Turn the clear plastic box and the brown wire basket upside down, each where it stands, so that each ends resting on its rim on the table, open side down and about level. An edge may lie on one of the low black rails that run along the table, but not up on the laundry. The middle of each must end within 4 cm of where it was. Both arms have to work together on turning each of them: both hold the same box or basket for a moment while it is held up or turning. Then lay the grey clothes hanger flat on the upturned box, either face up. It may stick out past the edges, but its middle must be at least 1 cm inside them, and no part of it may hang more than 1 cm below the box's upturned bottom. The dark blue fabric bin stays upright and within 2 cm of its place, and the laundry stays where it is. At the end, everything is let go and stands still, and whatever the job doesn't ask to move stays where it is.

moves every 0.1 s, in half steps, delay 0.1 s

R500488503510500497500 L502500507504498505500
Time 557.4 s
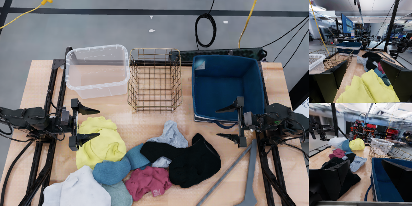C565 R559716332402518506503485599080 L454708328599504510510494401080

R502478504516498495500 L503500515508494509500
R502470504522498494500 L502498517511494511500
R500480503516500495500 L500502513510496510500
R500478503516498495500 L502500514509496512500
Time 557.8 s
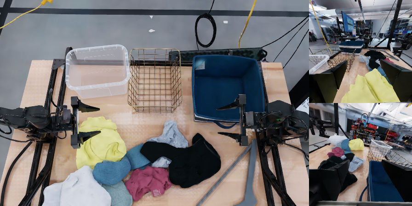C565 R559711333402520507501473596080 L454708331598510514514501401080

R501478506521498493500 L503502515509496515500
R499472504523498493500 L503500520509494515500
R500482503516498495500 L502502514507496511500
R499478504516498495500 L501502516507496511500
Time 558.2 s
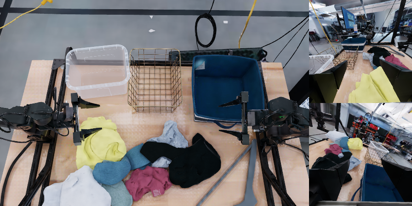C565 R560706334403522509500460592080 L454708334597518518517507402080

R498476503518498493500 L501502518509496515500
R498470503522496492500 L500502520509496515500
R498482506516498495500 L502500514507496511500
R496482505516498495500 L502502514506496512482
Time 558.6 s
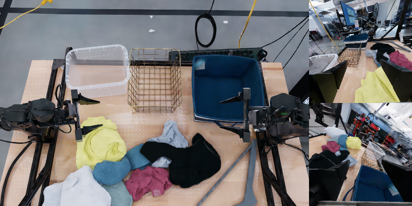C565 R559700335404525510495448585080 L455709338594526522519515403077

R494478505521498493500 L499502517507496513482
R494470505522498492500 L497502523508496516489
R496482505515498494500 L499502514506498512500
R495482504515496494500 L499502517504496511480
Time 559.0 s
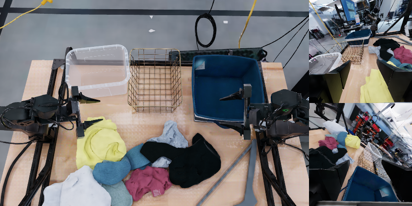C565 R558695336405528513492438578080 L454709341591533526520521404059

R494478505519496492500 L498504519506496515480
R494472505523496493500 L497502523507496518487
R495482506516498495500 L499502514503498512500
R492484507515498494495 L498504516502498514500
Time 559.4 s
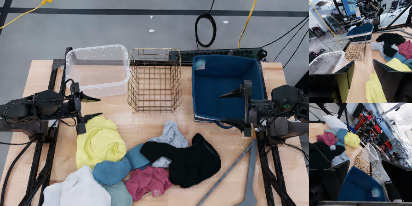C565 R557691337406530514487429569080 L454709345586541529520526405043

R491480505519496492495 L495504519503496515500
R491474505522496492500 L494504524504496518500
R494482505515498494500 L498502516503498512500
R491484505515496494475 L497502518500498513500
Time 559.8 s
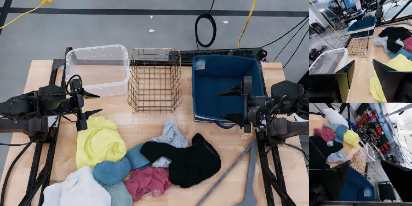C565 R556686337407533516483422560076 L453710349582548532520529406043

R488480506519494492475 L495504519501498516500
R488476506523494490485 L493502525501496518500
R494484505515498494500 L495502516502498514500
R491484505515498494493 L494500518500498513500
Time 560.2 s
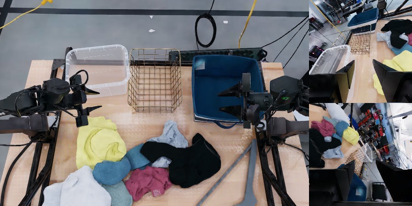C565 R554682339408535517477416549050 L452711353574557534518532407043

R487482507519494492493 L491504521498498516500
R485478509523494490500 L489504524498496519500
R491486505513496493500 L493502515499498512500
R488486503512496494500 L492502517497498513500
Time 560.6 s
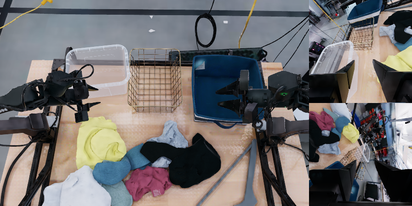C565 R552678340409538519471412538045 L451712356567566534516532407043

R485484506517494491500 L490504523496498515500
R484480508523492490500 L488504526495498519500
R491488505515496494500 L492502517496498512500
R488488506512496494500 L491500515496498512500
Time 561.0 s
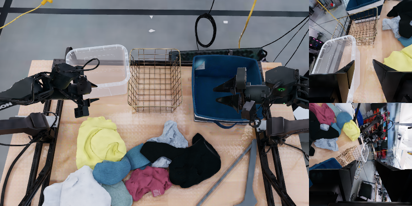C565 R549675341411540519465410526045 L449712360560573534515531406043

R485488506515496491500 L488502519496498512500
R485482509519496492500 L487502520493498512500
R487486507516494492500 L489502517493498512500
R488490506513494493500 L491500515494498511500
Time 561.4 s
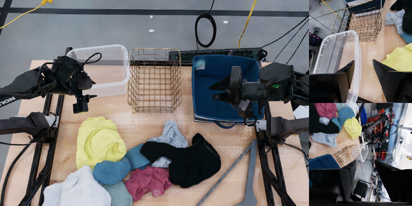C565 R546672342412543522459410515045 L446713364553579531514528405043

R489492504512496494500 L489502514495498509500
R489490504511496496500 L490502513494500508500
R491492505509496495500 L492500514494500508500
R491496505509496495500 L493500512495500506500
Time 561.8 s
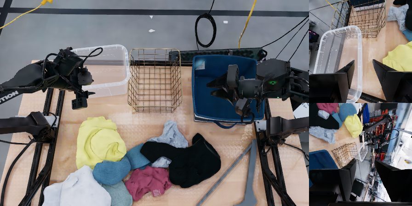C565 R544670343413545522456411507045 L444713367548583529514525404043

R492496504508498496500 L493500509496498505500
R493496502508498496500 L494500508496498505500
R494498501 L498500506
R493498502505498496500
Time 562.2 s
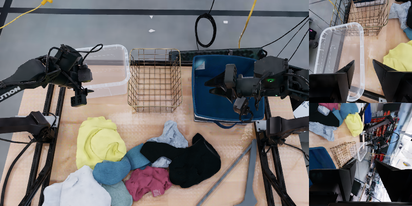C565 R542669344414545523454411501045 L443713368545585527514523404043

R493498502505498496500
R493496502506498495500
R492496504506496495500
R492496504506496495500
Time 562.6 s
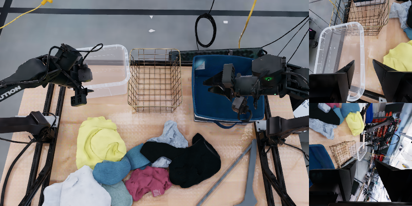C565 R541668344415547523451413497045 L443713368545585527514523404043

R492498504508498496500
R493496502507498498500
R493498502506498495500
R492494504506496495500
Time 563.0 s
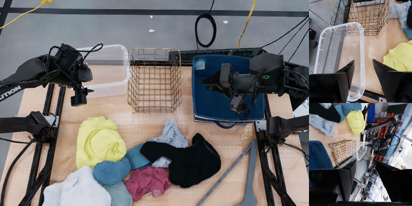C565 R539667345415548524449414492045 L443713368545585527514523404043

R493498502505498496500
hold
hold
hold
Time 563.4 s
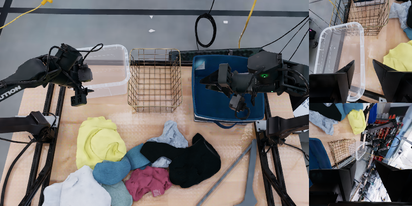C565 R539667345416548524449415489045 L443713368545585527514523404043

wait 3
R493496502505496496500 L506508502
R487492507513494493500 L515518507
R483488509517492491500 L518522509
R484490508516494492500 L515520509501500498500
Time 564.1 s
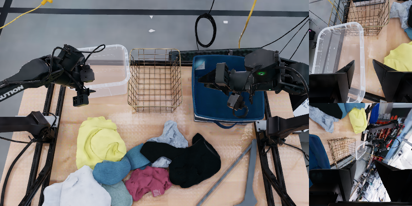C565 R536666346417550524445419480045 L446716370545585527514523404043

R483490509516492492500 L513518510
R481490508517492491500 L512516507
R483490509517492491500 L511514506
R484492508515494491500 L509514505
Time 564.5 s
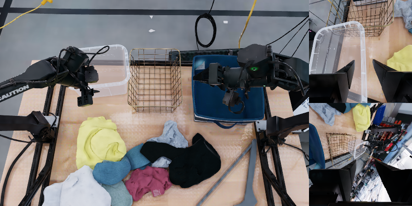C565 R533664348418552525442424470045 L448719371546585527513523404043

R485492509513494493500 L506510505
R487494507512494494500 L505508504
R488494506511494496500 L505506504
R489494504511494496500 L503508502
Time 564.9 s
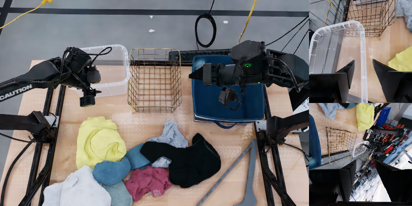C565 R530663349420553527440430461045 L449721371546585527513523404043

R491496505509496495500 L503506502
R491496505508496496500 L502504501
R494496505507496498500 L502502501
R493496502505496496500 L503504500
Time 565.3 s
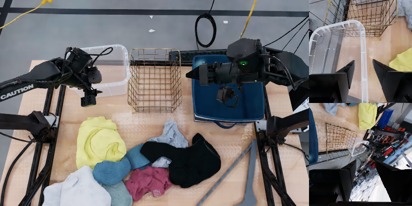C565 R528663350420554527440433456045 L450722372546585527513523404043

R493496502506496495500 L503506502
R492496504508496496500 L503504502
R492498504508496496500 L502504501
R492498504508496496500 L502506501
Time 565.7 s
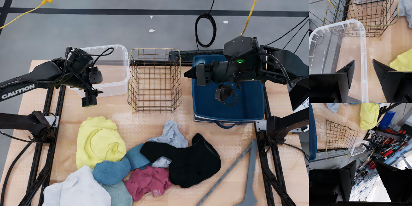C565 R526662351421555527439438451045 L450723372546585527513523404043

R492498504506498495500 L500506503
R492498504506498495500 L502504501
R491498505508496496500 L503504502
R491496505507496498500 L503504502
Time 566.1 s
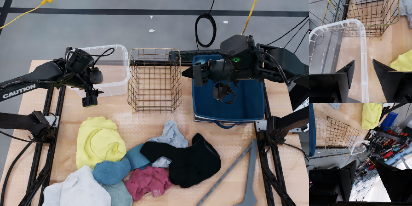C565 R525662352422556528438442446045 L451724372546585527513523404043

R495498504 L502502501501500498460
L500500500501502498460
L500500500500500500471
L499500502500500500490
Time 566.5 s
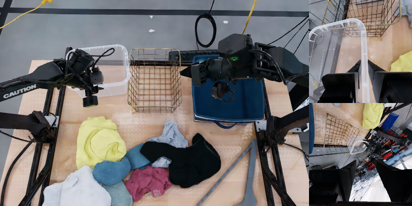C565 R524662352422556529439443445045 L451724372546584527513523404012

L499500502500500500490
L500500500500500500490
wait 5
R489498504509494495500 L500490500
R480498510517490488500 L500476500
R476498514520488487500 L500472500
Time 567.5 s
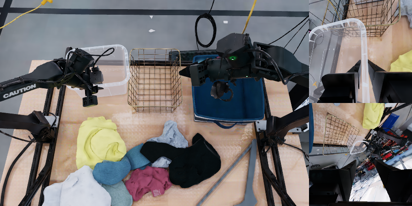C565 R522661352423557529439448440045 L451722372546585527513523404012

R478500516519490489500 L498472499
R477500513519490489500 L496472499
R479500511517490488500 L494468501500502500490
R485502509512492491500 L494476501
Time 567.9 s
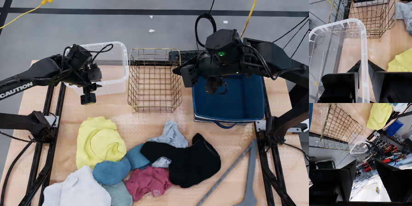C565 R517661355426560530440461430045 L450717372546585527514523404012

R488502509511494493500 L493478499503504500490
R488502509511494493500 L490476497
R487502507511492493500 L488472496501506498490
R488504509511492493500 L488472496501506498490
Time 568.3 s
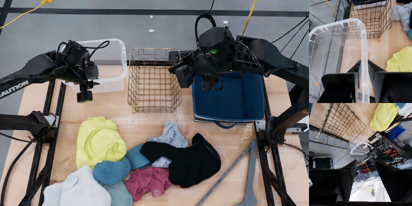C565 R515662356427561531442469425045 L448712372547584526511523403012

R487502507511494493500 L488472496
R489500507506496495500 L491478498503504500490
R491502505506494495500 L492476497503504500490
R489504507508494493500 L495474491501508498490
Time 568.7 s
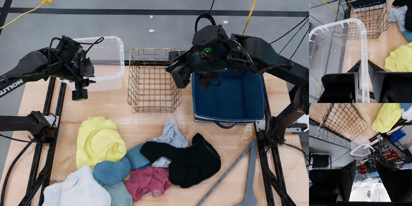C565 R513662358428562531444475421045 L446708371548584525508525403012

R488504509511492493500 L494470488501508498490
R489504507511494493500 L491472488503508500490
R487502507511494493500 L493472489503508500490
R488502506508494493500 L493474492503508500490
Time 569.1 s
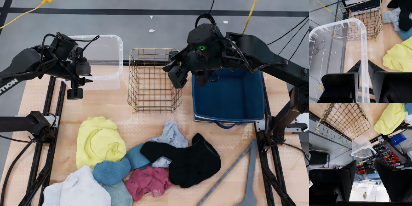C565 R510663359430564532447483417045 L445702369549584523503525403012

R491504508508494493500 L497476488502508497490
R491506508511492493500 L501476483504510498490
R489504507511492493500 L503474480504510498490
R487504507511492493500 L503474480503510500490
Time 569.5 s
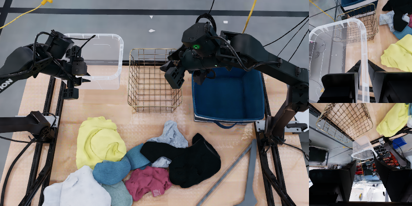C565 R508664360431565532451491413045 L444697366552583522497527404012

R488504509509494495500 L502474481501510498490
R489504507508494493500 L501478483502510497490
R495504506504496495500 L503482482504510498490
R499500502 L509484479504510498490
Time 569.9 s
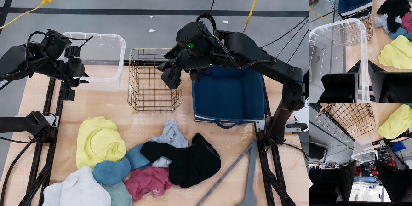C565 R506665361432566533454497411045 L445693362554582519491529405012

L511482476501510498490
L511482476501510498490
L510484475503512500490
L509486479504510498490
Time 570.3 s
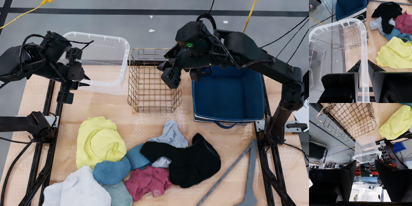C565 R506665361432566533454497411045 L447690357556581516483530406012

L512488479502510497490
L516490477501510498490
L517492475501510498490
L516492477504510498490
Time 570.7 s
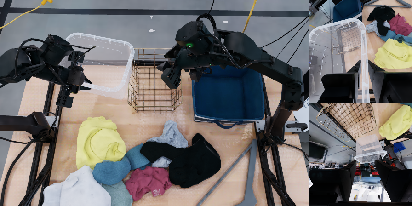C565 R506665362432566533454497411045 L450688352558581513476531408012

L514492475504510498490
L514492475502510497490
L517494475501508498490
L518496476501508498490
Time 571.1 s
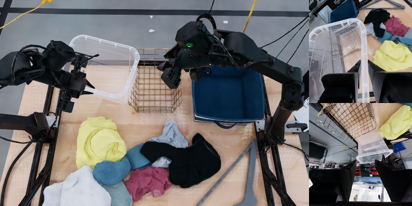C565 R506665362432566533454497411045 L453687348560580510471534410012

L520498477501508498490
L517498481501508498490
L516498479501508498490
L515500481501506498490
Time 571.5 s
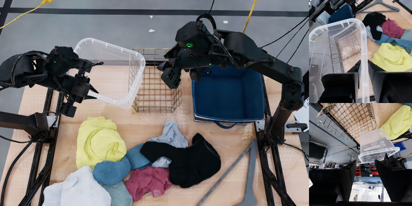C565 R506665362432566533454497411045 L456687343561579507466534413012

L513498487501504498490
L513500487501504498490
L511502489501504498490
L511504489
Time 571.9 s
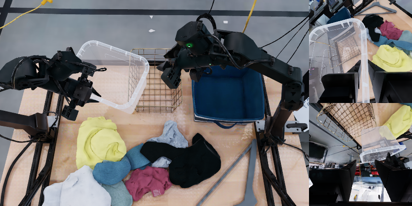C565 R506665362433566533454497411045 L459687340562578506463536414012

L509502492501504498490
L509502492
L508500493
L508502493500502500490
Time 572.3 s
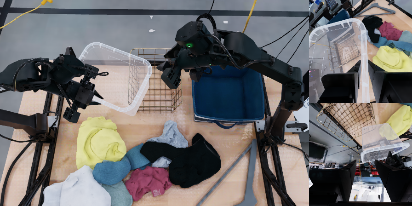C565 R506665362433566533454497411045 L460687338562578505461536415012

L508502493
L508502493500502500490
L508500493501504498490
L508502493
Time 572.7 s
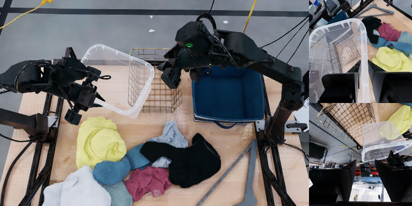C565 R506665362433566533454497411045 L462688337562578504460537416012

L508502493
L508502493500502500490
L508502493
L508500493501502498490
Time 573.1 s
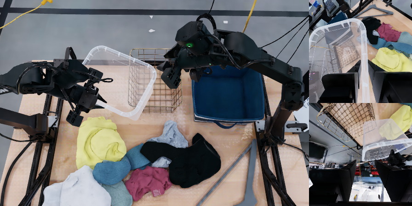C565 R506665362432566533454497411045 L463689336562578504459537416012

L506500495
L502500497
hold
hold
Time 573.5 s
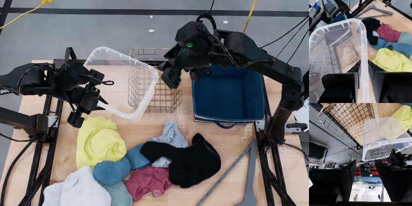C565 R506665362432566533454497411045 L464689335563578504458538417012

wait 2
R492508504
R484516508
R480520510499500502500
R480518510
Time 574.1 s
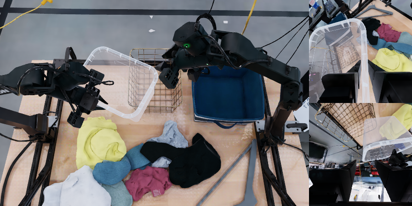C565 R504668363432566533454497411045 L464688335563578504459538417012

R487512507
R485512506
R483516509
R481518511499502502500
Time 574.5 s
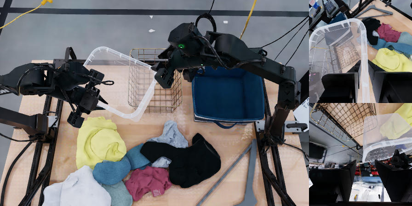C565 R501671364432566532454496411045 L464688335563578504459538417012

R483516509
R485512506
R486512505
R488512506
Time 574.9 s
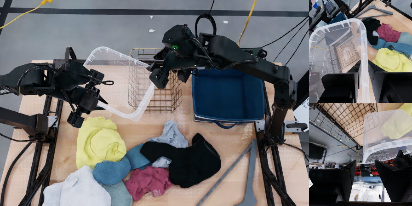C565 R497673366432565533454496411045 L464688335563578504459538417012

R486510505499500502500
R489510504
R490510503
R490510503
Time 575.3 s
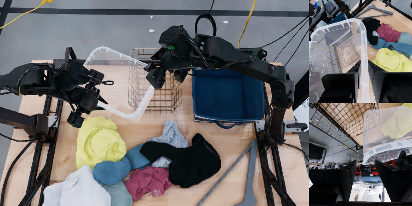C565 R495676367431565532454495412045 L464688335563578504459538417012

R493506502
R496504502
R495502504
R493506502
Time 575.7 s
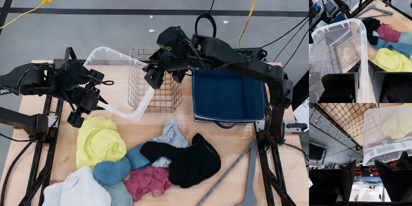C565 R494677367432565532454495412045 L464688335563578504459538417012

R492506504
R494506505
R496504502
R496504502
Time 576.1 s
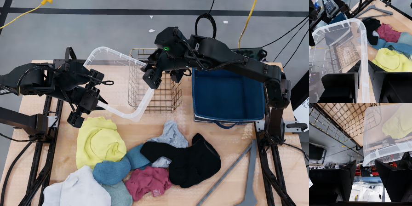C565 R493678368431565532453495412045 L464688335563578504459538417012

R493506502
R493506502
R493504502
R495504504
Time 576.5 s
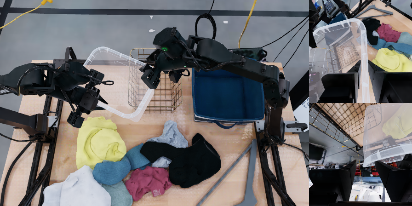C565 R492679369432565532453495412045 L464688335563578504459538417012

R496502502499500502460
R498500499499498502460
R500498500500500503469
R502498501502500501488
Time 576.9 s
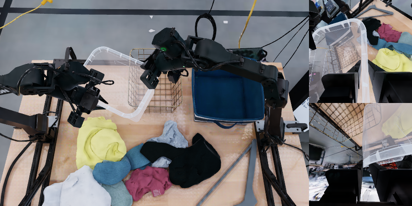C565 R491680368431565531454493411014 L464688335563577504459538417012

R502498501500500500488
R500496500500500500488
hold
hold
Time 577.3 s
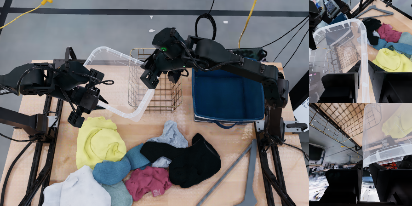C565 R491680368431565531454494411014 L464688335563577504459538417012

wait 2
R500506500495500504490 L500496500493502502490
R502510501491500505490 L498492499489502504490
R502512501487500507490 L498490499487502507490
R500510500487500507490 L500488497487502507490
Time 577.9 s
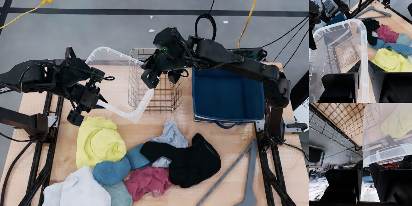C565 R491681369429564528454488412013 L464687335561579500458532415012

R500510500487500507490 L497488498487502507490
R500512500488500506490 L497488498487502507490
R500508500492500504490 L498492499492500504530
L501498498497500500530
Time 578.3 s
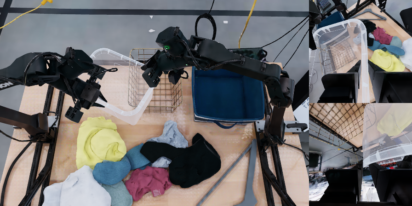C565 R491683369426564523454478414013 L463685335557581492456523413016

L500500500500500500524
L500500500500500500505
hold
hold
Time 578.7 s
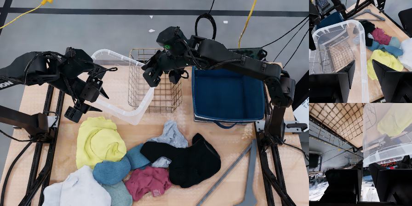C565 R492683369427564523454479414013 L463685335558581492456523413040

hold
L494490501
L488482503
L483476502
L482476501
L483478502
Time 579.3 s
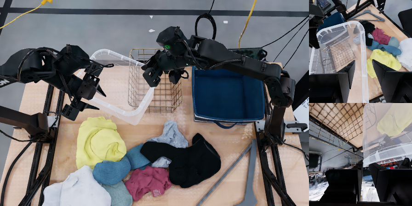C565 R491683369427564523454479414013 L461681335557581492456523413040

L484478501
L483478502
L483476502
L482476504
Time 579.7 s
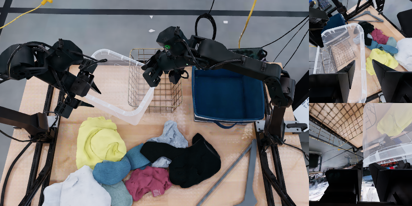C565 R491683369427564523454479414013 L457676336558581492456523413040

L484478501
R497500500496504502490 L483492492
R496500505492506504490 L482502484502502501500
R495500506489508507490 L477506480
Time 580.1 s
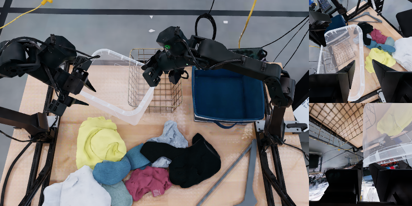C565 R491683369426563524453476415013 L454674334557581492455523414040

R495500509489508507490 L477504480
R495502506491508505490 L477506480
R496502505492506504490 L483506487
R494500511485510509490 L492502494
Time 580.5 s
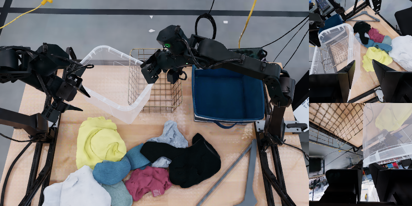C565 R490683371425562524449469420013 L450675331557582492455524414040

R489500517477516513490
R488502519472520516490
R490502520472520516490
R488500519471520515490
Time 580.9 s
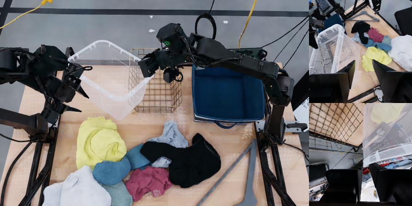C565 R488683374422558523444451433013 L450675331557582492455524414040

R491500521471520515490
R490500520471518518490
R490500520471518518490
R491498521471516515490
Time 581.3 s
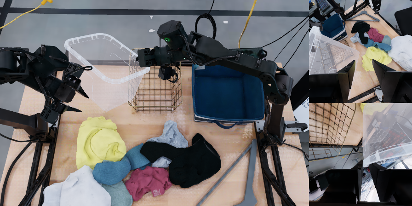C565 R486682379419553523443433453013 L450675331557582492455524414040

R494500521471516515490
R493500519471516518490
R494498521469518517490
R494498521469516517490
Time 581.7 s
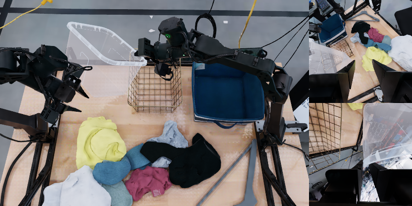C565 R485682383416549523447419475013 L450675331557582492455524414040

R494498521469516517490
R494500521469514517490
R494498521469514517490
R495500519469514517490
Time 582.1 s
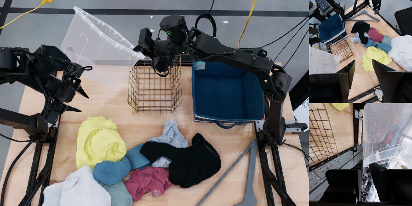C565 R484681388413544523455411499013 L450675331557582492455524414040

R497500520469514517490
R497500520469512517490
R497500520468512516490
R497498520468512516490
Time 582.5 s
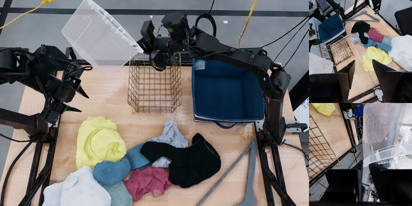C565 R484681392411538523466409523013 L450675331557582492455524414040

R498498522467512517490
R500498520468510518490
R503500522467510517490
R501500521468510516490 L508506506508508503500
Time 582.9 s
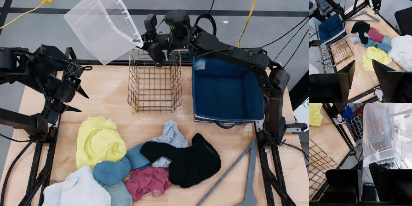C565 R484681397408533523480413545013 L450675331557582492455524414040

R501500521471510515490 L517512513515514507500
R500498513481506511490 L515510509512512507500
R501500508488502506490 L516508512509510505500
R502498507488502506490 L519508515508510503500
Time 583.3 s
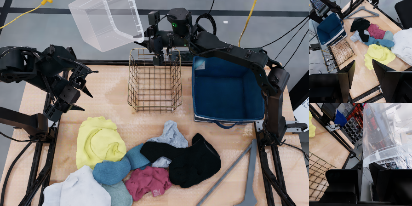C565 R484681400407529523489420559013 L452677332553584494448528419040

R501500508487504507490 L521508519508510503500
R501500508487504507490 L521508519509510505500
R501500508488502506490 L521510519509510505500
R501502508486502505490 L521508519508512503500
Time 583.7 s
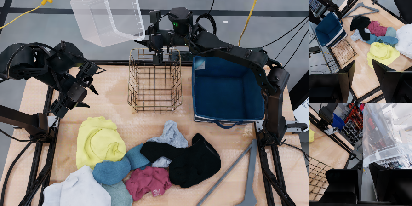C565 R484681401406527523494425566013 L456679336550586495441531426040

R501502508486502505490 L520510520508510503500
R501498508488504506490 L520510520508510503500
R503498510489504507490 L520512520506510505500
R501500508487502507490 L521512522509512505500
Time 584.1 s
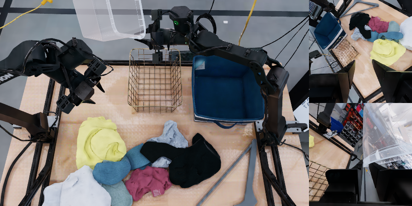C565 R485681403406525523499431573013 L460681340548588496435532431040

R502500507491502505490 L515508517506508502500
R502500507492502504490 L513508515505508504500
R502500507491502505490 L514510518505510504500
R501498508488502506490 L516512522506512505500
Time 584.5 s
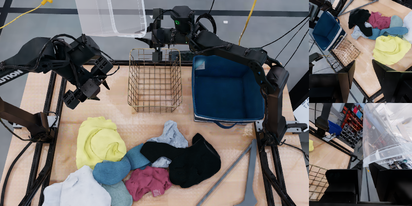C565 R485681404405523522502437577013 L463683344545589497430533437040

R501500508488502506490 L516512522506510505500
R502498507488502506490 L516512522506510502500
R502500507489502504490 L515512519506510502500
R502502507489502504490 L514514521505510504500
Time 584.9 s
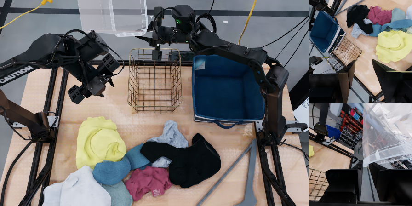C565 R485680405405521522506444583013 L466686348543590497425534444040

R502502507491502505490 L513514520505510504500
R504500508489502507490 L512512524505510504500
R502500507488502506490 L513514523505510504500
R502500507489502504490 L514514524505510504500
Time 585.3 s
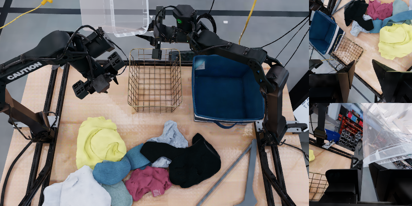C565 R486681407404519522510450586013 L469688352540592497420533450040

R501500508489502504490 L513516523505510504500
R501502506493502502490 L509510515503508502500
R501500506493500502490 L507510513503508502500
R504498505492500504490 L508512519503508502500
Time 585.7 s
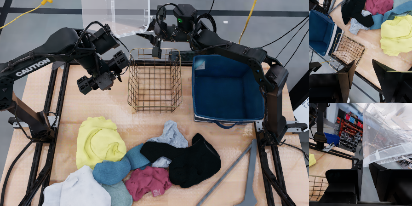C565 R486681408404518522512457589013 L471691356537593497416532456040

R502498507491502505490 L510516523503510502500
R502500507489502507490 L512516524503510502500
R504500508491502505490 L510516523503510502500
R504500508489502504490 L510516523505510504500
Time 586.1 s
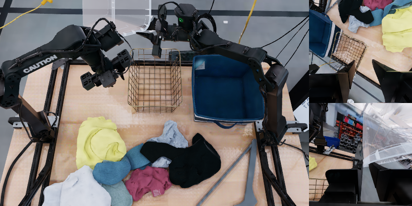C565 R487680409404516522514463592013 L472694360536593496413532462040

R504500505492500504490 L508514519502510504500
R502500504492500504490 L508512519503508502500
R502502507491500505490 L506516522503508502500
R502502507489502504490 L506518522502510504500
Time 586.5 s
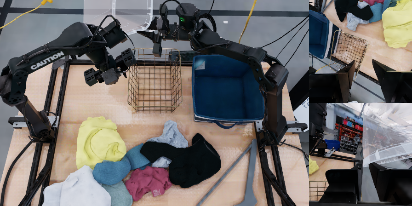C565 R487680410403515521516469594013 L474697364534594496410531468040

R502500507489502504490 L506518525502510504500
R502500507490502503490 L507516523502510501500
R504500505491500505490 L506518522502510501500
R504500505491500505490 L506516522503510502500
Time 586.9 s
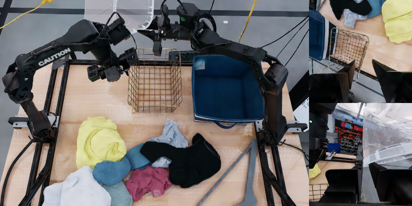C565 R488680411403513521518477596013 L475701370531595495408529475040

R504500505492500504490 L504516524503510502500
R502500507492500504490 L506518522502510501500
R502502507489500504490 L503520522502510501500
R504500505489502504490 L503518522502510501500
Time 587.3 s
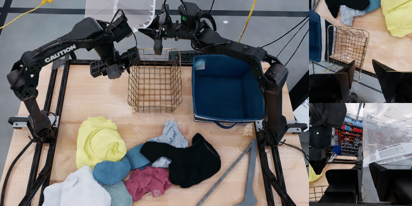C565 R488680412403512521519484597013 L475704374530595494406528481040

R504500505489502504490 L503518522500510503500
R504500505492500504490 L503518522502510504500
R504498505492500504490 L504516521502508501500
R502500504495500504490 L502510514502506501500
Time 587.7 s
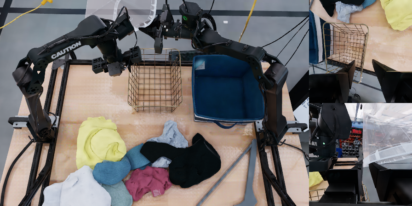C565 R489680413403510521520491598013 L475708378527596493404526487040

R502500504495500504490 L501510511502506501500
R502502504493500502490 L501512511500506500500
R502502504493500502490 L500514513499506502500
R500500503 L500512513500506503500
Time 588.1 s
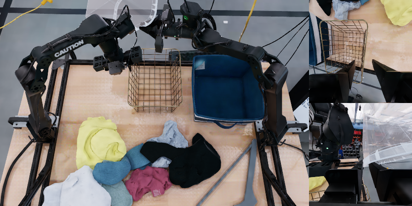C565 R489680414403509520520495598013 L475710380527596492404526491040

R502502504496500502490 L501510511
L501510508500504500500
R502500504496502502490 L500508510500504500500
R502502501 L500508510
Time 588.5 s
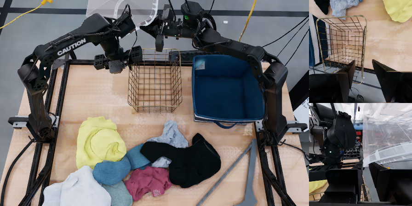C565 R490681414402508520520498598013 L475712383526596492403525494040

R502500501496500502490 L501508508500504500500
R502500501 L499508507
R502500501496500502490 L499508507500504500500
R502498501 L502506507
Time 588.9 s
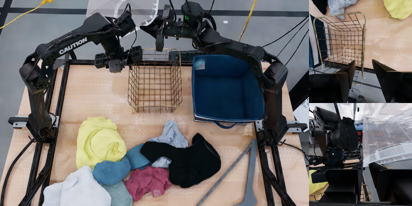C565 R490681414402508520520501598013 L475713384525596491403525496040

R500500503496500502490 L501508508502504501500
R500500503 L502506507
R504500505497500500490 L501506506500504500500
R503500502497500500490 L499506507
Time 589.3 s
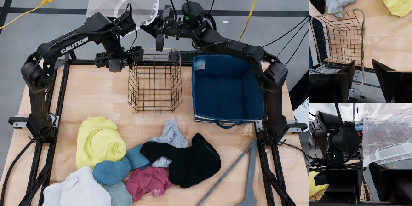C565 R490681415402507520520503598013 L475714385525596491403525498040

L501508508500504500500
R500502503499502502490 L501506506
L500504503
hold
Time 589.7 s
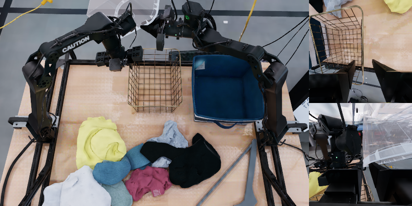C565 R490681415402507520520505598013 L475715386525596491403525500040

hold
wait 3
L504512498
L504522498499500502500
L505526496
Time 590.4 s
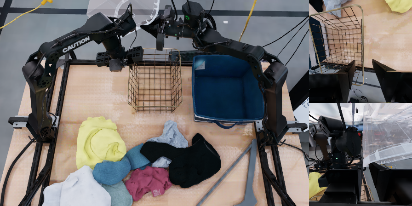C565 R490681415402507520521505598013 L476718386525596490403525500040

L504524498
L506520499
L506518499499500502500
L504518498
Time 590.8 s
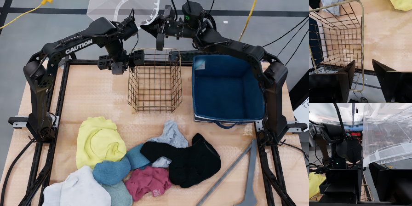C565 R490681415402507520521505598013 L477722386524597490403524500040

L503516500
L503516500
L503512500
L502512497
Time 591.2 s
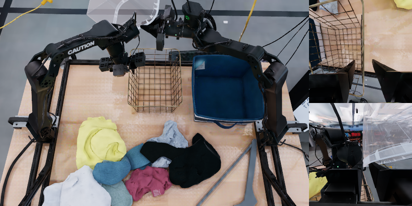C565 R490681415402507520521505598013 L477725385524597490403524500040

L503508500
L502508501
L500508500
L501510498
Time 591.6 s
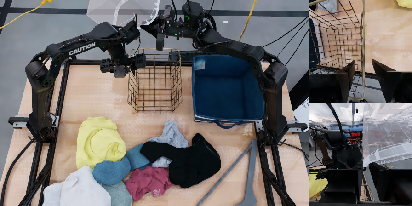C565 R490681415402507520521505598013 L478727385524597490403524500040

L503510500
L503510500
L503506500
L501506498
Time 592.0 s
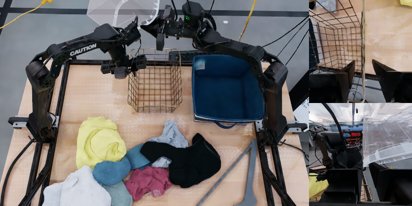C565 R490681415402507520521505598013 L478728385524597490403524500040

L500508500
L501510498
L503510500
L503510500
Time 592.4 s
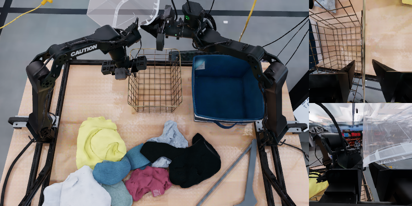C565 R490681415402507520521505598013 L479730385524597490403524500040

L500506500500500503460
L500502497500500503460
L501500498500500500473
L502498501501500498494
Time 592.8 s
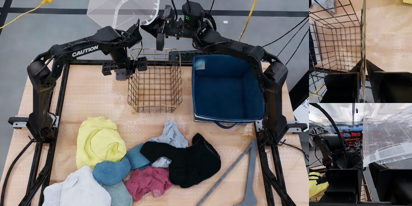C565 R490681415402507520521505598013 L479731384523597490403523500004

hold
hold
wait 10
L500488500
L498476499
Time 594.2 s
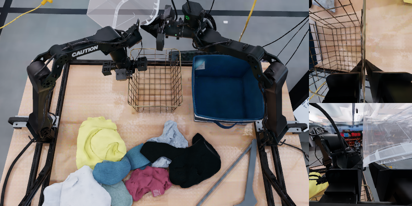C565 R490681415402507520521505598013 L479730385523597490403523500004

L499472502
L501470498
L499468494
L498468493500498500497
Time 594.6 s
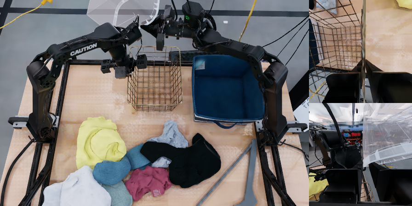C565 R490681415402507520521505598013 L478725384522597490402522500004

L501478496
L499482492500496500497
L498480483
L494478478499496502497
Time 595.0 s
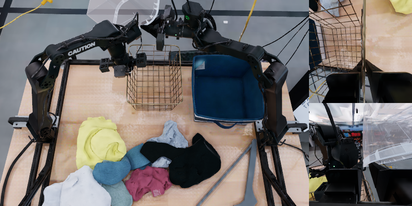C565 R490681415402507520521505598013 L478721382521597491402521498004

L494478478500496503497
L494478478500494503497
L498484486
L501486486500496500497
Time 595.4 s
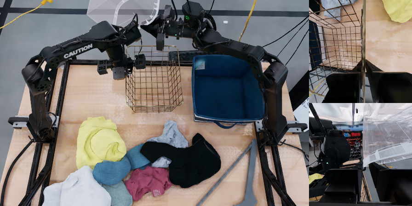C565 R490681415402507520521505598013 L477717378520598491402519495004

L503484480502496501497
L504480475502494501497
L504478475501494498497
L504480475500494500497
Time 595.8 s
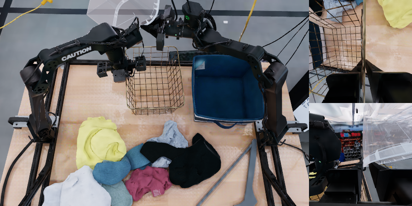C565 R490681415402507520521505598013 L477714373519598493402518491004

L504482475502494501497
L502486484
L505486484500496500497
L506486479500496500497
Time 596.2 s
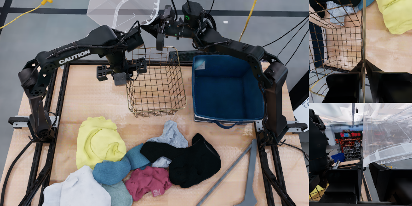C565 R490681415402507520521505598013 L478712370518598494402517489004

L507484475503496500497
L508484473503494500497
L508482473501494498497
L508484473500494500497
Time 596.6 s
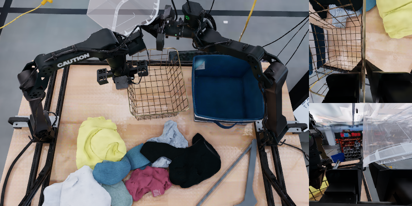C565 R490681415402507520521505598013 L479710365517598496402516485004

L506486482
L505488484501496498497
L507488478501494498497
L508488473503494500497
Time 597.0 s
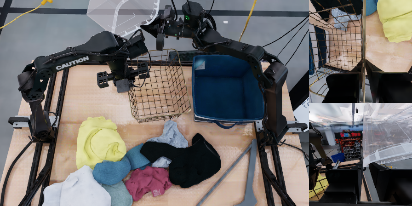C565 R490681415402507520521505598013 L481707360517599497403516482004

L508486473503494500497
L508486473
L509486472501496498497
L507490481
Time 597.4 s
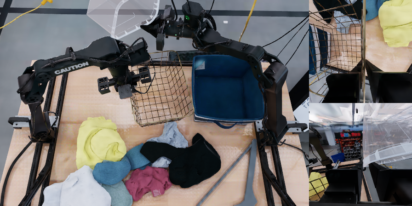C565 R490681415402507520521505598013 L482705355516599499403516480004

L505490481501496498497
L507490478501494498497
L508488471501494498497
L506488472500494497497
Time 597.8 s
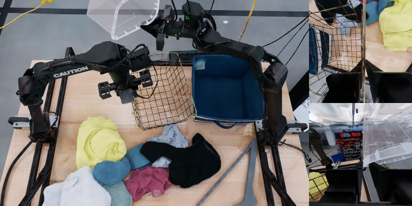C565 R490681415402507520521505598013 L483704350517599501404516476004

L506490472501494498497
L508488473501494498497
L506490479
L505492481501496498497
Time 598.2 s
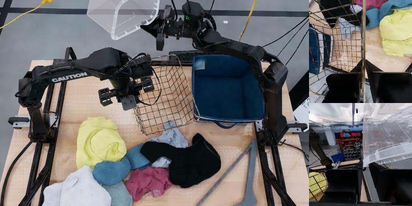C565 R490681415402507520521505598013 L484702345517598502405517473004

L506492476501496498497
L506492472500494497497
L505492471500494497497
L505492471501494498497
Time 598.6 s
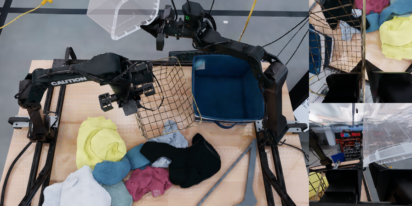C565 R490681415402507520521505598013 L485702340518598503406518470004

L506490472502496497497
L505494481
R494506495498498499490 L503494480500496497497
R488508486 L504494475500494497497
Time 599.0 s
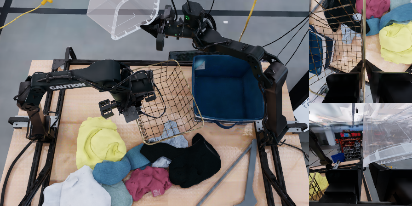C565 R490681415402507520520505598013 L486701336518598504407519468004

R483510482498496499490 L505492471500494497497
R482514481498494499490 L504492472501494496497
R483512482 L505492471501496496497
R484510485500496500490 L504494472500496497497
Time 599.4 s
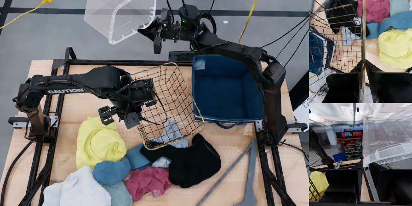C565 R486683411402508517517506598013 L487700329520598505409521464004

R487506487 L503494480
R489506489 L502494478500496497497
R487510485498498499490 L501494476501494496497
R483512479498496499490 L502496471501494496497
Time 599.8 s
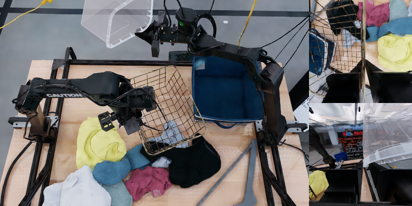C565 R484685408402508515516506599013 L487699325521598506410522462004

R485512481498494499490 L503494470500496497497
R483514482 L502494471500494497497
R485510483500496500490 L502494471500494497497
R490506487 L500496480
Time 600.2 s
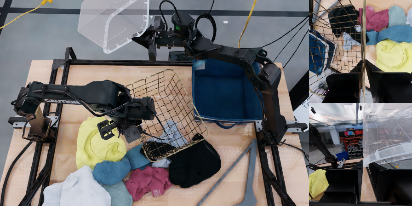C565 R481687404401509512513507599013 L487699319522597507412523459004

R490508487498496499490 L502496478500498497497
R487512485 L500498477501496496497
R486510479500496500490 L499498472501496496497
R486510479 L499496472498494496497
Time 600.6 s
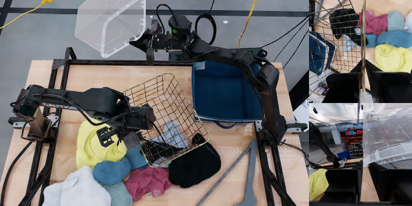C565 R478689400401509509510507599013 L487698313524597508413525457004

R485512481498496499490 L500496470498494496497
R486512482 L500496470498494496497
R490506487498496499490 L502496481
R490510487 L500498480500498497497
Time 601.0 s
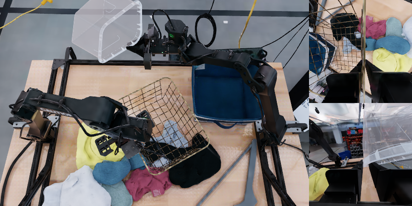C565 R476691397401510507508508599013 L487698308525596508415526454004

R488510483500496500490 L500496477501496496497
R486512479500496500490 L498498470499496494497
R486514476498494499490 L498496470498494496497
R486512479 L496498472500494497497
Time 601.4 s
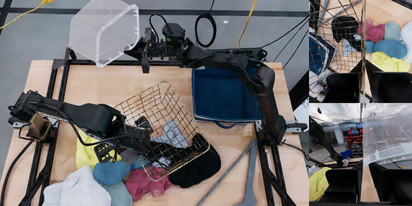C565 R474693394401510505505508599013 L486698303527596509417528452004

R487510480498496499490 L499496469498496496497
R491508485 L499498479
R491510485501496498490 L497498480498496496497
R489510481 L497498475498496496497
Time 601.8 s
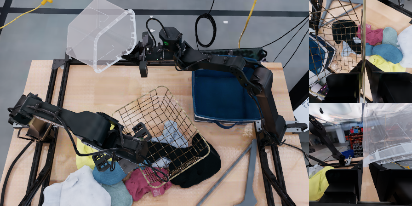C565 R472695391401511502503509600013 L486698299528595509419529450004

R487510477500496500490 L495498471498496496497
R487510477 L496496472499496494497
R489512481498496499490 L496498472498496496497
R487512480 L496498472498494496497
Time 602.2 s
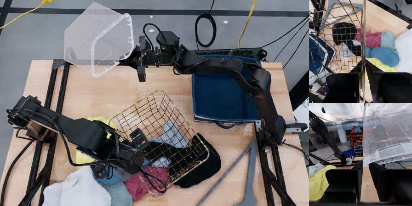C565 R469697386401511500501509600013 L484698292531595509421531447004

R491506485 L497498480
R492508484498496499490 L494496478498496496497
R492508481 L494496475498496496497
R489512479500496500490 L492498471498496496497
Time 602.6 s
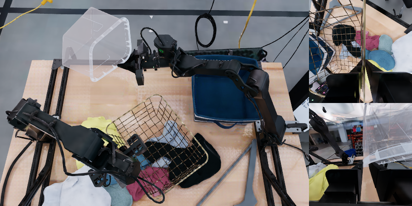C565 R467699383401512497499510599013 L483698287533594509423532444004

R489512479501496498490 L492498471498496496497
R489514479500496497490 L492498474498496496497
R489510479 L492498474496494495497
R493506487500498500490 L495496481498496496497
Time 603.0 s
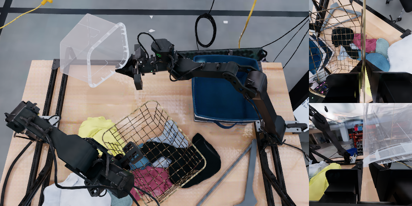C565 R465701379401513495496510599013 L481698282535593508426533442004

R492510481500496500490 L498498493
R490512477498494499490
R490516474
R490510477498496499490
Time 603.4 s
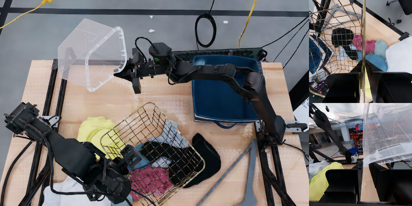C565 R464703375401514492494511599013 L481698281535593508426533441004

R492512481
R492508481500496500490
R494508485
R494506488
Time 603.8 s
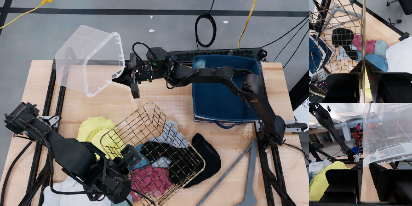C565 R462705371401514490492511599013 L481698281535593508427533441004

R496506489
R496506489500498500490
R496506489
R496506489500498500490
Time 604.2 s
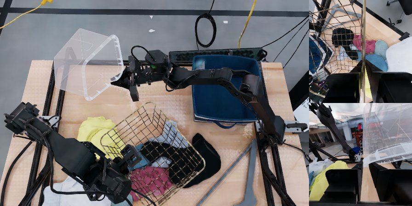C565 R461706369402514489491511599013 L481697281535593509427533441004

R496506492
R496506489500498497490
R496506492
R496504492
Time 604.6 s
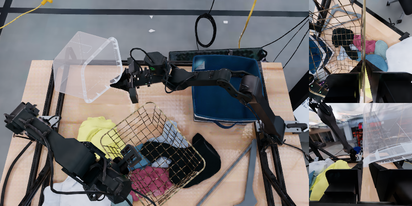C565 R461707367402515488490512599013 L481697281535593509427533441004

R496504492500498500490
R496504492
R498504493
R496504492
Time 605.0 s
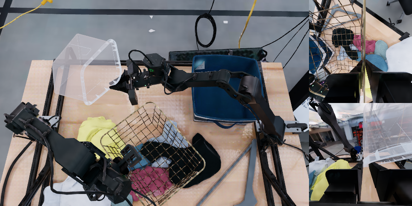C565 R460708365402515487489512599013 L481697281535593509427533441004

R496504492500498500490
R497506488
R499504494
hold
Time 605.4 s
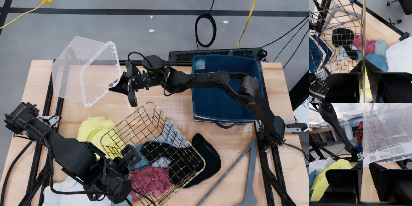C565 R460709364402515486488512599013 L481697281535593509427533441004

hold
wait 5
R499512502
R499524502
R498530499
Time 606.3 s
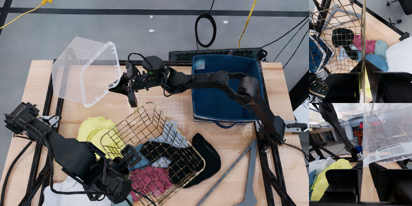C565 R459712364402515486488512599013 L481697281535593509427533441004

R498522499
R500522500
R500526500
R500526500
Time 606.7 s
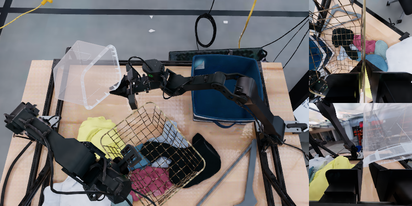C565 R459716364402515486488512599013 L481697281535593509427533441004

R500520500
R499520502
R500514500500500500524
R500504500500500500524
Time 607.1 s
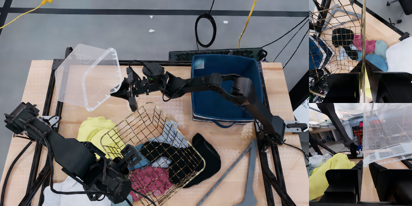C565 R459720364402515486488512599017 L481697281535593509427533441004

R500500500500500500519
hold
hold
hold
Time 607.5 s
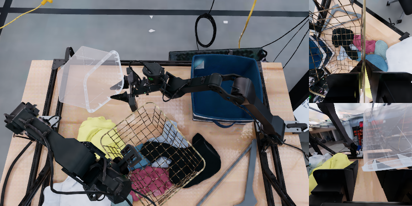C565 R459719364402515486488512599036 L481697281535593509427533441004

hold
R510506503504496495500
R521512506508492493500
R525514507508490493500
R524518506508490493500
R524516506509490492500
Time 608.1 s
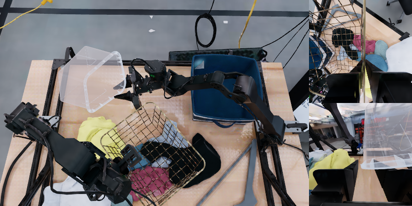C565 R464722365404520481482507598036 L481697281535593509427533441004

R524516506509492492500
R525514507507492491500
R525518507506492492500
R524516506506492492500
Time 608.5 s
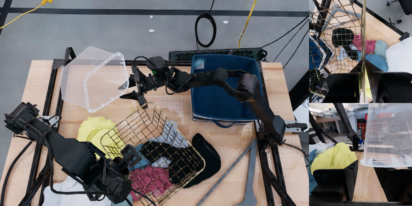C565 R468725366406526477477504597036 L481697281535593509427533441004

R522520504505494491500
R522518504505496491500
R522522504503496490500
R518516503502498491500
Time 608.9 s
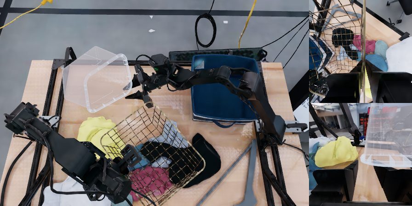C565 R473728367409533475474502597036 L481697281535593509427533441004

R516518502502498491500
R516522502502500491500
R518526503502500491500
R516520502501498493500
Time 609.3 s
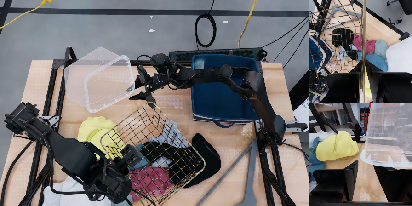C565 R477733368412539474473503596036 L481697281535593509427533441004

R513520503502498491500
R513524503500500490500
R515526504501500488500
R512520504502500491500
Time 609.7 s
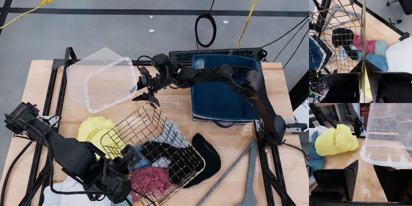C565 R479737369414545474473504596036 L481697281535593509427533441004

R510522503502500491500
R512526504502500491500
R513530503501498488500
R510522503501500493500
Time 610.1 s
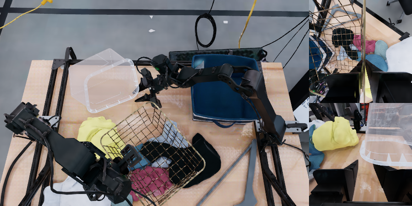C565 R482741369417550474472504596036 L481697281535593509427533441004

R509518502501500493500
R510526503502500491500
R510526503502500491500
R509526502502500491500
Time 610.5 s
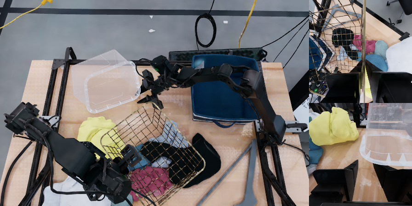C565 R484746370420555475473504596036 L481697281535593509427533441004

R510526503501500488500
R509520502501500493500
R512516504501498496500
R518518506501500493500
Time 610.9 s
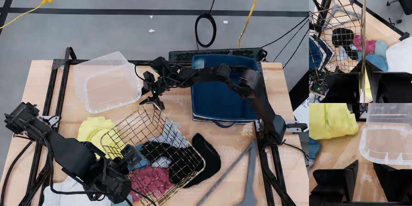C565 R485749370423559475472505596036 L481697281535593509427533441004

R524514506
R528508506
R519502505
R519498507
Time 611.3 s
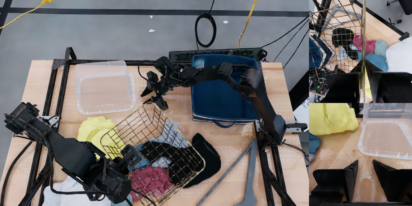C565 R490751372424561475473505596036 L481697281535593509427533441004

R522496507502502501500
R518484506500510503500
R510476503501516506500
R504470498501518506500
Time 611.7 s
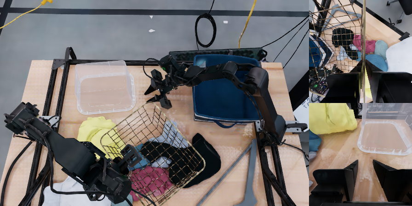C565 R493748373422559480478504597036 L481697281535593509427533441004

R503472500501518506500
R498472499501520506500
R498470499501520506500
R498474499501518506500
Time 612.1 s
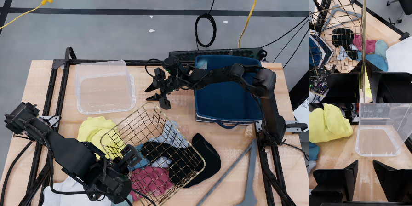C565 R493742373418556492491502600036 L481697281535593509427533441004

R494476498499520507506
R490476497501526508506
R491482495502522507500
R488484496502526507500
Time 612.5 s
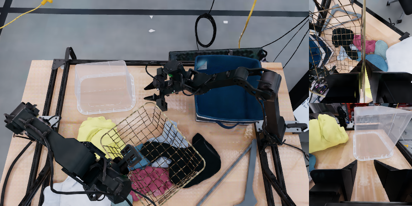C565 R492738372415552505507500600041 L481697281535593509427533441004

R484484495501530508500
R487488497499522507500
R487488497501522508500
R484486498503528510500
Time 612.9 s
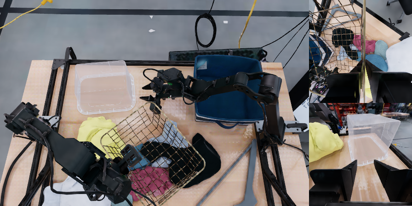C565 R489735372414548519521499598041 L481697281535593509427533441004

R488492496501522506500
R488490496501522506500
R484486495501528508500
R486488495501522508500
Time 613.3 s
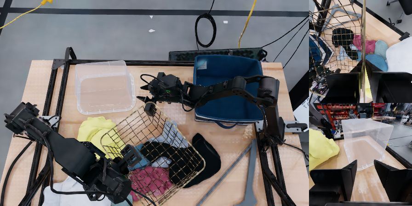C565 R486732371417543536539499592041 L481697281535593509427533441004

R488488499501522508505
R484486498501528508505
R488488496501522506500
R496494499500508503500
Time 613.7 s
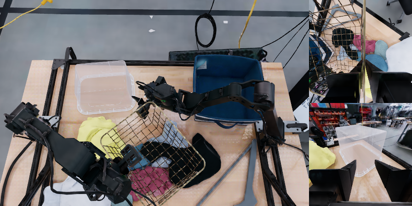C565 R484729370422538550554500584046 L481697281535593509427533441004

R502504501
R500504500
hold
hold
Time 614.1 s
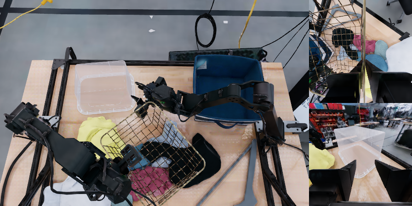C565 R484730370422538550554500584046 L481697281535593509427533441004

hold
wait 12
R490498497498504499500
R479496494497508498500
R473492492497510498500
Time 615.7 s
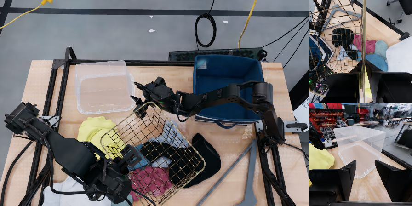C565 R482729370424539551556500583046 L481697281535593509427533441004

R473492492498510499500
R472492494498508499500
R469492494498506499500
R473494492 L504500505
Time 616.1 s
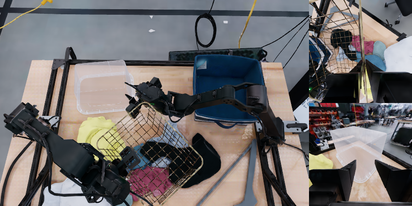C565 R477728371428541556562500579046 L480698279535594506426532441006

R477496497 L504500508
R478498503 L504500511
R483498499 L504500511
R484500505500494500500 L504502508
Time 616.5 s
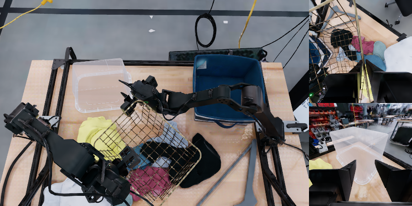C565 R473728373428541557562501578046 L480698280535593507426532441007

R481502508501492498500 L502502504
R481498511500492500500 L502500504
R483498515500494500500
R483498519500494500500
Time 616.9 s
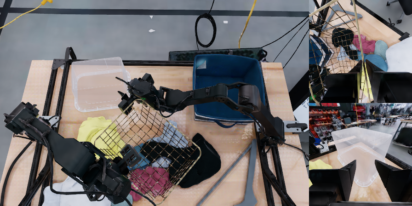C565 R470728375426541553558501581046 L481698281535593509427533441006

R485498516
R487498517500494500500
R485496519502494501500
R485498519
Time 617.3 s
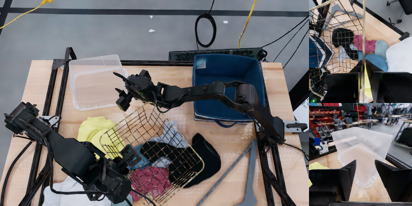C565 R467728379424541550555501584046 L481698281535593509426533441005

R491500508
R496500502
R506500495
R513500490
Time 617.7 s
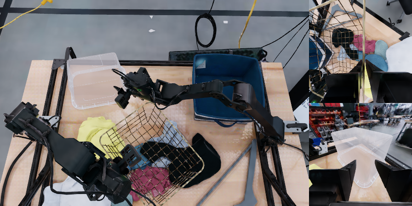C565 R466728380424541550555500584046 L481698281535593509426533441005

R516500489
R515498491
R512498491
R512498491
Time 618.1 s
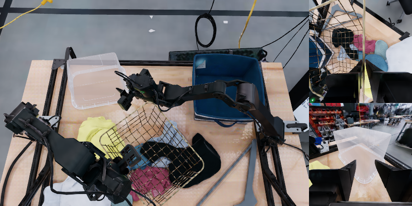C565 R469728378424541550555500584046 L481698281535593509426533441005

R509496495
R508498493
R506498495
R508496493
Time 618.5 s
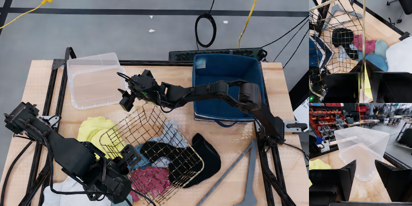C565 R470727377424541550555500584046 L481698281535593509426533441005

R509500495
R509498495
R508496493
R508496493
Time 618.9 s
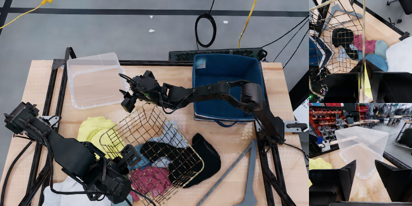C565 R472727375424541550555500584046 L481698281535593509426533441005

R508498493
R508498496
R511500496
R509500495
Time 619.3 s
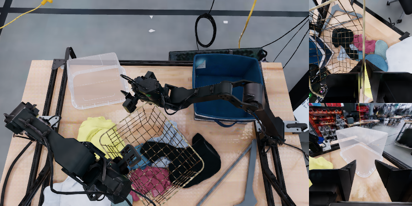C565 R474727374424541550555500584046 L481698281535593509426533441005

R505498496
hold
hold
hold
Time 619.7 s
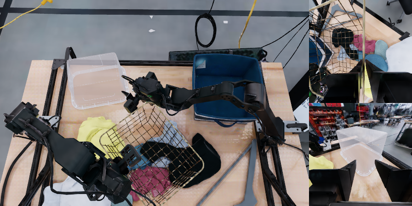C565 R474727374424541550555500584046 L481698281535593509426533441005

hold
R507496511492502501500
R512490517484504505500
R519490525478506506500
R513490515484504505500
R513492515484506505500
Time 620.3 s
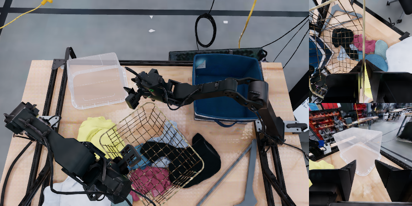C565 R477725378424544548558512581046 L481698281535593509426533441005

R512492517481506505500
R516490522478506506500
R512490517485506503500
R511490516485506503500
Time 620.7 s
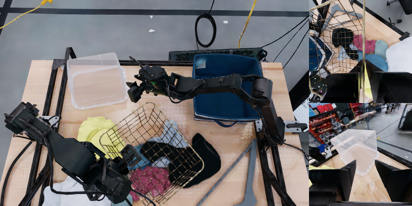C565 R480723381425548545561524576046 L481698281535593509426533441005

R511488519482506507500
R514486524479508507500
R511492516485506503500
R510490513485506503500
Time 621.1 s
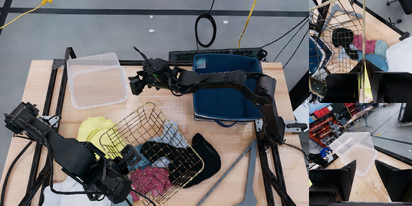C565 R482721385425550544564535569046 L481698281535593509426533441005

R512490517481508505500
R516486522479510507500
R511490516486506505500
R510488513486506505500
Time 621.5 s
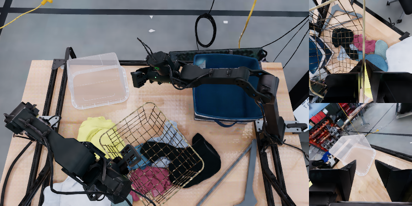C565 R485719388426553542566545560046 L481698281535593509426533441005

R513486515481508505500
R517484521477510507500
R510490513486506505500
R510490513486506505500
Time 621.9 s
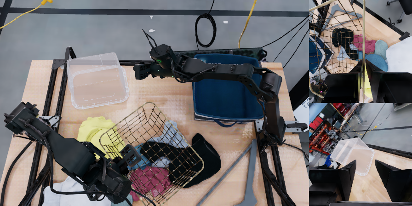C565 R488717391427555540568554550046 L481698281535593509426533441005

R513488513481508505500
R518486519478510506500
R510488513486506505500
R511490511486506505500
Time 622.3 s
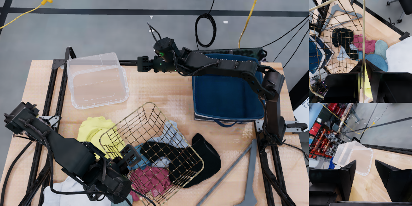C565 R490714394427558537569561539046 L481698281535593509426533441005

R516488512481508505500
R519484517476512504500
R510488510488506503500
R511490509486506505500
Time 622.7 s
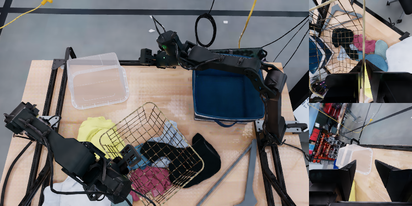C565 R493712396428560535569567527046 L481698281535593509426533441005

R517492511482510504500
R521484516478512506500
R519482515478512506500
R520482510478512506500
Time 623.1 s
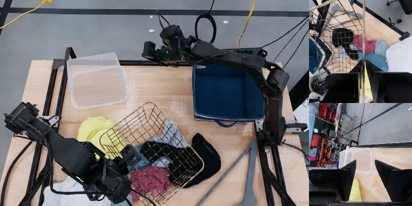C565 R496710398428562532568572513046 L481698281535593509426533441005

R521484512478512506500
R521486512478512506500
R521484512478512506500
R520484510478512506500
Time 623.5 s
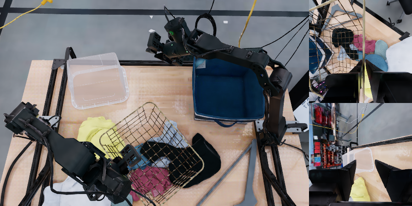C565 R501707400429564529566575496046 L481698281535593509426533441005

R521484509478512506500
R524484508476512504500
R522484507478512506500
R524484508478512506500
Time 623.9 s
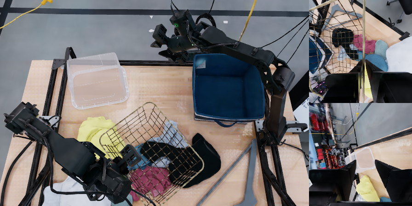C565 R505703402429566526562575478046 L481698281535593509426533441005

R522486507478514506500
R522484507478514506500
R522482504478512506500
R525482504478512503500
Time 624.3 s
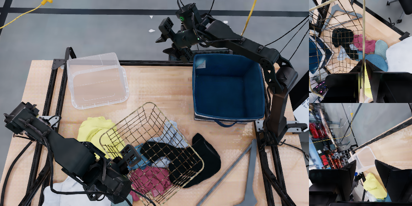C565 R509700403429567522556573461046 L481698281535593509426533441005

R525484504479512504500
R523484503479514504500
R523486503478514506500
R523484503478514506500
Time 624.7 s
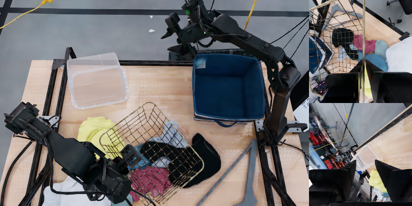C565 R514697403429568519550567445046 L481698281535593509426533441005

R524484501478514506500
R524482501478514503500
R521484499479512504500
R518486499484510505500 L507496508500498500496
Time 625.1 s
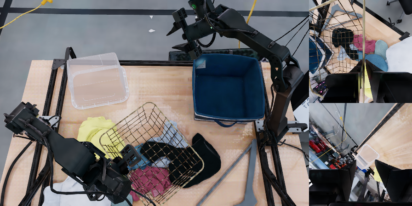C565 R519693403429569516542559431046 L481698281535593509426533441005

R516492499488508503500 L514490518498496499496
R513494500489508501500 L516488525498494499496
R511492499489508501500 L517488523500492497496
R513492500489508501500 L516488522500494500496
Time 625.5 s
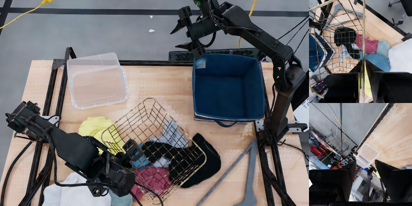C565 R521691403429569515537554424046 L484695285536593509429533438005

R513494500489506501500 L514490521500494500496
R511490499490506503500 L510492523500492500496
R510490497489506504500 L508494526500492500496
R511492499488508503500 L506494528498492499496
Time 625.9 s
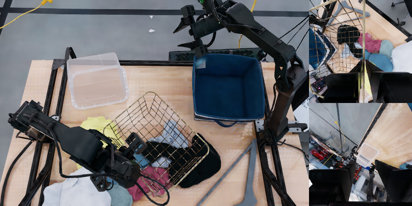C565 R523690403428569513532549419046 L486694289535593511432533435005

R513492500488508503500 L508494529498492499496
R512492497489506501500 L508492529498490499496
R510492497490506503500 L506496525500492500496
R510492497490506503500 L503498525500492500496
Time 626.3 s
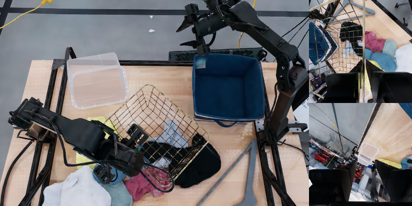C565 R526688402428568511527542413046 L488692296535593512437533430005

R512494497489508501500 L502500527500492500496
R511492496489506501500 L502500530500490497496
R511490499489506501500 L501498531500490497496
R512492497489508501500 L501500531498490499496
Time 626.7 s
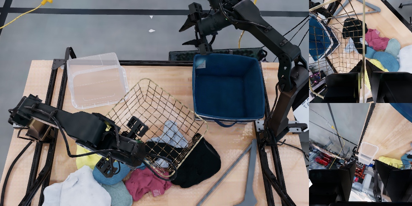C565 R528686402428568509522536409046 L488692301536592514442534426005

R512494497490508503500 L502498527498490499496
R510494497490506503500 L502500527498490499496
R508494496489506501500 L501500528498490499496
R511492496489506501500 L502502530500490500496
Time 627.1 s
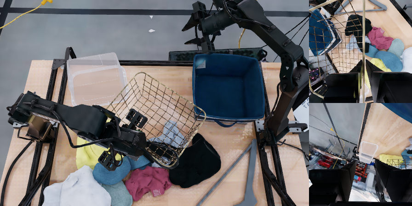C565 R530685401427568508518530406046 L488692306535592516447534422005

R512492497488508503500 L502502530500490497496
R511492496488508503500 L504502531500490497496
R509494495490506503500 L501500528498490499496
R509494495492506501500 L504500528500490500496
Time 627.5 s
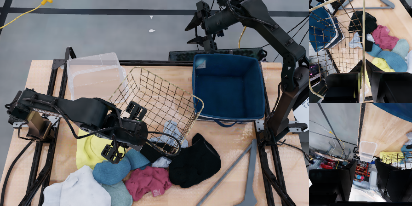C565 R532683400427568507512522403046 L489692312535592518453534418005

R511492496489506501500 L505502529500490500496
R511494496489508501500 L507502530500490497496
R511492496488508503500 L507502530500490497496
R511494496489508501500 L505502529498490499496
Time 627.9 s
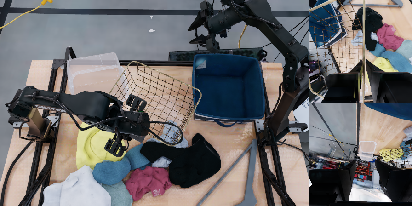C565 R534682399426567506507516401046 L490693318535592520459534415005

R511494496490506503500 L504500528500492500496
R511494496490506503500 L506500528500492497496
R509496495489506501500 L509502527500490497496
R508494493489506501500 L509502527498490499496
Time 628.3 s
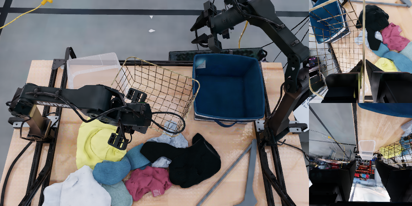C565 R536681399426567504502509400046 L491693324535591522465534413005

R511492496489508501500 L508502529500490500496
R511492496489508501500 L508502529500490500496
R508494496489506501500 L508502526500492500496
R506494495490506503500 L508502526498492499496
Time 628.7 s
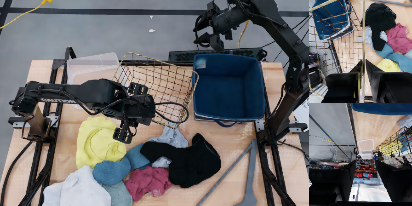C565 R538679397425567503497501400046 L493693329534591524471534411005

R506494495490508503500 L511502529500492497496
R508496493489508501500 L512502527500492497496
R508496493489506501500 L510502526500492500496
R508496493490506503500 L510502523500492500496
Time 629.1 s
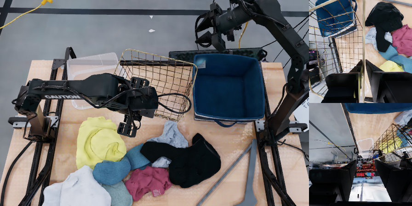C565 R539678396425566502492494400046 L495694334533591525476534409005

R506496495492506501500 L510502520500494500496
R505496496492504501500 L508502519501496498496
R504494495493504502500 L507502518500496497496
R502498497494504501500 L506504515498496499496
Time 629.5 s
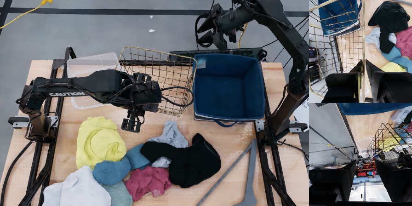C565 R540677396424565501489488401046 L496694338533591527480534408005

R502500497494504501500 L505500514
R502498497 L506502512500496500496
R504498498496504502500 L504502511
R501500498494502501500 L504504511
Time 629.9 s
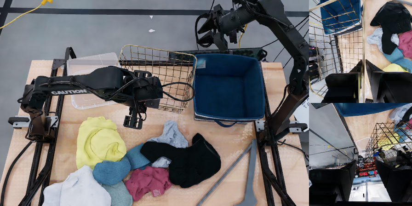C565 R540677395424565501487485402046 L497695341533591527482534407005

R502500497494502501500 L504502511500496500496
L504502511
R501500498497504500500 L504502508
R501498498496504502500 L504502508501498498496
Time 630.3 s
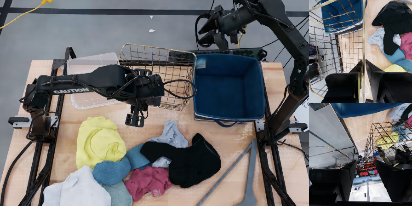C565 R541677394423564500485482403046 L498695343532591527484533407005

R501498498494502501500 L504500511
R502500497 L504502511500496500496
R502498497497502500500 L504502511
R501500498497504500500 L504500508
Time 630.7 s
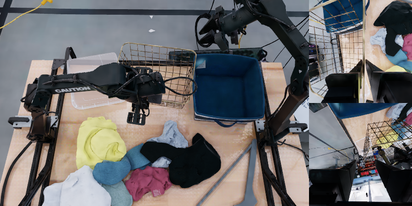C565 R541676394423564499484480403046 L499695345532590528486534407005

R503498500496504502500 L503500510500498500496
L504500508
L502500504
hold
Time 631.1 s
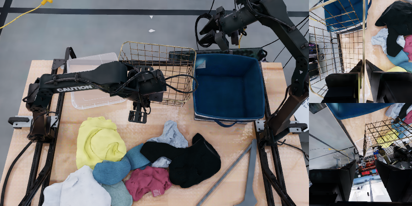C565 R541676394423564500482478404046 L499695346532590528487534407005

hold
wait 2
R491508498
R482516497
R477520497
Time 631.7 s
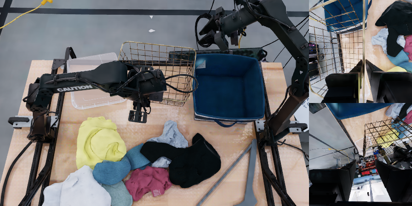C565 R540678394423563500482478404046 L499695346532590528487534407005

R476518499
R477518500
R478518498
R482520501
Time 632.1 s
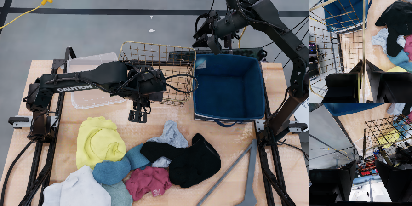C565 R535681393423563500482478404046 L499695346532590528487534407005

R482518501
R484516501
R486514499
R487512500
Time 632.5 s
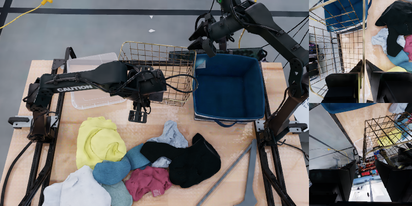C565 R532684393423564500482478404046 L499695346532590528487534407005

R487510500498500499500
R490510500
R490508500
R490508500
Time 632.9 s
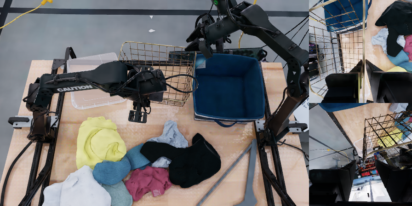C565 R530685393423564499482478404046 L499695346532590528487534407005

R494506501
R494506501
R493508499
R493510499
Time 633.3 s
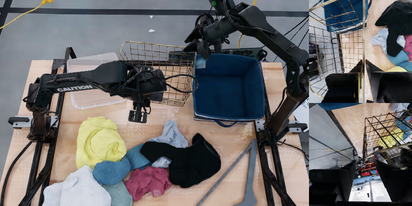C565 R529687393423564499482478404046 L499695346532590528487534407005

R493508499
R492506501
R492508501
R493508499
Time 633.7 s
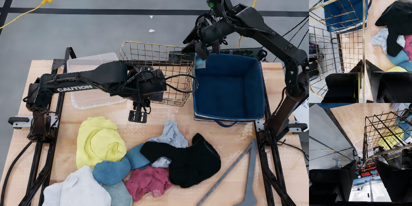C565 R527688393423564499482477404046 L499695346532590528487534407005

R492508501
R492508501
R494508501
R497504500500500500460
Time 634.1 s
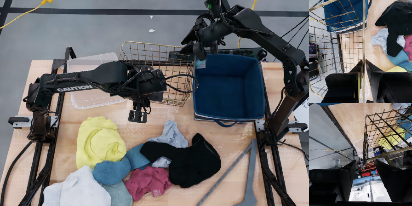C565 R526689393423564499482478404046 L499695346532590528487534407005

R498504499500500500460
R499500502500500500467
R502500501500500500487
hold
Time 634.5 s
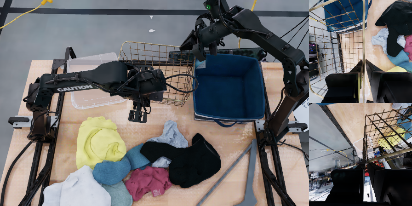C565 R526689393423564499482477404004 L499695346532590528487534407005

hold
hold
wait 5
R497490500504500495497 L499504502506498495496
R494480501510500490497 L499510502512498491496
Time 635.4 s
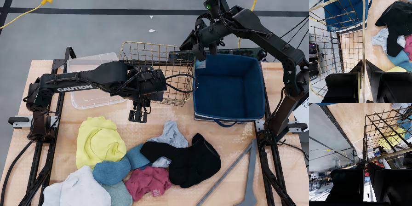C565 R525689393424565499482478404004 L499696346533590529488535407005

R493474499513500490497 L499510504513498490496
R494476498515500491497 L499508504511498489496
R493478499513500490497 L499510504513498490496
R493476499514498488497 L499510504513496490496
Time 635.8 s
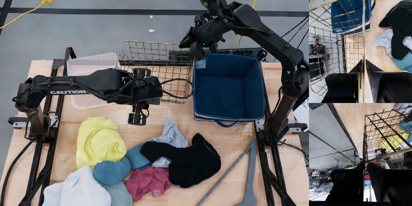C565 R524685393429570505481488402004 L499697347539584538492544411005

R496484499508498493497 L499506502508498493536
R497494500 L499502502502500497536
L499502502500500500528
R498496499 L502504501499500502508
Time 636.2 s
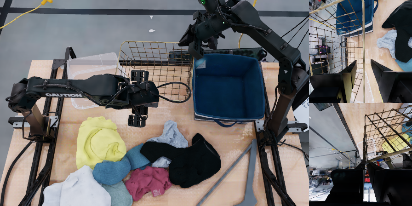C565 R524684393432573507482493402004 L499697347542581542494548413040

R497496498 L500504500
R498496496
hold
R500496500 L494492495
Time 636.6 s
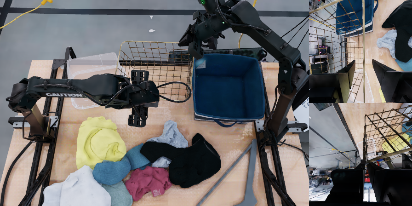C565 R524683393432573507482492402004 L499698347542581541494548412040

L490482490
L487476487
L487472487
L490478490
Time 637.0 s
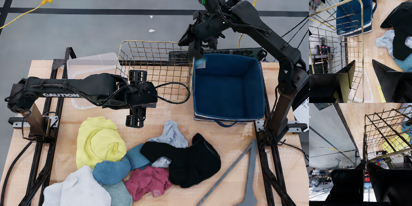C565 R524683393431572507482493402004 L497694344541581541493548412040

L489480491
L487478490
L487474487
L485474486
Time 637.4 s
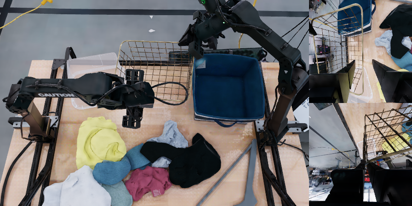C565 R524683393431572507482493402004 L495690342541581541493548412040

L489480489
R506494489504498501497 L486486489497500498500
R510490480508498499497 L482490484496500495500
R510486475510496497497 L479492481495502494500
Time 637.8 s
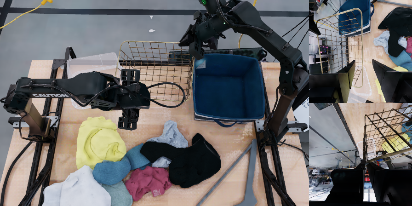C565 R525682390431572509483496402004 L491686339543581540494547412040

R510486475510496497497 L480490480493502492500
R511488476508496499497 L479490481494502495500
R511488476507494498497 L479490481495502494500
R507492485506496499497 L487494487
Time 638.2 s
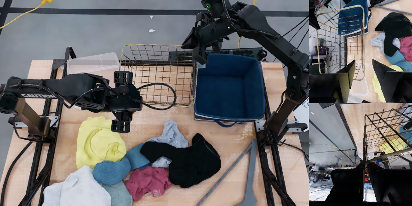C565 R526680386432572510486501401004 L487684336547580536495544410040

R507492488507496498497 L487494487495500496500
R507490485510496497497 L483492482494500495500
R506486482511494499497 L479490478493502492500
R506488482511494499497 L477490480495502494500
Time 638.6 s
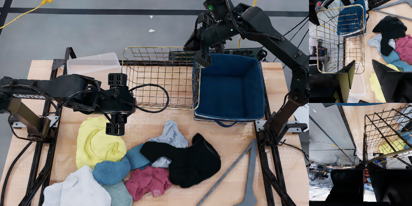C565 R528677383432572512490507401004 L484683333550580533496541409040

R506488482510494497497 L479490481495502494500
R506488482510494497497 L480490480495502494500
R503492490507496498497 L487494487
R502494491507496498497 L487494487495500496500
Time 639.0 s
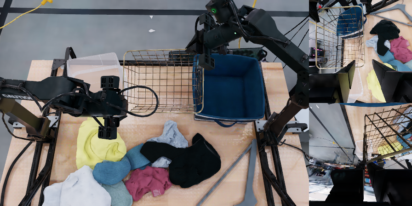C565 R529675379433573514494513401004 L480681329554579530496538408040

R502492491510496497497 L483492487494500495500
R503490490512494497497 L480490480493502492500
R503490490512494497497 L477490480495502494500
R502490491511494499497 L477492480495502494500
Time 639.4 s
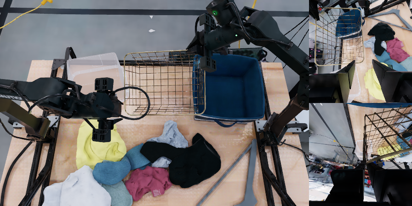C565 R529674377433573516498520402004 L477680326557578527497535406040

R502490491511494499497 L479490481495502494500
R502494494507496498497 L487494487
R501494496507496498497 L487492487495500496500
R501492496510494497497 L483492487494500495500
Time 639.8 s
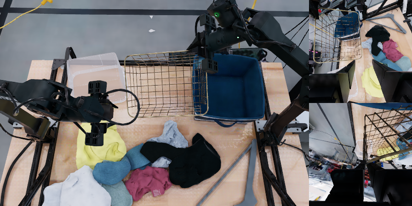C565 R529672376434573518502526403004 L473678322560576524497532405040

R501492496512494497497 L479492481495502494500
R498490496512494497497 L479492481495502494500
R499490494510494497497 L479490481495502494500
R501490496510494497497 L479490481495500494500
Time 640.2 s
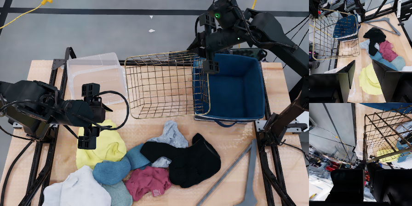C565 R529670375434572520506532406004 L470676319564574520497528404040

R500494497507496498497 L487494487
R498490499518492493497 L495498496
R498482496529486492497
R497478498533482490497
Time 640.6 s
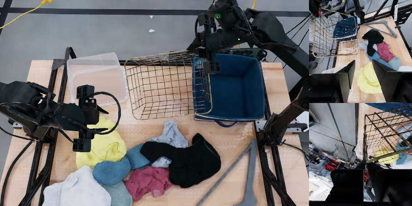C565 R529668374435572525516545412004 L468676317565573519498527404040

R496480502534482488497
R496480505533482487497
R497482510533484487497
R498484516533484487497
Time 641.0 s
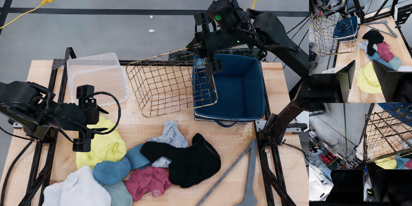C565 R528665375437571531529559425004 L468675317565573519498527404040

R497482518534484486497
R496486522532482484497
R499484524532484484497
R498490529532486484497
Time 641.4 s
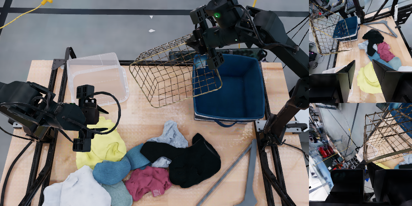C565 R528662379439569538543570443004 L468675317565573519498527404040

R497492530531486486497
R497496523521490489497
R497496523517492491497
R496498528517492491497
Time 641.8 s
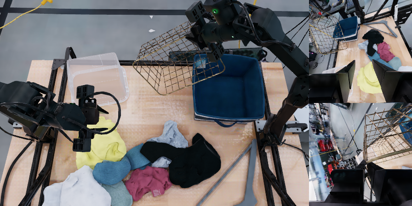C565 R527661384441567545554574460004 L468675317565573519498527404040

R497498533520490487497
R499498524515494491497
R498500522512496494497
R496506525513496493497
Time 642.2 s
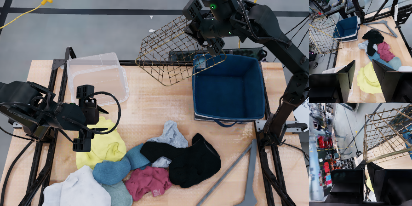C565 R527661388442566548559575469004 L468675317565573519498527404040

R495504529515494491497
R496504532515494491497
R496502528512496494497
R494504524511496493497
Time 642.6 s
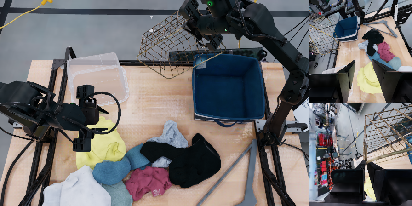C565 R526662394443564551564574479004 L468675317565573519498527404040

R495506526511496493497
R492508529511496493497
R494508531509498495497
R494506528508498493497
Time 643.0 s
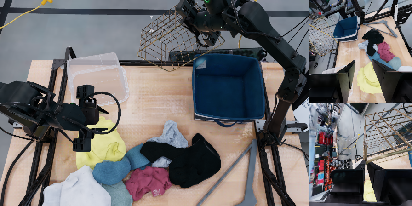C565 R525663400444563553568572485004 L468675317565573519498527404040

R495504526506498495497
R496504522508498496497
R495506519507498498497
R495506516505498496497
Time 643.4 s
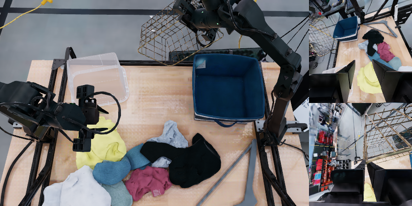C565 R523664404444562555570571490004 L468675317565573519498527404040

R498504516
R496502515504498498497
R498502516
R495504514504498498497
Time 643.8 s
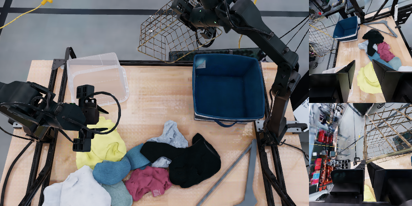C565 R523665407444562555571570492004 L468675317565573519498527404040

R497502510
R497504510502500497497
R499502512
R499502512504500498497
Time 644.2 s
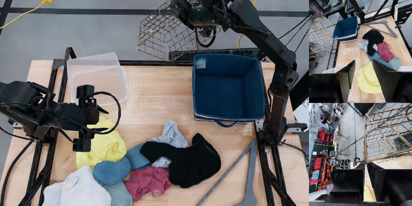C565 R522666409445562555571570493004 L468675317565573520498527404040

R500504510
R497504510504500498497
R499500512
R499502512502500497497
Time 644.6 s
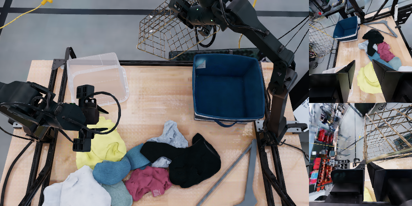C565 R521667410445562556572569494004 L468675317565573520498527404040

R500500510
R500502510504498498497
R498504509
R499502504
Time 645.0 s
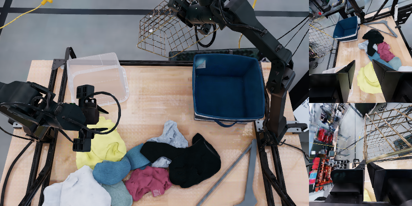C565 R521668412445561556573569496004 L468675317565573520498527404040

hold
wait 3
R502510504
R502524504
R503530502
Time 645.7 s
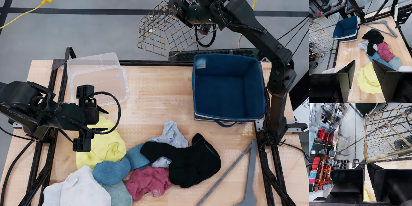C565 R521670413445561557573568496004 L468675317565573520498527404040

R502526501
R502522501
R502524501
R500522500
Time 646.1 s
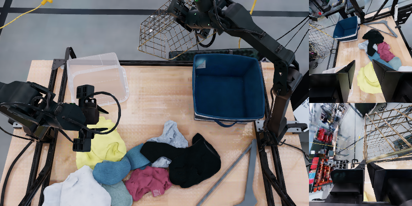C565 R521675413445561557573568496004 L468675317565573520498527404040

R496518495503500500497
R492516494504502498497
R487512487506504495497
R482510484508506493497
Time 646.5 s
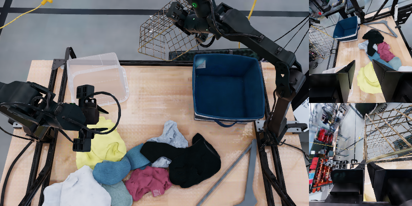C565 R520678412446560559573568498004 L468675317565573520498527404040

R480510480508506493497
R484508485505504494497
R484512485505504494497
R482510484506504492497
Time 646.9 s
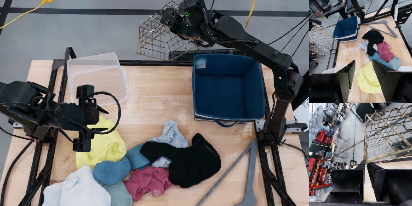C565 R517678408450559564576565499004 L468675317565573520498527404040

R480512480507506491497
R479512478506506492497
R487510487504504495497
R487512487505504494497
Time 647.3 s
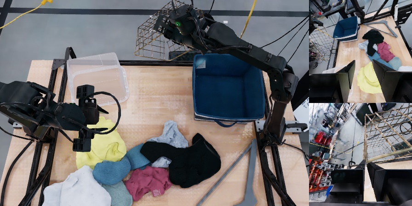C565 R513679404455557569579561500004 L468675317565573520498527404040

R485512486506506492497
R479514481507506491497
R479514481509504492497
R487510487506502495497
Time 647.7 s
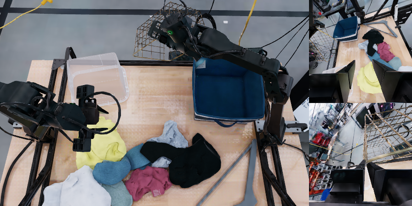C565 R509681401460555573582558501004 L468675317565573520498527404040

R489512489504504495497
R484514485506504492497
R479516481509504492497
R480516480509504492497
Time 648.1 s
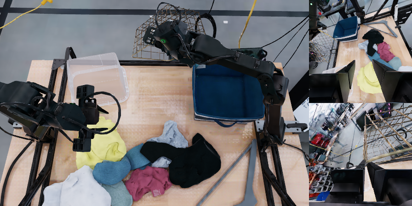C565 R506683398464553577584554502004 L468675317565573520498527404040

R489514489505504494497
R489512489505504494497
R485514486505504494497
R481518483509504492497
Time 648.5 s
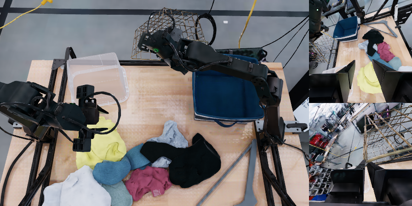C565 R503684396467551580586552503004 L468675317565573520498527404040

R481518483509504492497
R489514489505502494497
R489514489504504495497
R485518486506504492497
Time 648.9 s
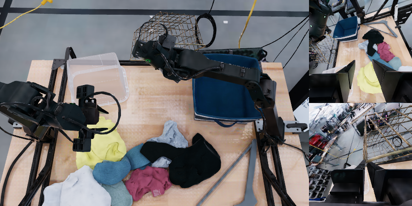C565 R500686393470548582588548503004 L468675317565573520498527404040

R482518484509504492497
R482520484509504492497
R490514490505502494497
R490514490506502495497
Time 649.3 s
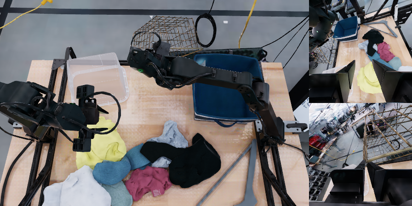C565 R497689389474544586590544504004 L468675317565573520498527404040

R487518487508502493497
R482522484509504492497
R482520484509504492497
R489512489505502494497
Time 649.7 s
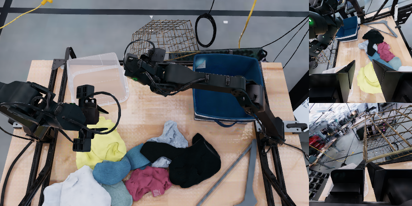C565 R494692387477540589592540505004 L468675317565573520498527404040

R490516490505502494497
R487518487508502493497
R485522483511502493497
R485522483511502493497
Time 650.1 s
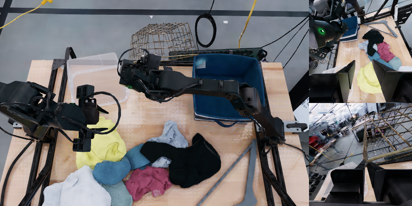C565 R492695384480537591593536506004 L468675317565573520498527404040

R490516490505502494497
R490514490505502494497
R488516486508502493497
R486522482511502493497
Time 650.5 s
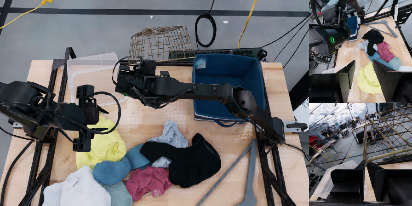C565 R489698382482533593594532506004 L468675317565573520498527404040

R487524485511502493497
R492516491506502495497
R492516491504502495497
R490516490506502495497
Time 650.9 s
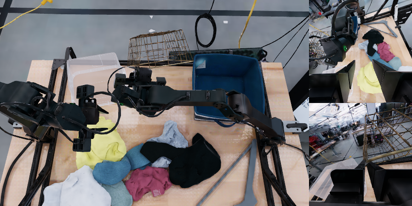C565 R487701380484529594596529507004 L468675317565573520498527404040

R492518491506502495497
R493518489506500495497
R493514492506500495497
R492516491505500494497
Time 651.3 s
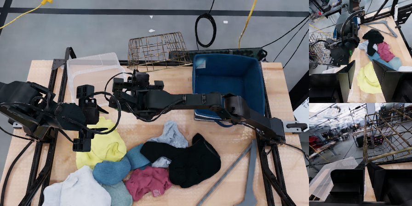C565 R485704378485525596596526508004 L468675317565573520498527404040

R493510492
R496508495504502498497
R496510495
R496512495504500495497
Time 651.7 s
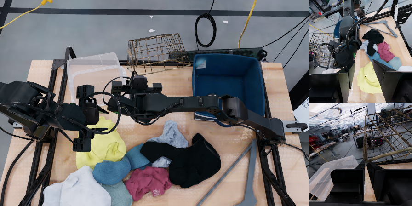C565 R484706377486523596597524508004 L468675317565573520498527404040

R496510495
R496512495504500495497
R495510494
R498510496504502498497
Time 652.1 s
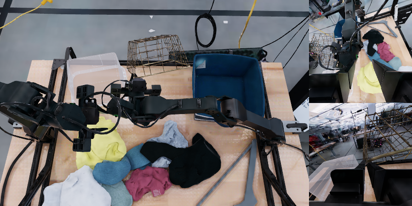C565 R484707376486521597597521509004 L468675317565573520498527404040

R496508495504502498497
R496510495505500496497
R496508495
R496510495502500497497
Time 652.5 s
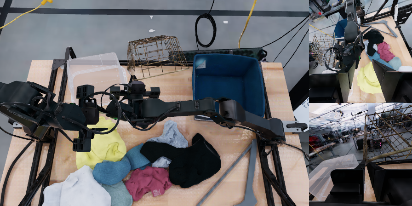C565 R483709375487519597598520510004 L468675317565573520498527404040

R496506495504502498497
R498506496
R498506499
hold
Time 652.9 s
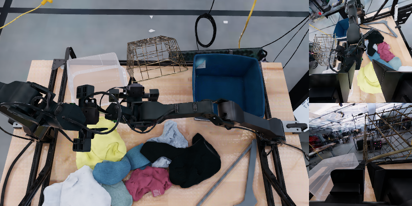C565 R482710374487517598598519509004 L468675317565573520498527404040

hold
hold
R500500500500500500533
R500500500500500500533
R500502500498500499525
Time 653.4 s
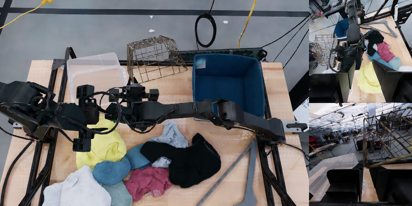C565 R482710374487517598598519509030 L468675317565573520498527404040

R500502500498500499506
hold
hold
hold
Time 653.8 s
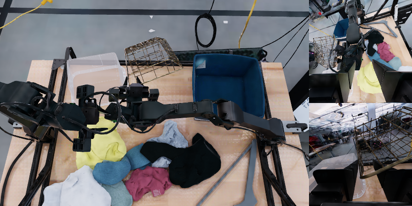C565 R482710374488517598598519509036 L468675317565573520498527404040

R503510492498494493500
R508518483494488488500
R507522481494486485500
R506518479494486485500
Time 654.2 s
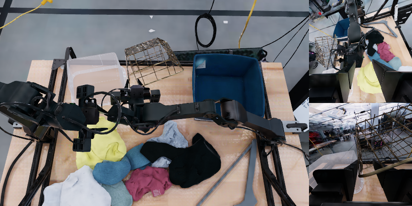C565 R483713372483521596598513515036 L468675317565573520498527404040

R507520481494486485500
R507520478492486484500
R507520478493488487500
R506520479493490489500
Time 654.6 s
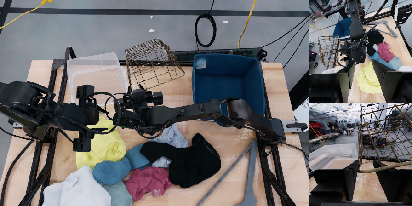C565 R485716368477528593597503523036 L468675317565573520498527404040

R507522481492492491500
R505514486495496494500
R504516485494498495500
R503516482492498497500
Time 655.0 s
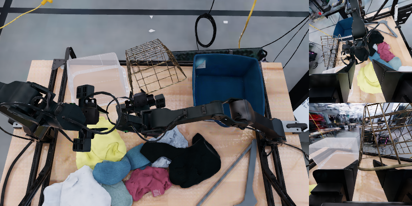C565 R486719365475533591596500527036 L468675317565573520498527404040

R506522479491498495500
R505520484492500497500
R504520485492500497500
R502520484491500498500
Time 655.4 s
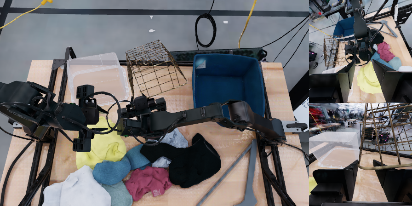C565 R487724361475540588596499527036 L468675317565573520498527404040

R502524481490500497500
R502520484492500497500
R504520485491500498500
R504522485491500498500
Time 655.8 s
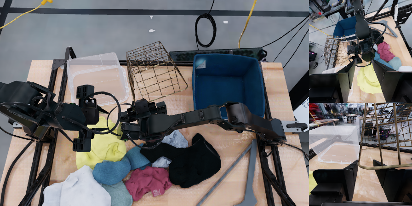C565 R488728358476545586596498528036 L468675317565573520498527404040

R502524484490500497500
R503520487492500497500
R503520490492500497500
R503524487491500498500
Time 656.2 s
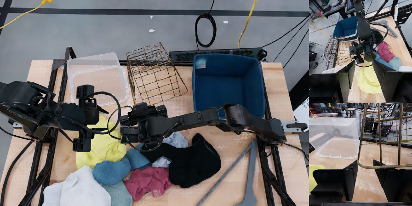C565 R489733355477551583596498528036 L468675317565573520498527404040

R504526485491500498500
R502520491494500498500
R502520491492500497500
R503524490491500498500
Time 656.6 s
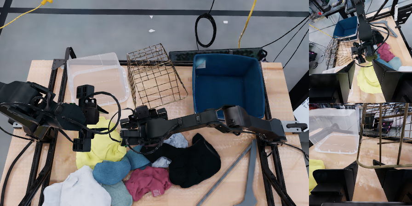C565 R489737353478555580596498528036 L468675317565573520498527404040

R503528490490500497500
R503528490491500495500
R503528490491500495500
R502520491494500498500
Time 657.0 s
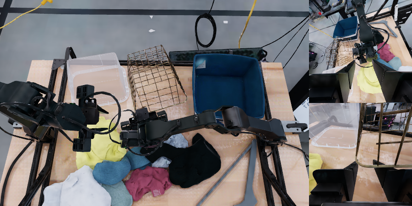C565 R490743350479561576596497528036 L468675317565573520498527404040

R502520491493500499500
R503526492491500498500
R502520494494500498500
R503512490496500499500
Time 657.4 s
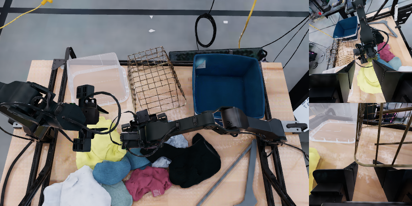C565 R491747349480566573596498528036 L468675317565573520498527404040

R503510482496500499500
R507508475
R508502473
R505500481
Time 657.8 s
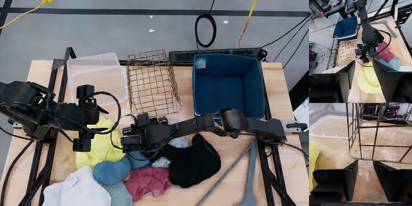C565 R492749344480567571596498529036 L468675317565573520498527404040

R505498484
R506498476
R505500481
R505496481
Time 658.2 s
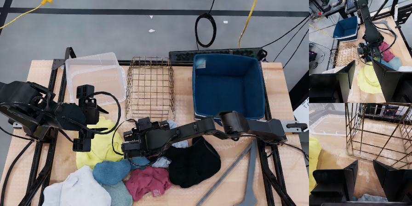C565 R493748340480567572596498528036 L468675317565573520498527404040

R506496479
R505494481
R505486486
R503478490
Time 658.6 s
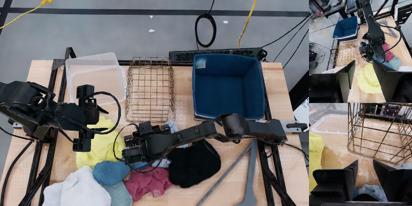C565 R494746337480567572596498528036 L468675317565573520498527404040

R504472488
R503474487
R503474490
R503472490
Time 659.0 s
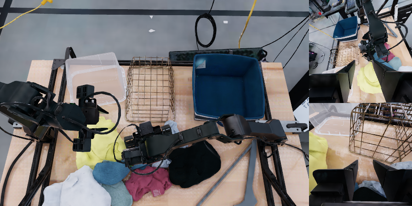C565 R494742335480567572596498528036 L468675317565573520498527404040

R505470491
R504470488
R503474490
R502486494
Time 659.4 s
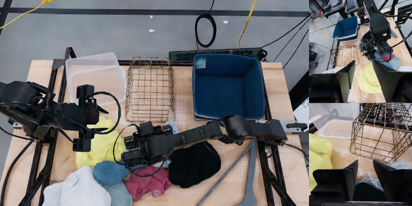C565 R495736333480567572596498528036 L468675317565573520498527404040

R501496498
hold
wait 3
L504506508499498502500
L509514517499494504500
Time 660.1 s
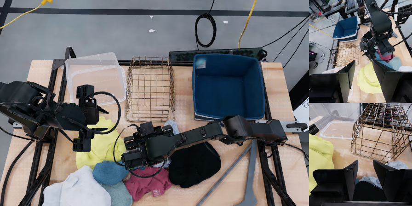C565 R495736333480567572596498528036 L468676319564574520499527404040

L514518521501492506500
L514518521501492506500
L514520521501494506500
L514516521499494504500
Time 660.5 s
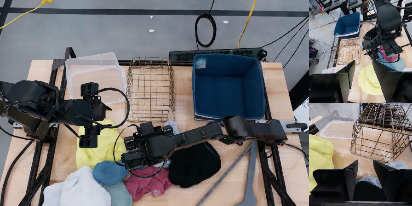C565 R495736333480567572596498528036 L471679322561576523503527404040

L514518518499492504500
L509512512
L507514513500496503480
L508516519499494504480
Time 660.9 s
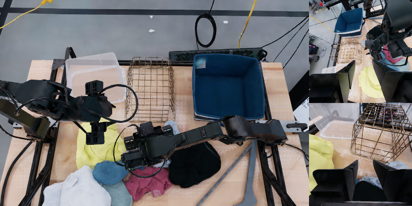C565 R495736333480566572596498528036 L473682326558577526506527404033

L510518523499492504487
L510518523499494504500
L510518523501494506500
L510518523499492507500
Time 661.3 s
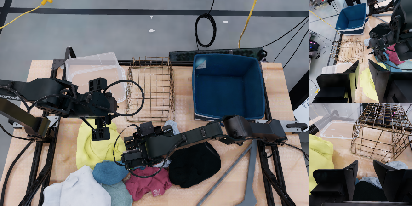C565 R495736333480566572596498528036 L475685330554579528510527404020

L510518523498492506500
L507510513
L505512514500496503480
L505514519500494503480
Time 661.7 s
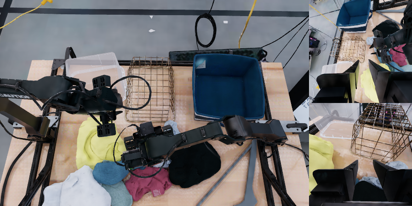C565 R495736333480566572596498528036 L476688333551581530513527405009

L506518525499492504491
L507518523499494504500
L507518523499494504500
L507518523499494504500
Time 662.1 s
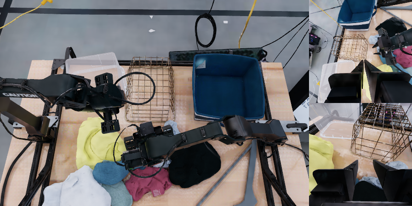C565 R495736333480566572596498528036 L477691339547582532517527405000

L506518525498492506500
L503514515498496503500
L503512515499496502500
L503514520498494503500
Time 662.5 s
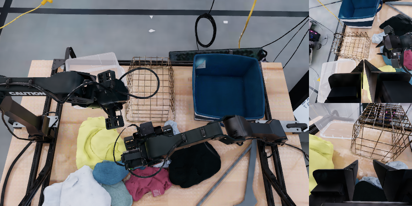C565 R495736333480566572596498528036 L478694342544584533520527406000

L503516525498492503500
L502518524498492503500
L502518524499494504500
L502518524499494504500
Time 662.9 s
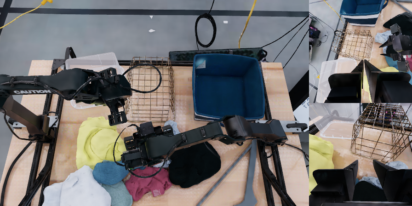C565 R495736333480566572596498528036 L478698347540585534524526407000

L503518525499494504500
L501514516498494503500
L501512516498496503500
L500514520498494503500
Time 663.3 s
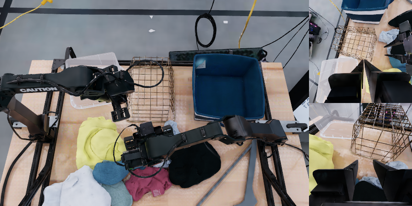C565 R495736333480566572596498528036 L479700351536586535527526407000

L498518526498494503500
L498518526498494503500
L499518524498494503500
L500518523499492504500
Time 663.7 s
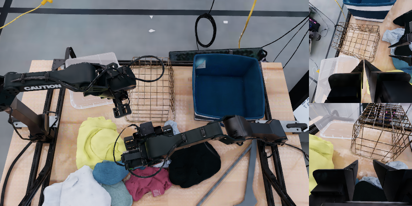C565 R495736333480566572596498528036 L478704356533588535531525408000

L499518524498492503500
L499512517
L498512516498496503500
L495514519498496503500
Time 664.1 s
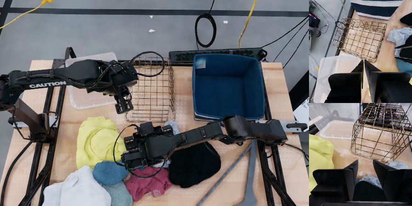C565 R495736333480566572596498528036 L478707360530589535534525409000

L495516526498494503500
L494518524498494503500
L496518525498492503500
L494518524496492505500
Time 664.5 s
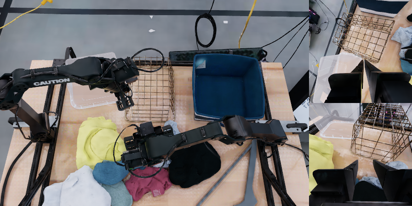C565 R495736333480566572596498528036 L477710365526590535537524410000

L494518524496492505500
L498510516
L496514515499496502500
L497516518499496502500
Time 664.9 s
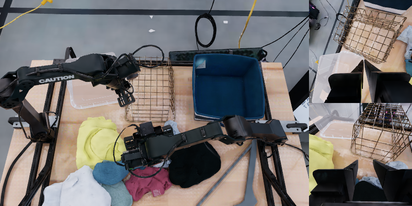C565 R495736333480566572596498528036 L476713369522591535541523412000

L494522521498494503500
L494522521498494503500
L493522519496494502500
L494520521496494502500
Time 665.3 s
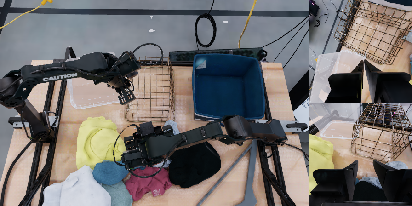C565 R495736333480566572596498528036 L475717373520592534544523413000

L496522515
L499528507
L502530504
L500528503
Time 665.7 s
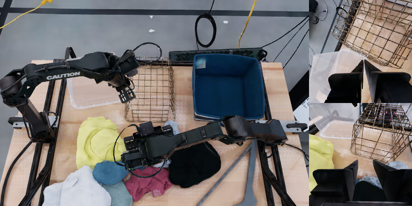C565 R495736333480566572596498528036 L474722375519592533545522413000

L500528503
L502530501
L504530501
L503526500
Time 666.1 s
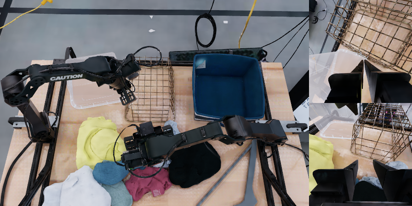C565 R495736333480566572596498528036 L474728375518592533545522414000

L509520502
L514520501
L520512500
L522504502
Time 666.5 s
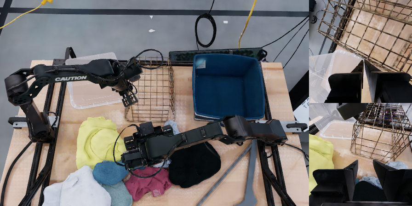C565 R495736333480566572596498528036 L477731375518593533545522413000

L525498504
L525500504
L516500502
L504500501
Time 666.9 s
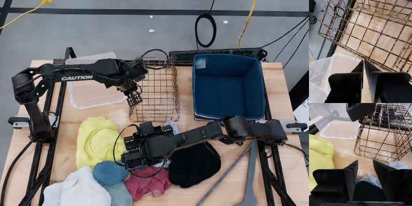C565 R495736333480566572596498528036 L481731376518593533545522413000

L497488500
L494476501
L493470499
L493470499
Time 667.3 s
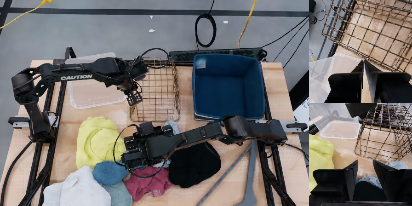C565 R495736333480566572596498528036 L480728376518593533545522413000

L494474498
L496474499
L493472499
L493470499
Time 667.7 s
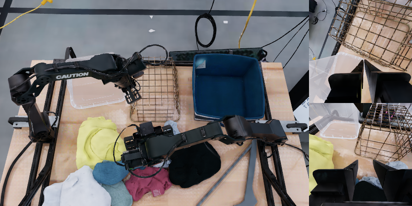C565 R495736333480566572596498528036 L479722375518593533545522413000

L493470499
L494474501
L497486500
L498496499
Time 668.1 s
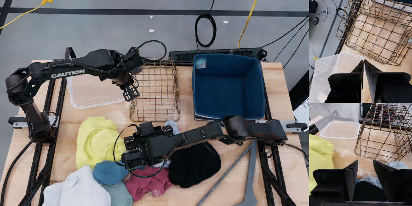C565 R495736333480566572596498528036 L478718376518593533545522414000

hold
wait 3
R509494495496496495500 L508498496497504500500
R517488488495490494500 L513498493494510498500
R523486487493488492500 L517496491494514498500
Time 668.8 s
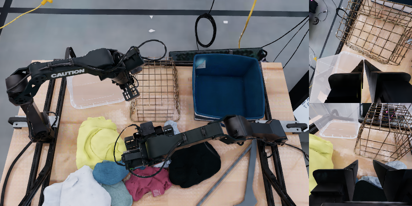C565 R497735332480568570595496530036 L479717375519593531543521412000

R524486486495488494500 L516498489492514497500
R523486487495488494500 L516498489494512498500
R523486487495486491500 L516498489492514497500
R521486486495486491500 L519494489494514495500
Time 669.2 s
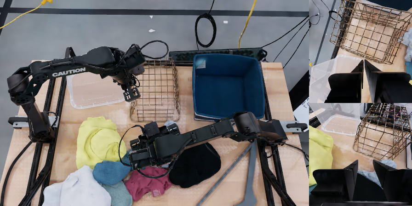C565 R501732329478572566592492539036 L482717373524594525535515408000

R523484487493486492500 L519494489494516495500
R521484486493486492500 L519494489494516495500
R516488489496490495500 L513498493494512498500
R517490491496488495500 L515496491495512496516
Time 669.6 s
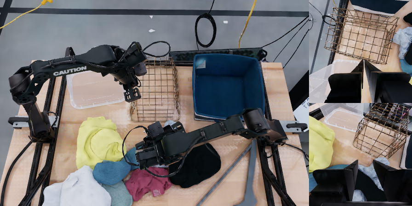C565 R505729327476576561587489548036 L485716371529594517525510404000

R521488489495486494500 L516494489494512495516
R524488486493484492500 L518492486494516495513
R524486488495484494500 L520490487495518494500
R516492492496488495500 L513494493496510495500
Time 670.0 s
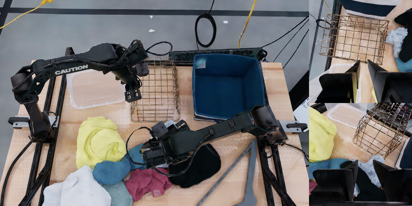C565 R510727324474579555582487556036 L488715368533594510516505401016

R516492492496488495500 L512496491495510496516
R521490489495486494500 L516492489495514494516
R525488487494484495500 L519490489495516494510
R524488488495482494500 L517490488495516494500
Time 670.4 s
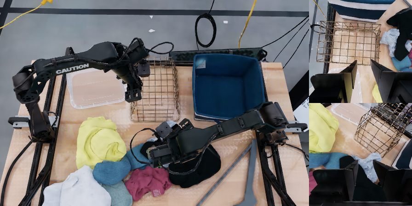C565 R514725323472582550575486564036 L491713366538593504507501400031

R513494493497490498500 L511494493498510496500
R515494494498490496492 L512494491496510495500
R522492492496486495492 L515492491495514494500
R527490488495482494495 L517488488496516492500
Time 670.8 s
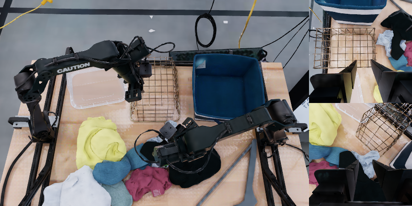C565 R518723321471584546569485571029 L494712365541591498499498400031

R527492488494482495500 L517488488496516492500
R526492490495482496500 L515490487495516494500
R526494490496482495500 L517486488496518492500
R526494490496482495500 L516486489497516490500
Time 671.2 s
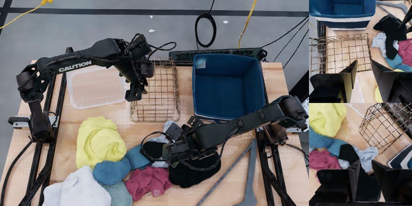C565 R523722319468587539559486580029 L497710362545589490488495401031

R527494488495482496500 L516488489496516492500
R516496492497488498500 L511492493496510495500
R516498495497488498500 L509492495498510493500
R522496492497486498500 L510490490496512492500
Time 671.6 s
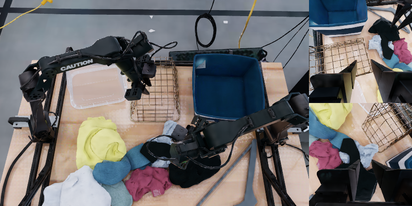C565 R528721317467589532549487586029 L500708360549586483478493403031

R529496489497482498500 L513486487497516490500
R529496489497482498500 L514484488497516490500
R516498495497488498500 L509490492498510493500
R516500495497488498500 L508492493498508493500
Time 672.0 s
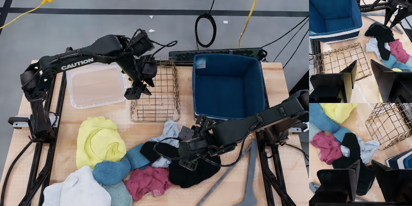C565 R532721315466590527539488591029 L502705358552582477469493405031

R523500493497486498500 L511490493498512493500
R529502489497482498500 L513484490497514490500
R529500489497482498500 L513484490499516489500
R518500493498488499500 L509490492499510492500
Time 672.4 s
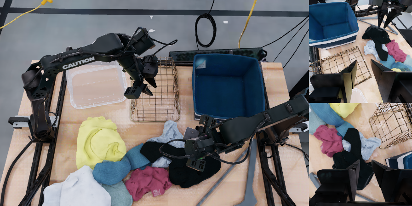C565 R537721314464591521529490595029 L504703356554579471461493408031

R518500493498488499500 L508490493498510493500
R523502493497486498500 L509488492497512490500
R527502491496482499500 L510482490497514488500
R527502491496482499500 L510484490499514489500
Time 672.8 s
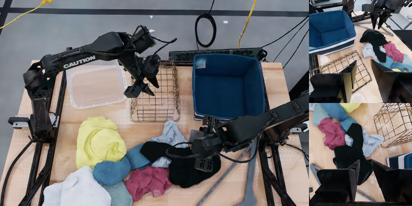C565 R541721312464592516520491598029 L505700355557575465453494412031

R519502495498488499500 L508490493499508494500
R518500493498488499500 L505490494498508493500
R523504490497484500500 L506486492497512490500
R529506489497482500500 L509482489499514489500
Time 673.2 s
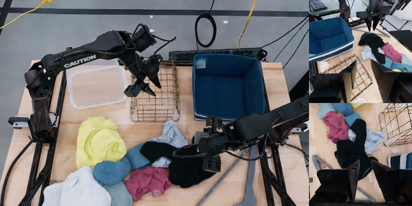C565 R545722311463592511510492599029 L507698353559571460447496415031

R529506489497482500500 L510484490499514489500
R519502495498488499500 L506490495499508492500
R518504493497488500500 L502496497
R522506492497486500500
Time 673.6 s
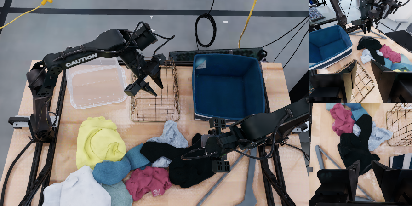C565 R550723309462593504499495600029 L508696352560567456442499419031

R527508491497482500500
R527506491497482500500
R518504493497486500500
R518506493497488500500
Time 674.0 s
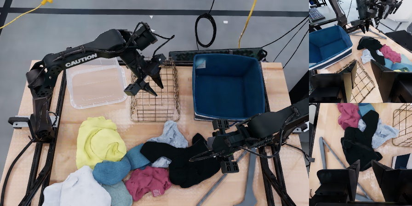C565 R555724307463593498487497599029 L508696352560567456442499419031

R522508492499484502500
R527510491499482502500
R527510491496482502500
R519508492497488500500
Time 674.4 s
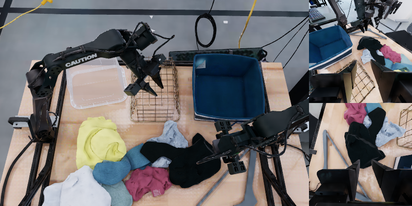C565 R559726306462592493478498597029 L508696352560567456442499419031

R519510492499488502500
R519510492498484503500
R525512491498482503500
R525512491496482502500
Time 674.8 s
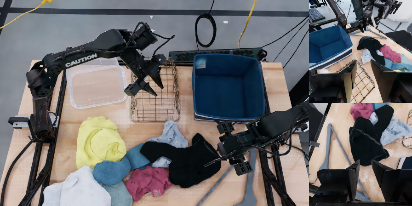C565 R564729304462592487466499594029 L508696352560567456442499419031

R519510492497488500500
R518512493499488502500
R520514490498484503500
R522516492498484503500
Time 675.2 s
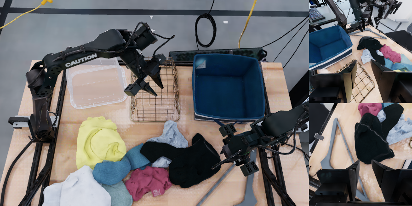C565 R567731303463591483458500591029 L508696352560567456442499419031

R520516490498482503500
R516512492499486502500
R515512494498488503500
R516514492498488503500
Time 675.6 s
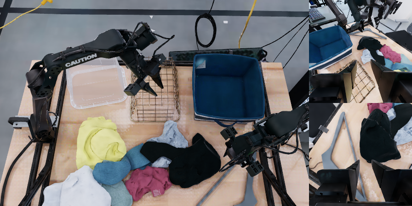C565 R571734301463590477449501586029 L508696352560567456442499419031

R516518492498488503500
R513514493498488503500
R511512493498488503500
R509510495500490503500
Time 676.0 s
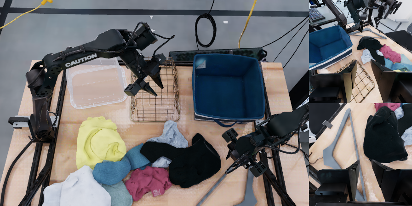C565 R573737300463589473442501582029 L508696352560567456442499419031

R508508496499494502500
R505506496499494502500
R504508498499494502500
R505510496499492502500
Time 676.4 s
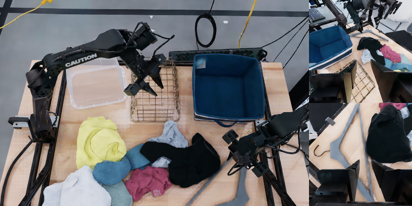C565 R574739299464589471439501579029 L508696352560567456442499419031

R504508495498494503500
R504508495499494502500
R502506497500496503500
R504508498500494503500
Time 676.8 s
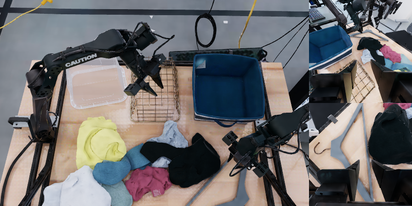C565 R575741298464588469435501576029 L508696352560567456442499419031

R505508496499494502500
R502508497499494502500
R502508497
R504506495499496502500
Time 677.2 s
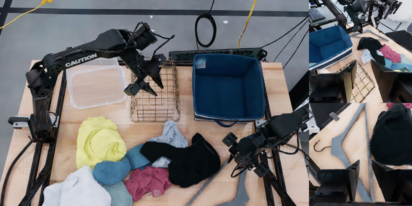C565 R576742298464588467433500574029 L508696352560567456442499419031

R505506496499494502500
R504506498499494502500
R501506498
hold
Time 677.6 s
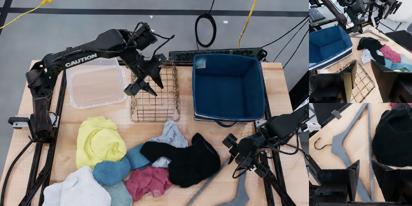C565 R577744297465587465430500572029 L508696352560567456442499419031

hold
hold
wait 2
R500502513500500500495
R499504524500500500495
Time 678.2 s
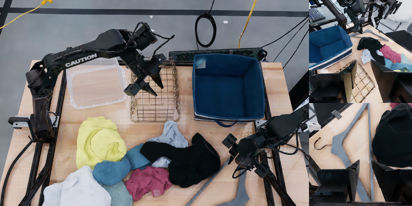C565 R576744298465587465431500572027 L508696352560567456442499419031

R500508530
R499506527
R498504519
R497510508
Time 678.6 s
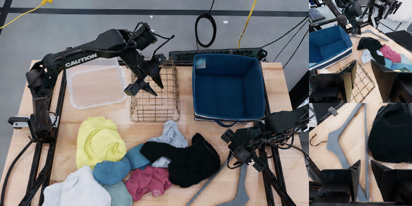C565 R576745303465587465430500571024 L508696352560567456442499419031

R493518502
R492518501
R493516499
R493514499
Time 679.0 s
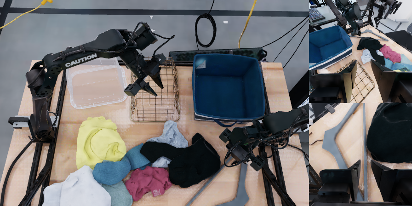C565 R575749303465587465430501572024 L508696352560567456442499419031

R492512497
R495512496
R496510495
R498510496
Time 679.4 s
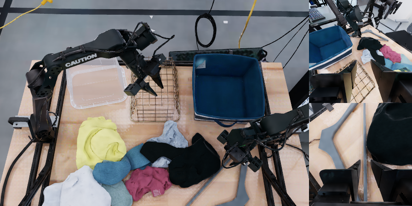C565 R574751302465587465430501571024 L508696352560567456442499419031

R496510495
R495508496
R496508499
R497508498
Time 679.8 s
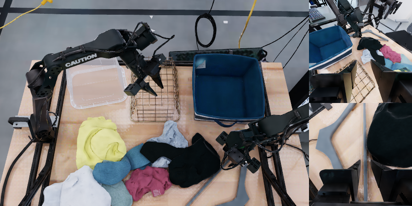C565 R573753302465587465430501571024 L508696352560567456442499419031

R496508495
R496508495
R497504498
R498506499
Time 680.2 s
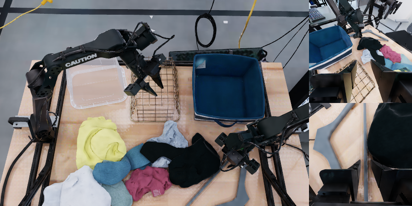C565 R572754301465587465430501571024 L508696352560567456442499419031

R497506498
R495508496
R497510498
R498506499
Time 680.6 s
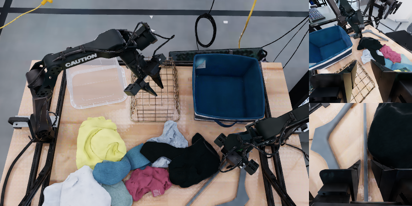C565 R572756301465587465430501571024 L508696352560567456442499419031

R498502499502502501476
R500500500503502500476
R500500500500500500488
R499498502500500500492
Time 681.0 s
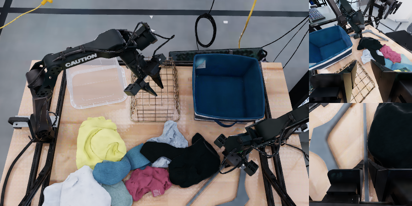C565 R572756300465587466431500572010 L508696352560567456442499419031

R500500500500500500492
R501500498500500500492
hold
hold
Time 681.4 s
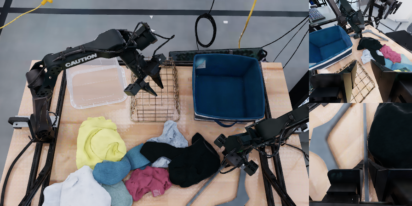C565 R572756300465587466430500572010 L508696352560567456442499419031

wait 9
R501488498
R504476495
R504480495
R503480492
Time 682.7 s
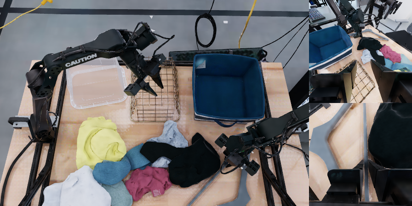C565 R573753300465587466430500572010 L508696352560567456442499419031

R503474492
R503478492
R496482492499504502492
R490478487499506502492
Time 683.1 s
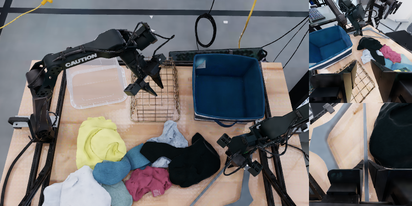C565 R573749298464587467431500573010 L508696352560567456442499419031

R487476485500508500492
R488478486498506499492
R486480492500508500492
R482478494500510500492
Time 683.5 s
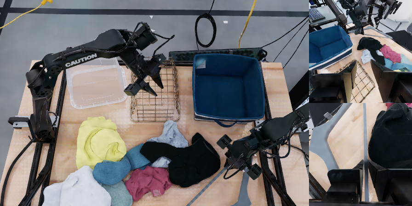C565 R571745296463587468434500575010 L508696352560567456442499419031

R481476493499510502492
R481476495500510500492
R481476495498510499492
R484482498498508499492
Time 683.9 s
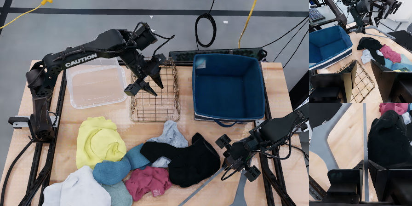C565 R567740295461587471440500580010 L508696352560567456442499419031

R484484501500506500492
R482482504500508500492
R479478507499510502492
R479478507500510500492
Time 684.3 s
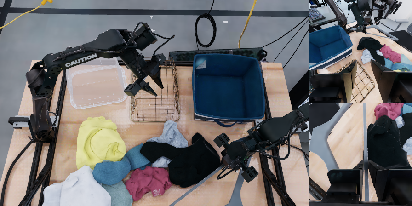C565 R564737296459587473445500583010 L508696352560567456442499419031

R479478507500510500492
R484482505500508500492
R484484508500508500492
R481482511500508500492
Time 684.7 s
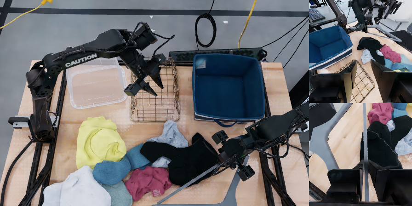C565 R560733297458587475450500586010 L508696352560567456442499419031

R480480513500508500492
R480480513500508500492
R480480513499508502492
R484484511500508500492
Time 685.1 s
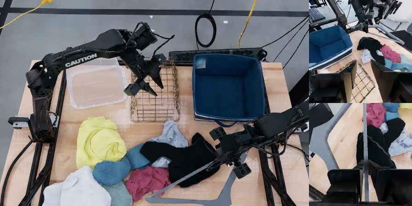C565 R556729300457587478455500589010 L508696352560567456442499419031

R484484511500506500492
R482482514500508500492
R482482517500508500492
R481482518500508500492
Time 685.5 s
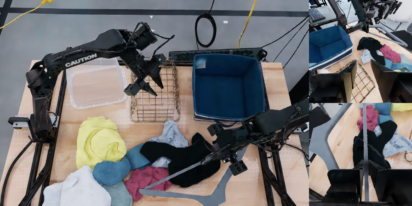C565 R553726303455587480460500592010 L508696352560567456442499419031

R482482517500508500492
R485486513500508500492
R485486513500506500492
R484484518500506500492
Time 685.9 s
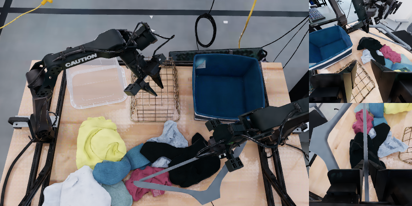C565 R550723306455587483465500594010 L508696352560567456442499419031

R483484519500508500492
R483484519500508500492
R484484518500506500492
R485486516500506500492
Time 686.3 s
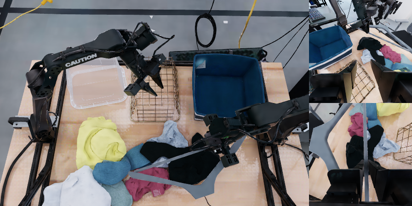C565 R546720310454587486471500596010 L508696352560567456442499419031

R486488515500506500492
R484488518500508500492
R484484521499508502491
R483484519499508502492
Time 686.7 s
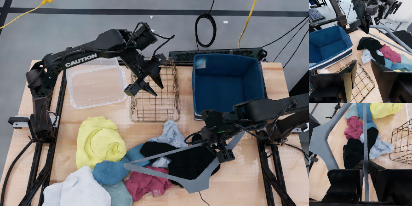C565 R544717314453587488475500597010 L508696352560567456442499419031

R484486521500506500492
R487488517500506500492
R487488517500506500492
R485488519500506500492
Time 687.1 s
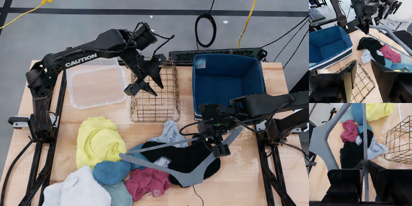C565 R541715317452587490479500598010 L508696352560567456442499419031

R483486522500508500492
R484486523500508500492
R484486521499508502492
R487488517
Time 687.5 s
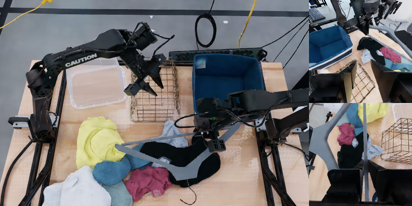C565 R538712322452587493485500599010 L508696352560567456442499419031

R488488519500506500492
R486488522500506500492
R484488523500508500491
R484488523500508500492
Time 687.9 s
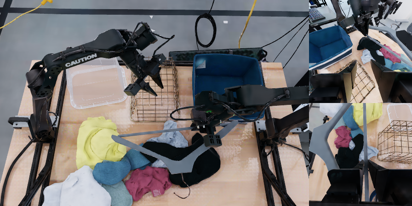C565 R535710326451587495490500599010 L508696352560567456442499419031

R486488525500508500492
R487490520500506500492
R487490520499506502492
R486490522500508500492
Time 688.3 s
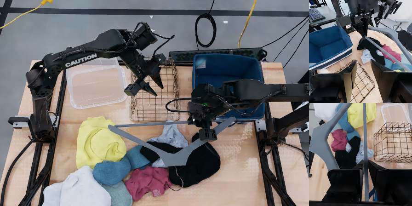C565 R533708330451587497495500600010 L508696352560567456442499419031

R486490525500508500492
R488492521500506500492
R490492520499506502492
R488492519502506501492
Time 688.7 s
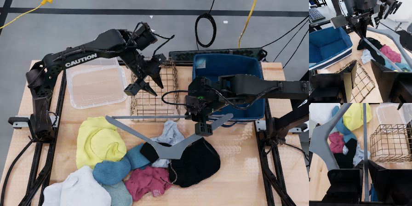C565 R530706335451587500500500600010 L508696352560567456442499419031

R491494515
R493496515500504500492
R495498514500506500492
R493494512499506502492
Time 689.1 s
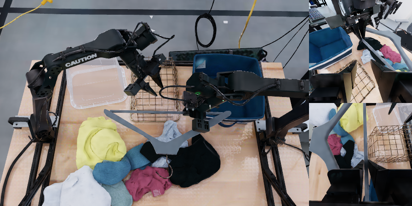C565 R529706338451587502503500600010 L508696352560567456442499419031

R494496511
R493498509500504500492
R493498509
R495498509
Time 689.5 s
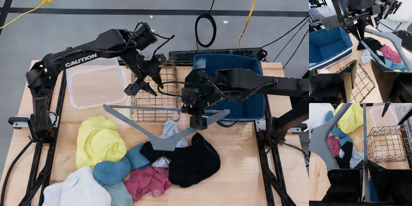C565 R528705340451587503506500600010 L508696352560567456442499419031

R495498509499504502492
R495498509
R495498509
R495498509500504500492
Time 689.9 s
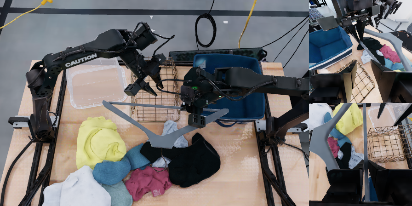C565 R527705342451587504508500600010 L508696352560567456442499419031

R494498508
R494498508
R495498509500504500491
R495498509
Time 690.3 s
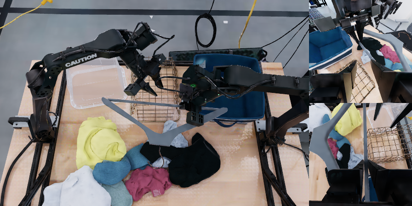C565 R526705343451587504510501600010 L508696352560567456442499419031

R498498506
hold
hold
hold
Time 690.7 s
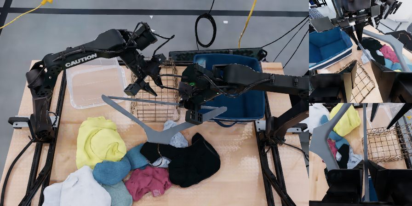C565 R526704344451587505511500599010 L508696352560567456442499419031

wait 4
L492500494501486506500
L485496491503472510500
L481496485503464512500
L480496487503464512500
L479498488503464512500
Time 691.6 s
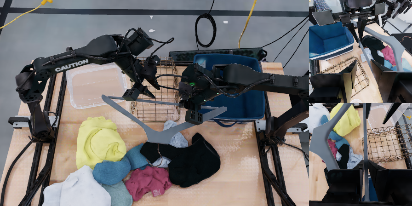C565 R526704344451587505511500599010 L504695349562573473463497407031

L480498487503464512500
L484502485503466510500
L485502486503468510500
L497510490501480506500
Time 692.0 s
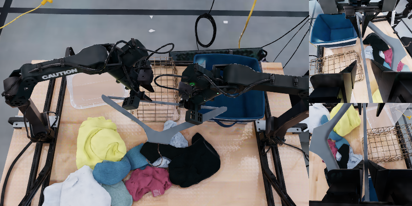C565 R526704344451587505511500599010 L501695347561578488484497401031

L506514495500490503500
L511516499
L512514497502496501500
L508512499
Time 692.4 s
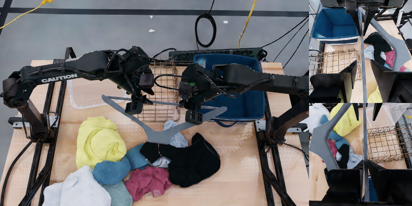C565 R526704344451587505511500599010 L502698346561579491488498401031

L507512498
L508510499
L508510499
L507508501
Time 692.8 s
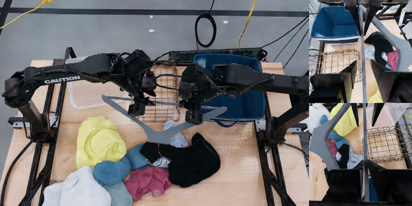C565 R526704344451587505511500599010 L504700346560579492489499401031

L508508499
L507506498
L506506499
L506506499
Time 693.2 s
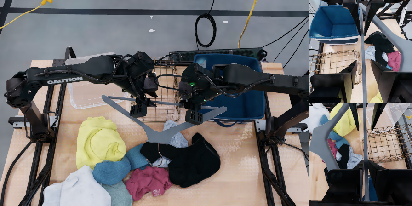C565 R526704344451587505511500599010 L505702346560579492489499401031

L507506501
L506506499
L506506499
L507508498
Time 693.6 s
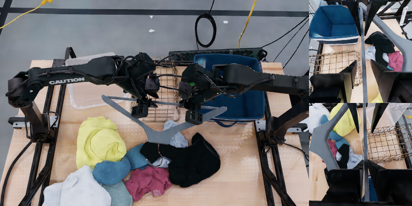C565 R526704344451587505511500599010 L506703345560579492489499401031

L508508499
L507506498
L504502501500500500469
L502502501500500500469
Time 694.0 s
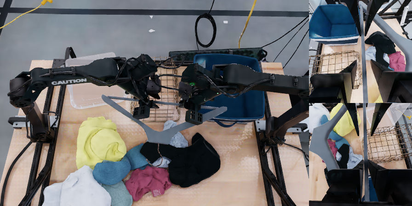C565 R526704344451587505511500599010 L507705345560579492489499401015

L500500500498500499481
L500500500500500500492
L500500500500500500492
L500498500500500500492
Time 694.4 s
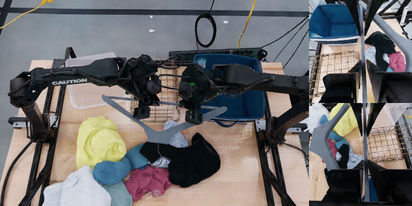C565 R526704344451587505512500599010 L507705345560579492489498401009

hold
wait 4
R500502500500500500526
R500502500500500500526
R500500500500500500520
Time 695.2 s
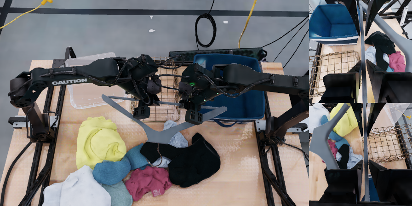C565 R526704344451587505511500599031 L507705345560579492489498401009

hold
hold
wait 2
R506490499
R511480499
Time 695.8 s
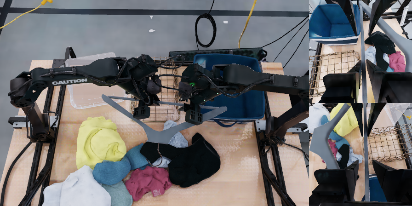C565 R526703344451587505511500599034 L507705345560579492489498401009

R515472497
R514476498
R513476500
R513474500
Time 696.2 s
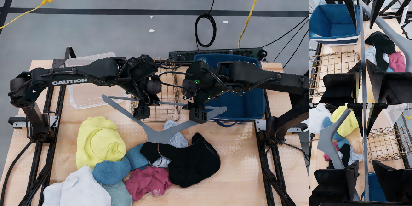C565 R529698344451587505511500599034 L507705345560579492489498401009

R513472500
R512472497
R511476499
R510476497 L497500508499494502492
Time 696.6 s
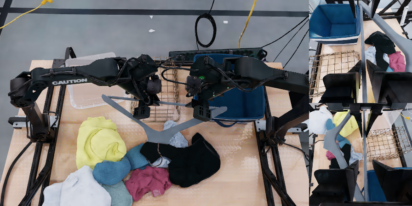C565 R531694344451587505511500599034 L507705345560579492489498401009

R511472499 L493500512498488503492
R511472499 L491500518498486503492
R511470499 L489498517498486503492
R511472499 L489500517498486503492
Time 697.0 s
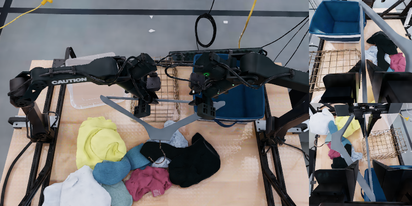C565 R533688343451587505511500599034 L506705348559581496497497400009

R508476499 L492500514499490504492
R504488501 L488500519499488504492
L483498522498484503492
L482500524498482503492
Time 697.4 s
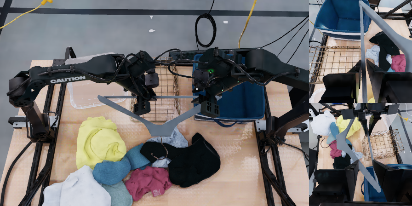C565 R535685343450587505511500599034 L503705352557582500506496400009

L480502525499482504492
L487500517499488504492
L485500516498488503492
L481498518498486503492
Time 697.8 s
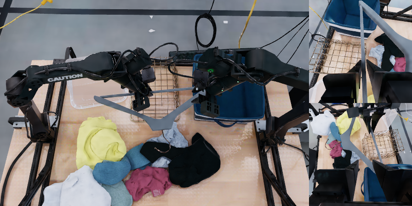C565 R534685343450587505511500599034 L500705356554584506518495402009

L478500521498484503492
L479500524498482503492
L483502519499484502492
L481500515500486503492
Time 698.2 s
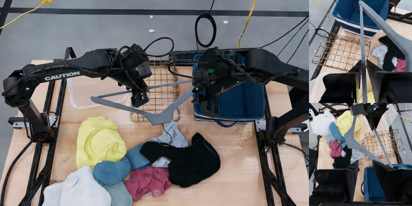C565 R534685343451587505511500599034 L496704360552585510528494404009

L478500518499486504492
L476498522498484503492
L476500522498482503492
L479500517499486502492
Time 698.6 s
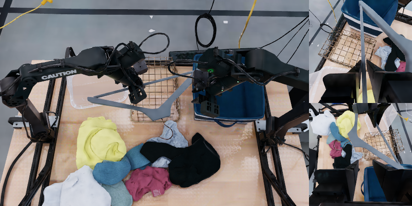C565 R534685343451587505511500599034 L492704364549586515538494408009

L479500517499486502492
L477500517499484502492
L475500519500482503492
L475500519499482504492
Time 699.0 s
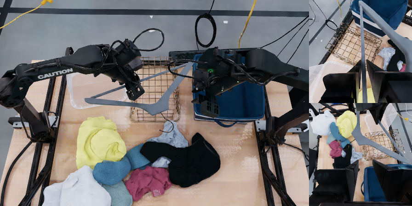C565 R534685343450587505511500599034 L487704368545587521549495413009

L478500516498486503492
L478498516499486502492
L476498514500486500492
L474500518499482502492
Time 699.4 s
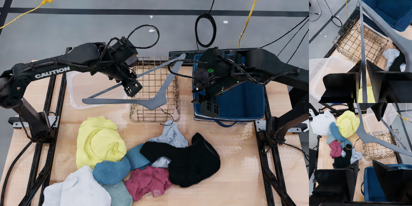C565 R534685343450587505511500599034 L482704371542587525558495419009

L475498516499482502492
L477500513500486503492
L476500514500486503492
L475500516502484501492
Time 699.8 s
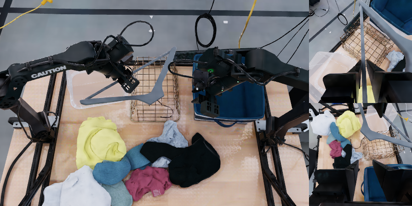C565 R534685343450587505511500599034 L478704373538588529565496424009

L473500515499482502492
L472500514499482502492
L477498513500486500492
L476500512502486501492
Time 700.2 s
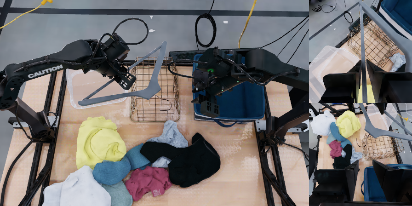C565 R534685343450587505511500599034 L473703376534588533574497433009

L475500513502484501492
L472500514500482503492
L472500514499482502492
L477500510500486500492
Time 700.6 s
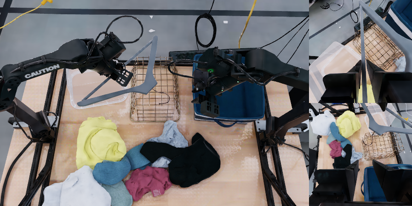C565 R534685343450587505511500599034 L467703379528588537582498443009

L477502510500486500492
L473500509502484501492
L470498510502482501492
L470500510502482501492
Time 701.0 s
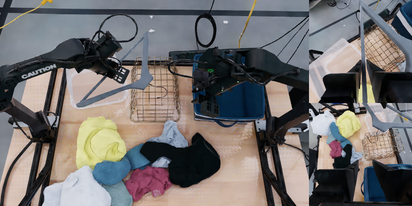C565 R534685343450587505511500599034 L462703381523588541588499452009

L478502508500486500492
L478502506500486500492
L472502506502484501492
L470500507503484500492
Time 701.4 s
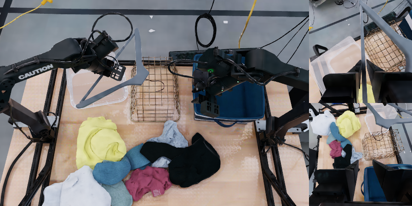C565 R534685343450587505511500599034 L458703382519588544592500460009

L470502510503482500492
L478500506502486501492
L478502506502486501492
L474502505503484500492
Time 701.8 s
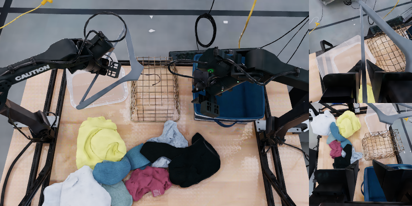C565 R534685343450587505511500599034 L453704383514587547595500470009

L469502504503482500492
L468502506503482500492
L476500504503486500492
L476502504503486500492
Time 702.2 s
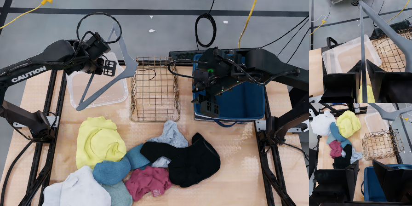C565 R534685343450587505511500599034 L447704385509586550598501481009

L473504502503486500492
L468504503503484500492
L469504501503484500492
L473504502502486501492
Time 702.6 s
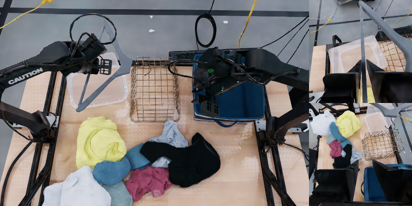C565 R534685343450587505511500599034 L441704385504585553600501491009

L474504500503486500492
L472504501503486500492
L470506500503486500492
L473506499503486500492
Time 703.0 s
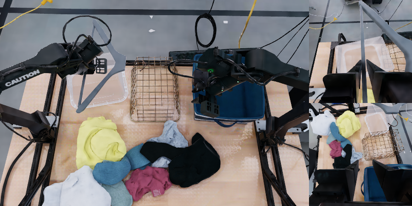C565 R534685343450587505511500599034 L436705385499584555600501501009

L477504500503488500492
L478504498503490500492
L486502499503494500492
L488504499502494501492
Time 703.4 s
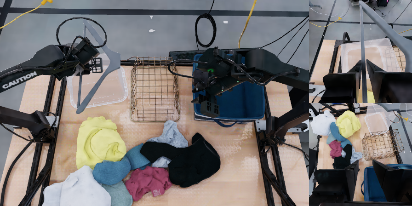C565 R534685343450587505511500599034 L432706385495583556600501508009

L487504500502494501492
L486504499500494500492
L486504499501494498492
L487504500
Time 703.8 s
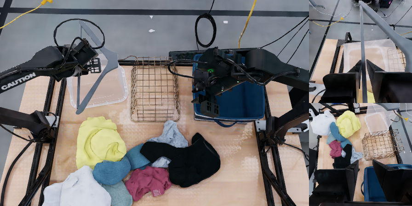C565 R534685343450587505511500599034 L429707384493582556599501512009

L487504500502496501492
L490504500502496501492
L490502500502494501492
L490502500
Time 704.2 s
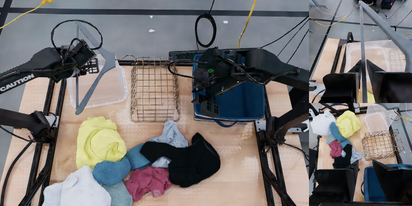C565 R534685343450587505511500599034 L427707384491582557599501515009

L490504500501496498492
L490504497
L491502498501496498492
L490502500
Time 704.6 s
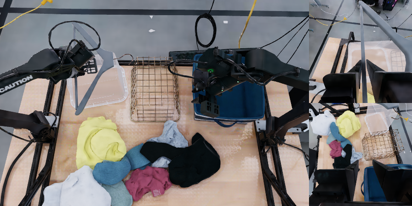C565 R534685343450587505511500599034 L425708384490581557599500517009

L490504500502496501492
L490502500502496501492
L493502499
L496502499
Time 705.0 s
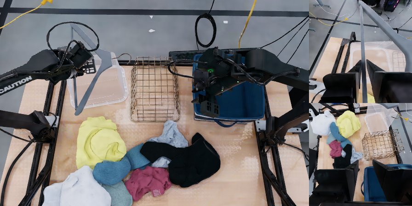C565 R534685343450587505511500599034 L424709384488581558598500519009

hold
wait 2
L500508497
L500512497
L500514497500498500492
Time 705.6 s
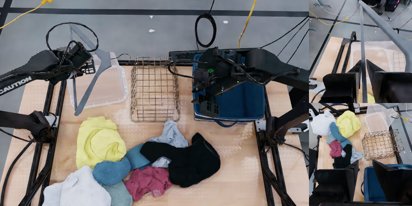C565 R534685343450587505511500599034 L423710384488581558598500519009

L500514497
L500512497
L500510497
L500510497
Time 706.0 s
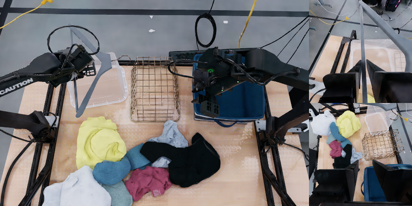C565 R534685343450587505511500599034 L423712383488581558598500520009

L501508498
L500510497
L500510500
L500510500
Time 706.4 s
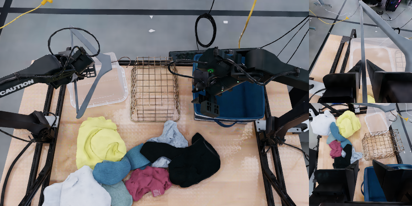C565 R534685343450587505511500599034 L423714383488581558598500520009

L500508497
L500506497
L500506500
L502508501
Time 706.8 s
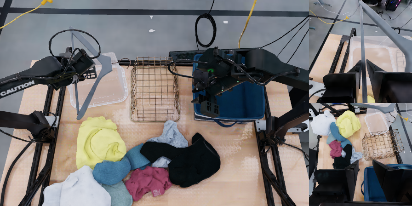C565 R534685343450587505511500599034 L423716383488581558598500520009

L500510500
L500506500
L500504500
hold
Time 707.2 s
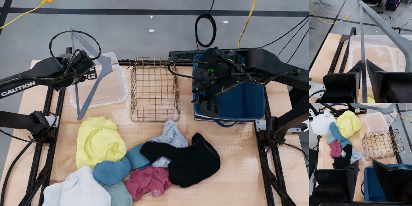C565 R534685343450587505511500599034 L423717383488581558598500521009

hold
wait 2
L500500500500500503518
L500500500500500503518
L500500500500500500515
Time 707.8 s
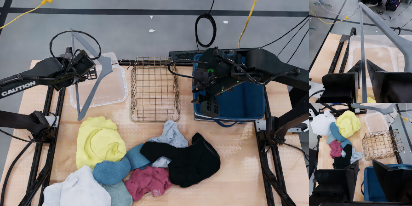C565 R534685343450587505511500599034 L423717383487580558598501520025

hold
hold
hold
hold
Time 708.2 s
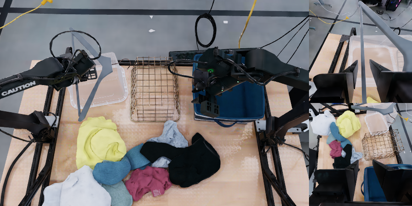C565 R534685343450587505511500599034 L423717383487581558598501521026

L500488497
L501476496
L501480496
L501482496
L502476494
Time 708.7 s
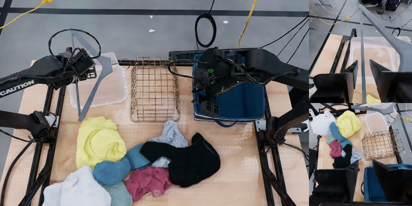C565 R534685343450587505511500599034 L423713382487581558598501520026

L502474494
L502474494
L502476491
L503472490
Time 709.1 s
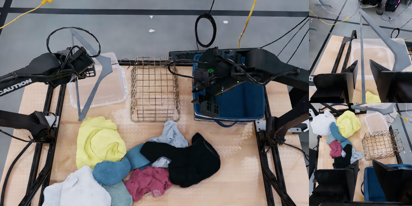C565 R534685343450587505511500599034 L424708380487581558598501520026

L503472490
L501482496
L501482496
L502476491
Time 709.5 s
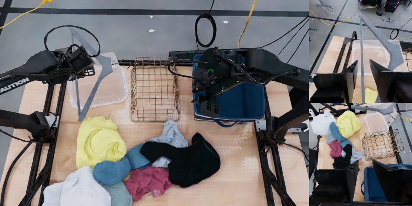C565 R534685343450587505511500599034 L424704379487581558598501521026

L503472490
L503472490
L502474491
L501486496
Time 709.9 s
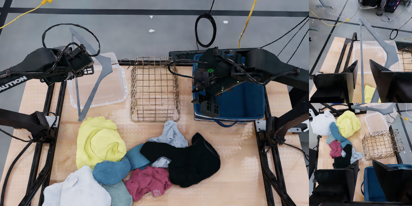C565 R534685343450587505511500599034 L425698377487580558598501520026

L500496500
hold
hold
hold
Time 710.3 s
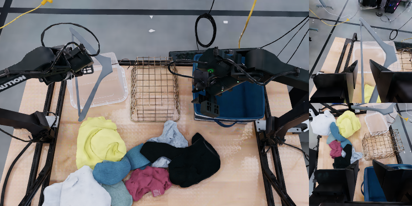C565 R534685343450587505511500599034 L425698377487580558598501521026

hold
hold
hold
hold
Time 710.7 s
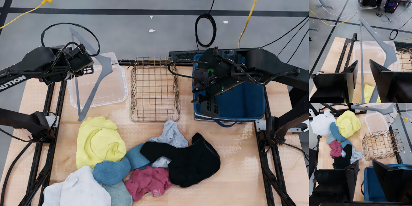C565 R534685343450587505511500599034 L425698377487580558598501521026

hold
hold
hold
hold
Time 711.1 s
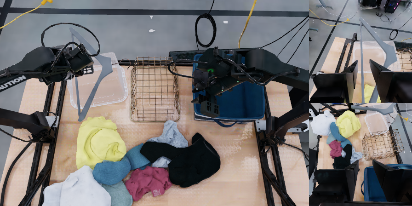C565 R534685343450587505511500599034 L425698377487580558598501521026

hold
hold
hold
hold
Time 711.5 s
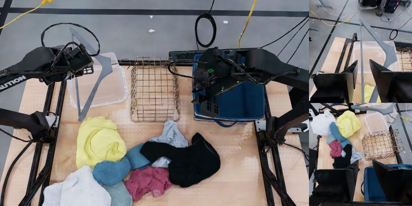C565 R534685343450587505511500599034 L425698377487580558598501521026

done
